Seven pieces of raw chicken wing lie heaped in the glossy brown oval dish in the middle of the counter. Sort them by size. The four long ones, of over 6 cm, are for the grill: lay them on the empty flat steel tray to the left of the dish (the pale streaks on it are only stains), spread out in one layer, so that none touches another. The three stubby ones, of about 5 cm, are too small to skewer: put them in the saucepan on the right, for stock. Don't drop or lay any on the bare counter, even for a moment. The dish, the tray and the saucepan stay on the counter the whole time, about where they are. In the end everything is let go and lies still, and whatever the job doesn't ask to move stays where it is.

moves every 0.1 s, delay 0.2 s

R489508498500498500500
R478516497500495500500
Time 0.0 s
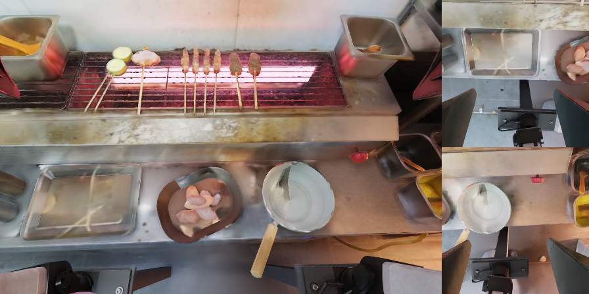C563 R583562306501586551600497502087 L413565309501590544600495507087

R469520494500493500500
R466517492502493500500
R466517491502493500500
R467518491502492500500
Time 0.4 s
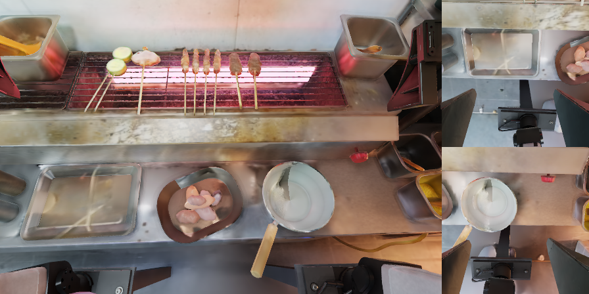C563 R574570306496588548599498512087 L413565309501590544600495507087

R468519492501491500500
R468519492501491500500
R467519493502490499500
R467519493502489500500
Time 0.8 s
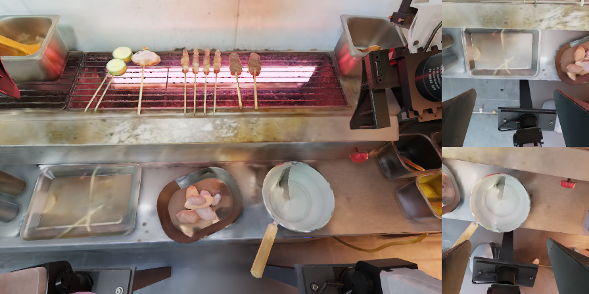C563 R562579303489588546597499525087 L413565309501590544600495507087

R467519492502488500500
R468519493501488500500
R467519493501487500500
R467520493501486500500
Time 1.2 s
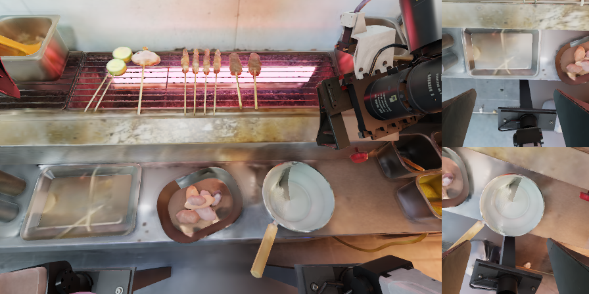C563 R550587301482589543592499540087 L413565309501590544600495507087

R467521493501486500500
R467522493500485500500
R466523494500484499492
R465525494499483499492
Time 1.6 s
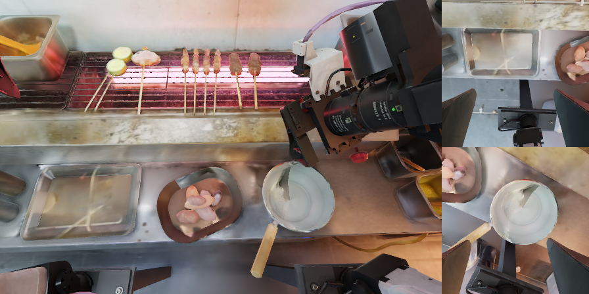C563 R539594299475588540584499554087 L413565309501590544600495507087

R465526493499482499491
R465525492499481499495
R464525492499481499493
R463525492499480500500
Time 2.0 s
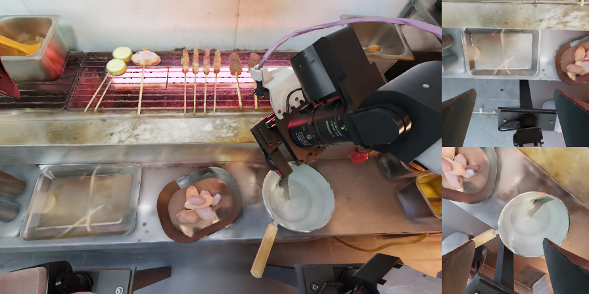C563 R528603298470589535573498568075 L413565309501590544600495507087

R464526491499481500493
R464527490498480499495
R465527490498481499493
R465528491499481500500
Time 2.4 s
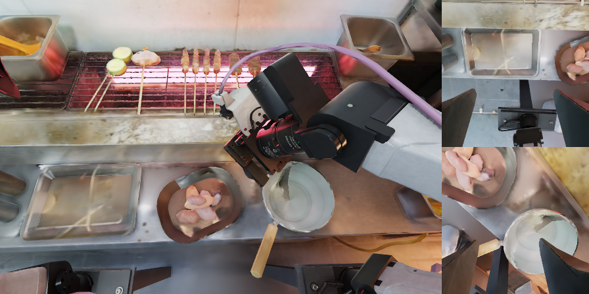C563 R516612296465590528559498581066 L413565309501590544600495507087

R465527491499481500493
R466528490498481500500
R466529490498482500493
R465528492499483501500
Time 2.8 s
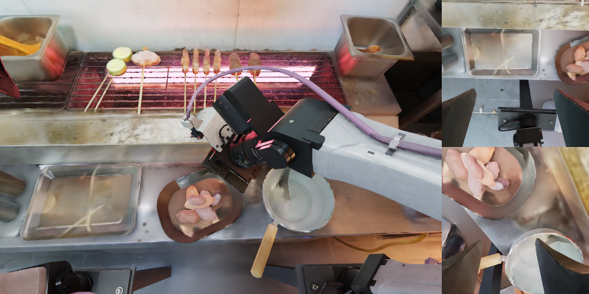C563 R506622294463591520544498590058 L413565309501590544600495507087

R464527492500483501500
R464526493500484501500
R472513497501488502500
R472509500501490503500
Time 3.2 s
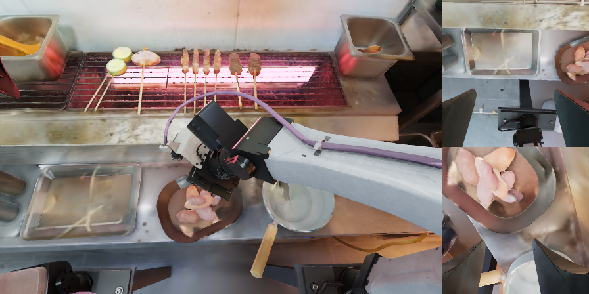C563 R497634291463592512530500596054 L413565309501590544600495507087

R470506503502491505500
R469510501502491505500
R477506499501492504500
R479503500501494503500
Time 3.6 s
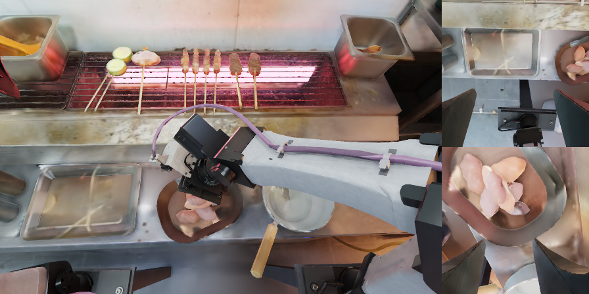C563 R492640290462592509522500597054 L413565309501590544600495507087

R478501502501494504500
R477502502501494504500
R479501501501495504500
R479500501501495504500
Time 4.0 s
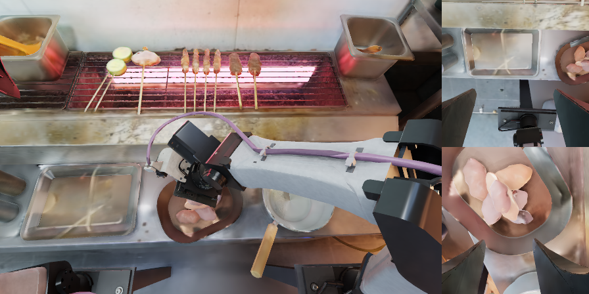C563 R490644289463592507519500598054 L413565309501590544600495507087

R479499501501495505500
R479500502501495505500
R480500501501495504500
R482498501501496504500
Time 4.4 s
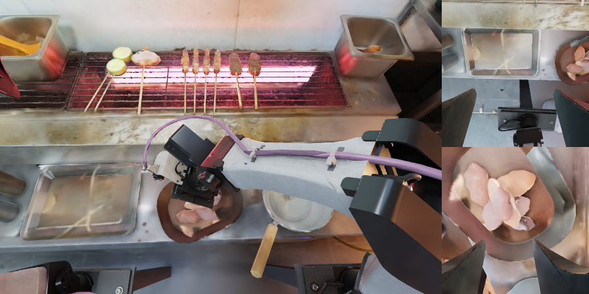C563 R488646289462592506517500599054 L413565309501590544600495507087

R483495502501496504500
R485493503501497504500
R485493503501497504500
R486494502501497504500
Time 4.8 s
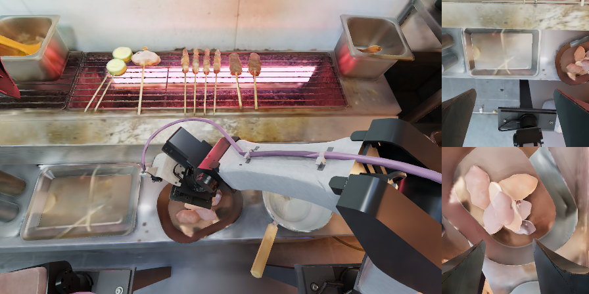C563 R487647289462592506516500599054 L413565309501590544600495507087

R486494502501497504500
R489495501501498503500
R493497500
R496499500
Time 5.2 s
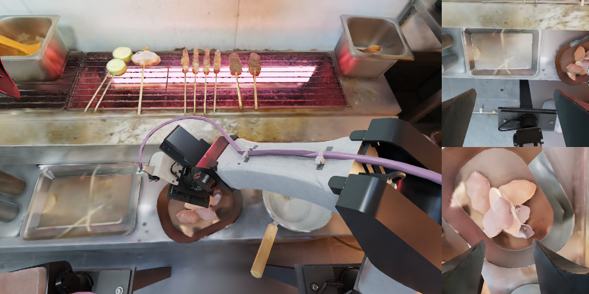C563 R485646290460591506514500599054 L413565309501590544600495507087

hold
hold
hold
hold
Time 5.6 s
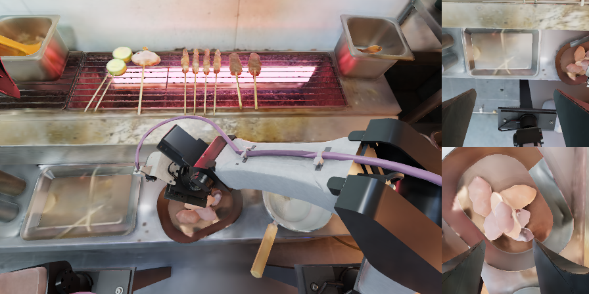C563 R484646290459591506513500599054 L413565309501590544600495507087

R499512497
R498524494
R502535491
R511543488497501496500
R516542489496502494500
R517536490496502494500
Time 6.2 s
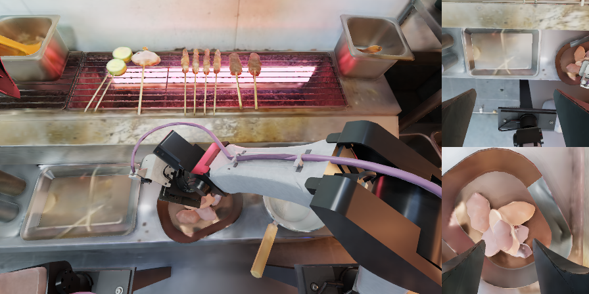C563 R479652290454589508511497599054 L413565309501590544600495507087

R515527492497502496500
R514521493498502496500
R514516492497502496495
R514513492497502496495
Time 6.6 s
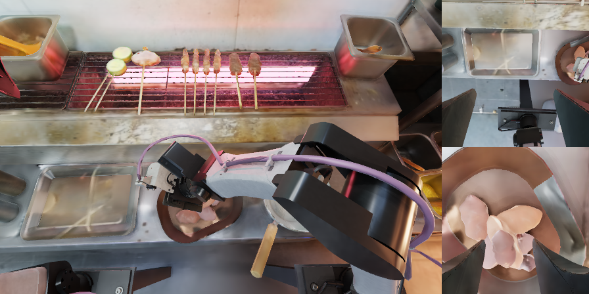C563 R479660289456589507511498599054 L413565309501590543600495507087

R514510493498502496491
R514509493498502496491
R514510493498502496491
R514510493498502496491
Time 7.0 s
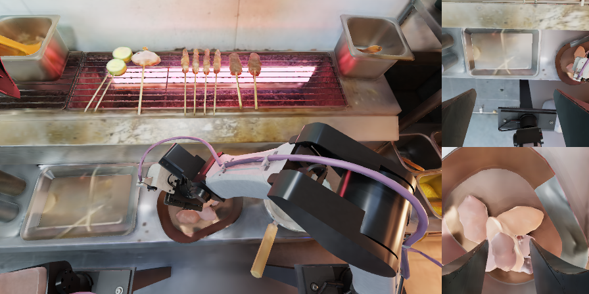C563 R480661289456589507511498599044 L413565309501590543600495507087

R511507494498502497491
R506504497499502498491
R503502499500501499491
R502501500500501499491
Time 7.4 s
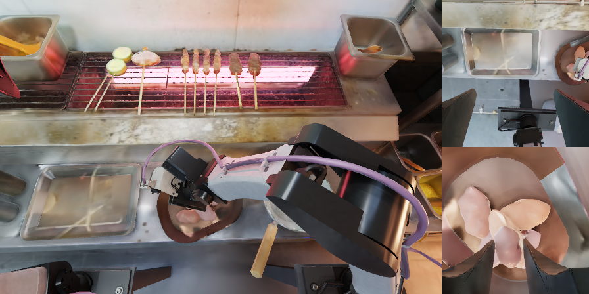C563 R483663287458591505512500599029 L413565309501590543600495507087

R502501501500501499491
R501500501500500500491
R501500501500500500495
R501500500500500500495
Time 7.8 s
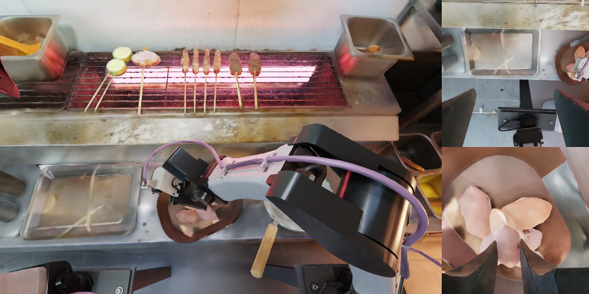C563 R483663287458591505513500599023 L413565309501590543600495507087

R502488501500500500495
R502476501500500500506
R505456501
R502435506503500504500
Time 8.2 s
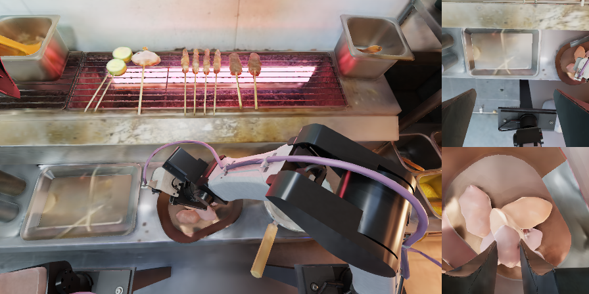C563 R485663286462592503513502599023 L413565309501590543600495507087

R499427511505500507500
R501433512505500508500
R499455512504499506500
R496470513504499506500
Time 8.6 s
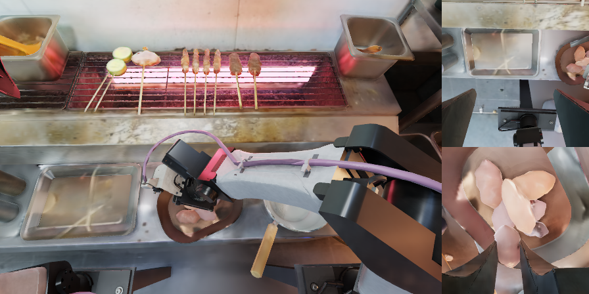C563 R489648284463593503513502599023 L413565309501590543600495507087

R494479511503499505500
R493480510503499505500
R493480510503499505500
R492480511504499506500
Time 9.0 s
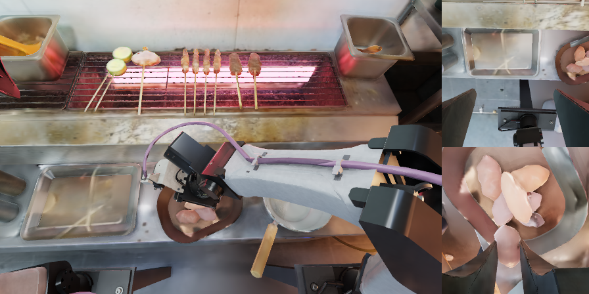C563 R490645284463593503513502599023 L413565309501590543600495507087

R491481510503499506500
R492485507503499505500
R494491503501499503500
R498498500
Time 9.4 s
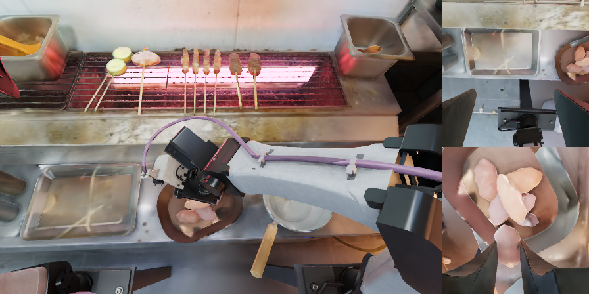C563 R488641287460591506513499599023 L413565309501590543600495507087

hold
hold
hold
R513502499 L509510498500503500500
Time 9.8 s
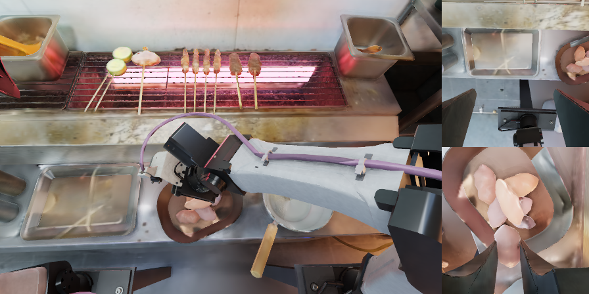C563 R488640287459591506512499599023 L413565309501590543600495507087

R526503499 L517519496500506500500
R539505498 L525525493500510500500
R544508496 L527523491502511500500
R545511495 L528523490503513500500
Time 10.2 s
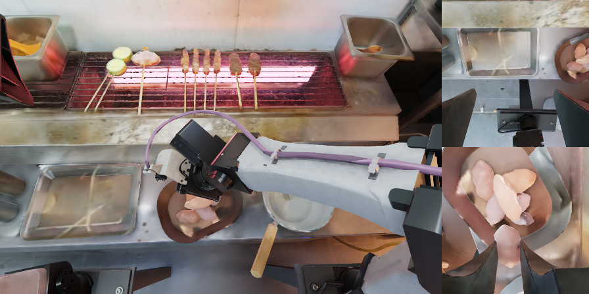C563 R493639288457590507514499599023 L417572308504591541600495502087

R545511494499498498500 L529524490502514500500
R545511494499498498500 L530525491501516500500
R545510494499497498500 L530525492501517499500
R545511493499497498500 L530525492502518499500
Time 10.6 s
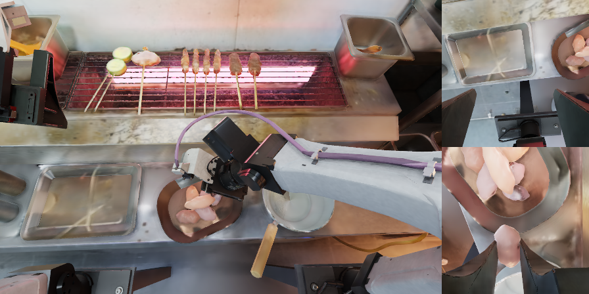C563 R507640289458591507515499599023 L427581306509591541599496487087

R544511492499497498500 L530525492502520498500
R545512491498497498500 L531525491502521498500
R545512490498497498500 L531525491501522498500
R546513489497496498500 L532526491501522498500
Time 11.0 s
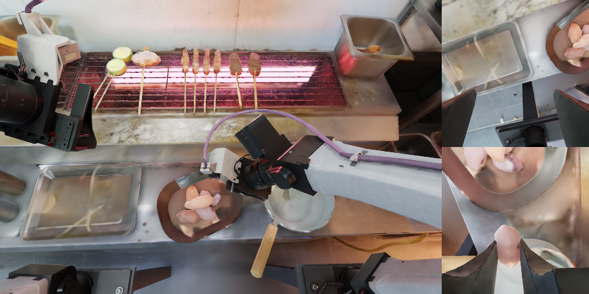C563 R519640289458590508515498599023 L435590304516591539596496471087

R546513487497496498500 L532526492502523498500
R544516488497496498500 L532526491502523498494
R542519487497495498500 L532525490501524498494
R537527486497495498500 L532525491501524498491
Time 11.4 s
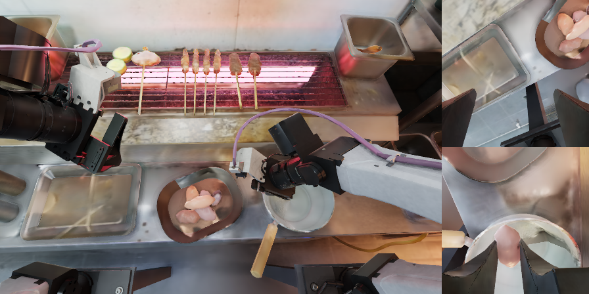C563 R535642290458591509517498599023 L446602301525591534585496448085

R534533485497495498500 L531526491501524497495
R525541485497495499500 L531528491500524497493
R520547484495496499500 L531530490499524498495
R513552479493496498500 L532531490499524498493
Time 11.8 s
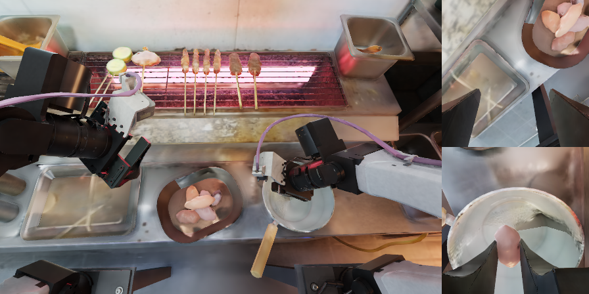C563 R545648292459590512516495599023 L455611299533590528570496429076

R509552478493497498500 L531531490499523498495
R506547477493498499500 L530530490498522498493
R506542476492499499500 L530531490498522498495
R506530476492499499519 L530531490499521498493
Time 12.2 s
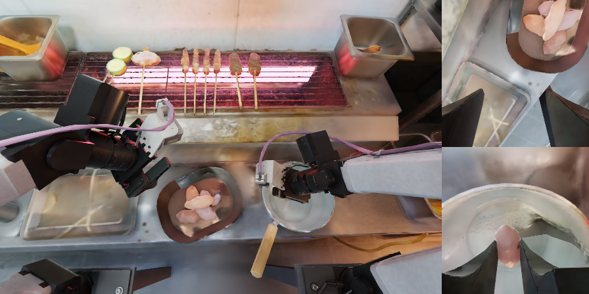C563 R547662292458590511513494599023 L465622296539590519552496415067

R505520476492499499519 L530531489499521498495
R505512478494500499513 L529531489498520499495
R504511480494500499500 L529532489498519499500
R505511479494500499500 L526530490498517498500
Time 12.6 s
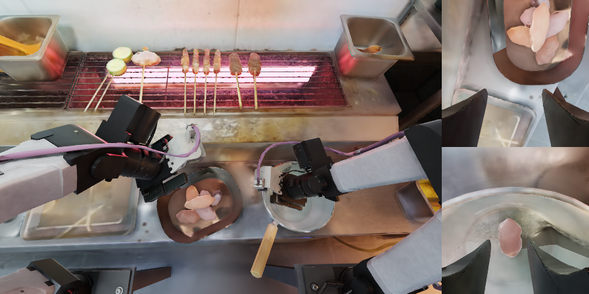C563 R547667291458590510512495599041 L474632294542590511533496406060

R505511479494500499500 L522526490498514498500
R504508483495500499500 L519521491498511498500
R503506487496500499500 L514513492498508498500
R503505488496500499500 L512511493498506498500
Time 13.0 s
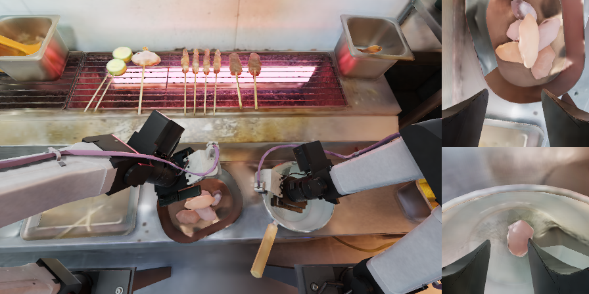C563 R548668289458591508512496599042 L481642293543590505519496402059

R503505488496500499500 L512510494498506498500
R502504490496501499500 L512511493498505498500
R502504490496501499500 L511509493498505498500
R502504490496501499500 L510507494498504498500
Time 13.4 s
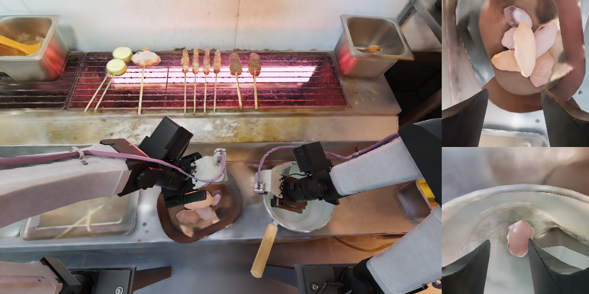C563 R548668289458590508511496599043 L484645292543590502515495401059

R502504490496501499500 L509508494498504498500
R502504490496501499500 L510508495498504498500
R502504490496501499500 L510507494498504498500
R502504490496501499500 L508504494498504498500
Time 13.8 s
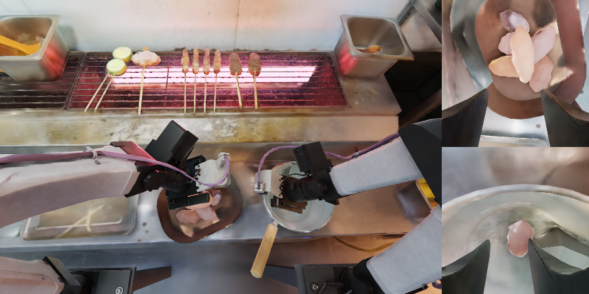C563 R548668289458590508511496599043 L486648292543590501513495401059

R502504490496501499500 L507501496499503498500
R502504490496501499500 L507500497499503498500
R502504490496501499500 L507500497499502498500
R502504490496501499500 L506500497499502498500
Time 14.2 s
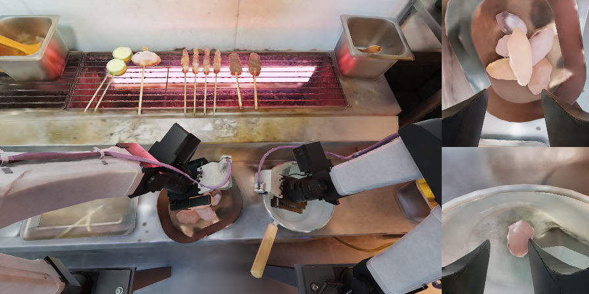C563 R548668289458590508511496599043 L486649291542591500511495401059

R502504490496501499500 L506500498499502497500
R502504490496501499500 L505499498499502498500
R502504490496501499500 L504500498
R502504490496501499500 L502499499
R502504490496501499500
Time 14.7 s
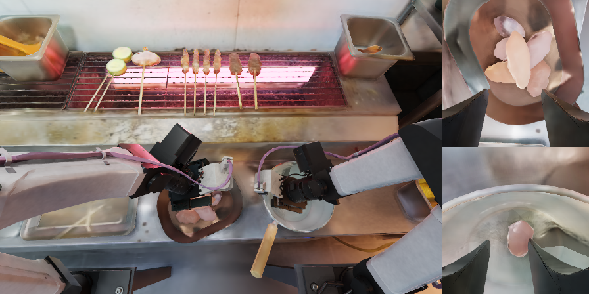C563 R548668289458590508511496599043 L487649290544590499510494401059

R502504490496501499500 L501499501
R502504490496501499500 L501499501
R502504490496501499500 L501499502
R502504490496501499500 L501499502
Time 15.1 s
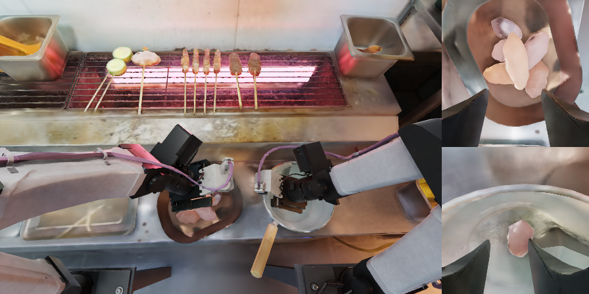C563 R548668289458590508511496599043 L488649290544590498509493401059

R502504490496501499500 L501499502
R502504490496501499500 L501499502
R502504490496501499500 L501498502
R502504490496501499500 L501498502
R502504490496501499500
R502504490496501499500
R502504490496501499500
R502504490496501499500
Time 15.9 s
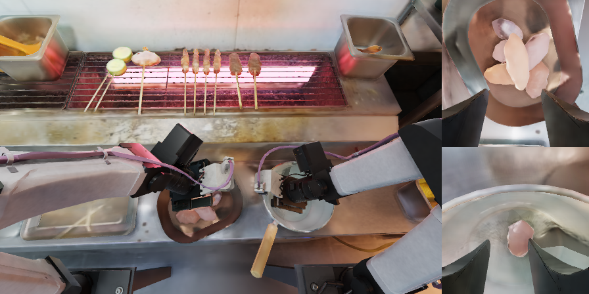C563 R548668289458590508511496599043 L488649290544590498509493401059

R502489490496501499500 L502512500498501499500
R502474490496501499500 L505525500496502499500
R501475494 L504523499496502500500
R496465513505502502500 L502523498496501500500
R496458514504504502500 L504523501498501498500
R495459519506505503500 L503522500498501498500
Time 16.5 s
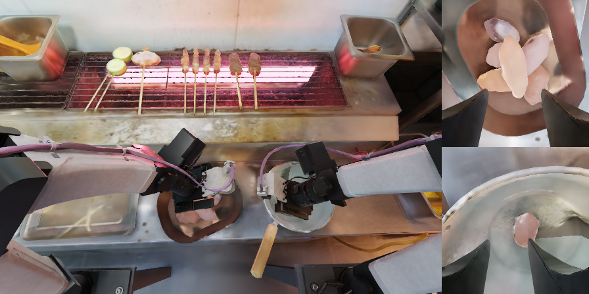C563 R550663282461592499511506599043 L489656290543590494507490401059

R492460529508512505500 L500522497
R494463525504518505500 L500521498
R495464522502523506500 L498519496
R495465523502525507500 L496517494
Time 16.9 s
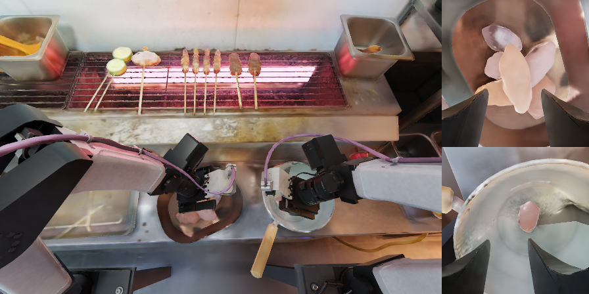C563 R550653282460591501519508598043 L491663291545589493506489401059

R495466522501527508500 L495511494498500500495
R495466522501527508500 L494508493498500500495
R495467522502527508500 L495505493498500500491
R496467522502527509500 L495505493498500501491
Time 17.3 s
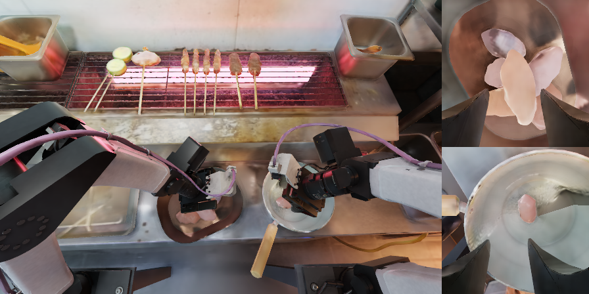C563 R550647284456590508542512590043 L491666291545589493506489401055

R497467520502527509500 L494505493498500501491
R497466520503527509500 L494505493498500501491
R497466521504527509500 L494504493498500501491
R498467519503528509500 L495504494498500501491
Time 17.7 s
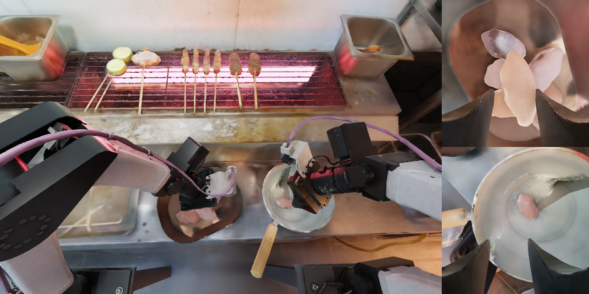C563 R550642286454587517561517578043 L491667291545589493506489401044

R499467518503528509500 L497502497499500500491
R499467516503528509500 L499501498500500500491
R501466516504528509500 L500500499500500500491
R502467515504528509500 L499500499500500500491
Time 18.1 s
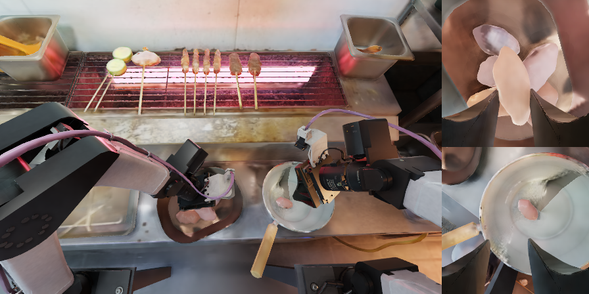C563 R550634289454583531579523557043 L490668289545589492506488401030

R504465514504527508500 L499500500500500500491
R506464514504527507500 L500500500500500500495
R506472513503520504500 L500488500500500500495
R505478514504514501500 L499476501500500500495
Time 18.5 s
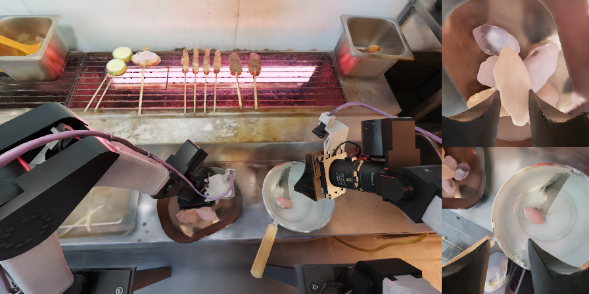C563 R550626291455578543588530537043 L490668289545589492505488401029

R505482513504509500500 L498462503500500499506
R504482513506506499500 L502455511504500497500
R504482513506504499500 L504455517506500495500
R504482514507504498500 L506460519506500495500
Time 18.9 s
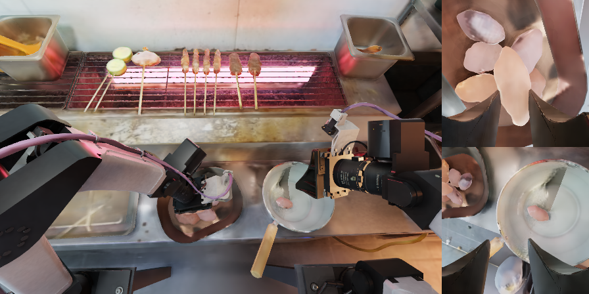C563 R550625291458578545590533528043 L486662285540590486506482402029

R503484512506503498500 L506465519506500495500
R502490507504502499500 L506469518507500495500
R501496503 L505472517507500495500
L505474516506500495500
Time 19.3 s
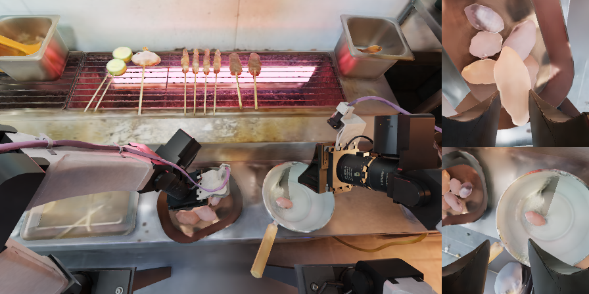C563 R551621294460576551592530527043 L484654286541590487506483402029

L505476516505499496500
L505477515505500496500
L506476516506500496500
L506475517506500495500
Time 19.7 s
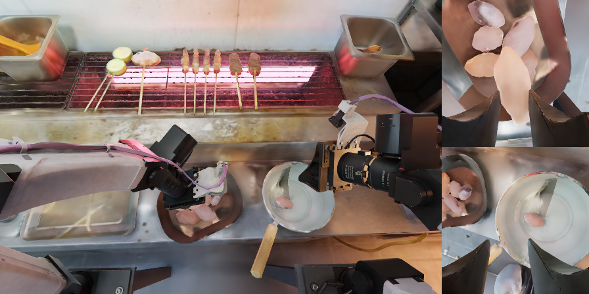C563 R551621294461576551592530527043 L483652286541590486506483402029

L508477518506500495500
L509480517506500495500
L509483516506500496500
L509483515506499496500
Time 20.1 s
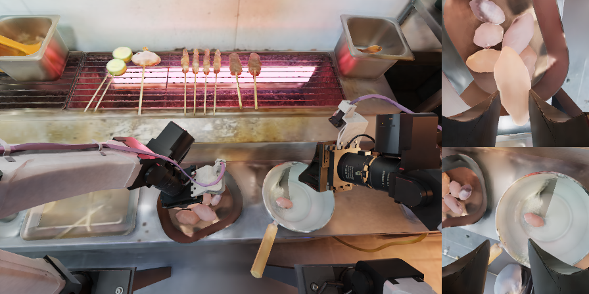C563 R551621294461576551592530527043 L482649286541590486506483402029

L509483515506499496500
L508483515506499496500
L507486513505499497500
L504492508503500498500
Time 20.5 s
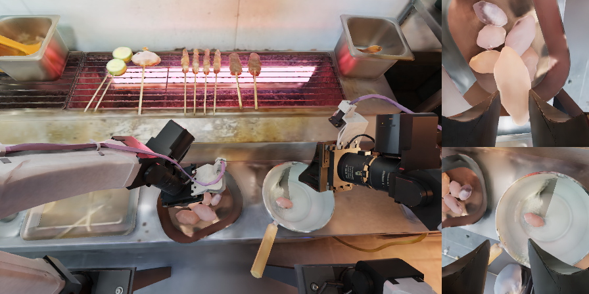C563 R551621294461576551592530527043 L484647288543590489505485401029

L501498503
hold
hold
hold
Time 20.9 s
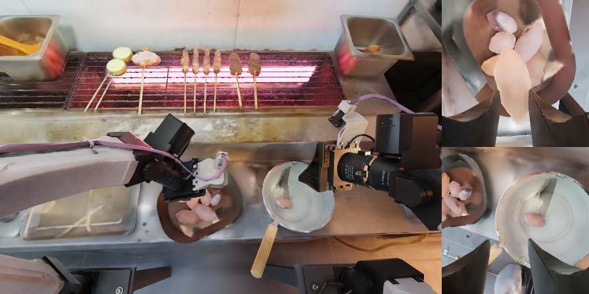C563 R551621294461576551592530527043 L485645290545589491505488401029

L486502500500497500500
L473503501500493500500
L461506498500490500500
L457510492499489500500
R489506500499493499500 L457512490498488500500
R478512499498486498500 L457512490498487499500
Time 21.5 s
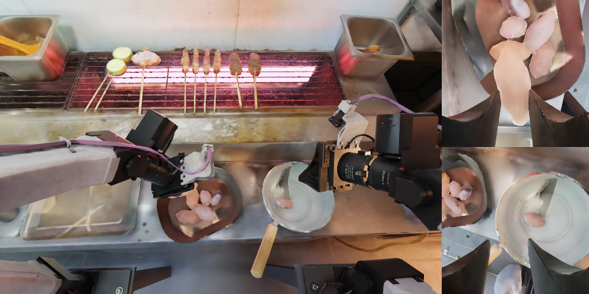C563 R551621294461576551592530527043 L474645293546589499517490402029

R471517498497480496500 L458512491498486499500
R471518497497477495500 L459512490499486499500
R473516498498475495500 L460512490499485499500
R475515498499474495500 L460512489499484499500
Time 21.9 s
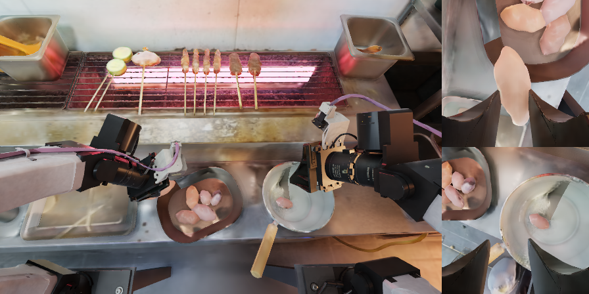C563 R544625294455579541587528540043 L459646294546588508535491407029

R476514498500474495500 L460512489499482498500
R477513498501473495500 L461512489498482498500
R478513498501473495500 L461511489498482498500
R478514497501472494500 L463512490499482498500
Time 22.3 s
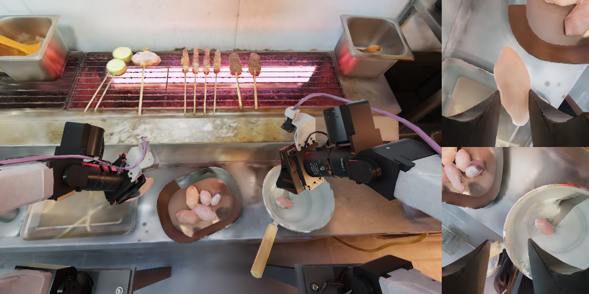C563 R537629294451583527576525560043 L444648295544587521555492417029

R479515495501472494500 L463512490500481498500
R481515493500472494500 L464512489499481498500
R482515493500472494500 L465512488499480498500
R482515494501472494500 L466512489499480498500
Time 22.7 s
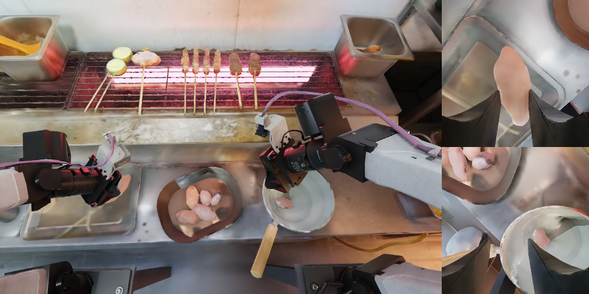C563 R530633295450585515559520578043 L429649296538586533574493433029

R482515494501472495505 L467514488498480497500
R483515493501472495505 L468515487497480496500
R483516493502472494505 L469517486496480495500
R483516493502472494500 L469516488497480495500
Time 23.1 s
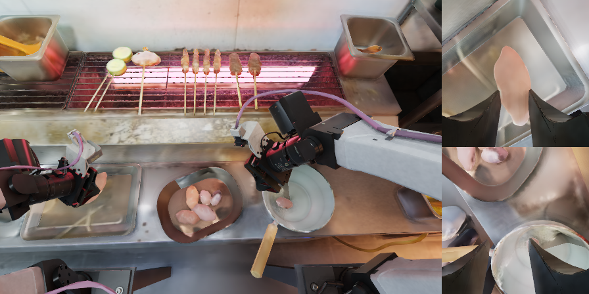C563 R525636294453588503537517591047 L413650297527585545588497452029

R484516493503472494500 L468514492498480496500
R485517495504473494500 L467512495499480496500
R486518495504473494505 L465510498500480496500
R487519495504473493505 L463510498500480497500
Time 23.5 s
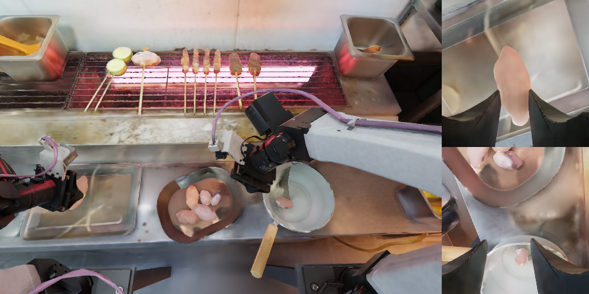C563 R518639294456590494511513599049 L400653295518585550596496473029

R487519495504473493505 L464511498499481497500
R486519495505472494500 L464512498499482496500
R485519495506472494500 L463515497499483497500
R485520495505473494500 L464518496499484497500
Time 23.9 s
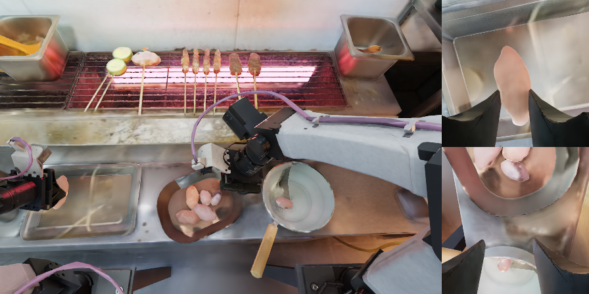C563 R513642294461591488489509599055 L387654296509583554599496490029

R492517495504480495500 L479516496498489497500
R493517496503482495500 L485520496497491497500
R493516496503483495500 L487523496498492497500
R491517495503483495500 L486525495498492497500
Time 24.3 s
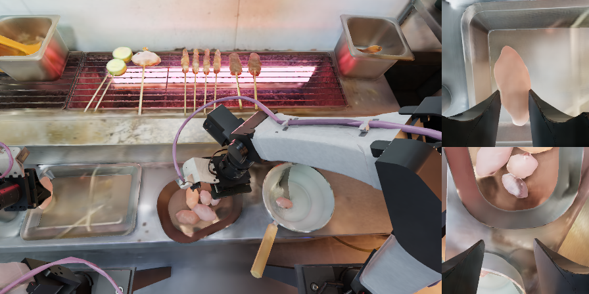C563 R507646294467593484465503593056 L374657297501582557600496504029

R496515493502487495500 L492521494497493497500
R497515494501488496500 L498519496497496497500
R496515494501489496500 L501518496497497497500
R496516494501490496500 L503519495497497497500
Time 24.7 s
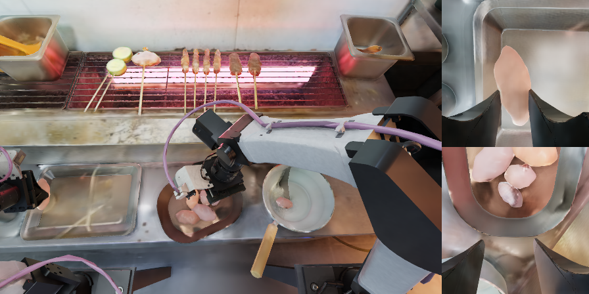C563 R503648294470594484453500588056 L370661296498582557599495509029

R497515493501491495500 L503518495498497497500
R497514494501491495500 L503517495498497497500
R497514494501492496500 L505517494497498497500
R498514494501492496500 L505517495497498497500
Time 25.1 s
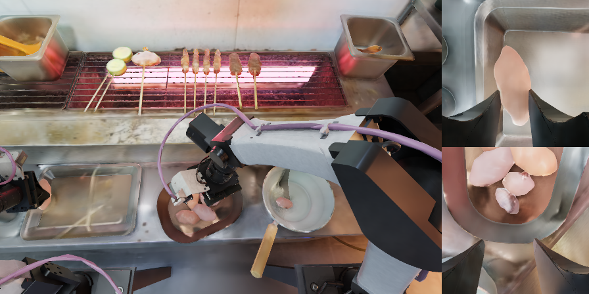C563 R500650294472594483446499584056 L369664297498582557599496510029

R500514493500493496500 L505515495497498497500
R502512494500495496500 L505513495497498497519
R504511494499497496500 L504512496498498498519
R505510494499497496500 L504511496498498498513
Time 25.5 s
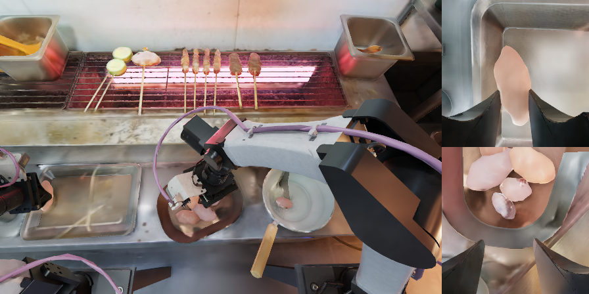C563 R498651294473595483441498581056 L369666296498583556599495510034

R504510494499498496500 L505511495497498497500
R504510494499498496500 L506511494497498497500
R504509495499498496500 L506511494497498497500
R503505497 L506510494497498497500
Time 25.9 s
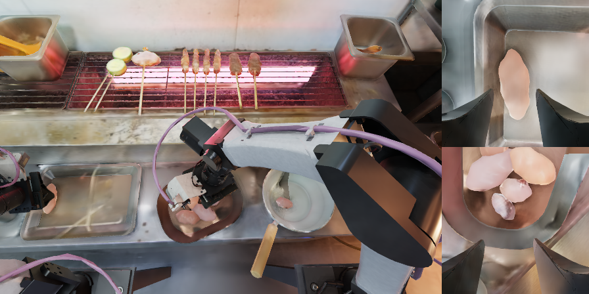C563 R498652293474595482440499580056 L369666297498582557599496510047

R502502498 L504506496
L503503498
L502502499
L502501499
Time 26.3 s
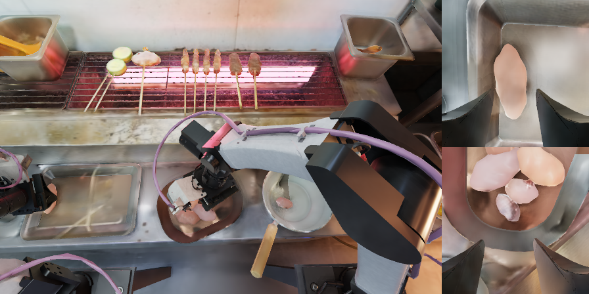C563 R499653293477595482439500580056 L369668296499583555599494512047

L503501499
L502501500
L502501499
L502501499
L502501499
L502501499
L502501499
L502501499
L502500499
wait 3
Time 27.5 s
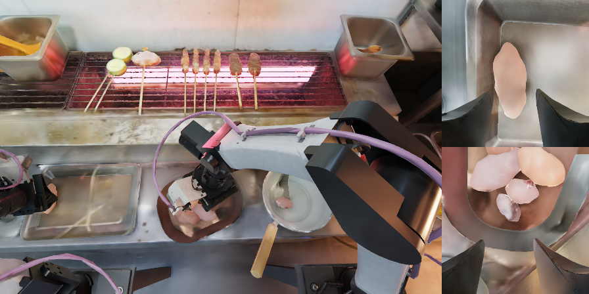C563 R499653292477595481439501579056 L370669295499584555599493513047

hold
R500513499 L501485500
R500526497 L501470500
R501524496 L497469503
R506527492 L497462508504501504500
R507529493499502499500 L509462505503503501500
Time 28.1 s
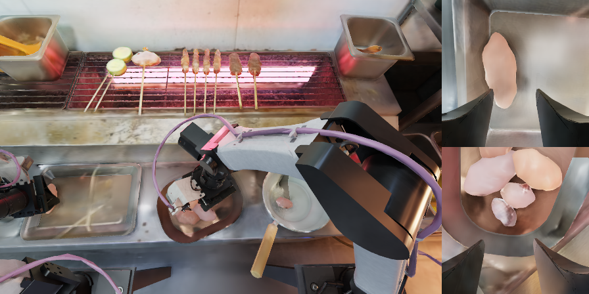C563 R497658293476595482439500579056 L371664294501585553599491513047

R509531492 L513460506503503500500
R512532490497502497500 L518461509504505500500
R510530491497502497500 L525466508504506498500
R509525493498502498500 L531469508504508496500
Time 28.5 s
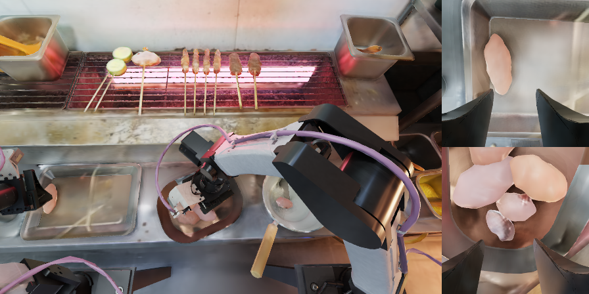C563 R497666293475595483439498579056 L376654294503585552599490511047

R509520493498502498500 L533469508504508495500
R509513493498502498495 L534469509504509494500
R508510493498502498495 L534469509505509494500
R508507494499502499491 L534469510505509493500
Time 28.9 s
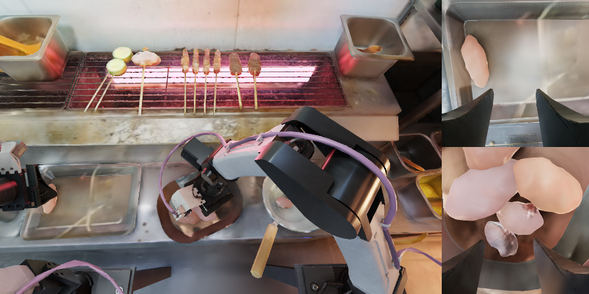C563 R497671293476595482439499579054 L387646294513585551599483503047

R507506494499502499491 L533468510505509493500
R508506493498502498491 L532467511505509494500
R508505493498502498491 L529465514507509495500
R507504494499502499491 L528462516507508495500
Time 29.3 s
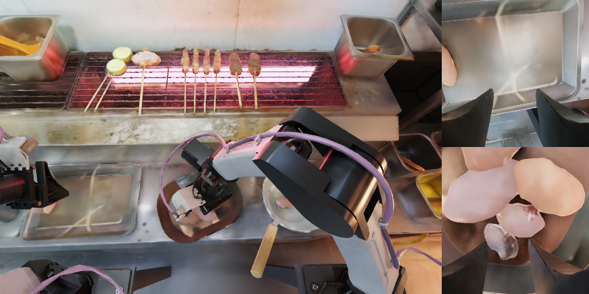C563 R498672292476595482439499579042 L400640292527584547596473494047

R505503496499501499491 L528461516507508495500
R502501498500500499491 L529461516507507495500
R499499501500500500491 L529462515507506496500
R499499501500500500491 L529463514507505496500
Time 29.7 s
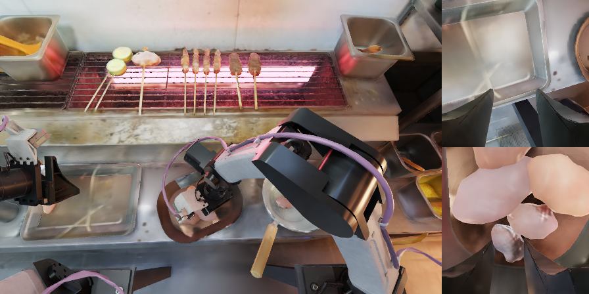C563 R499673291477595481440501580028 L411632293536582545593467485047

R500499501500500500491 L529464513506504496500
R499499501500500500491 L519471512505502497500
R499499502500500500491 L508478511505500498500
R499499502500500501495 L502484510505499499500
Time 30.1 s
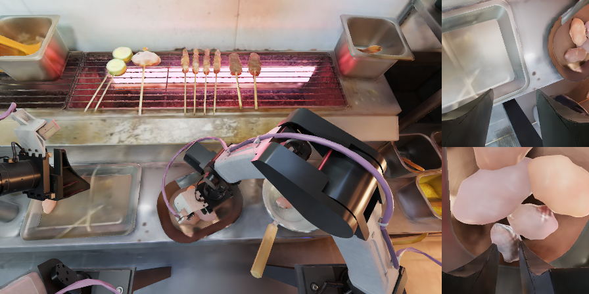C563 R499673291477595481440501580021 L421625294542579544591463479047

R498499502501500501495 L501485509505500500500
R499486502500500501495 L501485509505501500500
R500473501500500500506 L500486509505501500500
R497458503 L500488507504501500500
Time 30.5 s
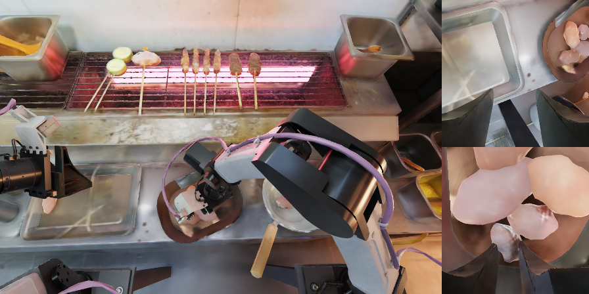C563 R500673290477596481440502580021 L421624295542579545591463480047

R489447509504500505500 L501492504
R485446513505500507500 L501496502
R485454513505500506500
R489463510504500505500
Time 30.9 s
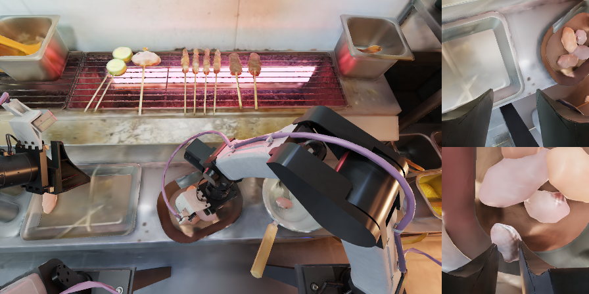C563 R502665288481596478440507580021 L421621296543577547591463479047

R491468508504500505500
R491470508504500505500
R490471509504500505500
R490473509504500505500
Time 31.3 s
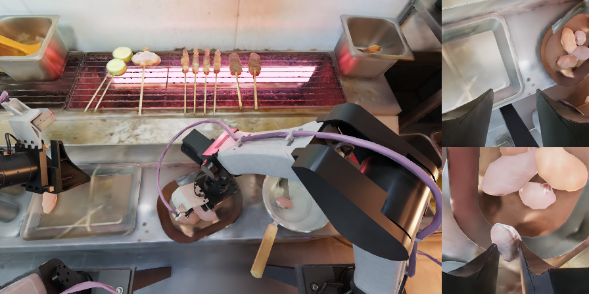C563 R501657289480596479440505580021 L421621297543577547590463478047

R490474509504500505500
R491474508504500505500
R490474509504500505500
R491475509504500505500
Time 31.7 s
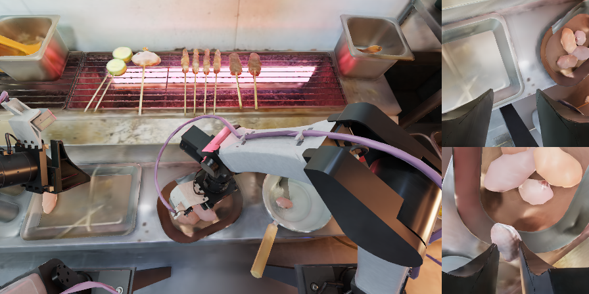C563 R501654289480596479440505580021 L421621297543577547590463478047

R490478509504500505500
R491481508504500504500
R491482508503500504500
R492483508503500504500
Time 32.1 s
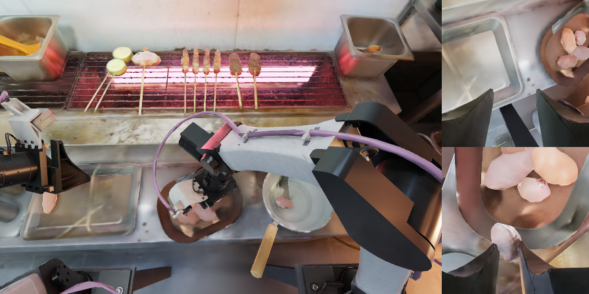C563 R501652290480596479440505580021 L421621297543577547590463478047

R492484507504500505500
R494487506503500504500
R496491504502500503500
R498497502
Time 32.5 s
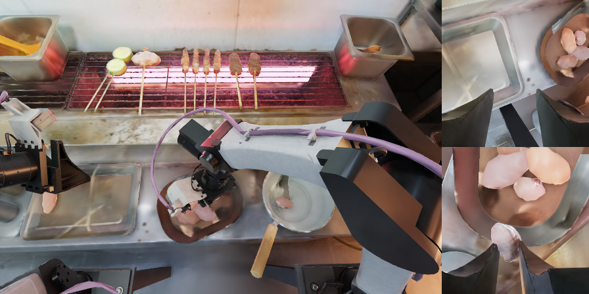C563 R499648291477596481440502580021 L421621297543577547590463478047

hold
hold
R512499500
R525499499500501500500
R538500496
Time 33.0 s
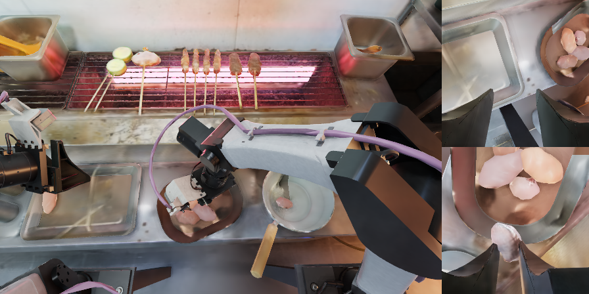C563 R499647291476595482440501580020 L421621297543577547590463478047

R545504496499502498500
R546506495 L511507497500505502500
R546506495499501499500 L523514495499511503500
R546506495499501499500 L530520491499517504500
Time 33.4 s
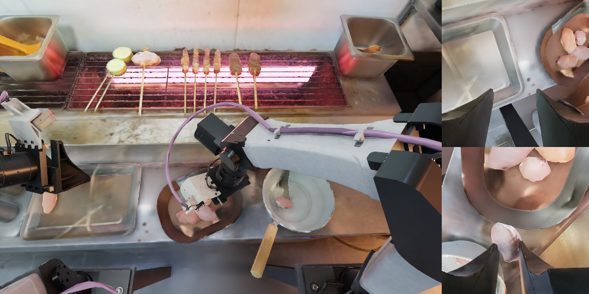C563 R509645291476595483442500582020 L422621297543577547590463477047

R546506494499501499500 L533527484497519505500
R545506493499501499500 L530528484498521506500
R544506493 L528527484499522507500
R544506493499500499500 L525526485499523508500
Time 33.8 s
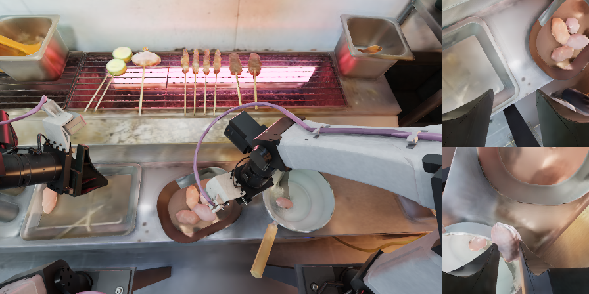C563 R524644290475596485447500585020 L434625296550579537584467458047

R544507492498500499500 L523527484499523508500
R545507490498500498500 L521527485499523508500
R545507490498500498500 L520526485500524508500
R546507488497500498500 L520526485501524508500
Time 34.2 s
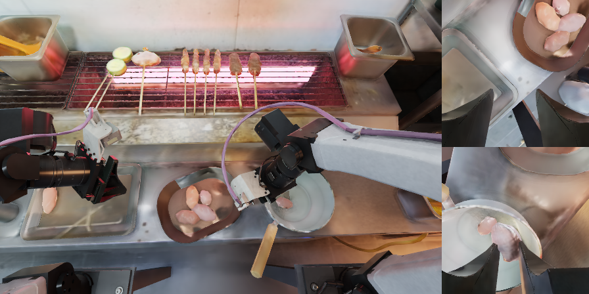C563 R537643291473596488451497587020 L444630293552581525572473437047

R546508488497500498500 L519526484501524508500
R545511487497499498500 L519526484501524508500
R544515486497498498500 L518526484502524507500
R540523486496497498500 L518526484502524507505
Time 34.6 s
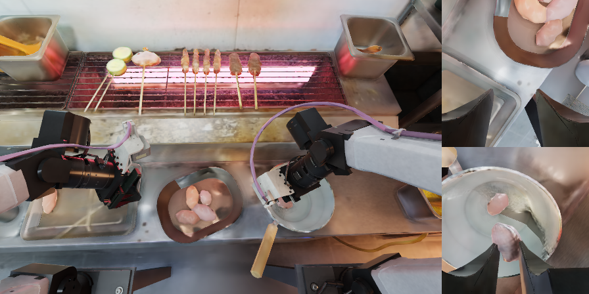C563 R551643291473596490455496589020 L454635291553584513554479419047

R536529485496497498500 L517526483502525507505
R528538485496497498500 L518526483503525507505
R521546483494497498500 L519526484504525506500
R514548480493496498500 L519526484504523506500
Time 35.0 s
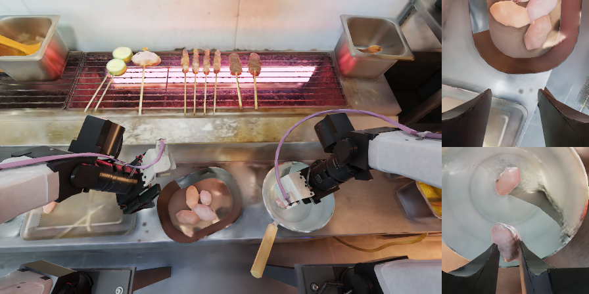C563 R562648292473596493457495590020 L463641287551586503531485406052

R509544479493497498500 L515526484503520506500
R506537479493497498500 L511523485502516505500
R506529479493498498500 L507520486501513505500
R505524479493499499500 L504518487501510504500
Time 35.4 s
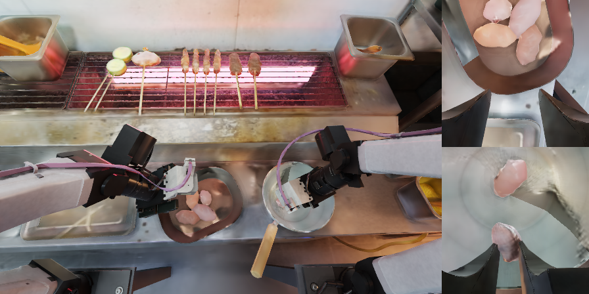C563 R564659292473596492455495589020 L472645285549587497511491401053

R505520479493499499500 L503516490501508504500
R505519479493499499500 L501514491501506503500
R505517479493499499500 L500513491500505503500
R505517480493500499500 L500512492500505503500
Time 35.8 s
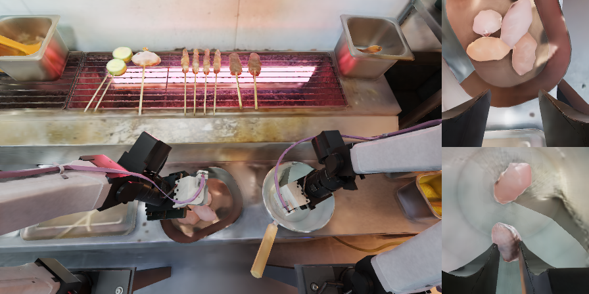C563 R564664292474596492454495589020 L476649283546588493500493400053

R505517480494500499500 L499513492500505503500
R504516480494500499500 L500511494501504503500
R504515479493500499520 L498509495501503502500
R504514478493500499520 L496507495
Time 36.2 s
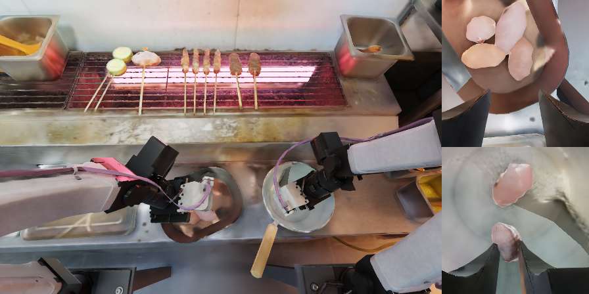C563 R564666292473596492454495589020 L478651281546589492495493400053

R504512479493500499513 L494507496
R504511479494500499500 L494507496
R504511479494500499500 L494507496
R504511479493500499500 L494506496
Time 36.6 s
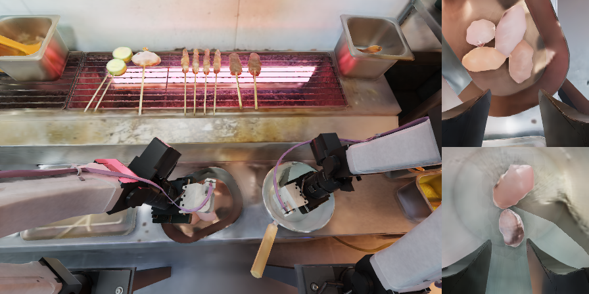C563 R564667292474596491454495589040 L479651281545589492494494400053

R504508484494500499500 L494506495
R503504492 L494505495
R502503495 L495504496
R501502496 L497502498
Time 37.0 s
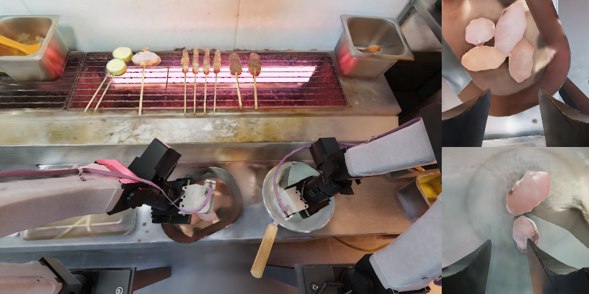C563 R565669288474596487455499589040 L478652281544589492494494400053

R501501497
R500501497
R500501498
hold
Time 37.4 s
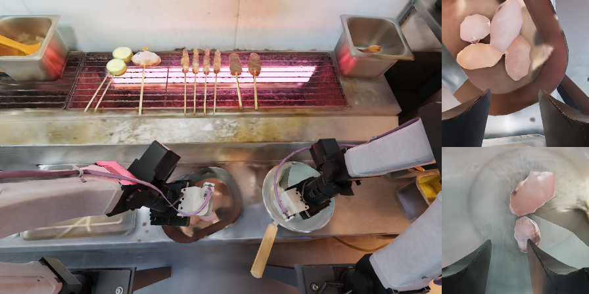C563 R565669288474596487454500589040 L477653280544589491493494400053

hold
hold
hold
R499485500 L503512498
R499470500 L505524496
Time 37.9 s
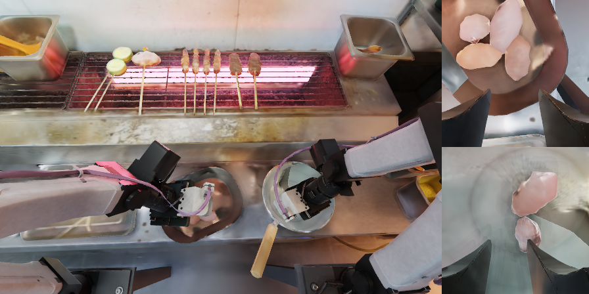C563 R565669287475596486454501589040 L477653280544590491493494400053

R499469504 L502523493
R497463517507501501500 L499526490497499502500
R497458516506503501500 L502529495
R497464520507503501500 L500524494497498502500
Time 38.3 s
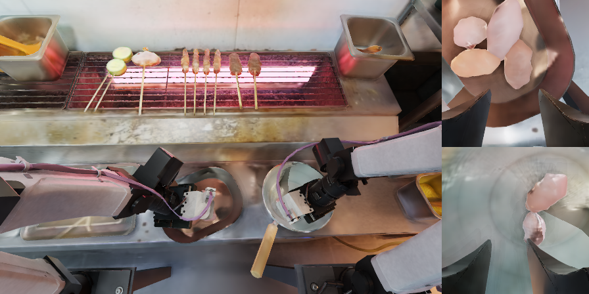C563 R566662282475595480454506589040 L479660280545589493492496400053

R495469525507510502500 L498522492496498503500
R494472519502518502500 L501519497
R493471517500524503500 L501518497
R492471520501528504500 L499515495498499501500
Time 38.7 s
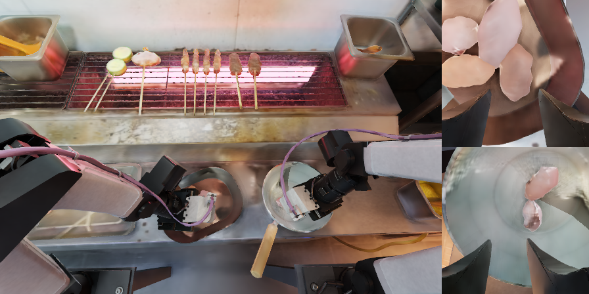C563 R566654283475595481459508591040 L479669280544589493492496400053

R491472519500530505500 L500508497498499500495
R490473517500530506500 L500504498498499500495
R490473517500530506500 L501501498499499500491
R489473516500530507500 L502500499499499500491
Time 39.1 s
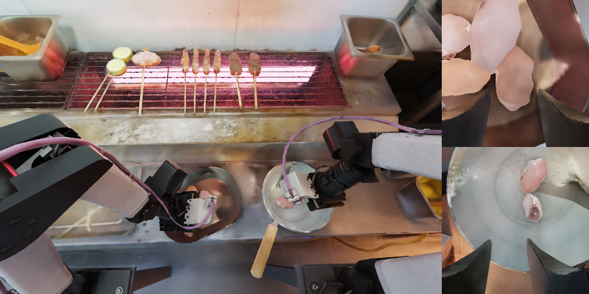C563 R565649285469594484483511598040 L478672279543590492493494400049

R489474516500531507500 L501500499499499500491
R489474516501531508500 L501500499499499500491
R488474516501531508500 L501500499499499500491
R488473517501530508500 L501500499499499500491
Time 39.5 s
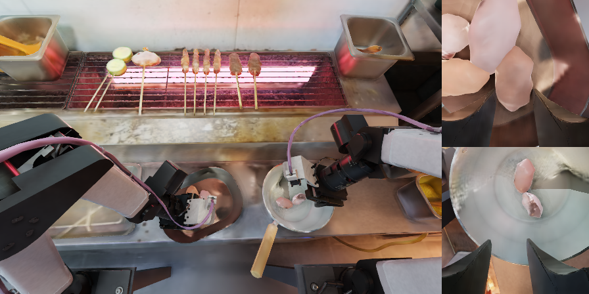C563 R563645286462592490511515598040 L478672279544590492493494400037

R487473517501530509500 L501500499499499500491
R488473517502530509500 L501500500500500500491
R487473518503530510500 L501500500500500500491
R487474517503530510500 L501500500500500500495
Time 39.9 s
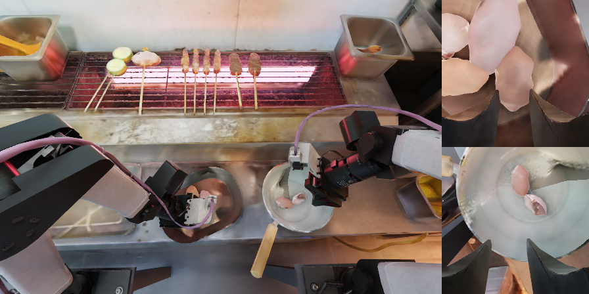C563 R561640286456590498537520591040 L478672279544590492494494400031

R487475513502530510500 L501488500500500500495
R487477508501530510500 L501477501500500500495
R488479506501528510500 L503462504502500499506
R489480506501526510500 L509452512505500496500
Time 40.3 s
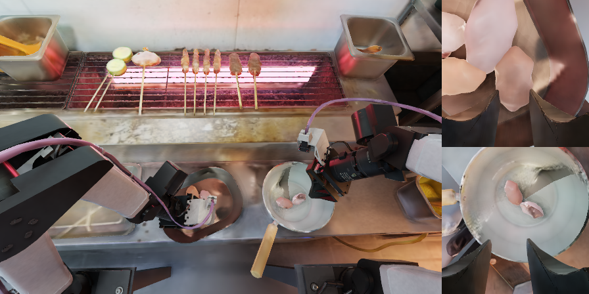C563 R559635290453587514559520578040 L476671276540591487494489401031

R490482505501523509500 L510454514506500495500
R490481505501522509500 L511457516506500495500
R490481505502521508500 L510461515506500496500
R491482506503520508500 L510464515506500496500
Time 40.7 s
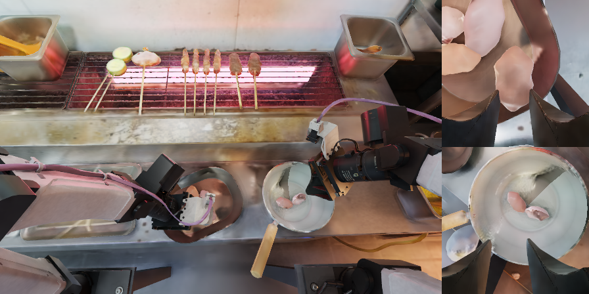C563 R557632291453584526574523563040 L476659275540591487494488401031

R490480506503521508500 L510474515506500495500
R490480506503522507500 L509483514506500496500
R492481506503519506500 L507488511504500497500
R492483505502516505500 L507489511504500497500
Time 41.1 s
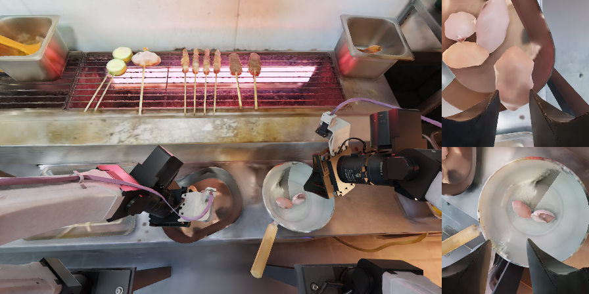C563 R555628293454580538584526548040 L477653276541590488494490401031

R494486504502514504500 L508489511504500497500
R493485505503513503500 L508489512505500496500
R494485505503512503500 L506490510504500497500
R494484506503512502500 L503494506502500498500
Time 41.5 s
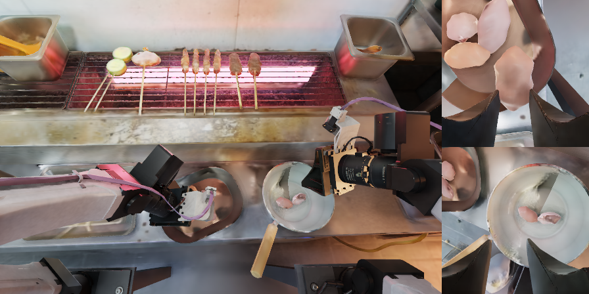C563 R553625293457579544589529536040 L478652277542590490494491401031

R496486505503510502500 L502497504
R497488505503507502500
R498490505504505501500
R497491505504503501500
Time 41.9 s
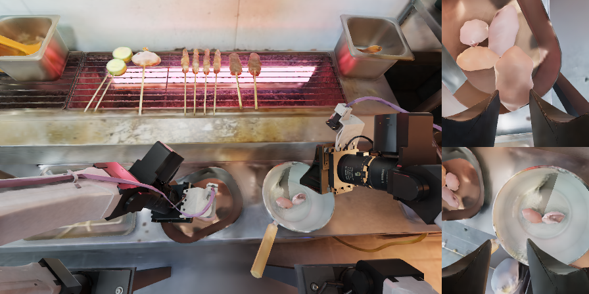C563 R552623293460578548591530528040 L479650279544590491494493400031

R497491504504502501500
R497492504504501501500
R498493503503501500500
R499496502
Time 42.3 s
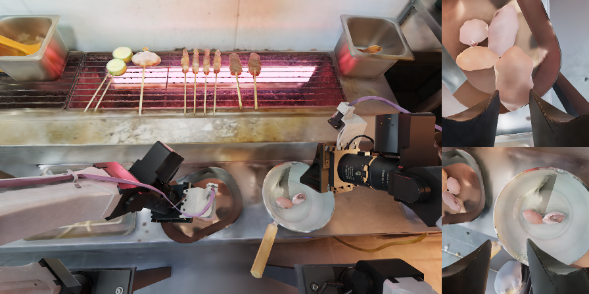C563 R552622294460577550592530527040 L479650279543590491494493400031

R500498502
R500498502
R500498501
R500498501
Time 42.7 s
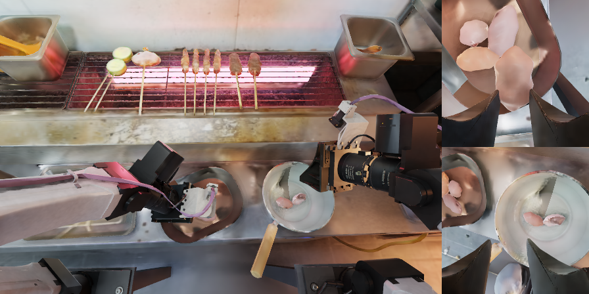C563 R552621294461577551592530526040 L479650278544590491493493400031

R500498501
R500498501
R500498501
R500498501
R500498501
hold
R500499501
R500498501
R500499501
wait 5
L487501501500496500500
L474503502500491500500
L463504501500487499500
L457508495499485500500
L457509494499483499500
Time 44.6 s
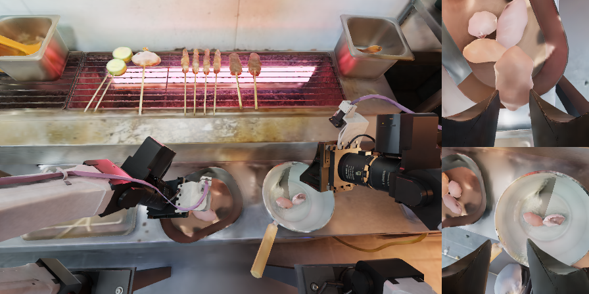C563 R552621294461577551592529526040 L473649282545589496503494400031

L458509495499481499500
L460509494499480499500
L462509494499479499500
L464509493499479498500
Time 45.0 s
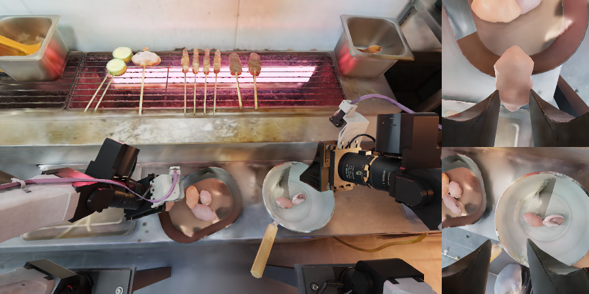C563 R552621294461577551592529526040 L458650284546588508526495404031

L465510493498478498500
L466510492498478498500
L468509492498478498500
L469509492498477498500
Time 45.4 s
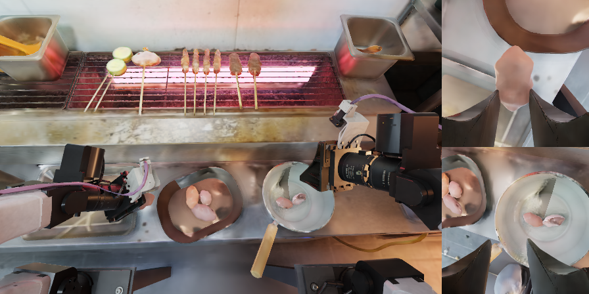C563 R552621295461577551592529526040 L445652286544587521550496413031

L470509492498477497500
L471509491498476497500
L472510491498476497500
L473510491498476497500
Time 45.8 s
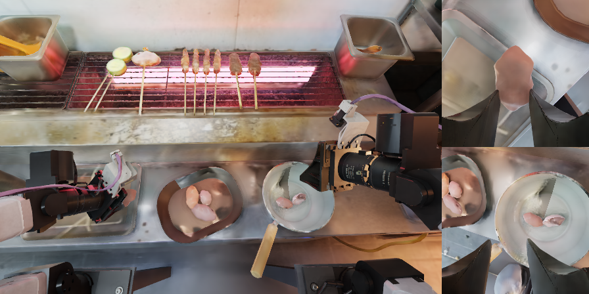C563 R552621295461577551592529526040 L433652288537586534571497430031

L473510490498476496500
L473512489497476496500
L473513488496476495500
L473513489496476495500
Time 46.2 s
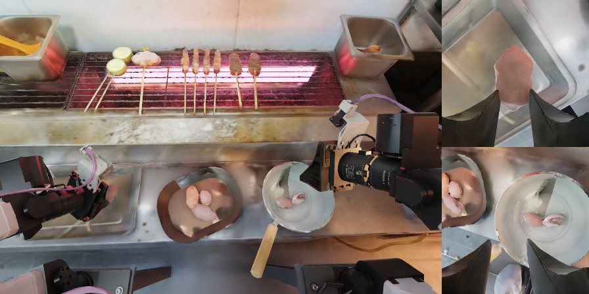C563 R552621295461577551592529526040 L420652291527584546587499451031

L472512490497476495500
L469512494498476496500
L466511496499476497500
L464513498499477497500
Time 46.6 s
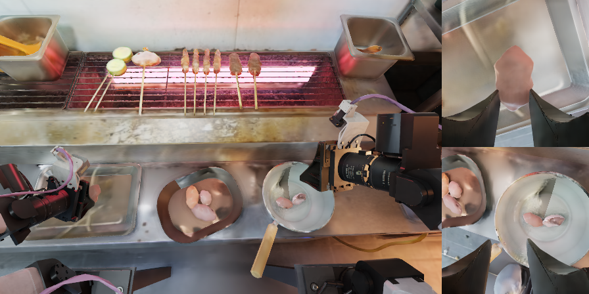C563 R552621295461577551592529526040 L409655290518584551596496472031

L464513499499479498500
L476512498498485498500
L483515497497488498500
L486518497498490498500
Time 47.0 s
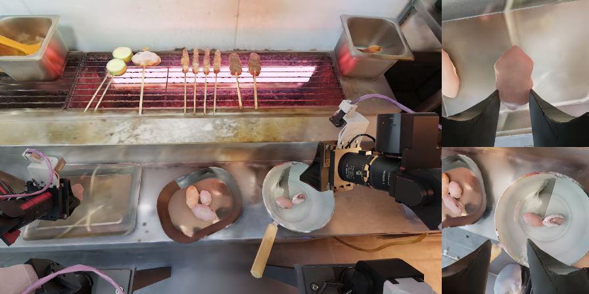C563 R552621295461577551592529526040 L395658291507583556600495496031

L486520496497490498500
L491518494497492498500
L495516495497494499500
L498515495498496499500
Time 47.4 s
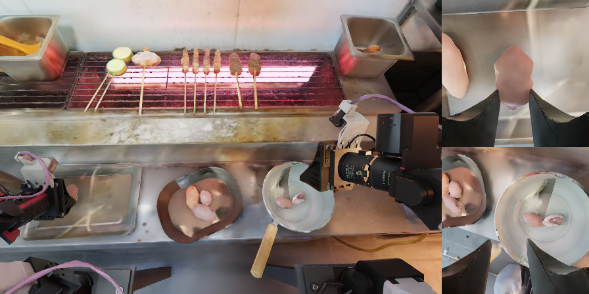C563 R552621295461577551592529526040 L390662292503582556600494503031

L500515495497496499500
L501514494497497499500
L501514495497497499500
L502514495497497499500
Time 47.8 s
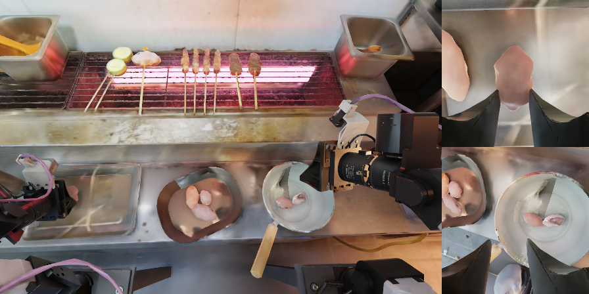C563 R552621295461577551592529526040 L389666292502582557600494505031

L502511495497497499500
L503509494497498499519
L502507495498498499519
L502507495498498499513
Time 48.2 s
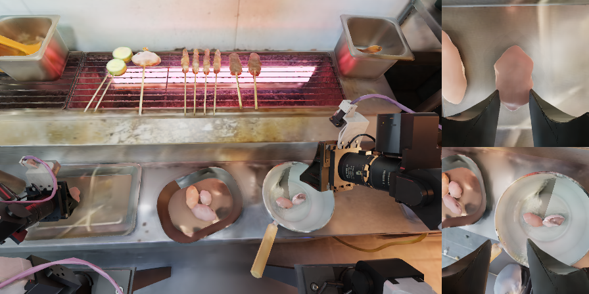C563 R552621295461577551592529526040 L389668292502583556600494505036

L503506495498498499500
L503505495498498499500
L503505494497498499500
L503505494497498499500
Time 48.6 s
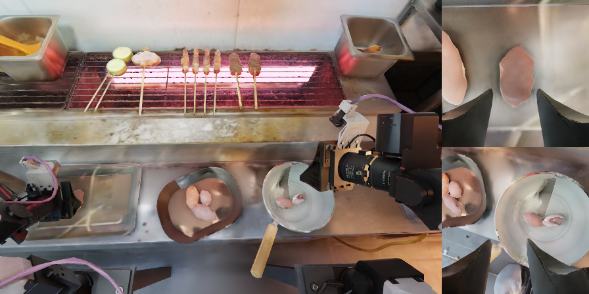C563 R552621295461577551592529526040 L389668292501582557600495505049

L503505495498498499500
L503504495
L503503496
L504502496
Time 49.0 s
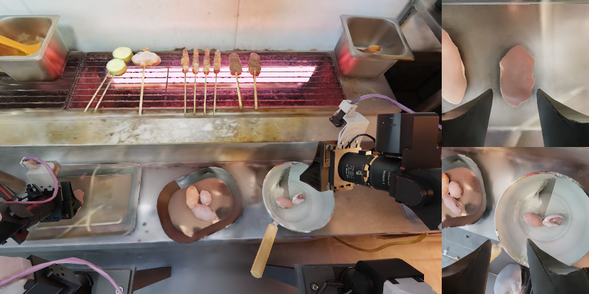C563 R552621295461577551592529526040 L389669291501583556600494507049

L504502496
L504502497
L502501498
hold
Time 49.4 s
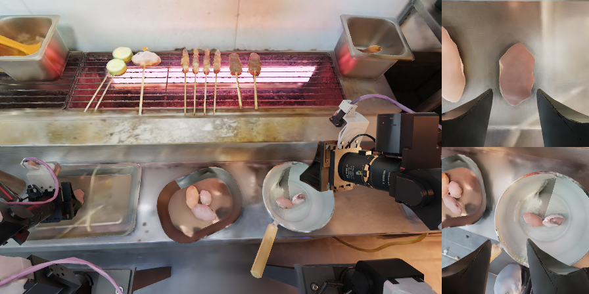C563 R552621295461577551592529526040 L389669291501583555600494507049

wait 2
L501484500
L502467500
L505454505502499503500
L508452510503497505500
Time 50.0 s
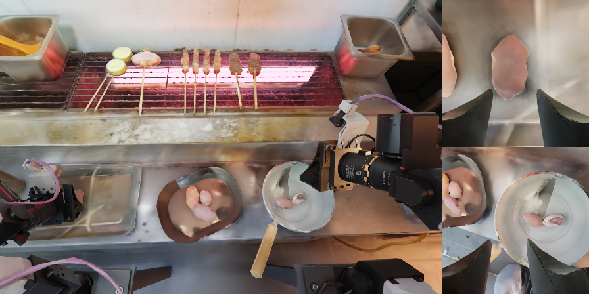C563 R552621295461577551592529526040 L392667288505586551599490508049

L523466506501494503500
L532478503499491501500
L536489500498487500500
L537495498497484500500
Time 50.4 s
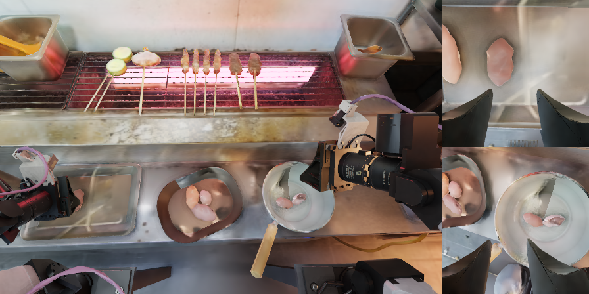C563 R552621295461577551592529526040 L399654290501585553599494508049

L536498497497482499500
L534498497496480499500
L533498498497478500500
L532497499498477501500
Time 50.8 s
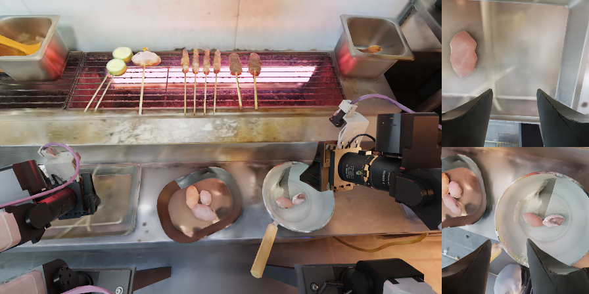C563 R552621295461577551592529526040 L414654289498587549599494515049

L531497500499475501500
L530495503500474501500
L531492510502473501500
L534489516504473500500
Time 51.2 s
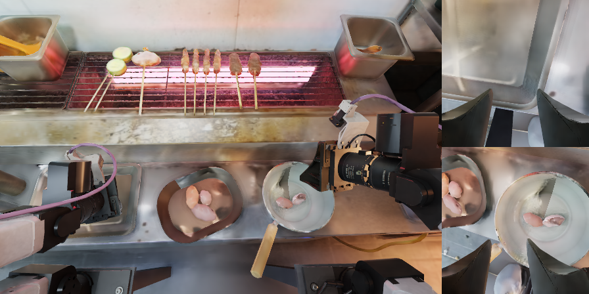C563 R552621295461577551592529526040 L427656284492592539596497528049

L537489518506474499507
L539490517506474499507
L541491516506475498506
L543492517506476497500
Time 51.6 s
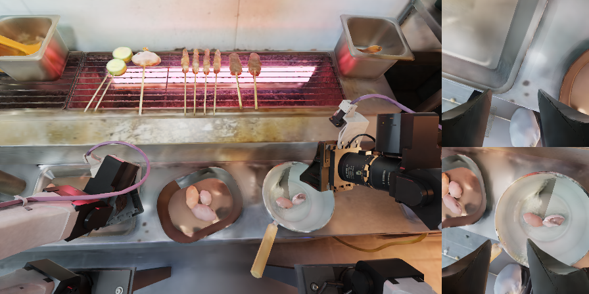C563 R552621295461577551592529526040 L439656284483593532589501545055

L545492516506477497500
L546493515506478497500
L547494514506479496506
L548494513505480496505
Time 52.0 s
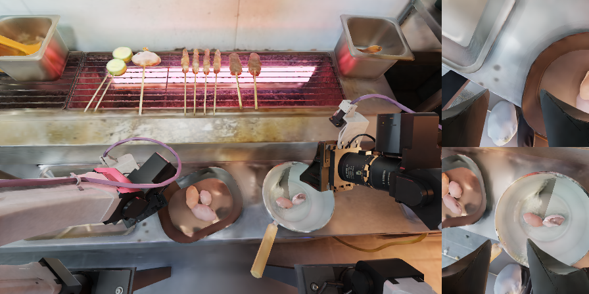C563 R552621295461577551592529526040 L452655284477594527579502561057

L548494511505482496505
L550495510504483495500
L548496508504485495500
L543496506503488495500
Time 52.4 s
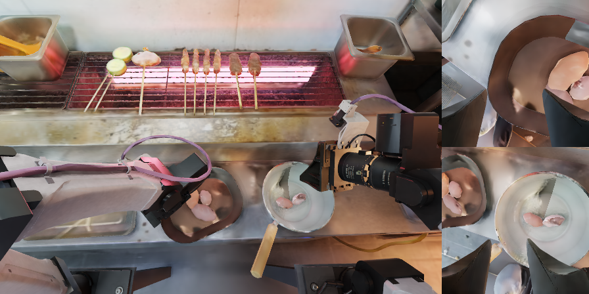C563 R552621295461577551592529526040 L463655285474594524570501571063

L537496505502490495500
L525496504502493496500
L522496504502494497500
L520496503501496498500
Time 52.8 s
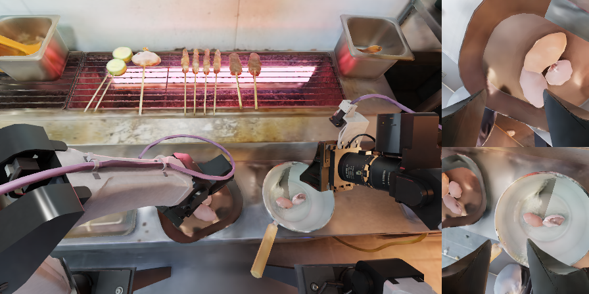C563 R552621295461577551592529526040 L475655286475594522561498579063

L522497503501497498500
L520496503501498498500
L517496503
L517496503501498499500
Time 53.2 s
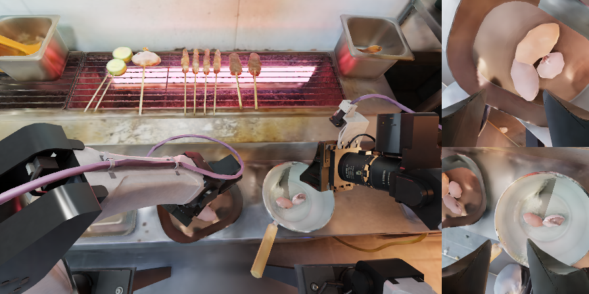C563 R552621295461577551592529526040 L479655285474594521558498581063

L516497503
L517497502
L513496502
L511496502
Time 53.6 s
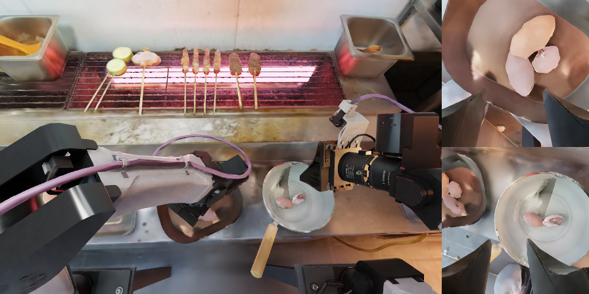C563 R552621295461577551592529526040 L482655285474594520557498582063

L508496503
L508496502
L507496502
L508496502
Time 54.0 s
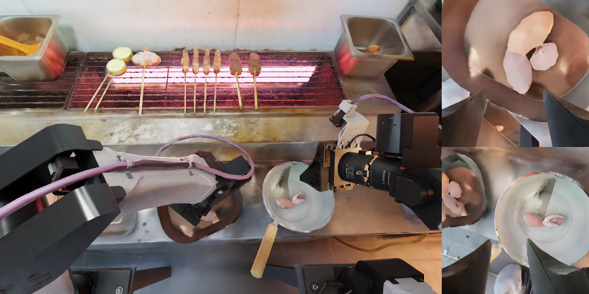C563 R552621295461577551592529526040 L483655285474594520556498583063

L506497502
L503499502
hold
hold
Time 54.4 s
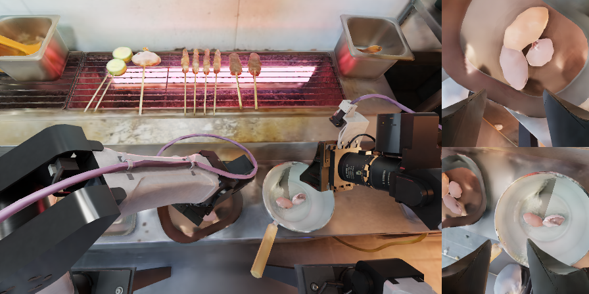C563 R552621295461577551592529526040 L485654286475595521557497582063

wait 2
L503512497
L507525494500499500500
L507536493
L504540493
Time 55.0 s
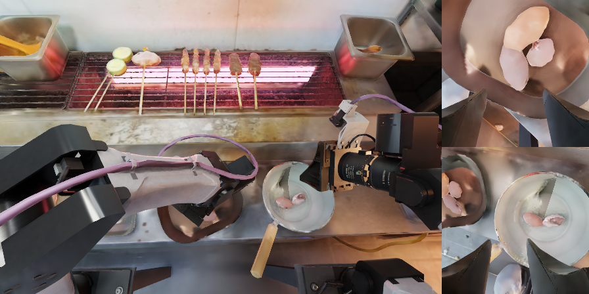C563 R552621295461577551592529526040 L486658285475594521557497582063

L500535495
L497530494
L495522494
L494517494
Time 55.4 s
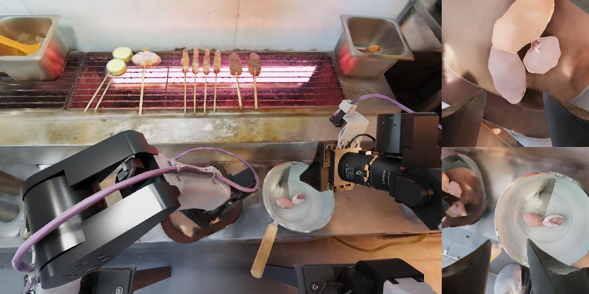C563 R552621295461577551592529526040 L488669285475594522556496583063

L494511494499500500495
L494507494499500500495
L492505493499500501491
L492505493498500502491
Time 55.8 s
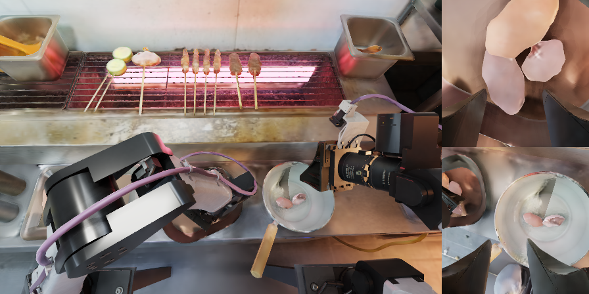C563 R552621295461577551592529526040 L489673285476594522556495583059

L492505493498500502491
L494504495499500501491
L496502497499500500491
L498501498500500500491
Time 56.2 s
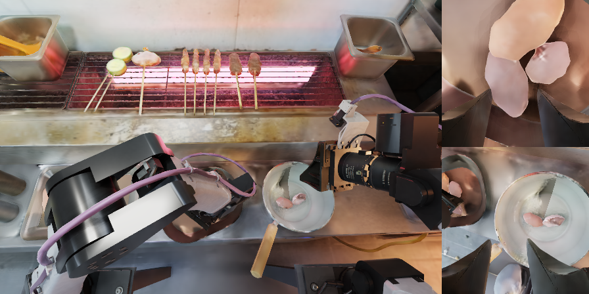C563 R552621295461577551592529526040 L487674284475594521556496583047

L500500500500500500491
L501499500500500500491
L501499501500500500491
L502499501500500499491
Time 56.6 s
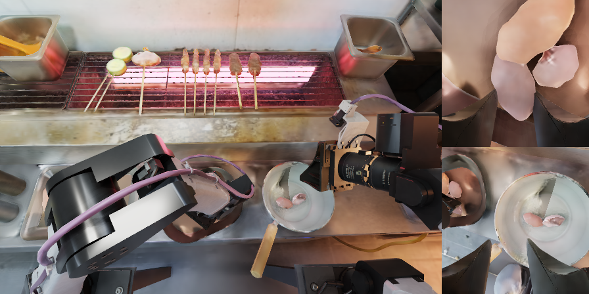C563 R552621295461577551592529526040 L487674283475594521556497583036

L502499501500500499491
L501499501500500500495
L501487501500500500495
L501475501500500499495
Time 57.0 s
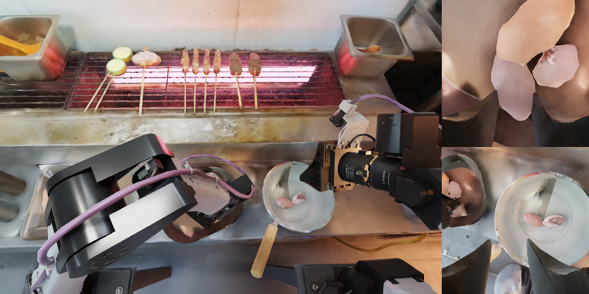C563 R552621295461577551592529526040 L487674283475594521556497583034

L498456502501500499506
L501439506503500496500
L496438508504500495500
L490447507503500496500
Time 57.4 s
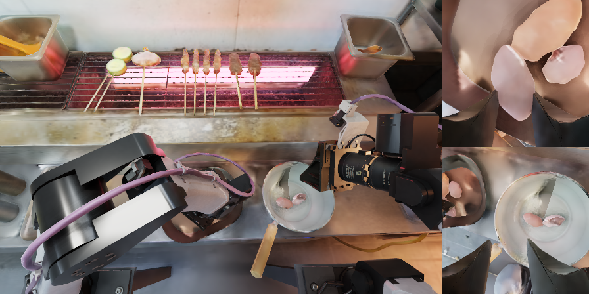C563 R552621295461577551592529526040 L485665282472594519556500583034

L488468505
L491484504
L494493503
L495494502
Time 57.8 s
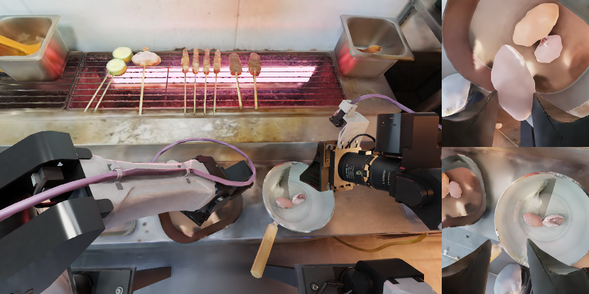C563 R552621295461577551592529526040 L484653283475595521555496583034

L495493503
L495493503
L496494503
L499495503
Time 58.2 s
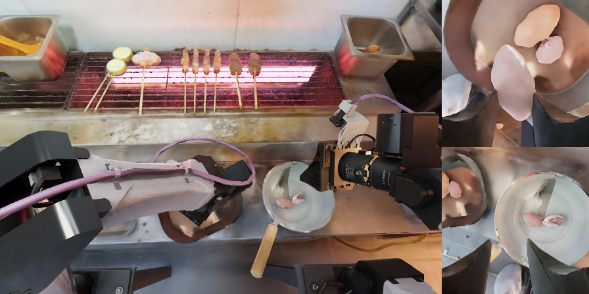C563 R552621295461577551592529526040 L483653282475595520556497583034

L499497502
L499499501
hold
hold
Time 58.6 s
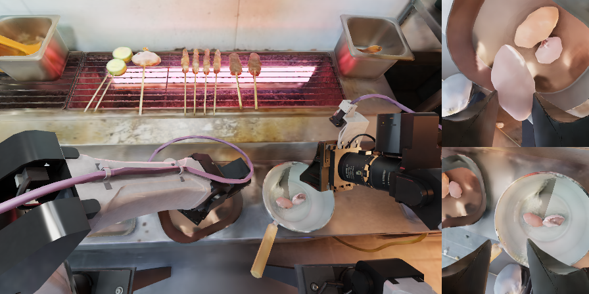C563 R552621295461577551592529526040 L482652283475595520556497583034

hold
hold
hold
L487501501500503500500
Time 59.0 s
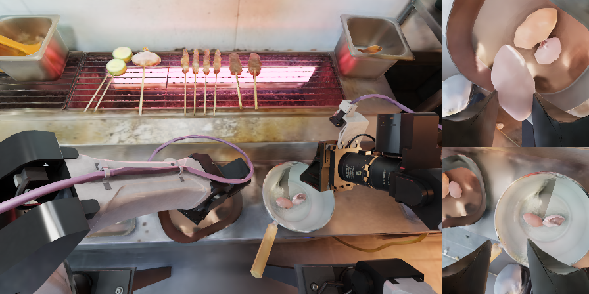C563 R552621295461577551592529526040 L482651283475595521556496583034

L475502502500506500500
L465503504501510501500
L463504504501514502500
L461504503500517503500
L460504503500519503500
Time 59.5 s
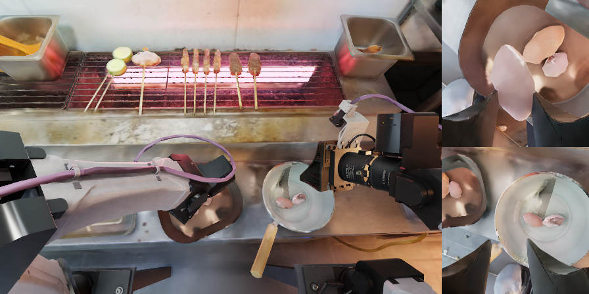C563 R552621295461577551592529526040 L472652284477594524560495580034

R488506500499497499500 L460504503500522503500
R476512500499495498500 L460504502499523504500
R468518499498492496500 L459505501499525505500
R468523496496493494500 L460505501499526505500
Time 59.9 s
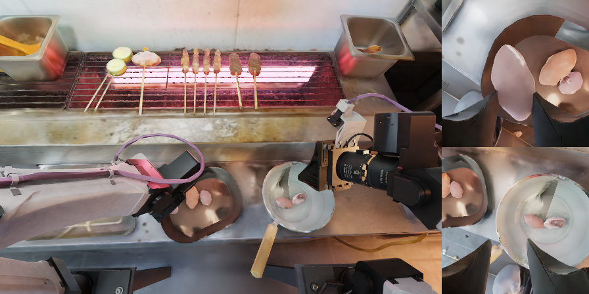C563 R547621296458576550590529532040 L459653286482594529572493569034

R470527494495493492500 L460505500499527505500
R471527495495492491500 L461506499498528504500
R471525498497491490500 L462506498497529503500
R470521502499489490500 L464507497497530503500
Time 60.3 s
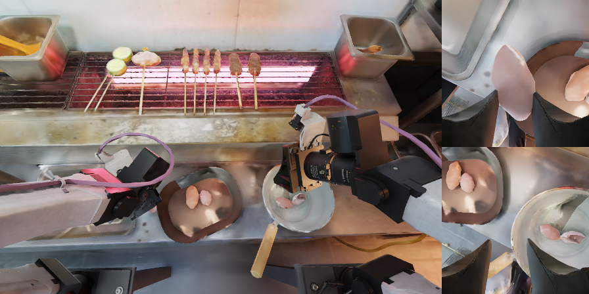C563 R534628294454579540585526545040 L445654289485592536584493553034

R468517505502488491505 L466506498497531502500
R468517505502486491505 L467506498497532502500
R468518504503485490508 L469506499497532501500
R468518505504484489506 L471507500498532500500
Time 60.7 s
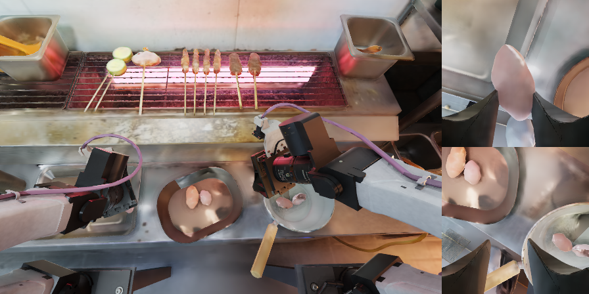C563 R523636293455584530579521557044 L431655290490592538593495535034

R467518505506483490508 L472507502499531499500
R467518506506483490505 L473508502500531498500
R468519505506483490508 L474513502499529497500
R467519505507484490506 L476515503500528497500
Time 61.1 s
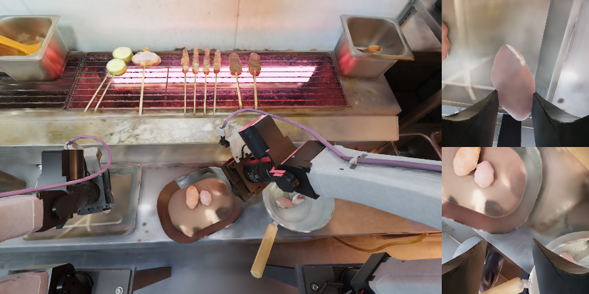C563 R510642293457588523568514572054 L417656290496592539599498516034

R470519504507485491506 L482519508501525497500
R474516504506488493500 L486517516504522497500
R479513505506491494500 L490516517505518497500
R488508505505494496500 L496509515505513497500
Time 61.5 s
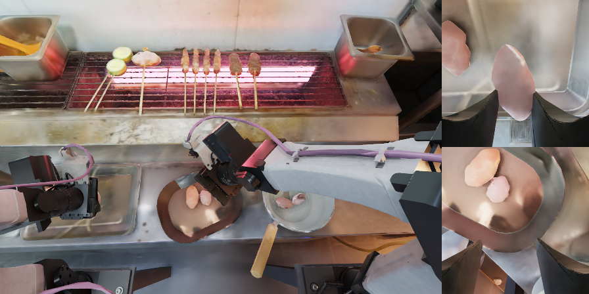C563 R499648293460590519555507583062 L409663288503594535600497498034

R491507505504496496500 L501508514504509497500
R491508505504497496500 L503507515504507497500
R490509503504497496500 L503509513504504496500
R492509501503497496500 L504508512503503496500
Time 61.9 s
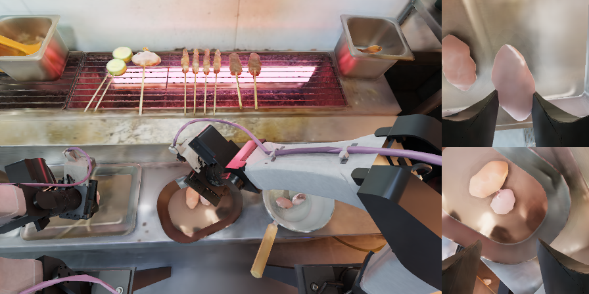C563 R494650294461590519551504586062 L407667289506593535599497490034

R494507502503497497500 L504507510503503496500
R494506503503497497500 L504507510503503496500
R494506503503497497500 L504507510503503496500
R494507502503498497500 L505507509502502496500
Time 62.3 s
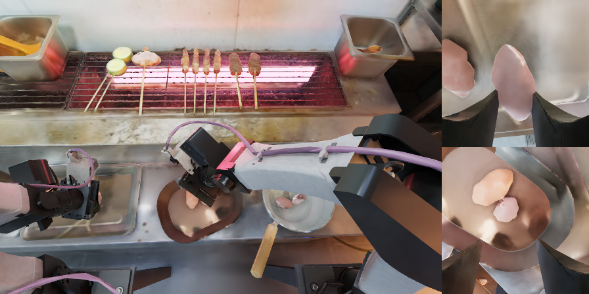C563 R491652294461590518548503588062 L407669289506593536599497489034

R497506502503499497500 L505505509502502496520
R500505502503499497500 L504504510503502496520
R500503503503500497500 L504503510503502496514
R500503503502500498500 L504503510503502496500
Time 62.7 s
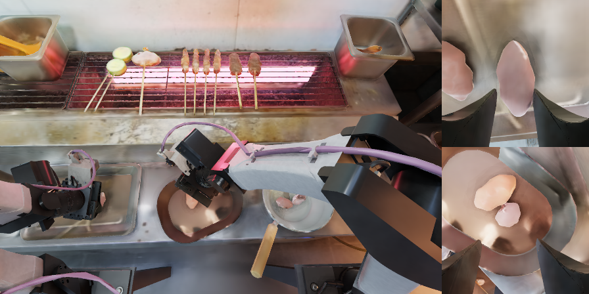C563 R490653294461591518546503589062 L407670289507593536599497489046

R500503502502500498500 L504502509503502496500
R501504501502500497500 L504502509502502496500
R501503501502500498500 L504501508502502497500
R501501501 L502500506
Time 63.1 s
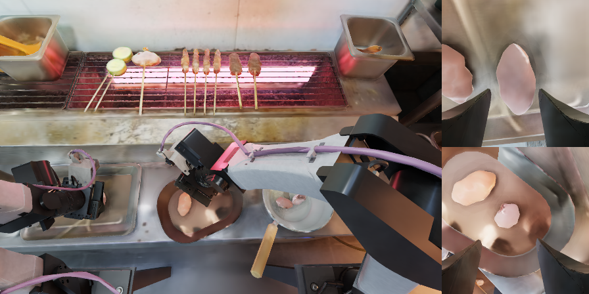C563 R490653294462591519547501589062 L408671290509593537599495488053

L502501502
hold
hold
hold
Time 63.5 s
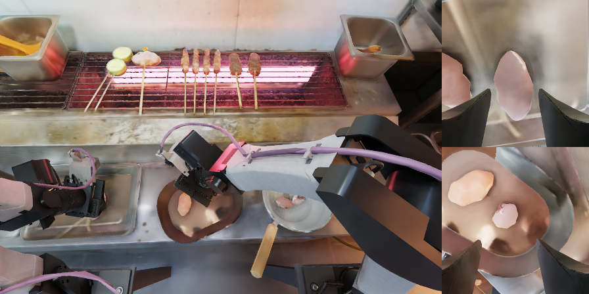C563 R490653295463591520546499589062 L408671291511592538599494487053

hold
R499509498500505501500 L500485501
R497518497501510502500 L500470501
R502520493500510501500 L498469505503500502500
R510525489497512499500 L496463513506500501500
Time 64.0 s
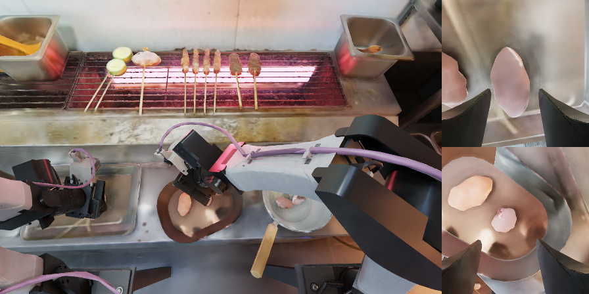C563 R486654297460588524548498588062 L410668289513593533599491487053

R512525490497514499500 L502462507504500497500
R510526491498516500500 L505455508505501495500
R511522490498513499500 L502464512507500496500
R512523490497510498500 L505465513507501494500
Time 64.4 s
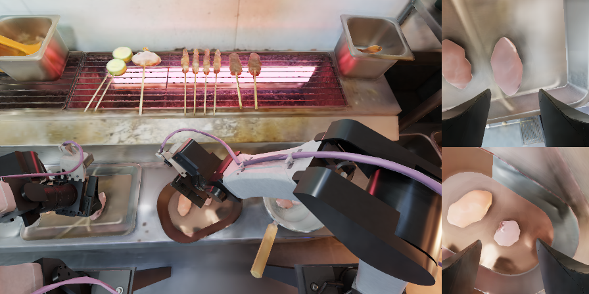C563 R485659296460587530557498582062 L411656290516592535598488487053

R511523493497508498500 L511463509506501490500
R511526493497507498500 L513456511508502488500
R513523491497506497500 L508464513509501492500
R512520491497505497500 L510464513509502491500
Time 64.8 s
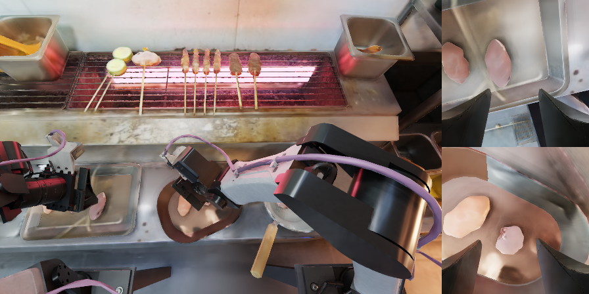C563 R485664296461586533562499578062 L413645291524589538597480485053

R511517492497504497500 L514462508507502489500
R510518493497503498500 L515455511508502489500
R510515493498503498500 L511463512509502492500
R510514493498502498500 L512463511508502493500
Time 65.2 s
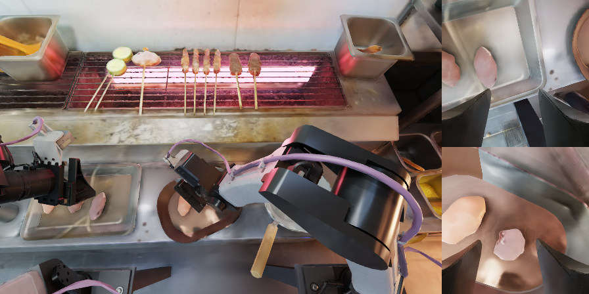C563 R486668295462587533564498577062 L417634293535584541594470483053

R510514492497502498500 L515461507506502492500
R511513492497502497500 L511467507505501494500
R511512492497502497495 L507478508505500496500
R510509493497502498495 L505490503502499497500
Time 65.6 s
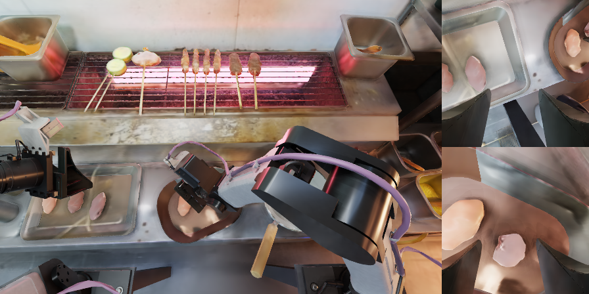C563 R486671295462586533564498577062 L420624296541579546591465478053

R509508493498502498491 L505494500
R509507493498502498491 L504494500
R510507493497502498491 L504494500
R509507494498502498491 L503495501
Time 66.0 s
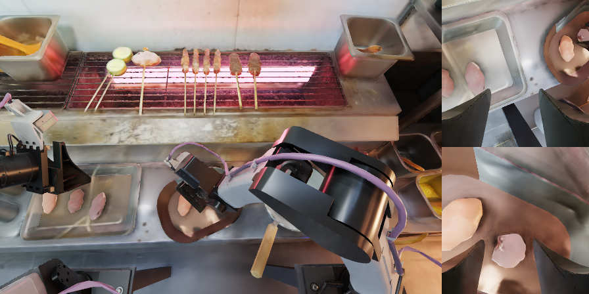C563 R486671295462587533564498577051 L420622296542578546591464478053

R506505495498502499491 L502496501
R503503497499501499491 L501498501
R500500499500501500491
R500499500500500500491
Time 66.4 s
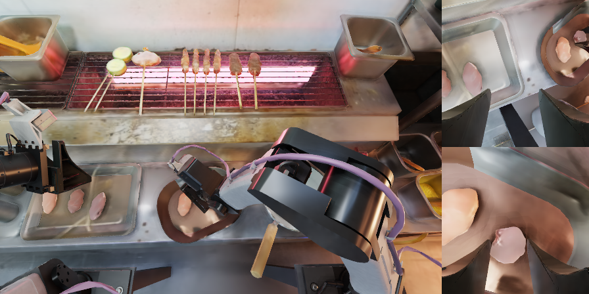C563 R488673293465588532565499576038 L421621297543577547591463479053

R500499500500500500491
R500500501500500500491
R500500501500500500491
R500499501500500500495
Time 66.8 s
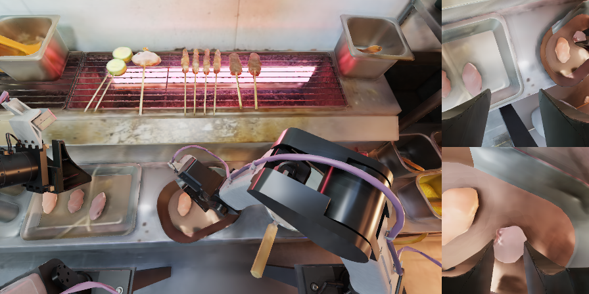C563 R488673293465588532565499576031 L421621297543577547590463479053

R500486501500500500495
R501472501500500500495
R502457502501500501506
R497447506503500504500
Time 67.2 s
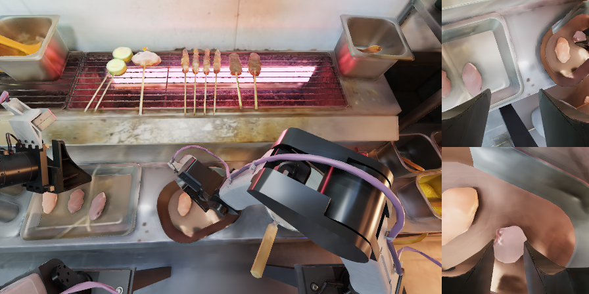C563 R491673292468590530565498576031 L421621297543577547590463479053

R495447509504500506500
R498456507503500504500
R502465505502499503500
R503470505502499503500
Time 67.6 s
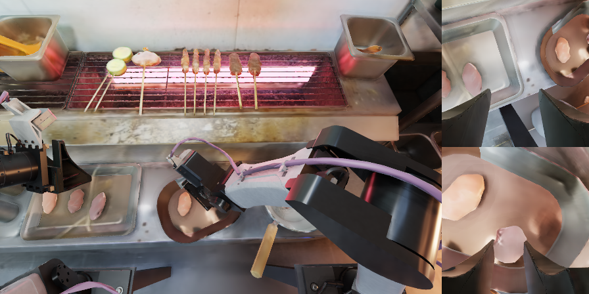C563 R491660292466589531565499576031 L421621297543577547590463479053

R502473506502499503500
R503475506502499503500
R503478506502499503500
R503478506502499503500
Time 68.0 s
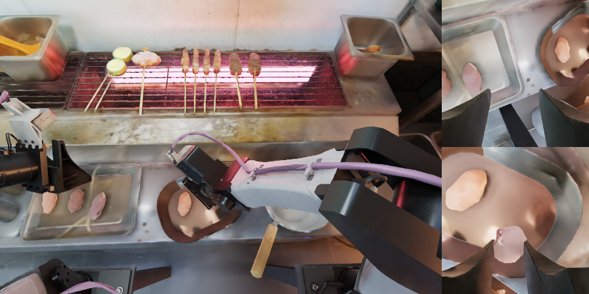C563 R492655292467589531566499576031 L421621297543577547590463479053

R503479505
R503479505
R502480505
R501483505501498502500
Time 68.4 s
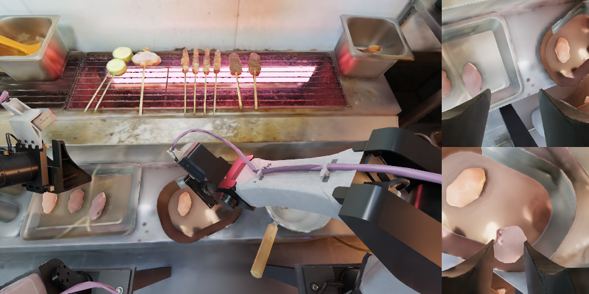C563 R493652292466589531566498575031 L421621297543577547590463479053

R500485505501498502500
R499486505501498503500
R497486506502499504500
R497486506502499504500
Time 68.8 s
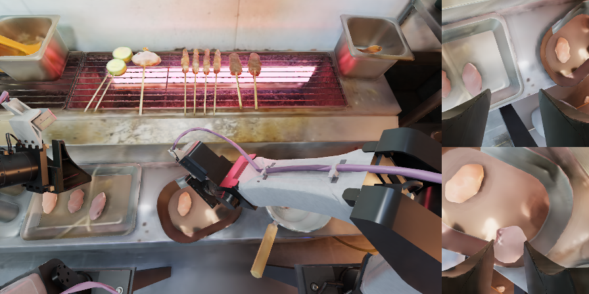C563 R494651292467589531566498575031 L421621297543577547590463479053

R497486506502499503500
R497488505501499503500
R498493502
R499497501
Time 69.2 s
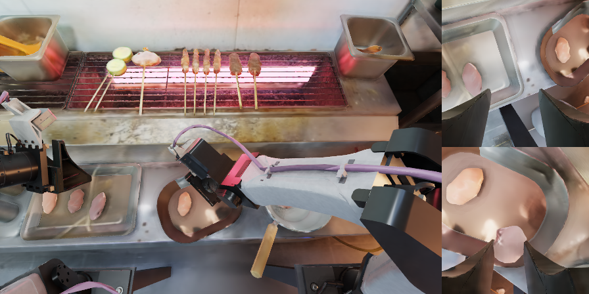C563 R494649293466588532566498575031 L421621297543577547590463479053

R498498500
hold
R498498501
R498498501
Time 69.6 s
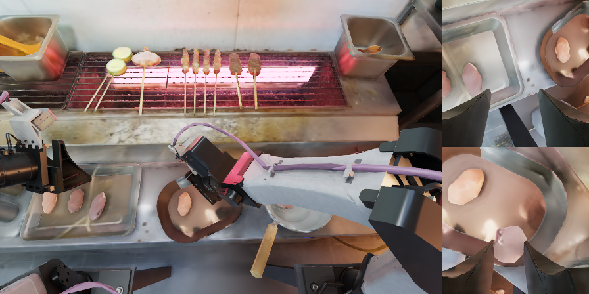C563 R494648293465588532565499576031 L421621297543577547590463479053

R498498501
R498498501
R498498502
R498498502
R498498501
R498498501
R498498501
R498499501
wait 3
R513499502501498500500
R527499503501497500500
R541500503500495500500
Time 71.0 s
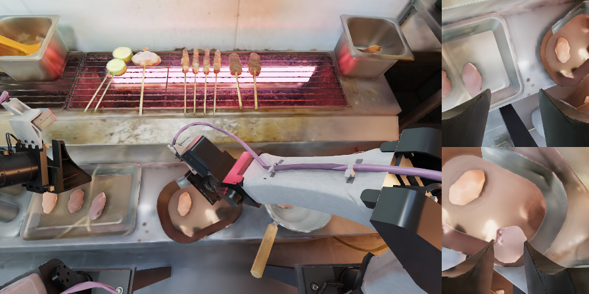C563 R493647293464588532565499576031 L421621297543577547590463479053

R548506499499493499500
R549509496499490498500 L511506499500499502500
R547509495499488498500 L522513499499499503500
R546508495499486499500 L531521495497496503500
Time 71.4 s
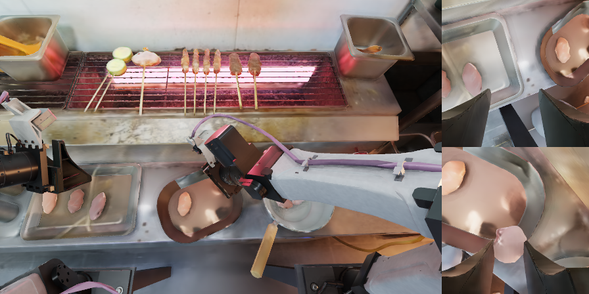C563 R507645297462587533564499577031 L422621298542577548591465477053

R545507495500486500500 L534529488493492502500
R545508493500485500500 L533532487492489503500
R543508492499484500500 L531532487491487505500
R543509492499484500500 L528532488491485506500
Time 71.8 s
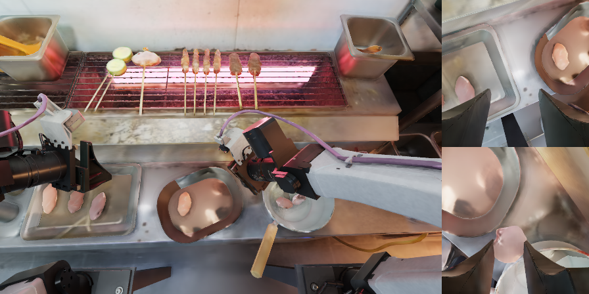C563 R520644299459586531559499581031 L433624299540577549591470472053

R543509490498484500500 L525532488491484507500
R542511488498484500500 L522533489492483508500
R541512489498483501500 L521535490492482509500
R538518489498484501500 L519536490492482510500
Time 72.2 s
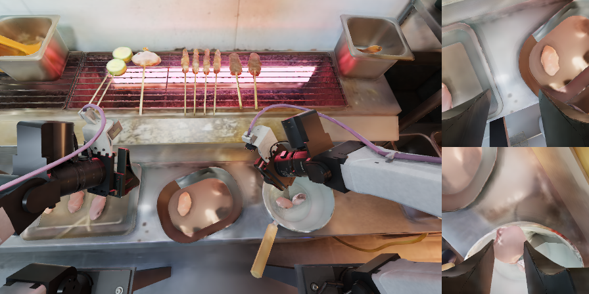C563 R535643301456585529552498585031 L447631298535581548594474475053

R535524489498484501500 L517534491493482511500
R526536486497486501500 L516532492495483511506
R520548481495487501500 L518528497498484511506
R510551480495490502500 L519521503501485509505
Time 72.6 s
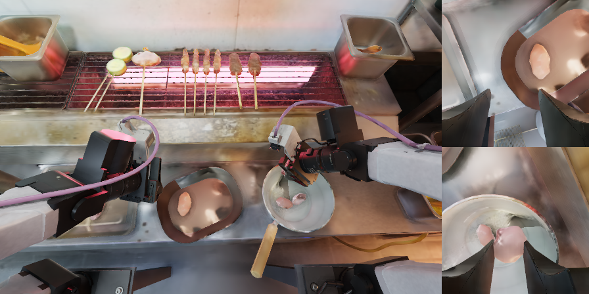C563 R550646304454585526543496590031 L459642294523588542597483484055

R504547479495492502500 L517515507503486507500
R500540478494494502500 L513511508503487506500
R499530477493496502500 L506507507503489504500
R499525478493498501500 L504506507503491503500
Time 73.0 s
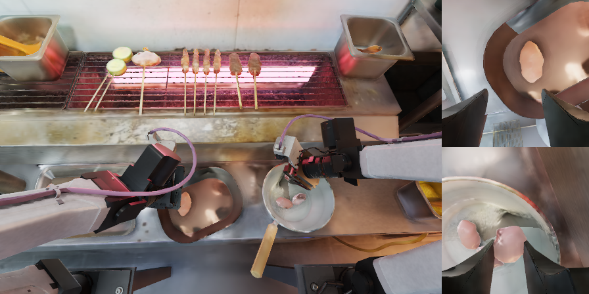C563 R553658304452584524537494593031 L467649293512590541599491491060

R498523479494498501500 L504506505503493503500
R498523477493498501500 L505507504502494503500
R499523475493498501500 L504506504502495503500
R499521477493498501500 L503506504502495503500
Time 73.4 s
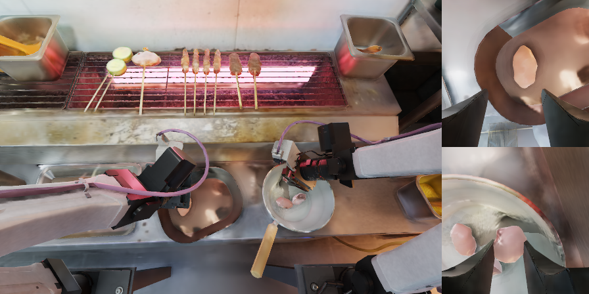C563 R553661304452584524536494593031 L470651294509590542600493494060

R499521477493499501500 L502506504502495503500
R498520478493499501500 L502506503502495502500
R498519477493499501500 L501505504502495502500
R499517476493499501517 L499503504502496502500
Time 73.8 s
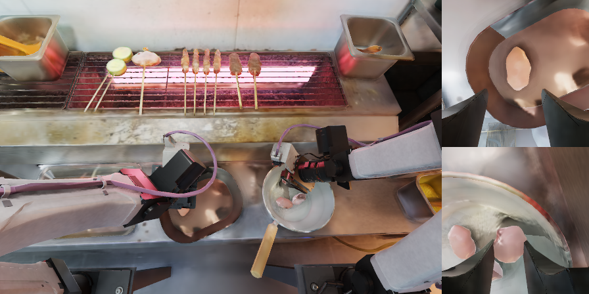C563 R553664304452584524536494593031 L473652294507591542600494496060

R499516477493499501517 L497502504503496502500
R499515477493499501511 L495501503503497502500
R499515476493499501500 L495502503502497502500
R498514477493499501500 L494502503502497502500
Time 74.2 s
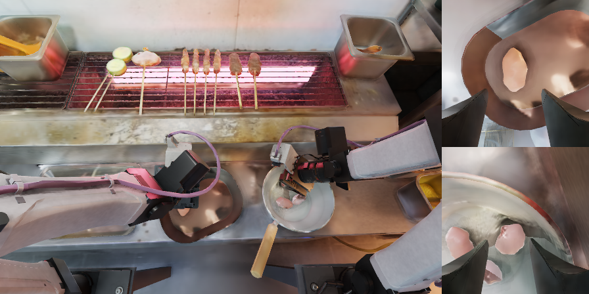C563 R553665304452584524536494593047 L474653294507590542600494497060

R499514477493499501500 L494502503502497502500
R498511481494499501500 L495502502502497502500
R498505490497499501500 L495502500501498502500
R498502496 L496502499
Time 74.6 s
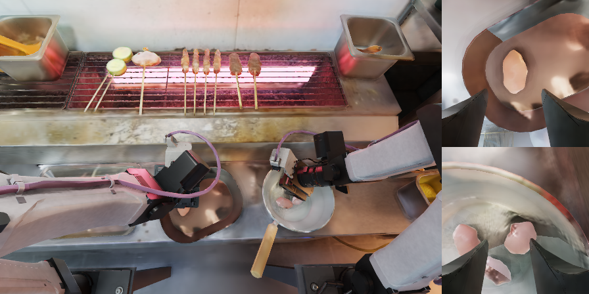C563 R553668299451585520536499593047 L474653295506590544600495498060

R499502496 L498502499
R499501496 L498502498
R499501496 L498502497
R499501497 L499501498
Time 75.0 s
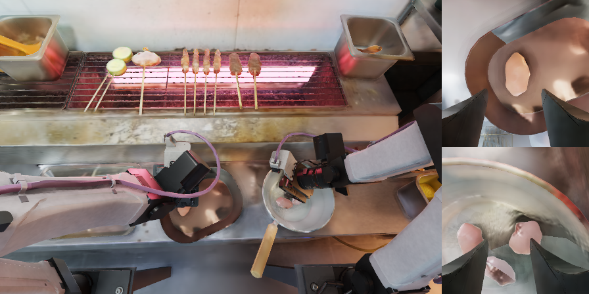C563 R553668299451585519535499594047 L473653295504589545600496499060

R499501497 L499501498
R500501497 L499501498
R500501497 L499501498
R500501497 L499501498
R500501498 L499501498
R500501498 L499501498
R500501498
R500501498
R500501498
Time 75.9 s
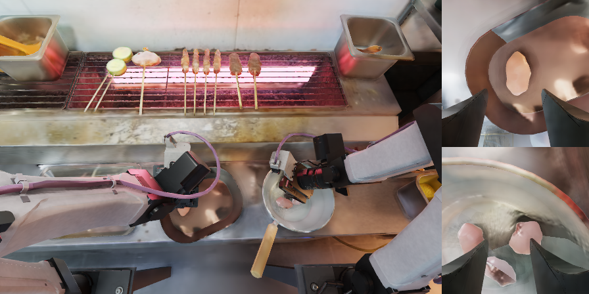C563 R553668299451585519535499594047 L473653295504590544600496499060

hold
R500486498 L501513499
R500471498 L502525497
R500471502 L500524495
R500461518507502500500 L497524495
R500455519507504500500 L501524500
R500453523508505500500 L500524499
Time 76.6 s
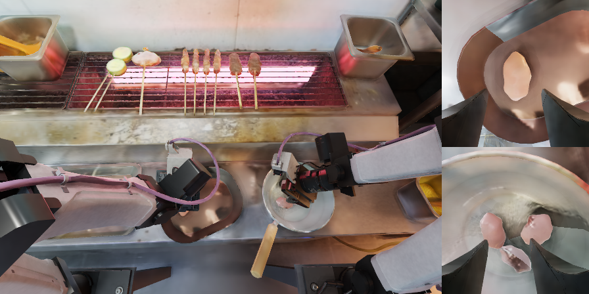C563 R553662293450586512535507594047 L474660294505590544600496498060

R499453528508512502500 L497525496
R500455526505519502500 L498522499
R500457523503524503500 L499519500
R500458524503527504500 L497515499
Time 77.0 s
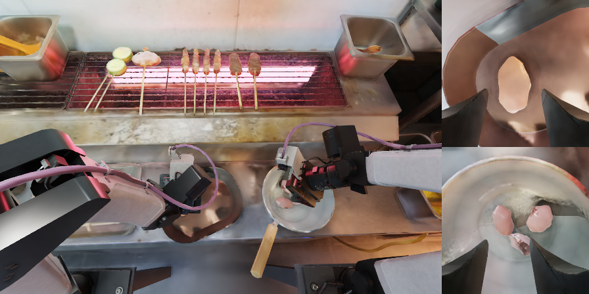C563 R553652292450585514541510590047 L474669294505589544600495499060

R501461522502528504500 L498508500500499501495
R502462520501529505500 L499504500500499500495
R503462518502529505500 L500502501500499500491
R504462517502530505500 L500502501500499500491
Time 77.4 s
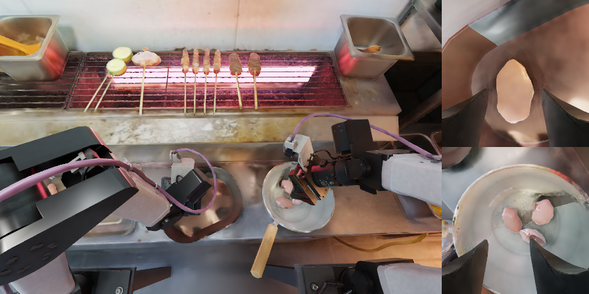C563 R551644292449583522561517578047 L474672293504590544600496499056

R504463515502530505500 L500502501500500500491
R506465512501530505500 L500501501500500500491
R506465510501531505500 L501500502501500500491
R507465508502531505500 L500500502500500500491
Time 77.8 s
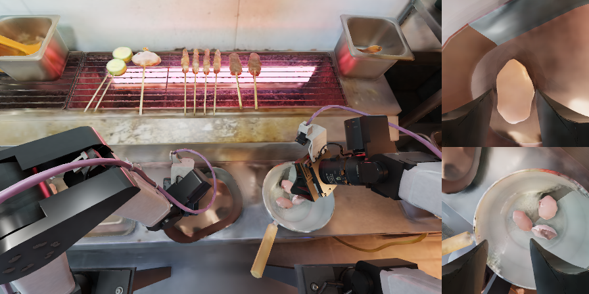C563 R550635293450580532577524559047 L474673293504590544600496499043

R507463507502530505500 L500500501500500500491
R507462504502529504500 L501500502500500500491
R507472506503522502500 L500500501500500500491
R507478511505515500500 L500500501500500500491
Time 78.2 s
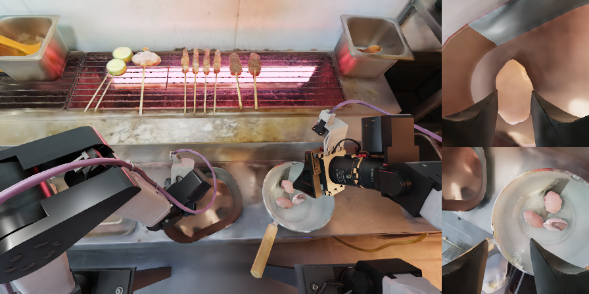C563 R550626292454578542587531537047 L474673293504590543600496499033

R507485512505509498500 L500500501500500500495
R507487512505507497500 L501500501500500500495
R507487512506505497500 L501488501500500500495
R507487512506505497500 L501476501500500500506
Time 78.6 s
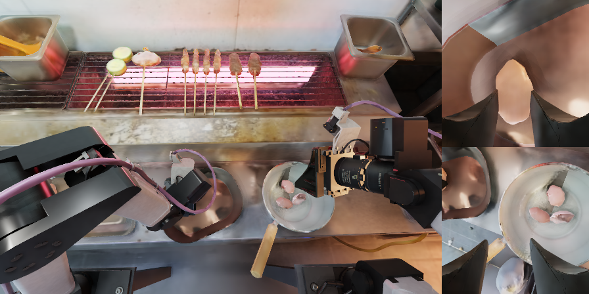C563 R550624292456578546590534528047 L474673293504590543600496499033

R505487511506503497500 L503463503
R504488510505502498500 L510456509504500496500
R502491508504501499500 L512458511505500495500
R500495504 L512464511505500495500
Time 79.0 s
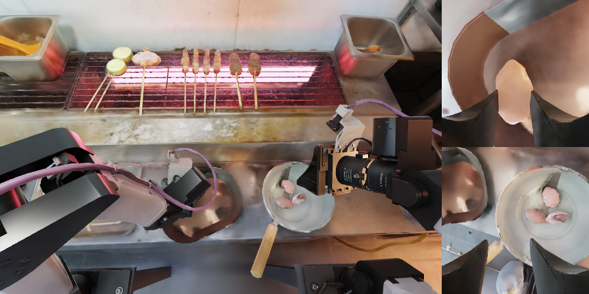C563 R551623293460577549591531526047 L471668291500592540600500499033

R500498502 L510469510504500496500
R500498501 L509473509504500496500
L509475509504500496500
L509477509504500496500
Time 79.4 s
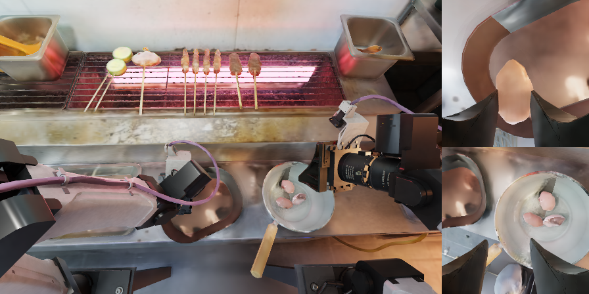C563 R552621295461576551592530526047 L472659291501591541600499499033

L509478509504500496500
L509479509504500496500
L509479508504500496500
L509480508504500496500
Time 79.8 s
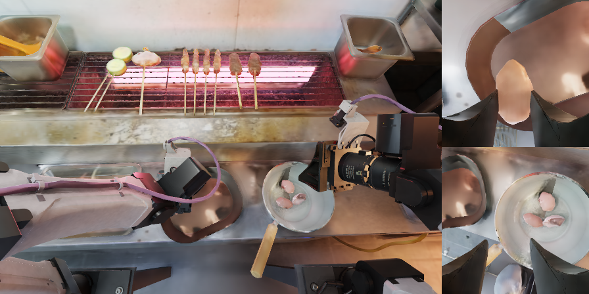C563 R552621295461576551592529526047 L472655291501591541600499499033

L509482508504500496500
L508485508504500497500
L508486508503500497500
L508487508503500497500
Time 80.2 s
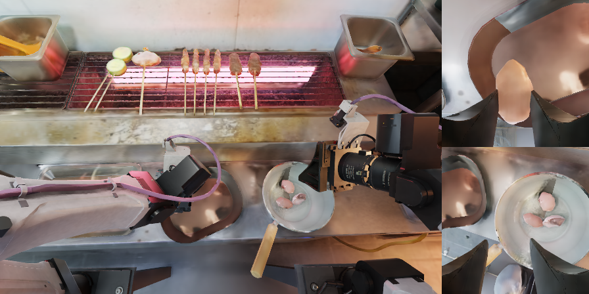C563 R552621295461576551592529526047 L472654292502591541600499499033

L508487509504500496500
L508488508504500497500
L507490506503500497500
L504493505
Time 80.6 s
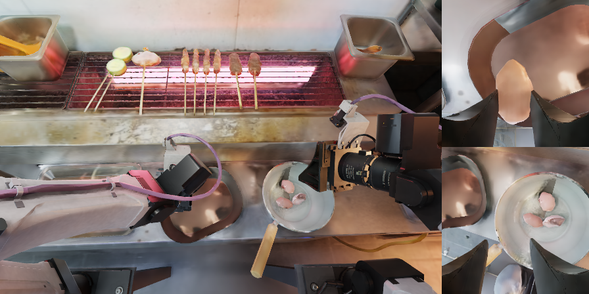C563 R552621295461576551592529526047 L473652292503591542600497499033

L501497501
hold
hold
hold
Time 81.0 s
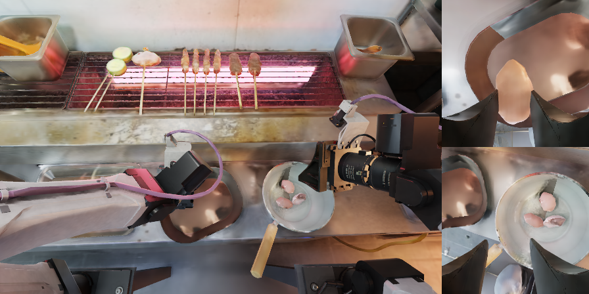C563 R552621295460576551592530527047 L474650294504590544600496499033

L487502501
L475504501
L462508499500499501500
L454514493498500503500
L454516490497501503500
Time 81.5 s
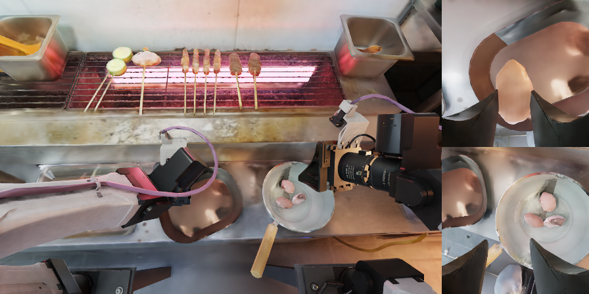C563 R552621295460576551592530527047 L469649296505588547600494502033

L455515490497502502500
L456515490497502501500
L457515489497503501500
L458516488496503501500
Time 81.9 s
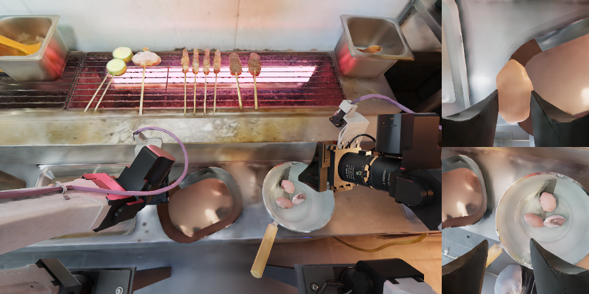C563 R552621295460576551592530527047 L455651298502587549600494506033

L460515487496504501500
L461516487496504501500
L463517487497505501500
L464520487496505500500
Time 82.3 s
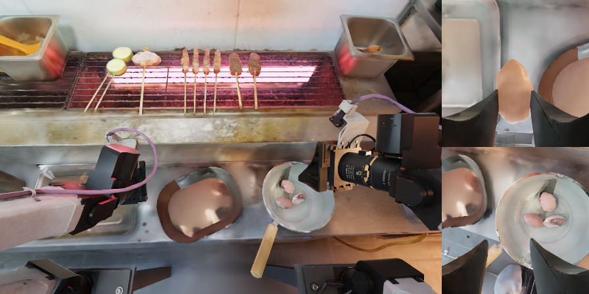C563 R552621295460576551592530527047 L440653298499586551599495511033

L467523486495506500500
L480522483494507500500
L489526480493508499500
L493527482494507498500
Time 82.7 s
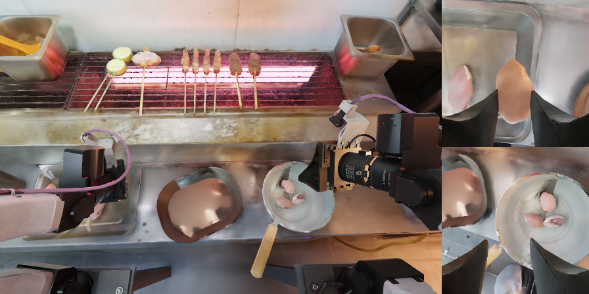C563 R552621295460576551592530527047 L427656300496585553599496513033

L492528481493505498500
L496525479493505498500
L500522481494504497500
L504521482495504497500
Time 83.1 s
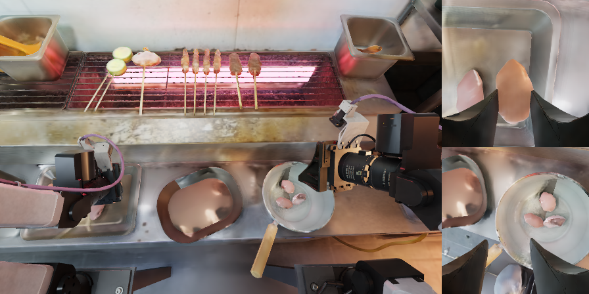C563 R552621295460576551592530527047 L423661300497585552599497511033

L505521482494503497500
L505520480494503497500
L505519481494503497500
L505518482495502497500
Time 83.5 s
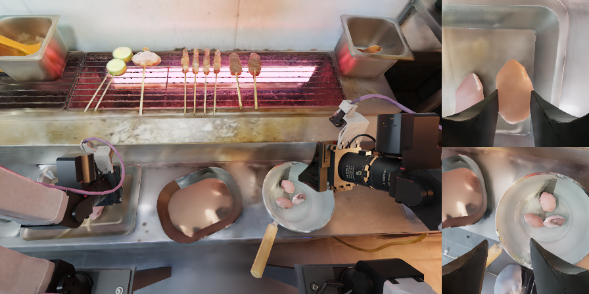C563 R552621295460576551592530527047 L423665300498585552600497509033

L505516481494502497500
L505513481494502497519
L505510483495502497519
L505509483495502497513
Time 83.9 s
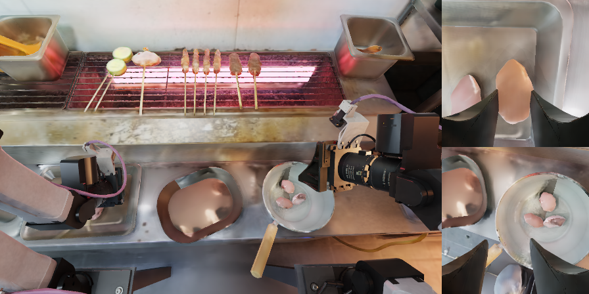C563 R552621295460576551592530527047 L423667300498585552600497509038

L505509483496502497500
L505509483496502497500
L504508485496502498500
L503504491497501499500
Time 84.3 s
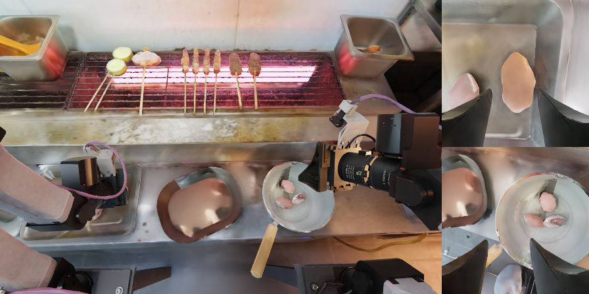C563 R552621295460576551592530527047 L423669298499586551600496509051

L501502497
hold
hold
hold
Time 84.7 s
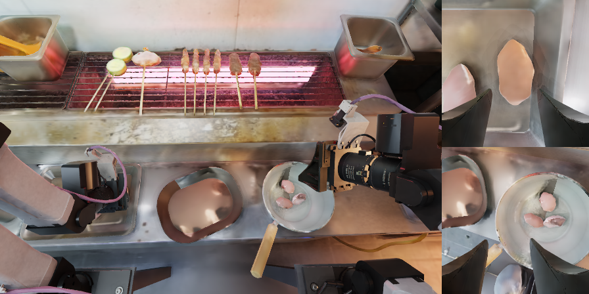C563 R552621295460576551592530527047 L424670296501587549600495508051

hold
L500487500
L500474500
L499452509504500500500
L499439516508500500500
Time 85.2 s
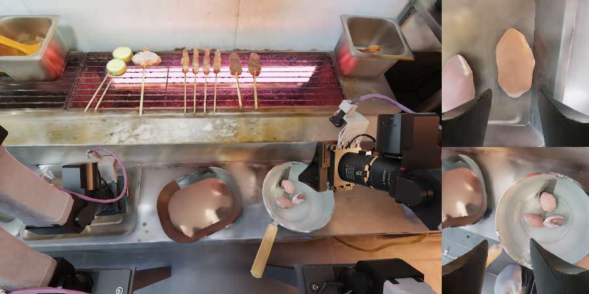C563 R552621295460576551592530527047 L424669292501590544600495508051

L499441522510500500500
L498445528511500501500
L498464522508500501500
L498477518507500501500
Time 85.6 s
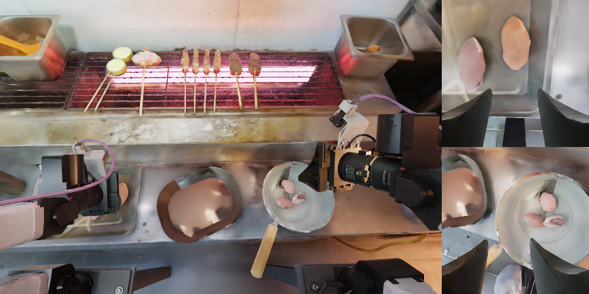C563 R552621295460576551592530527047 L424653291501590543600495508051

L498486514505500500500
L499488513504500500500
L499488514505500500500
L499488514505500501500
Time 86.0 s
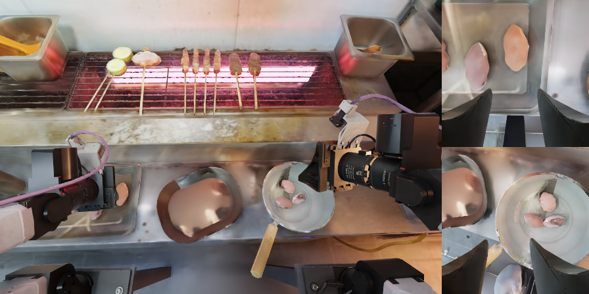C563 R552621295460576551592530527047 L424650292501589545600495508051

L499490511504500500500
L499494507
L500497503
hold
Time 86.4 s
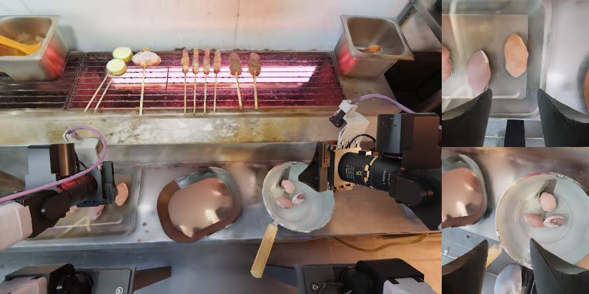C563 R552621295460576551592530527047 L424647296501588548600495507051

hold
hold
hold
hold
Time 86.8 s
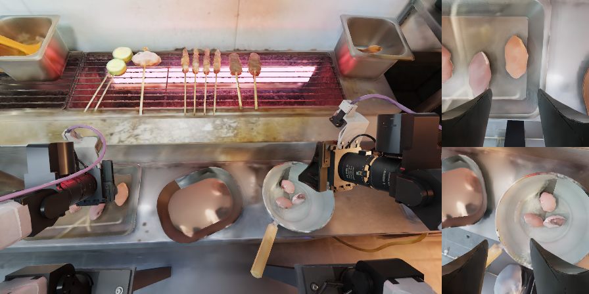C563 R552621295460576551592530527047 L424647296501588548600495507051

hold
hold
hold
hold
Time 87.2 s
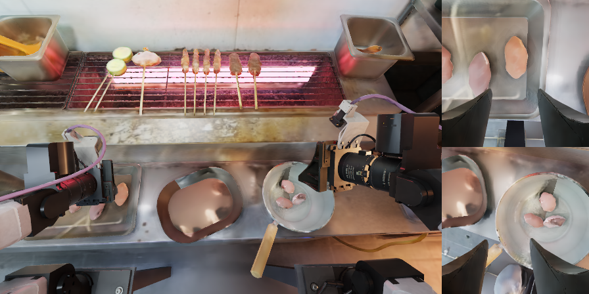C563 R552621295460576551592530527047 L424647296501588548600495507051

hold
hold
hold
hold
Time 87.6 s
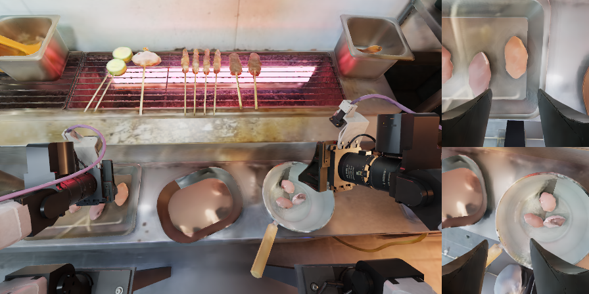C563 R552621295460576551592530527047 L424647296501588548600495507051

hold
hold
hold
hold
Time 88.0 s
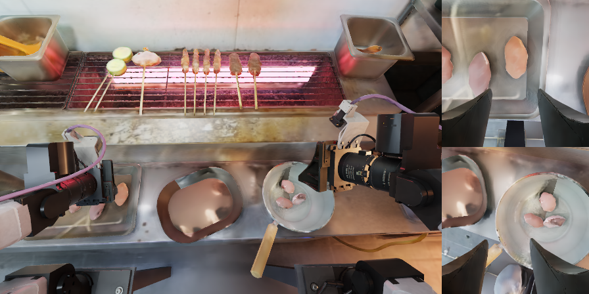C563 R552621295460576551592530527047 L424647296501588548600495507051

done
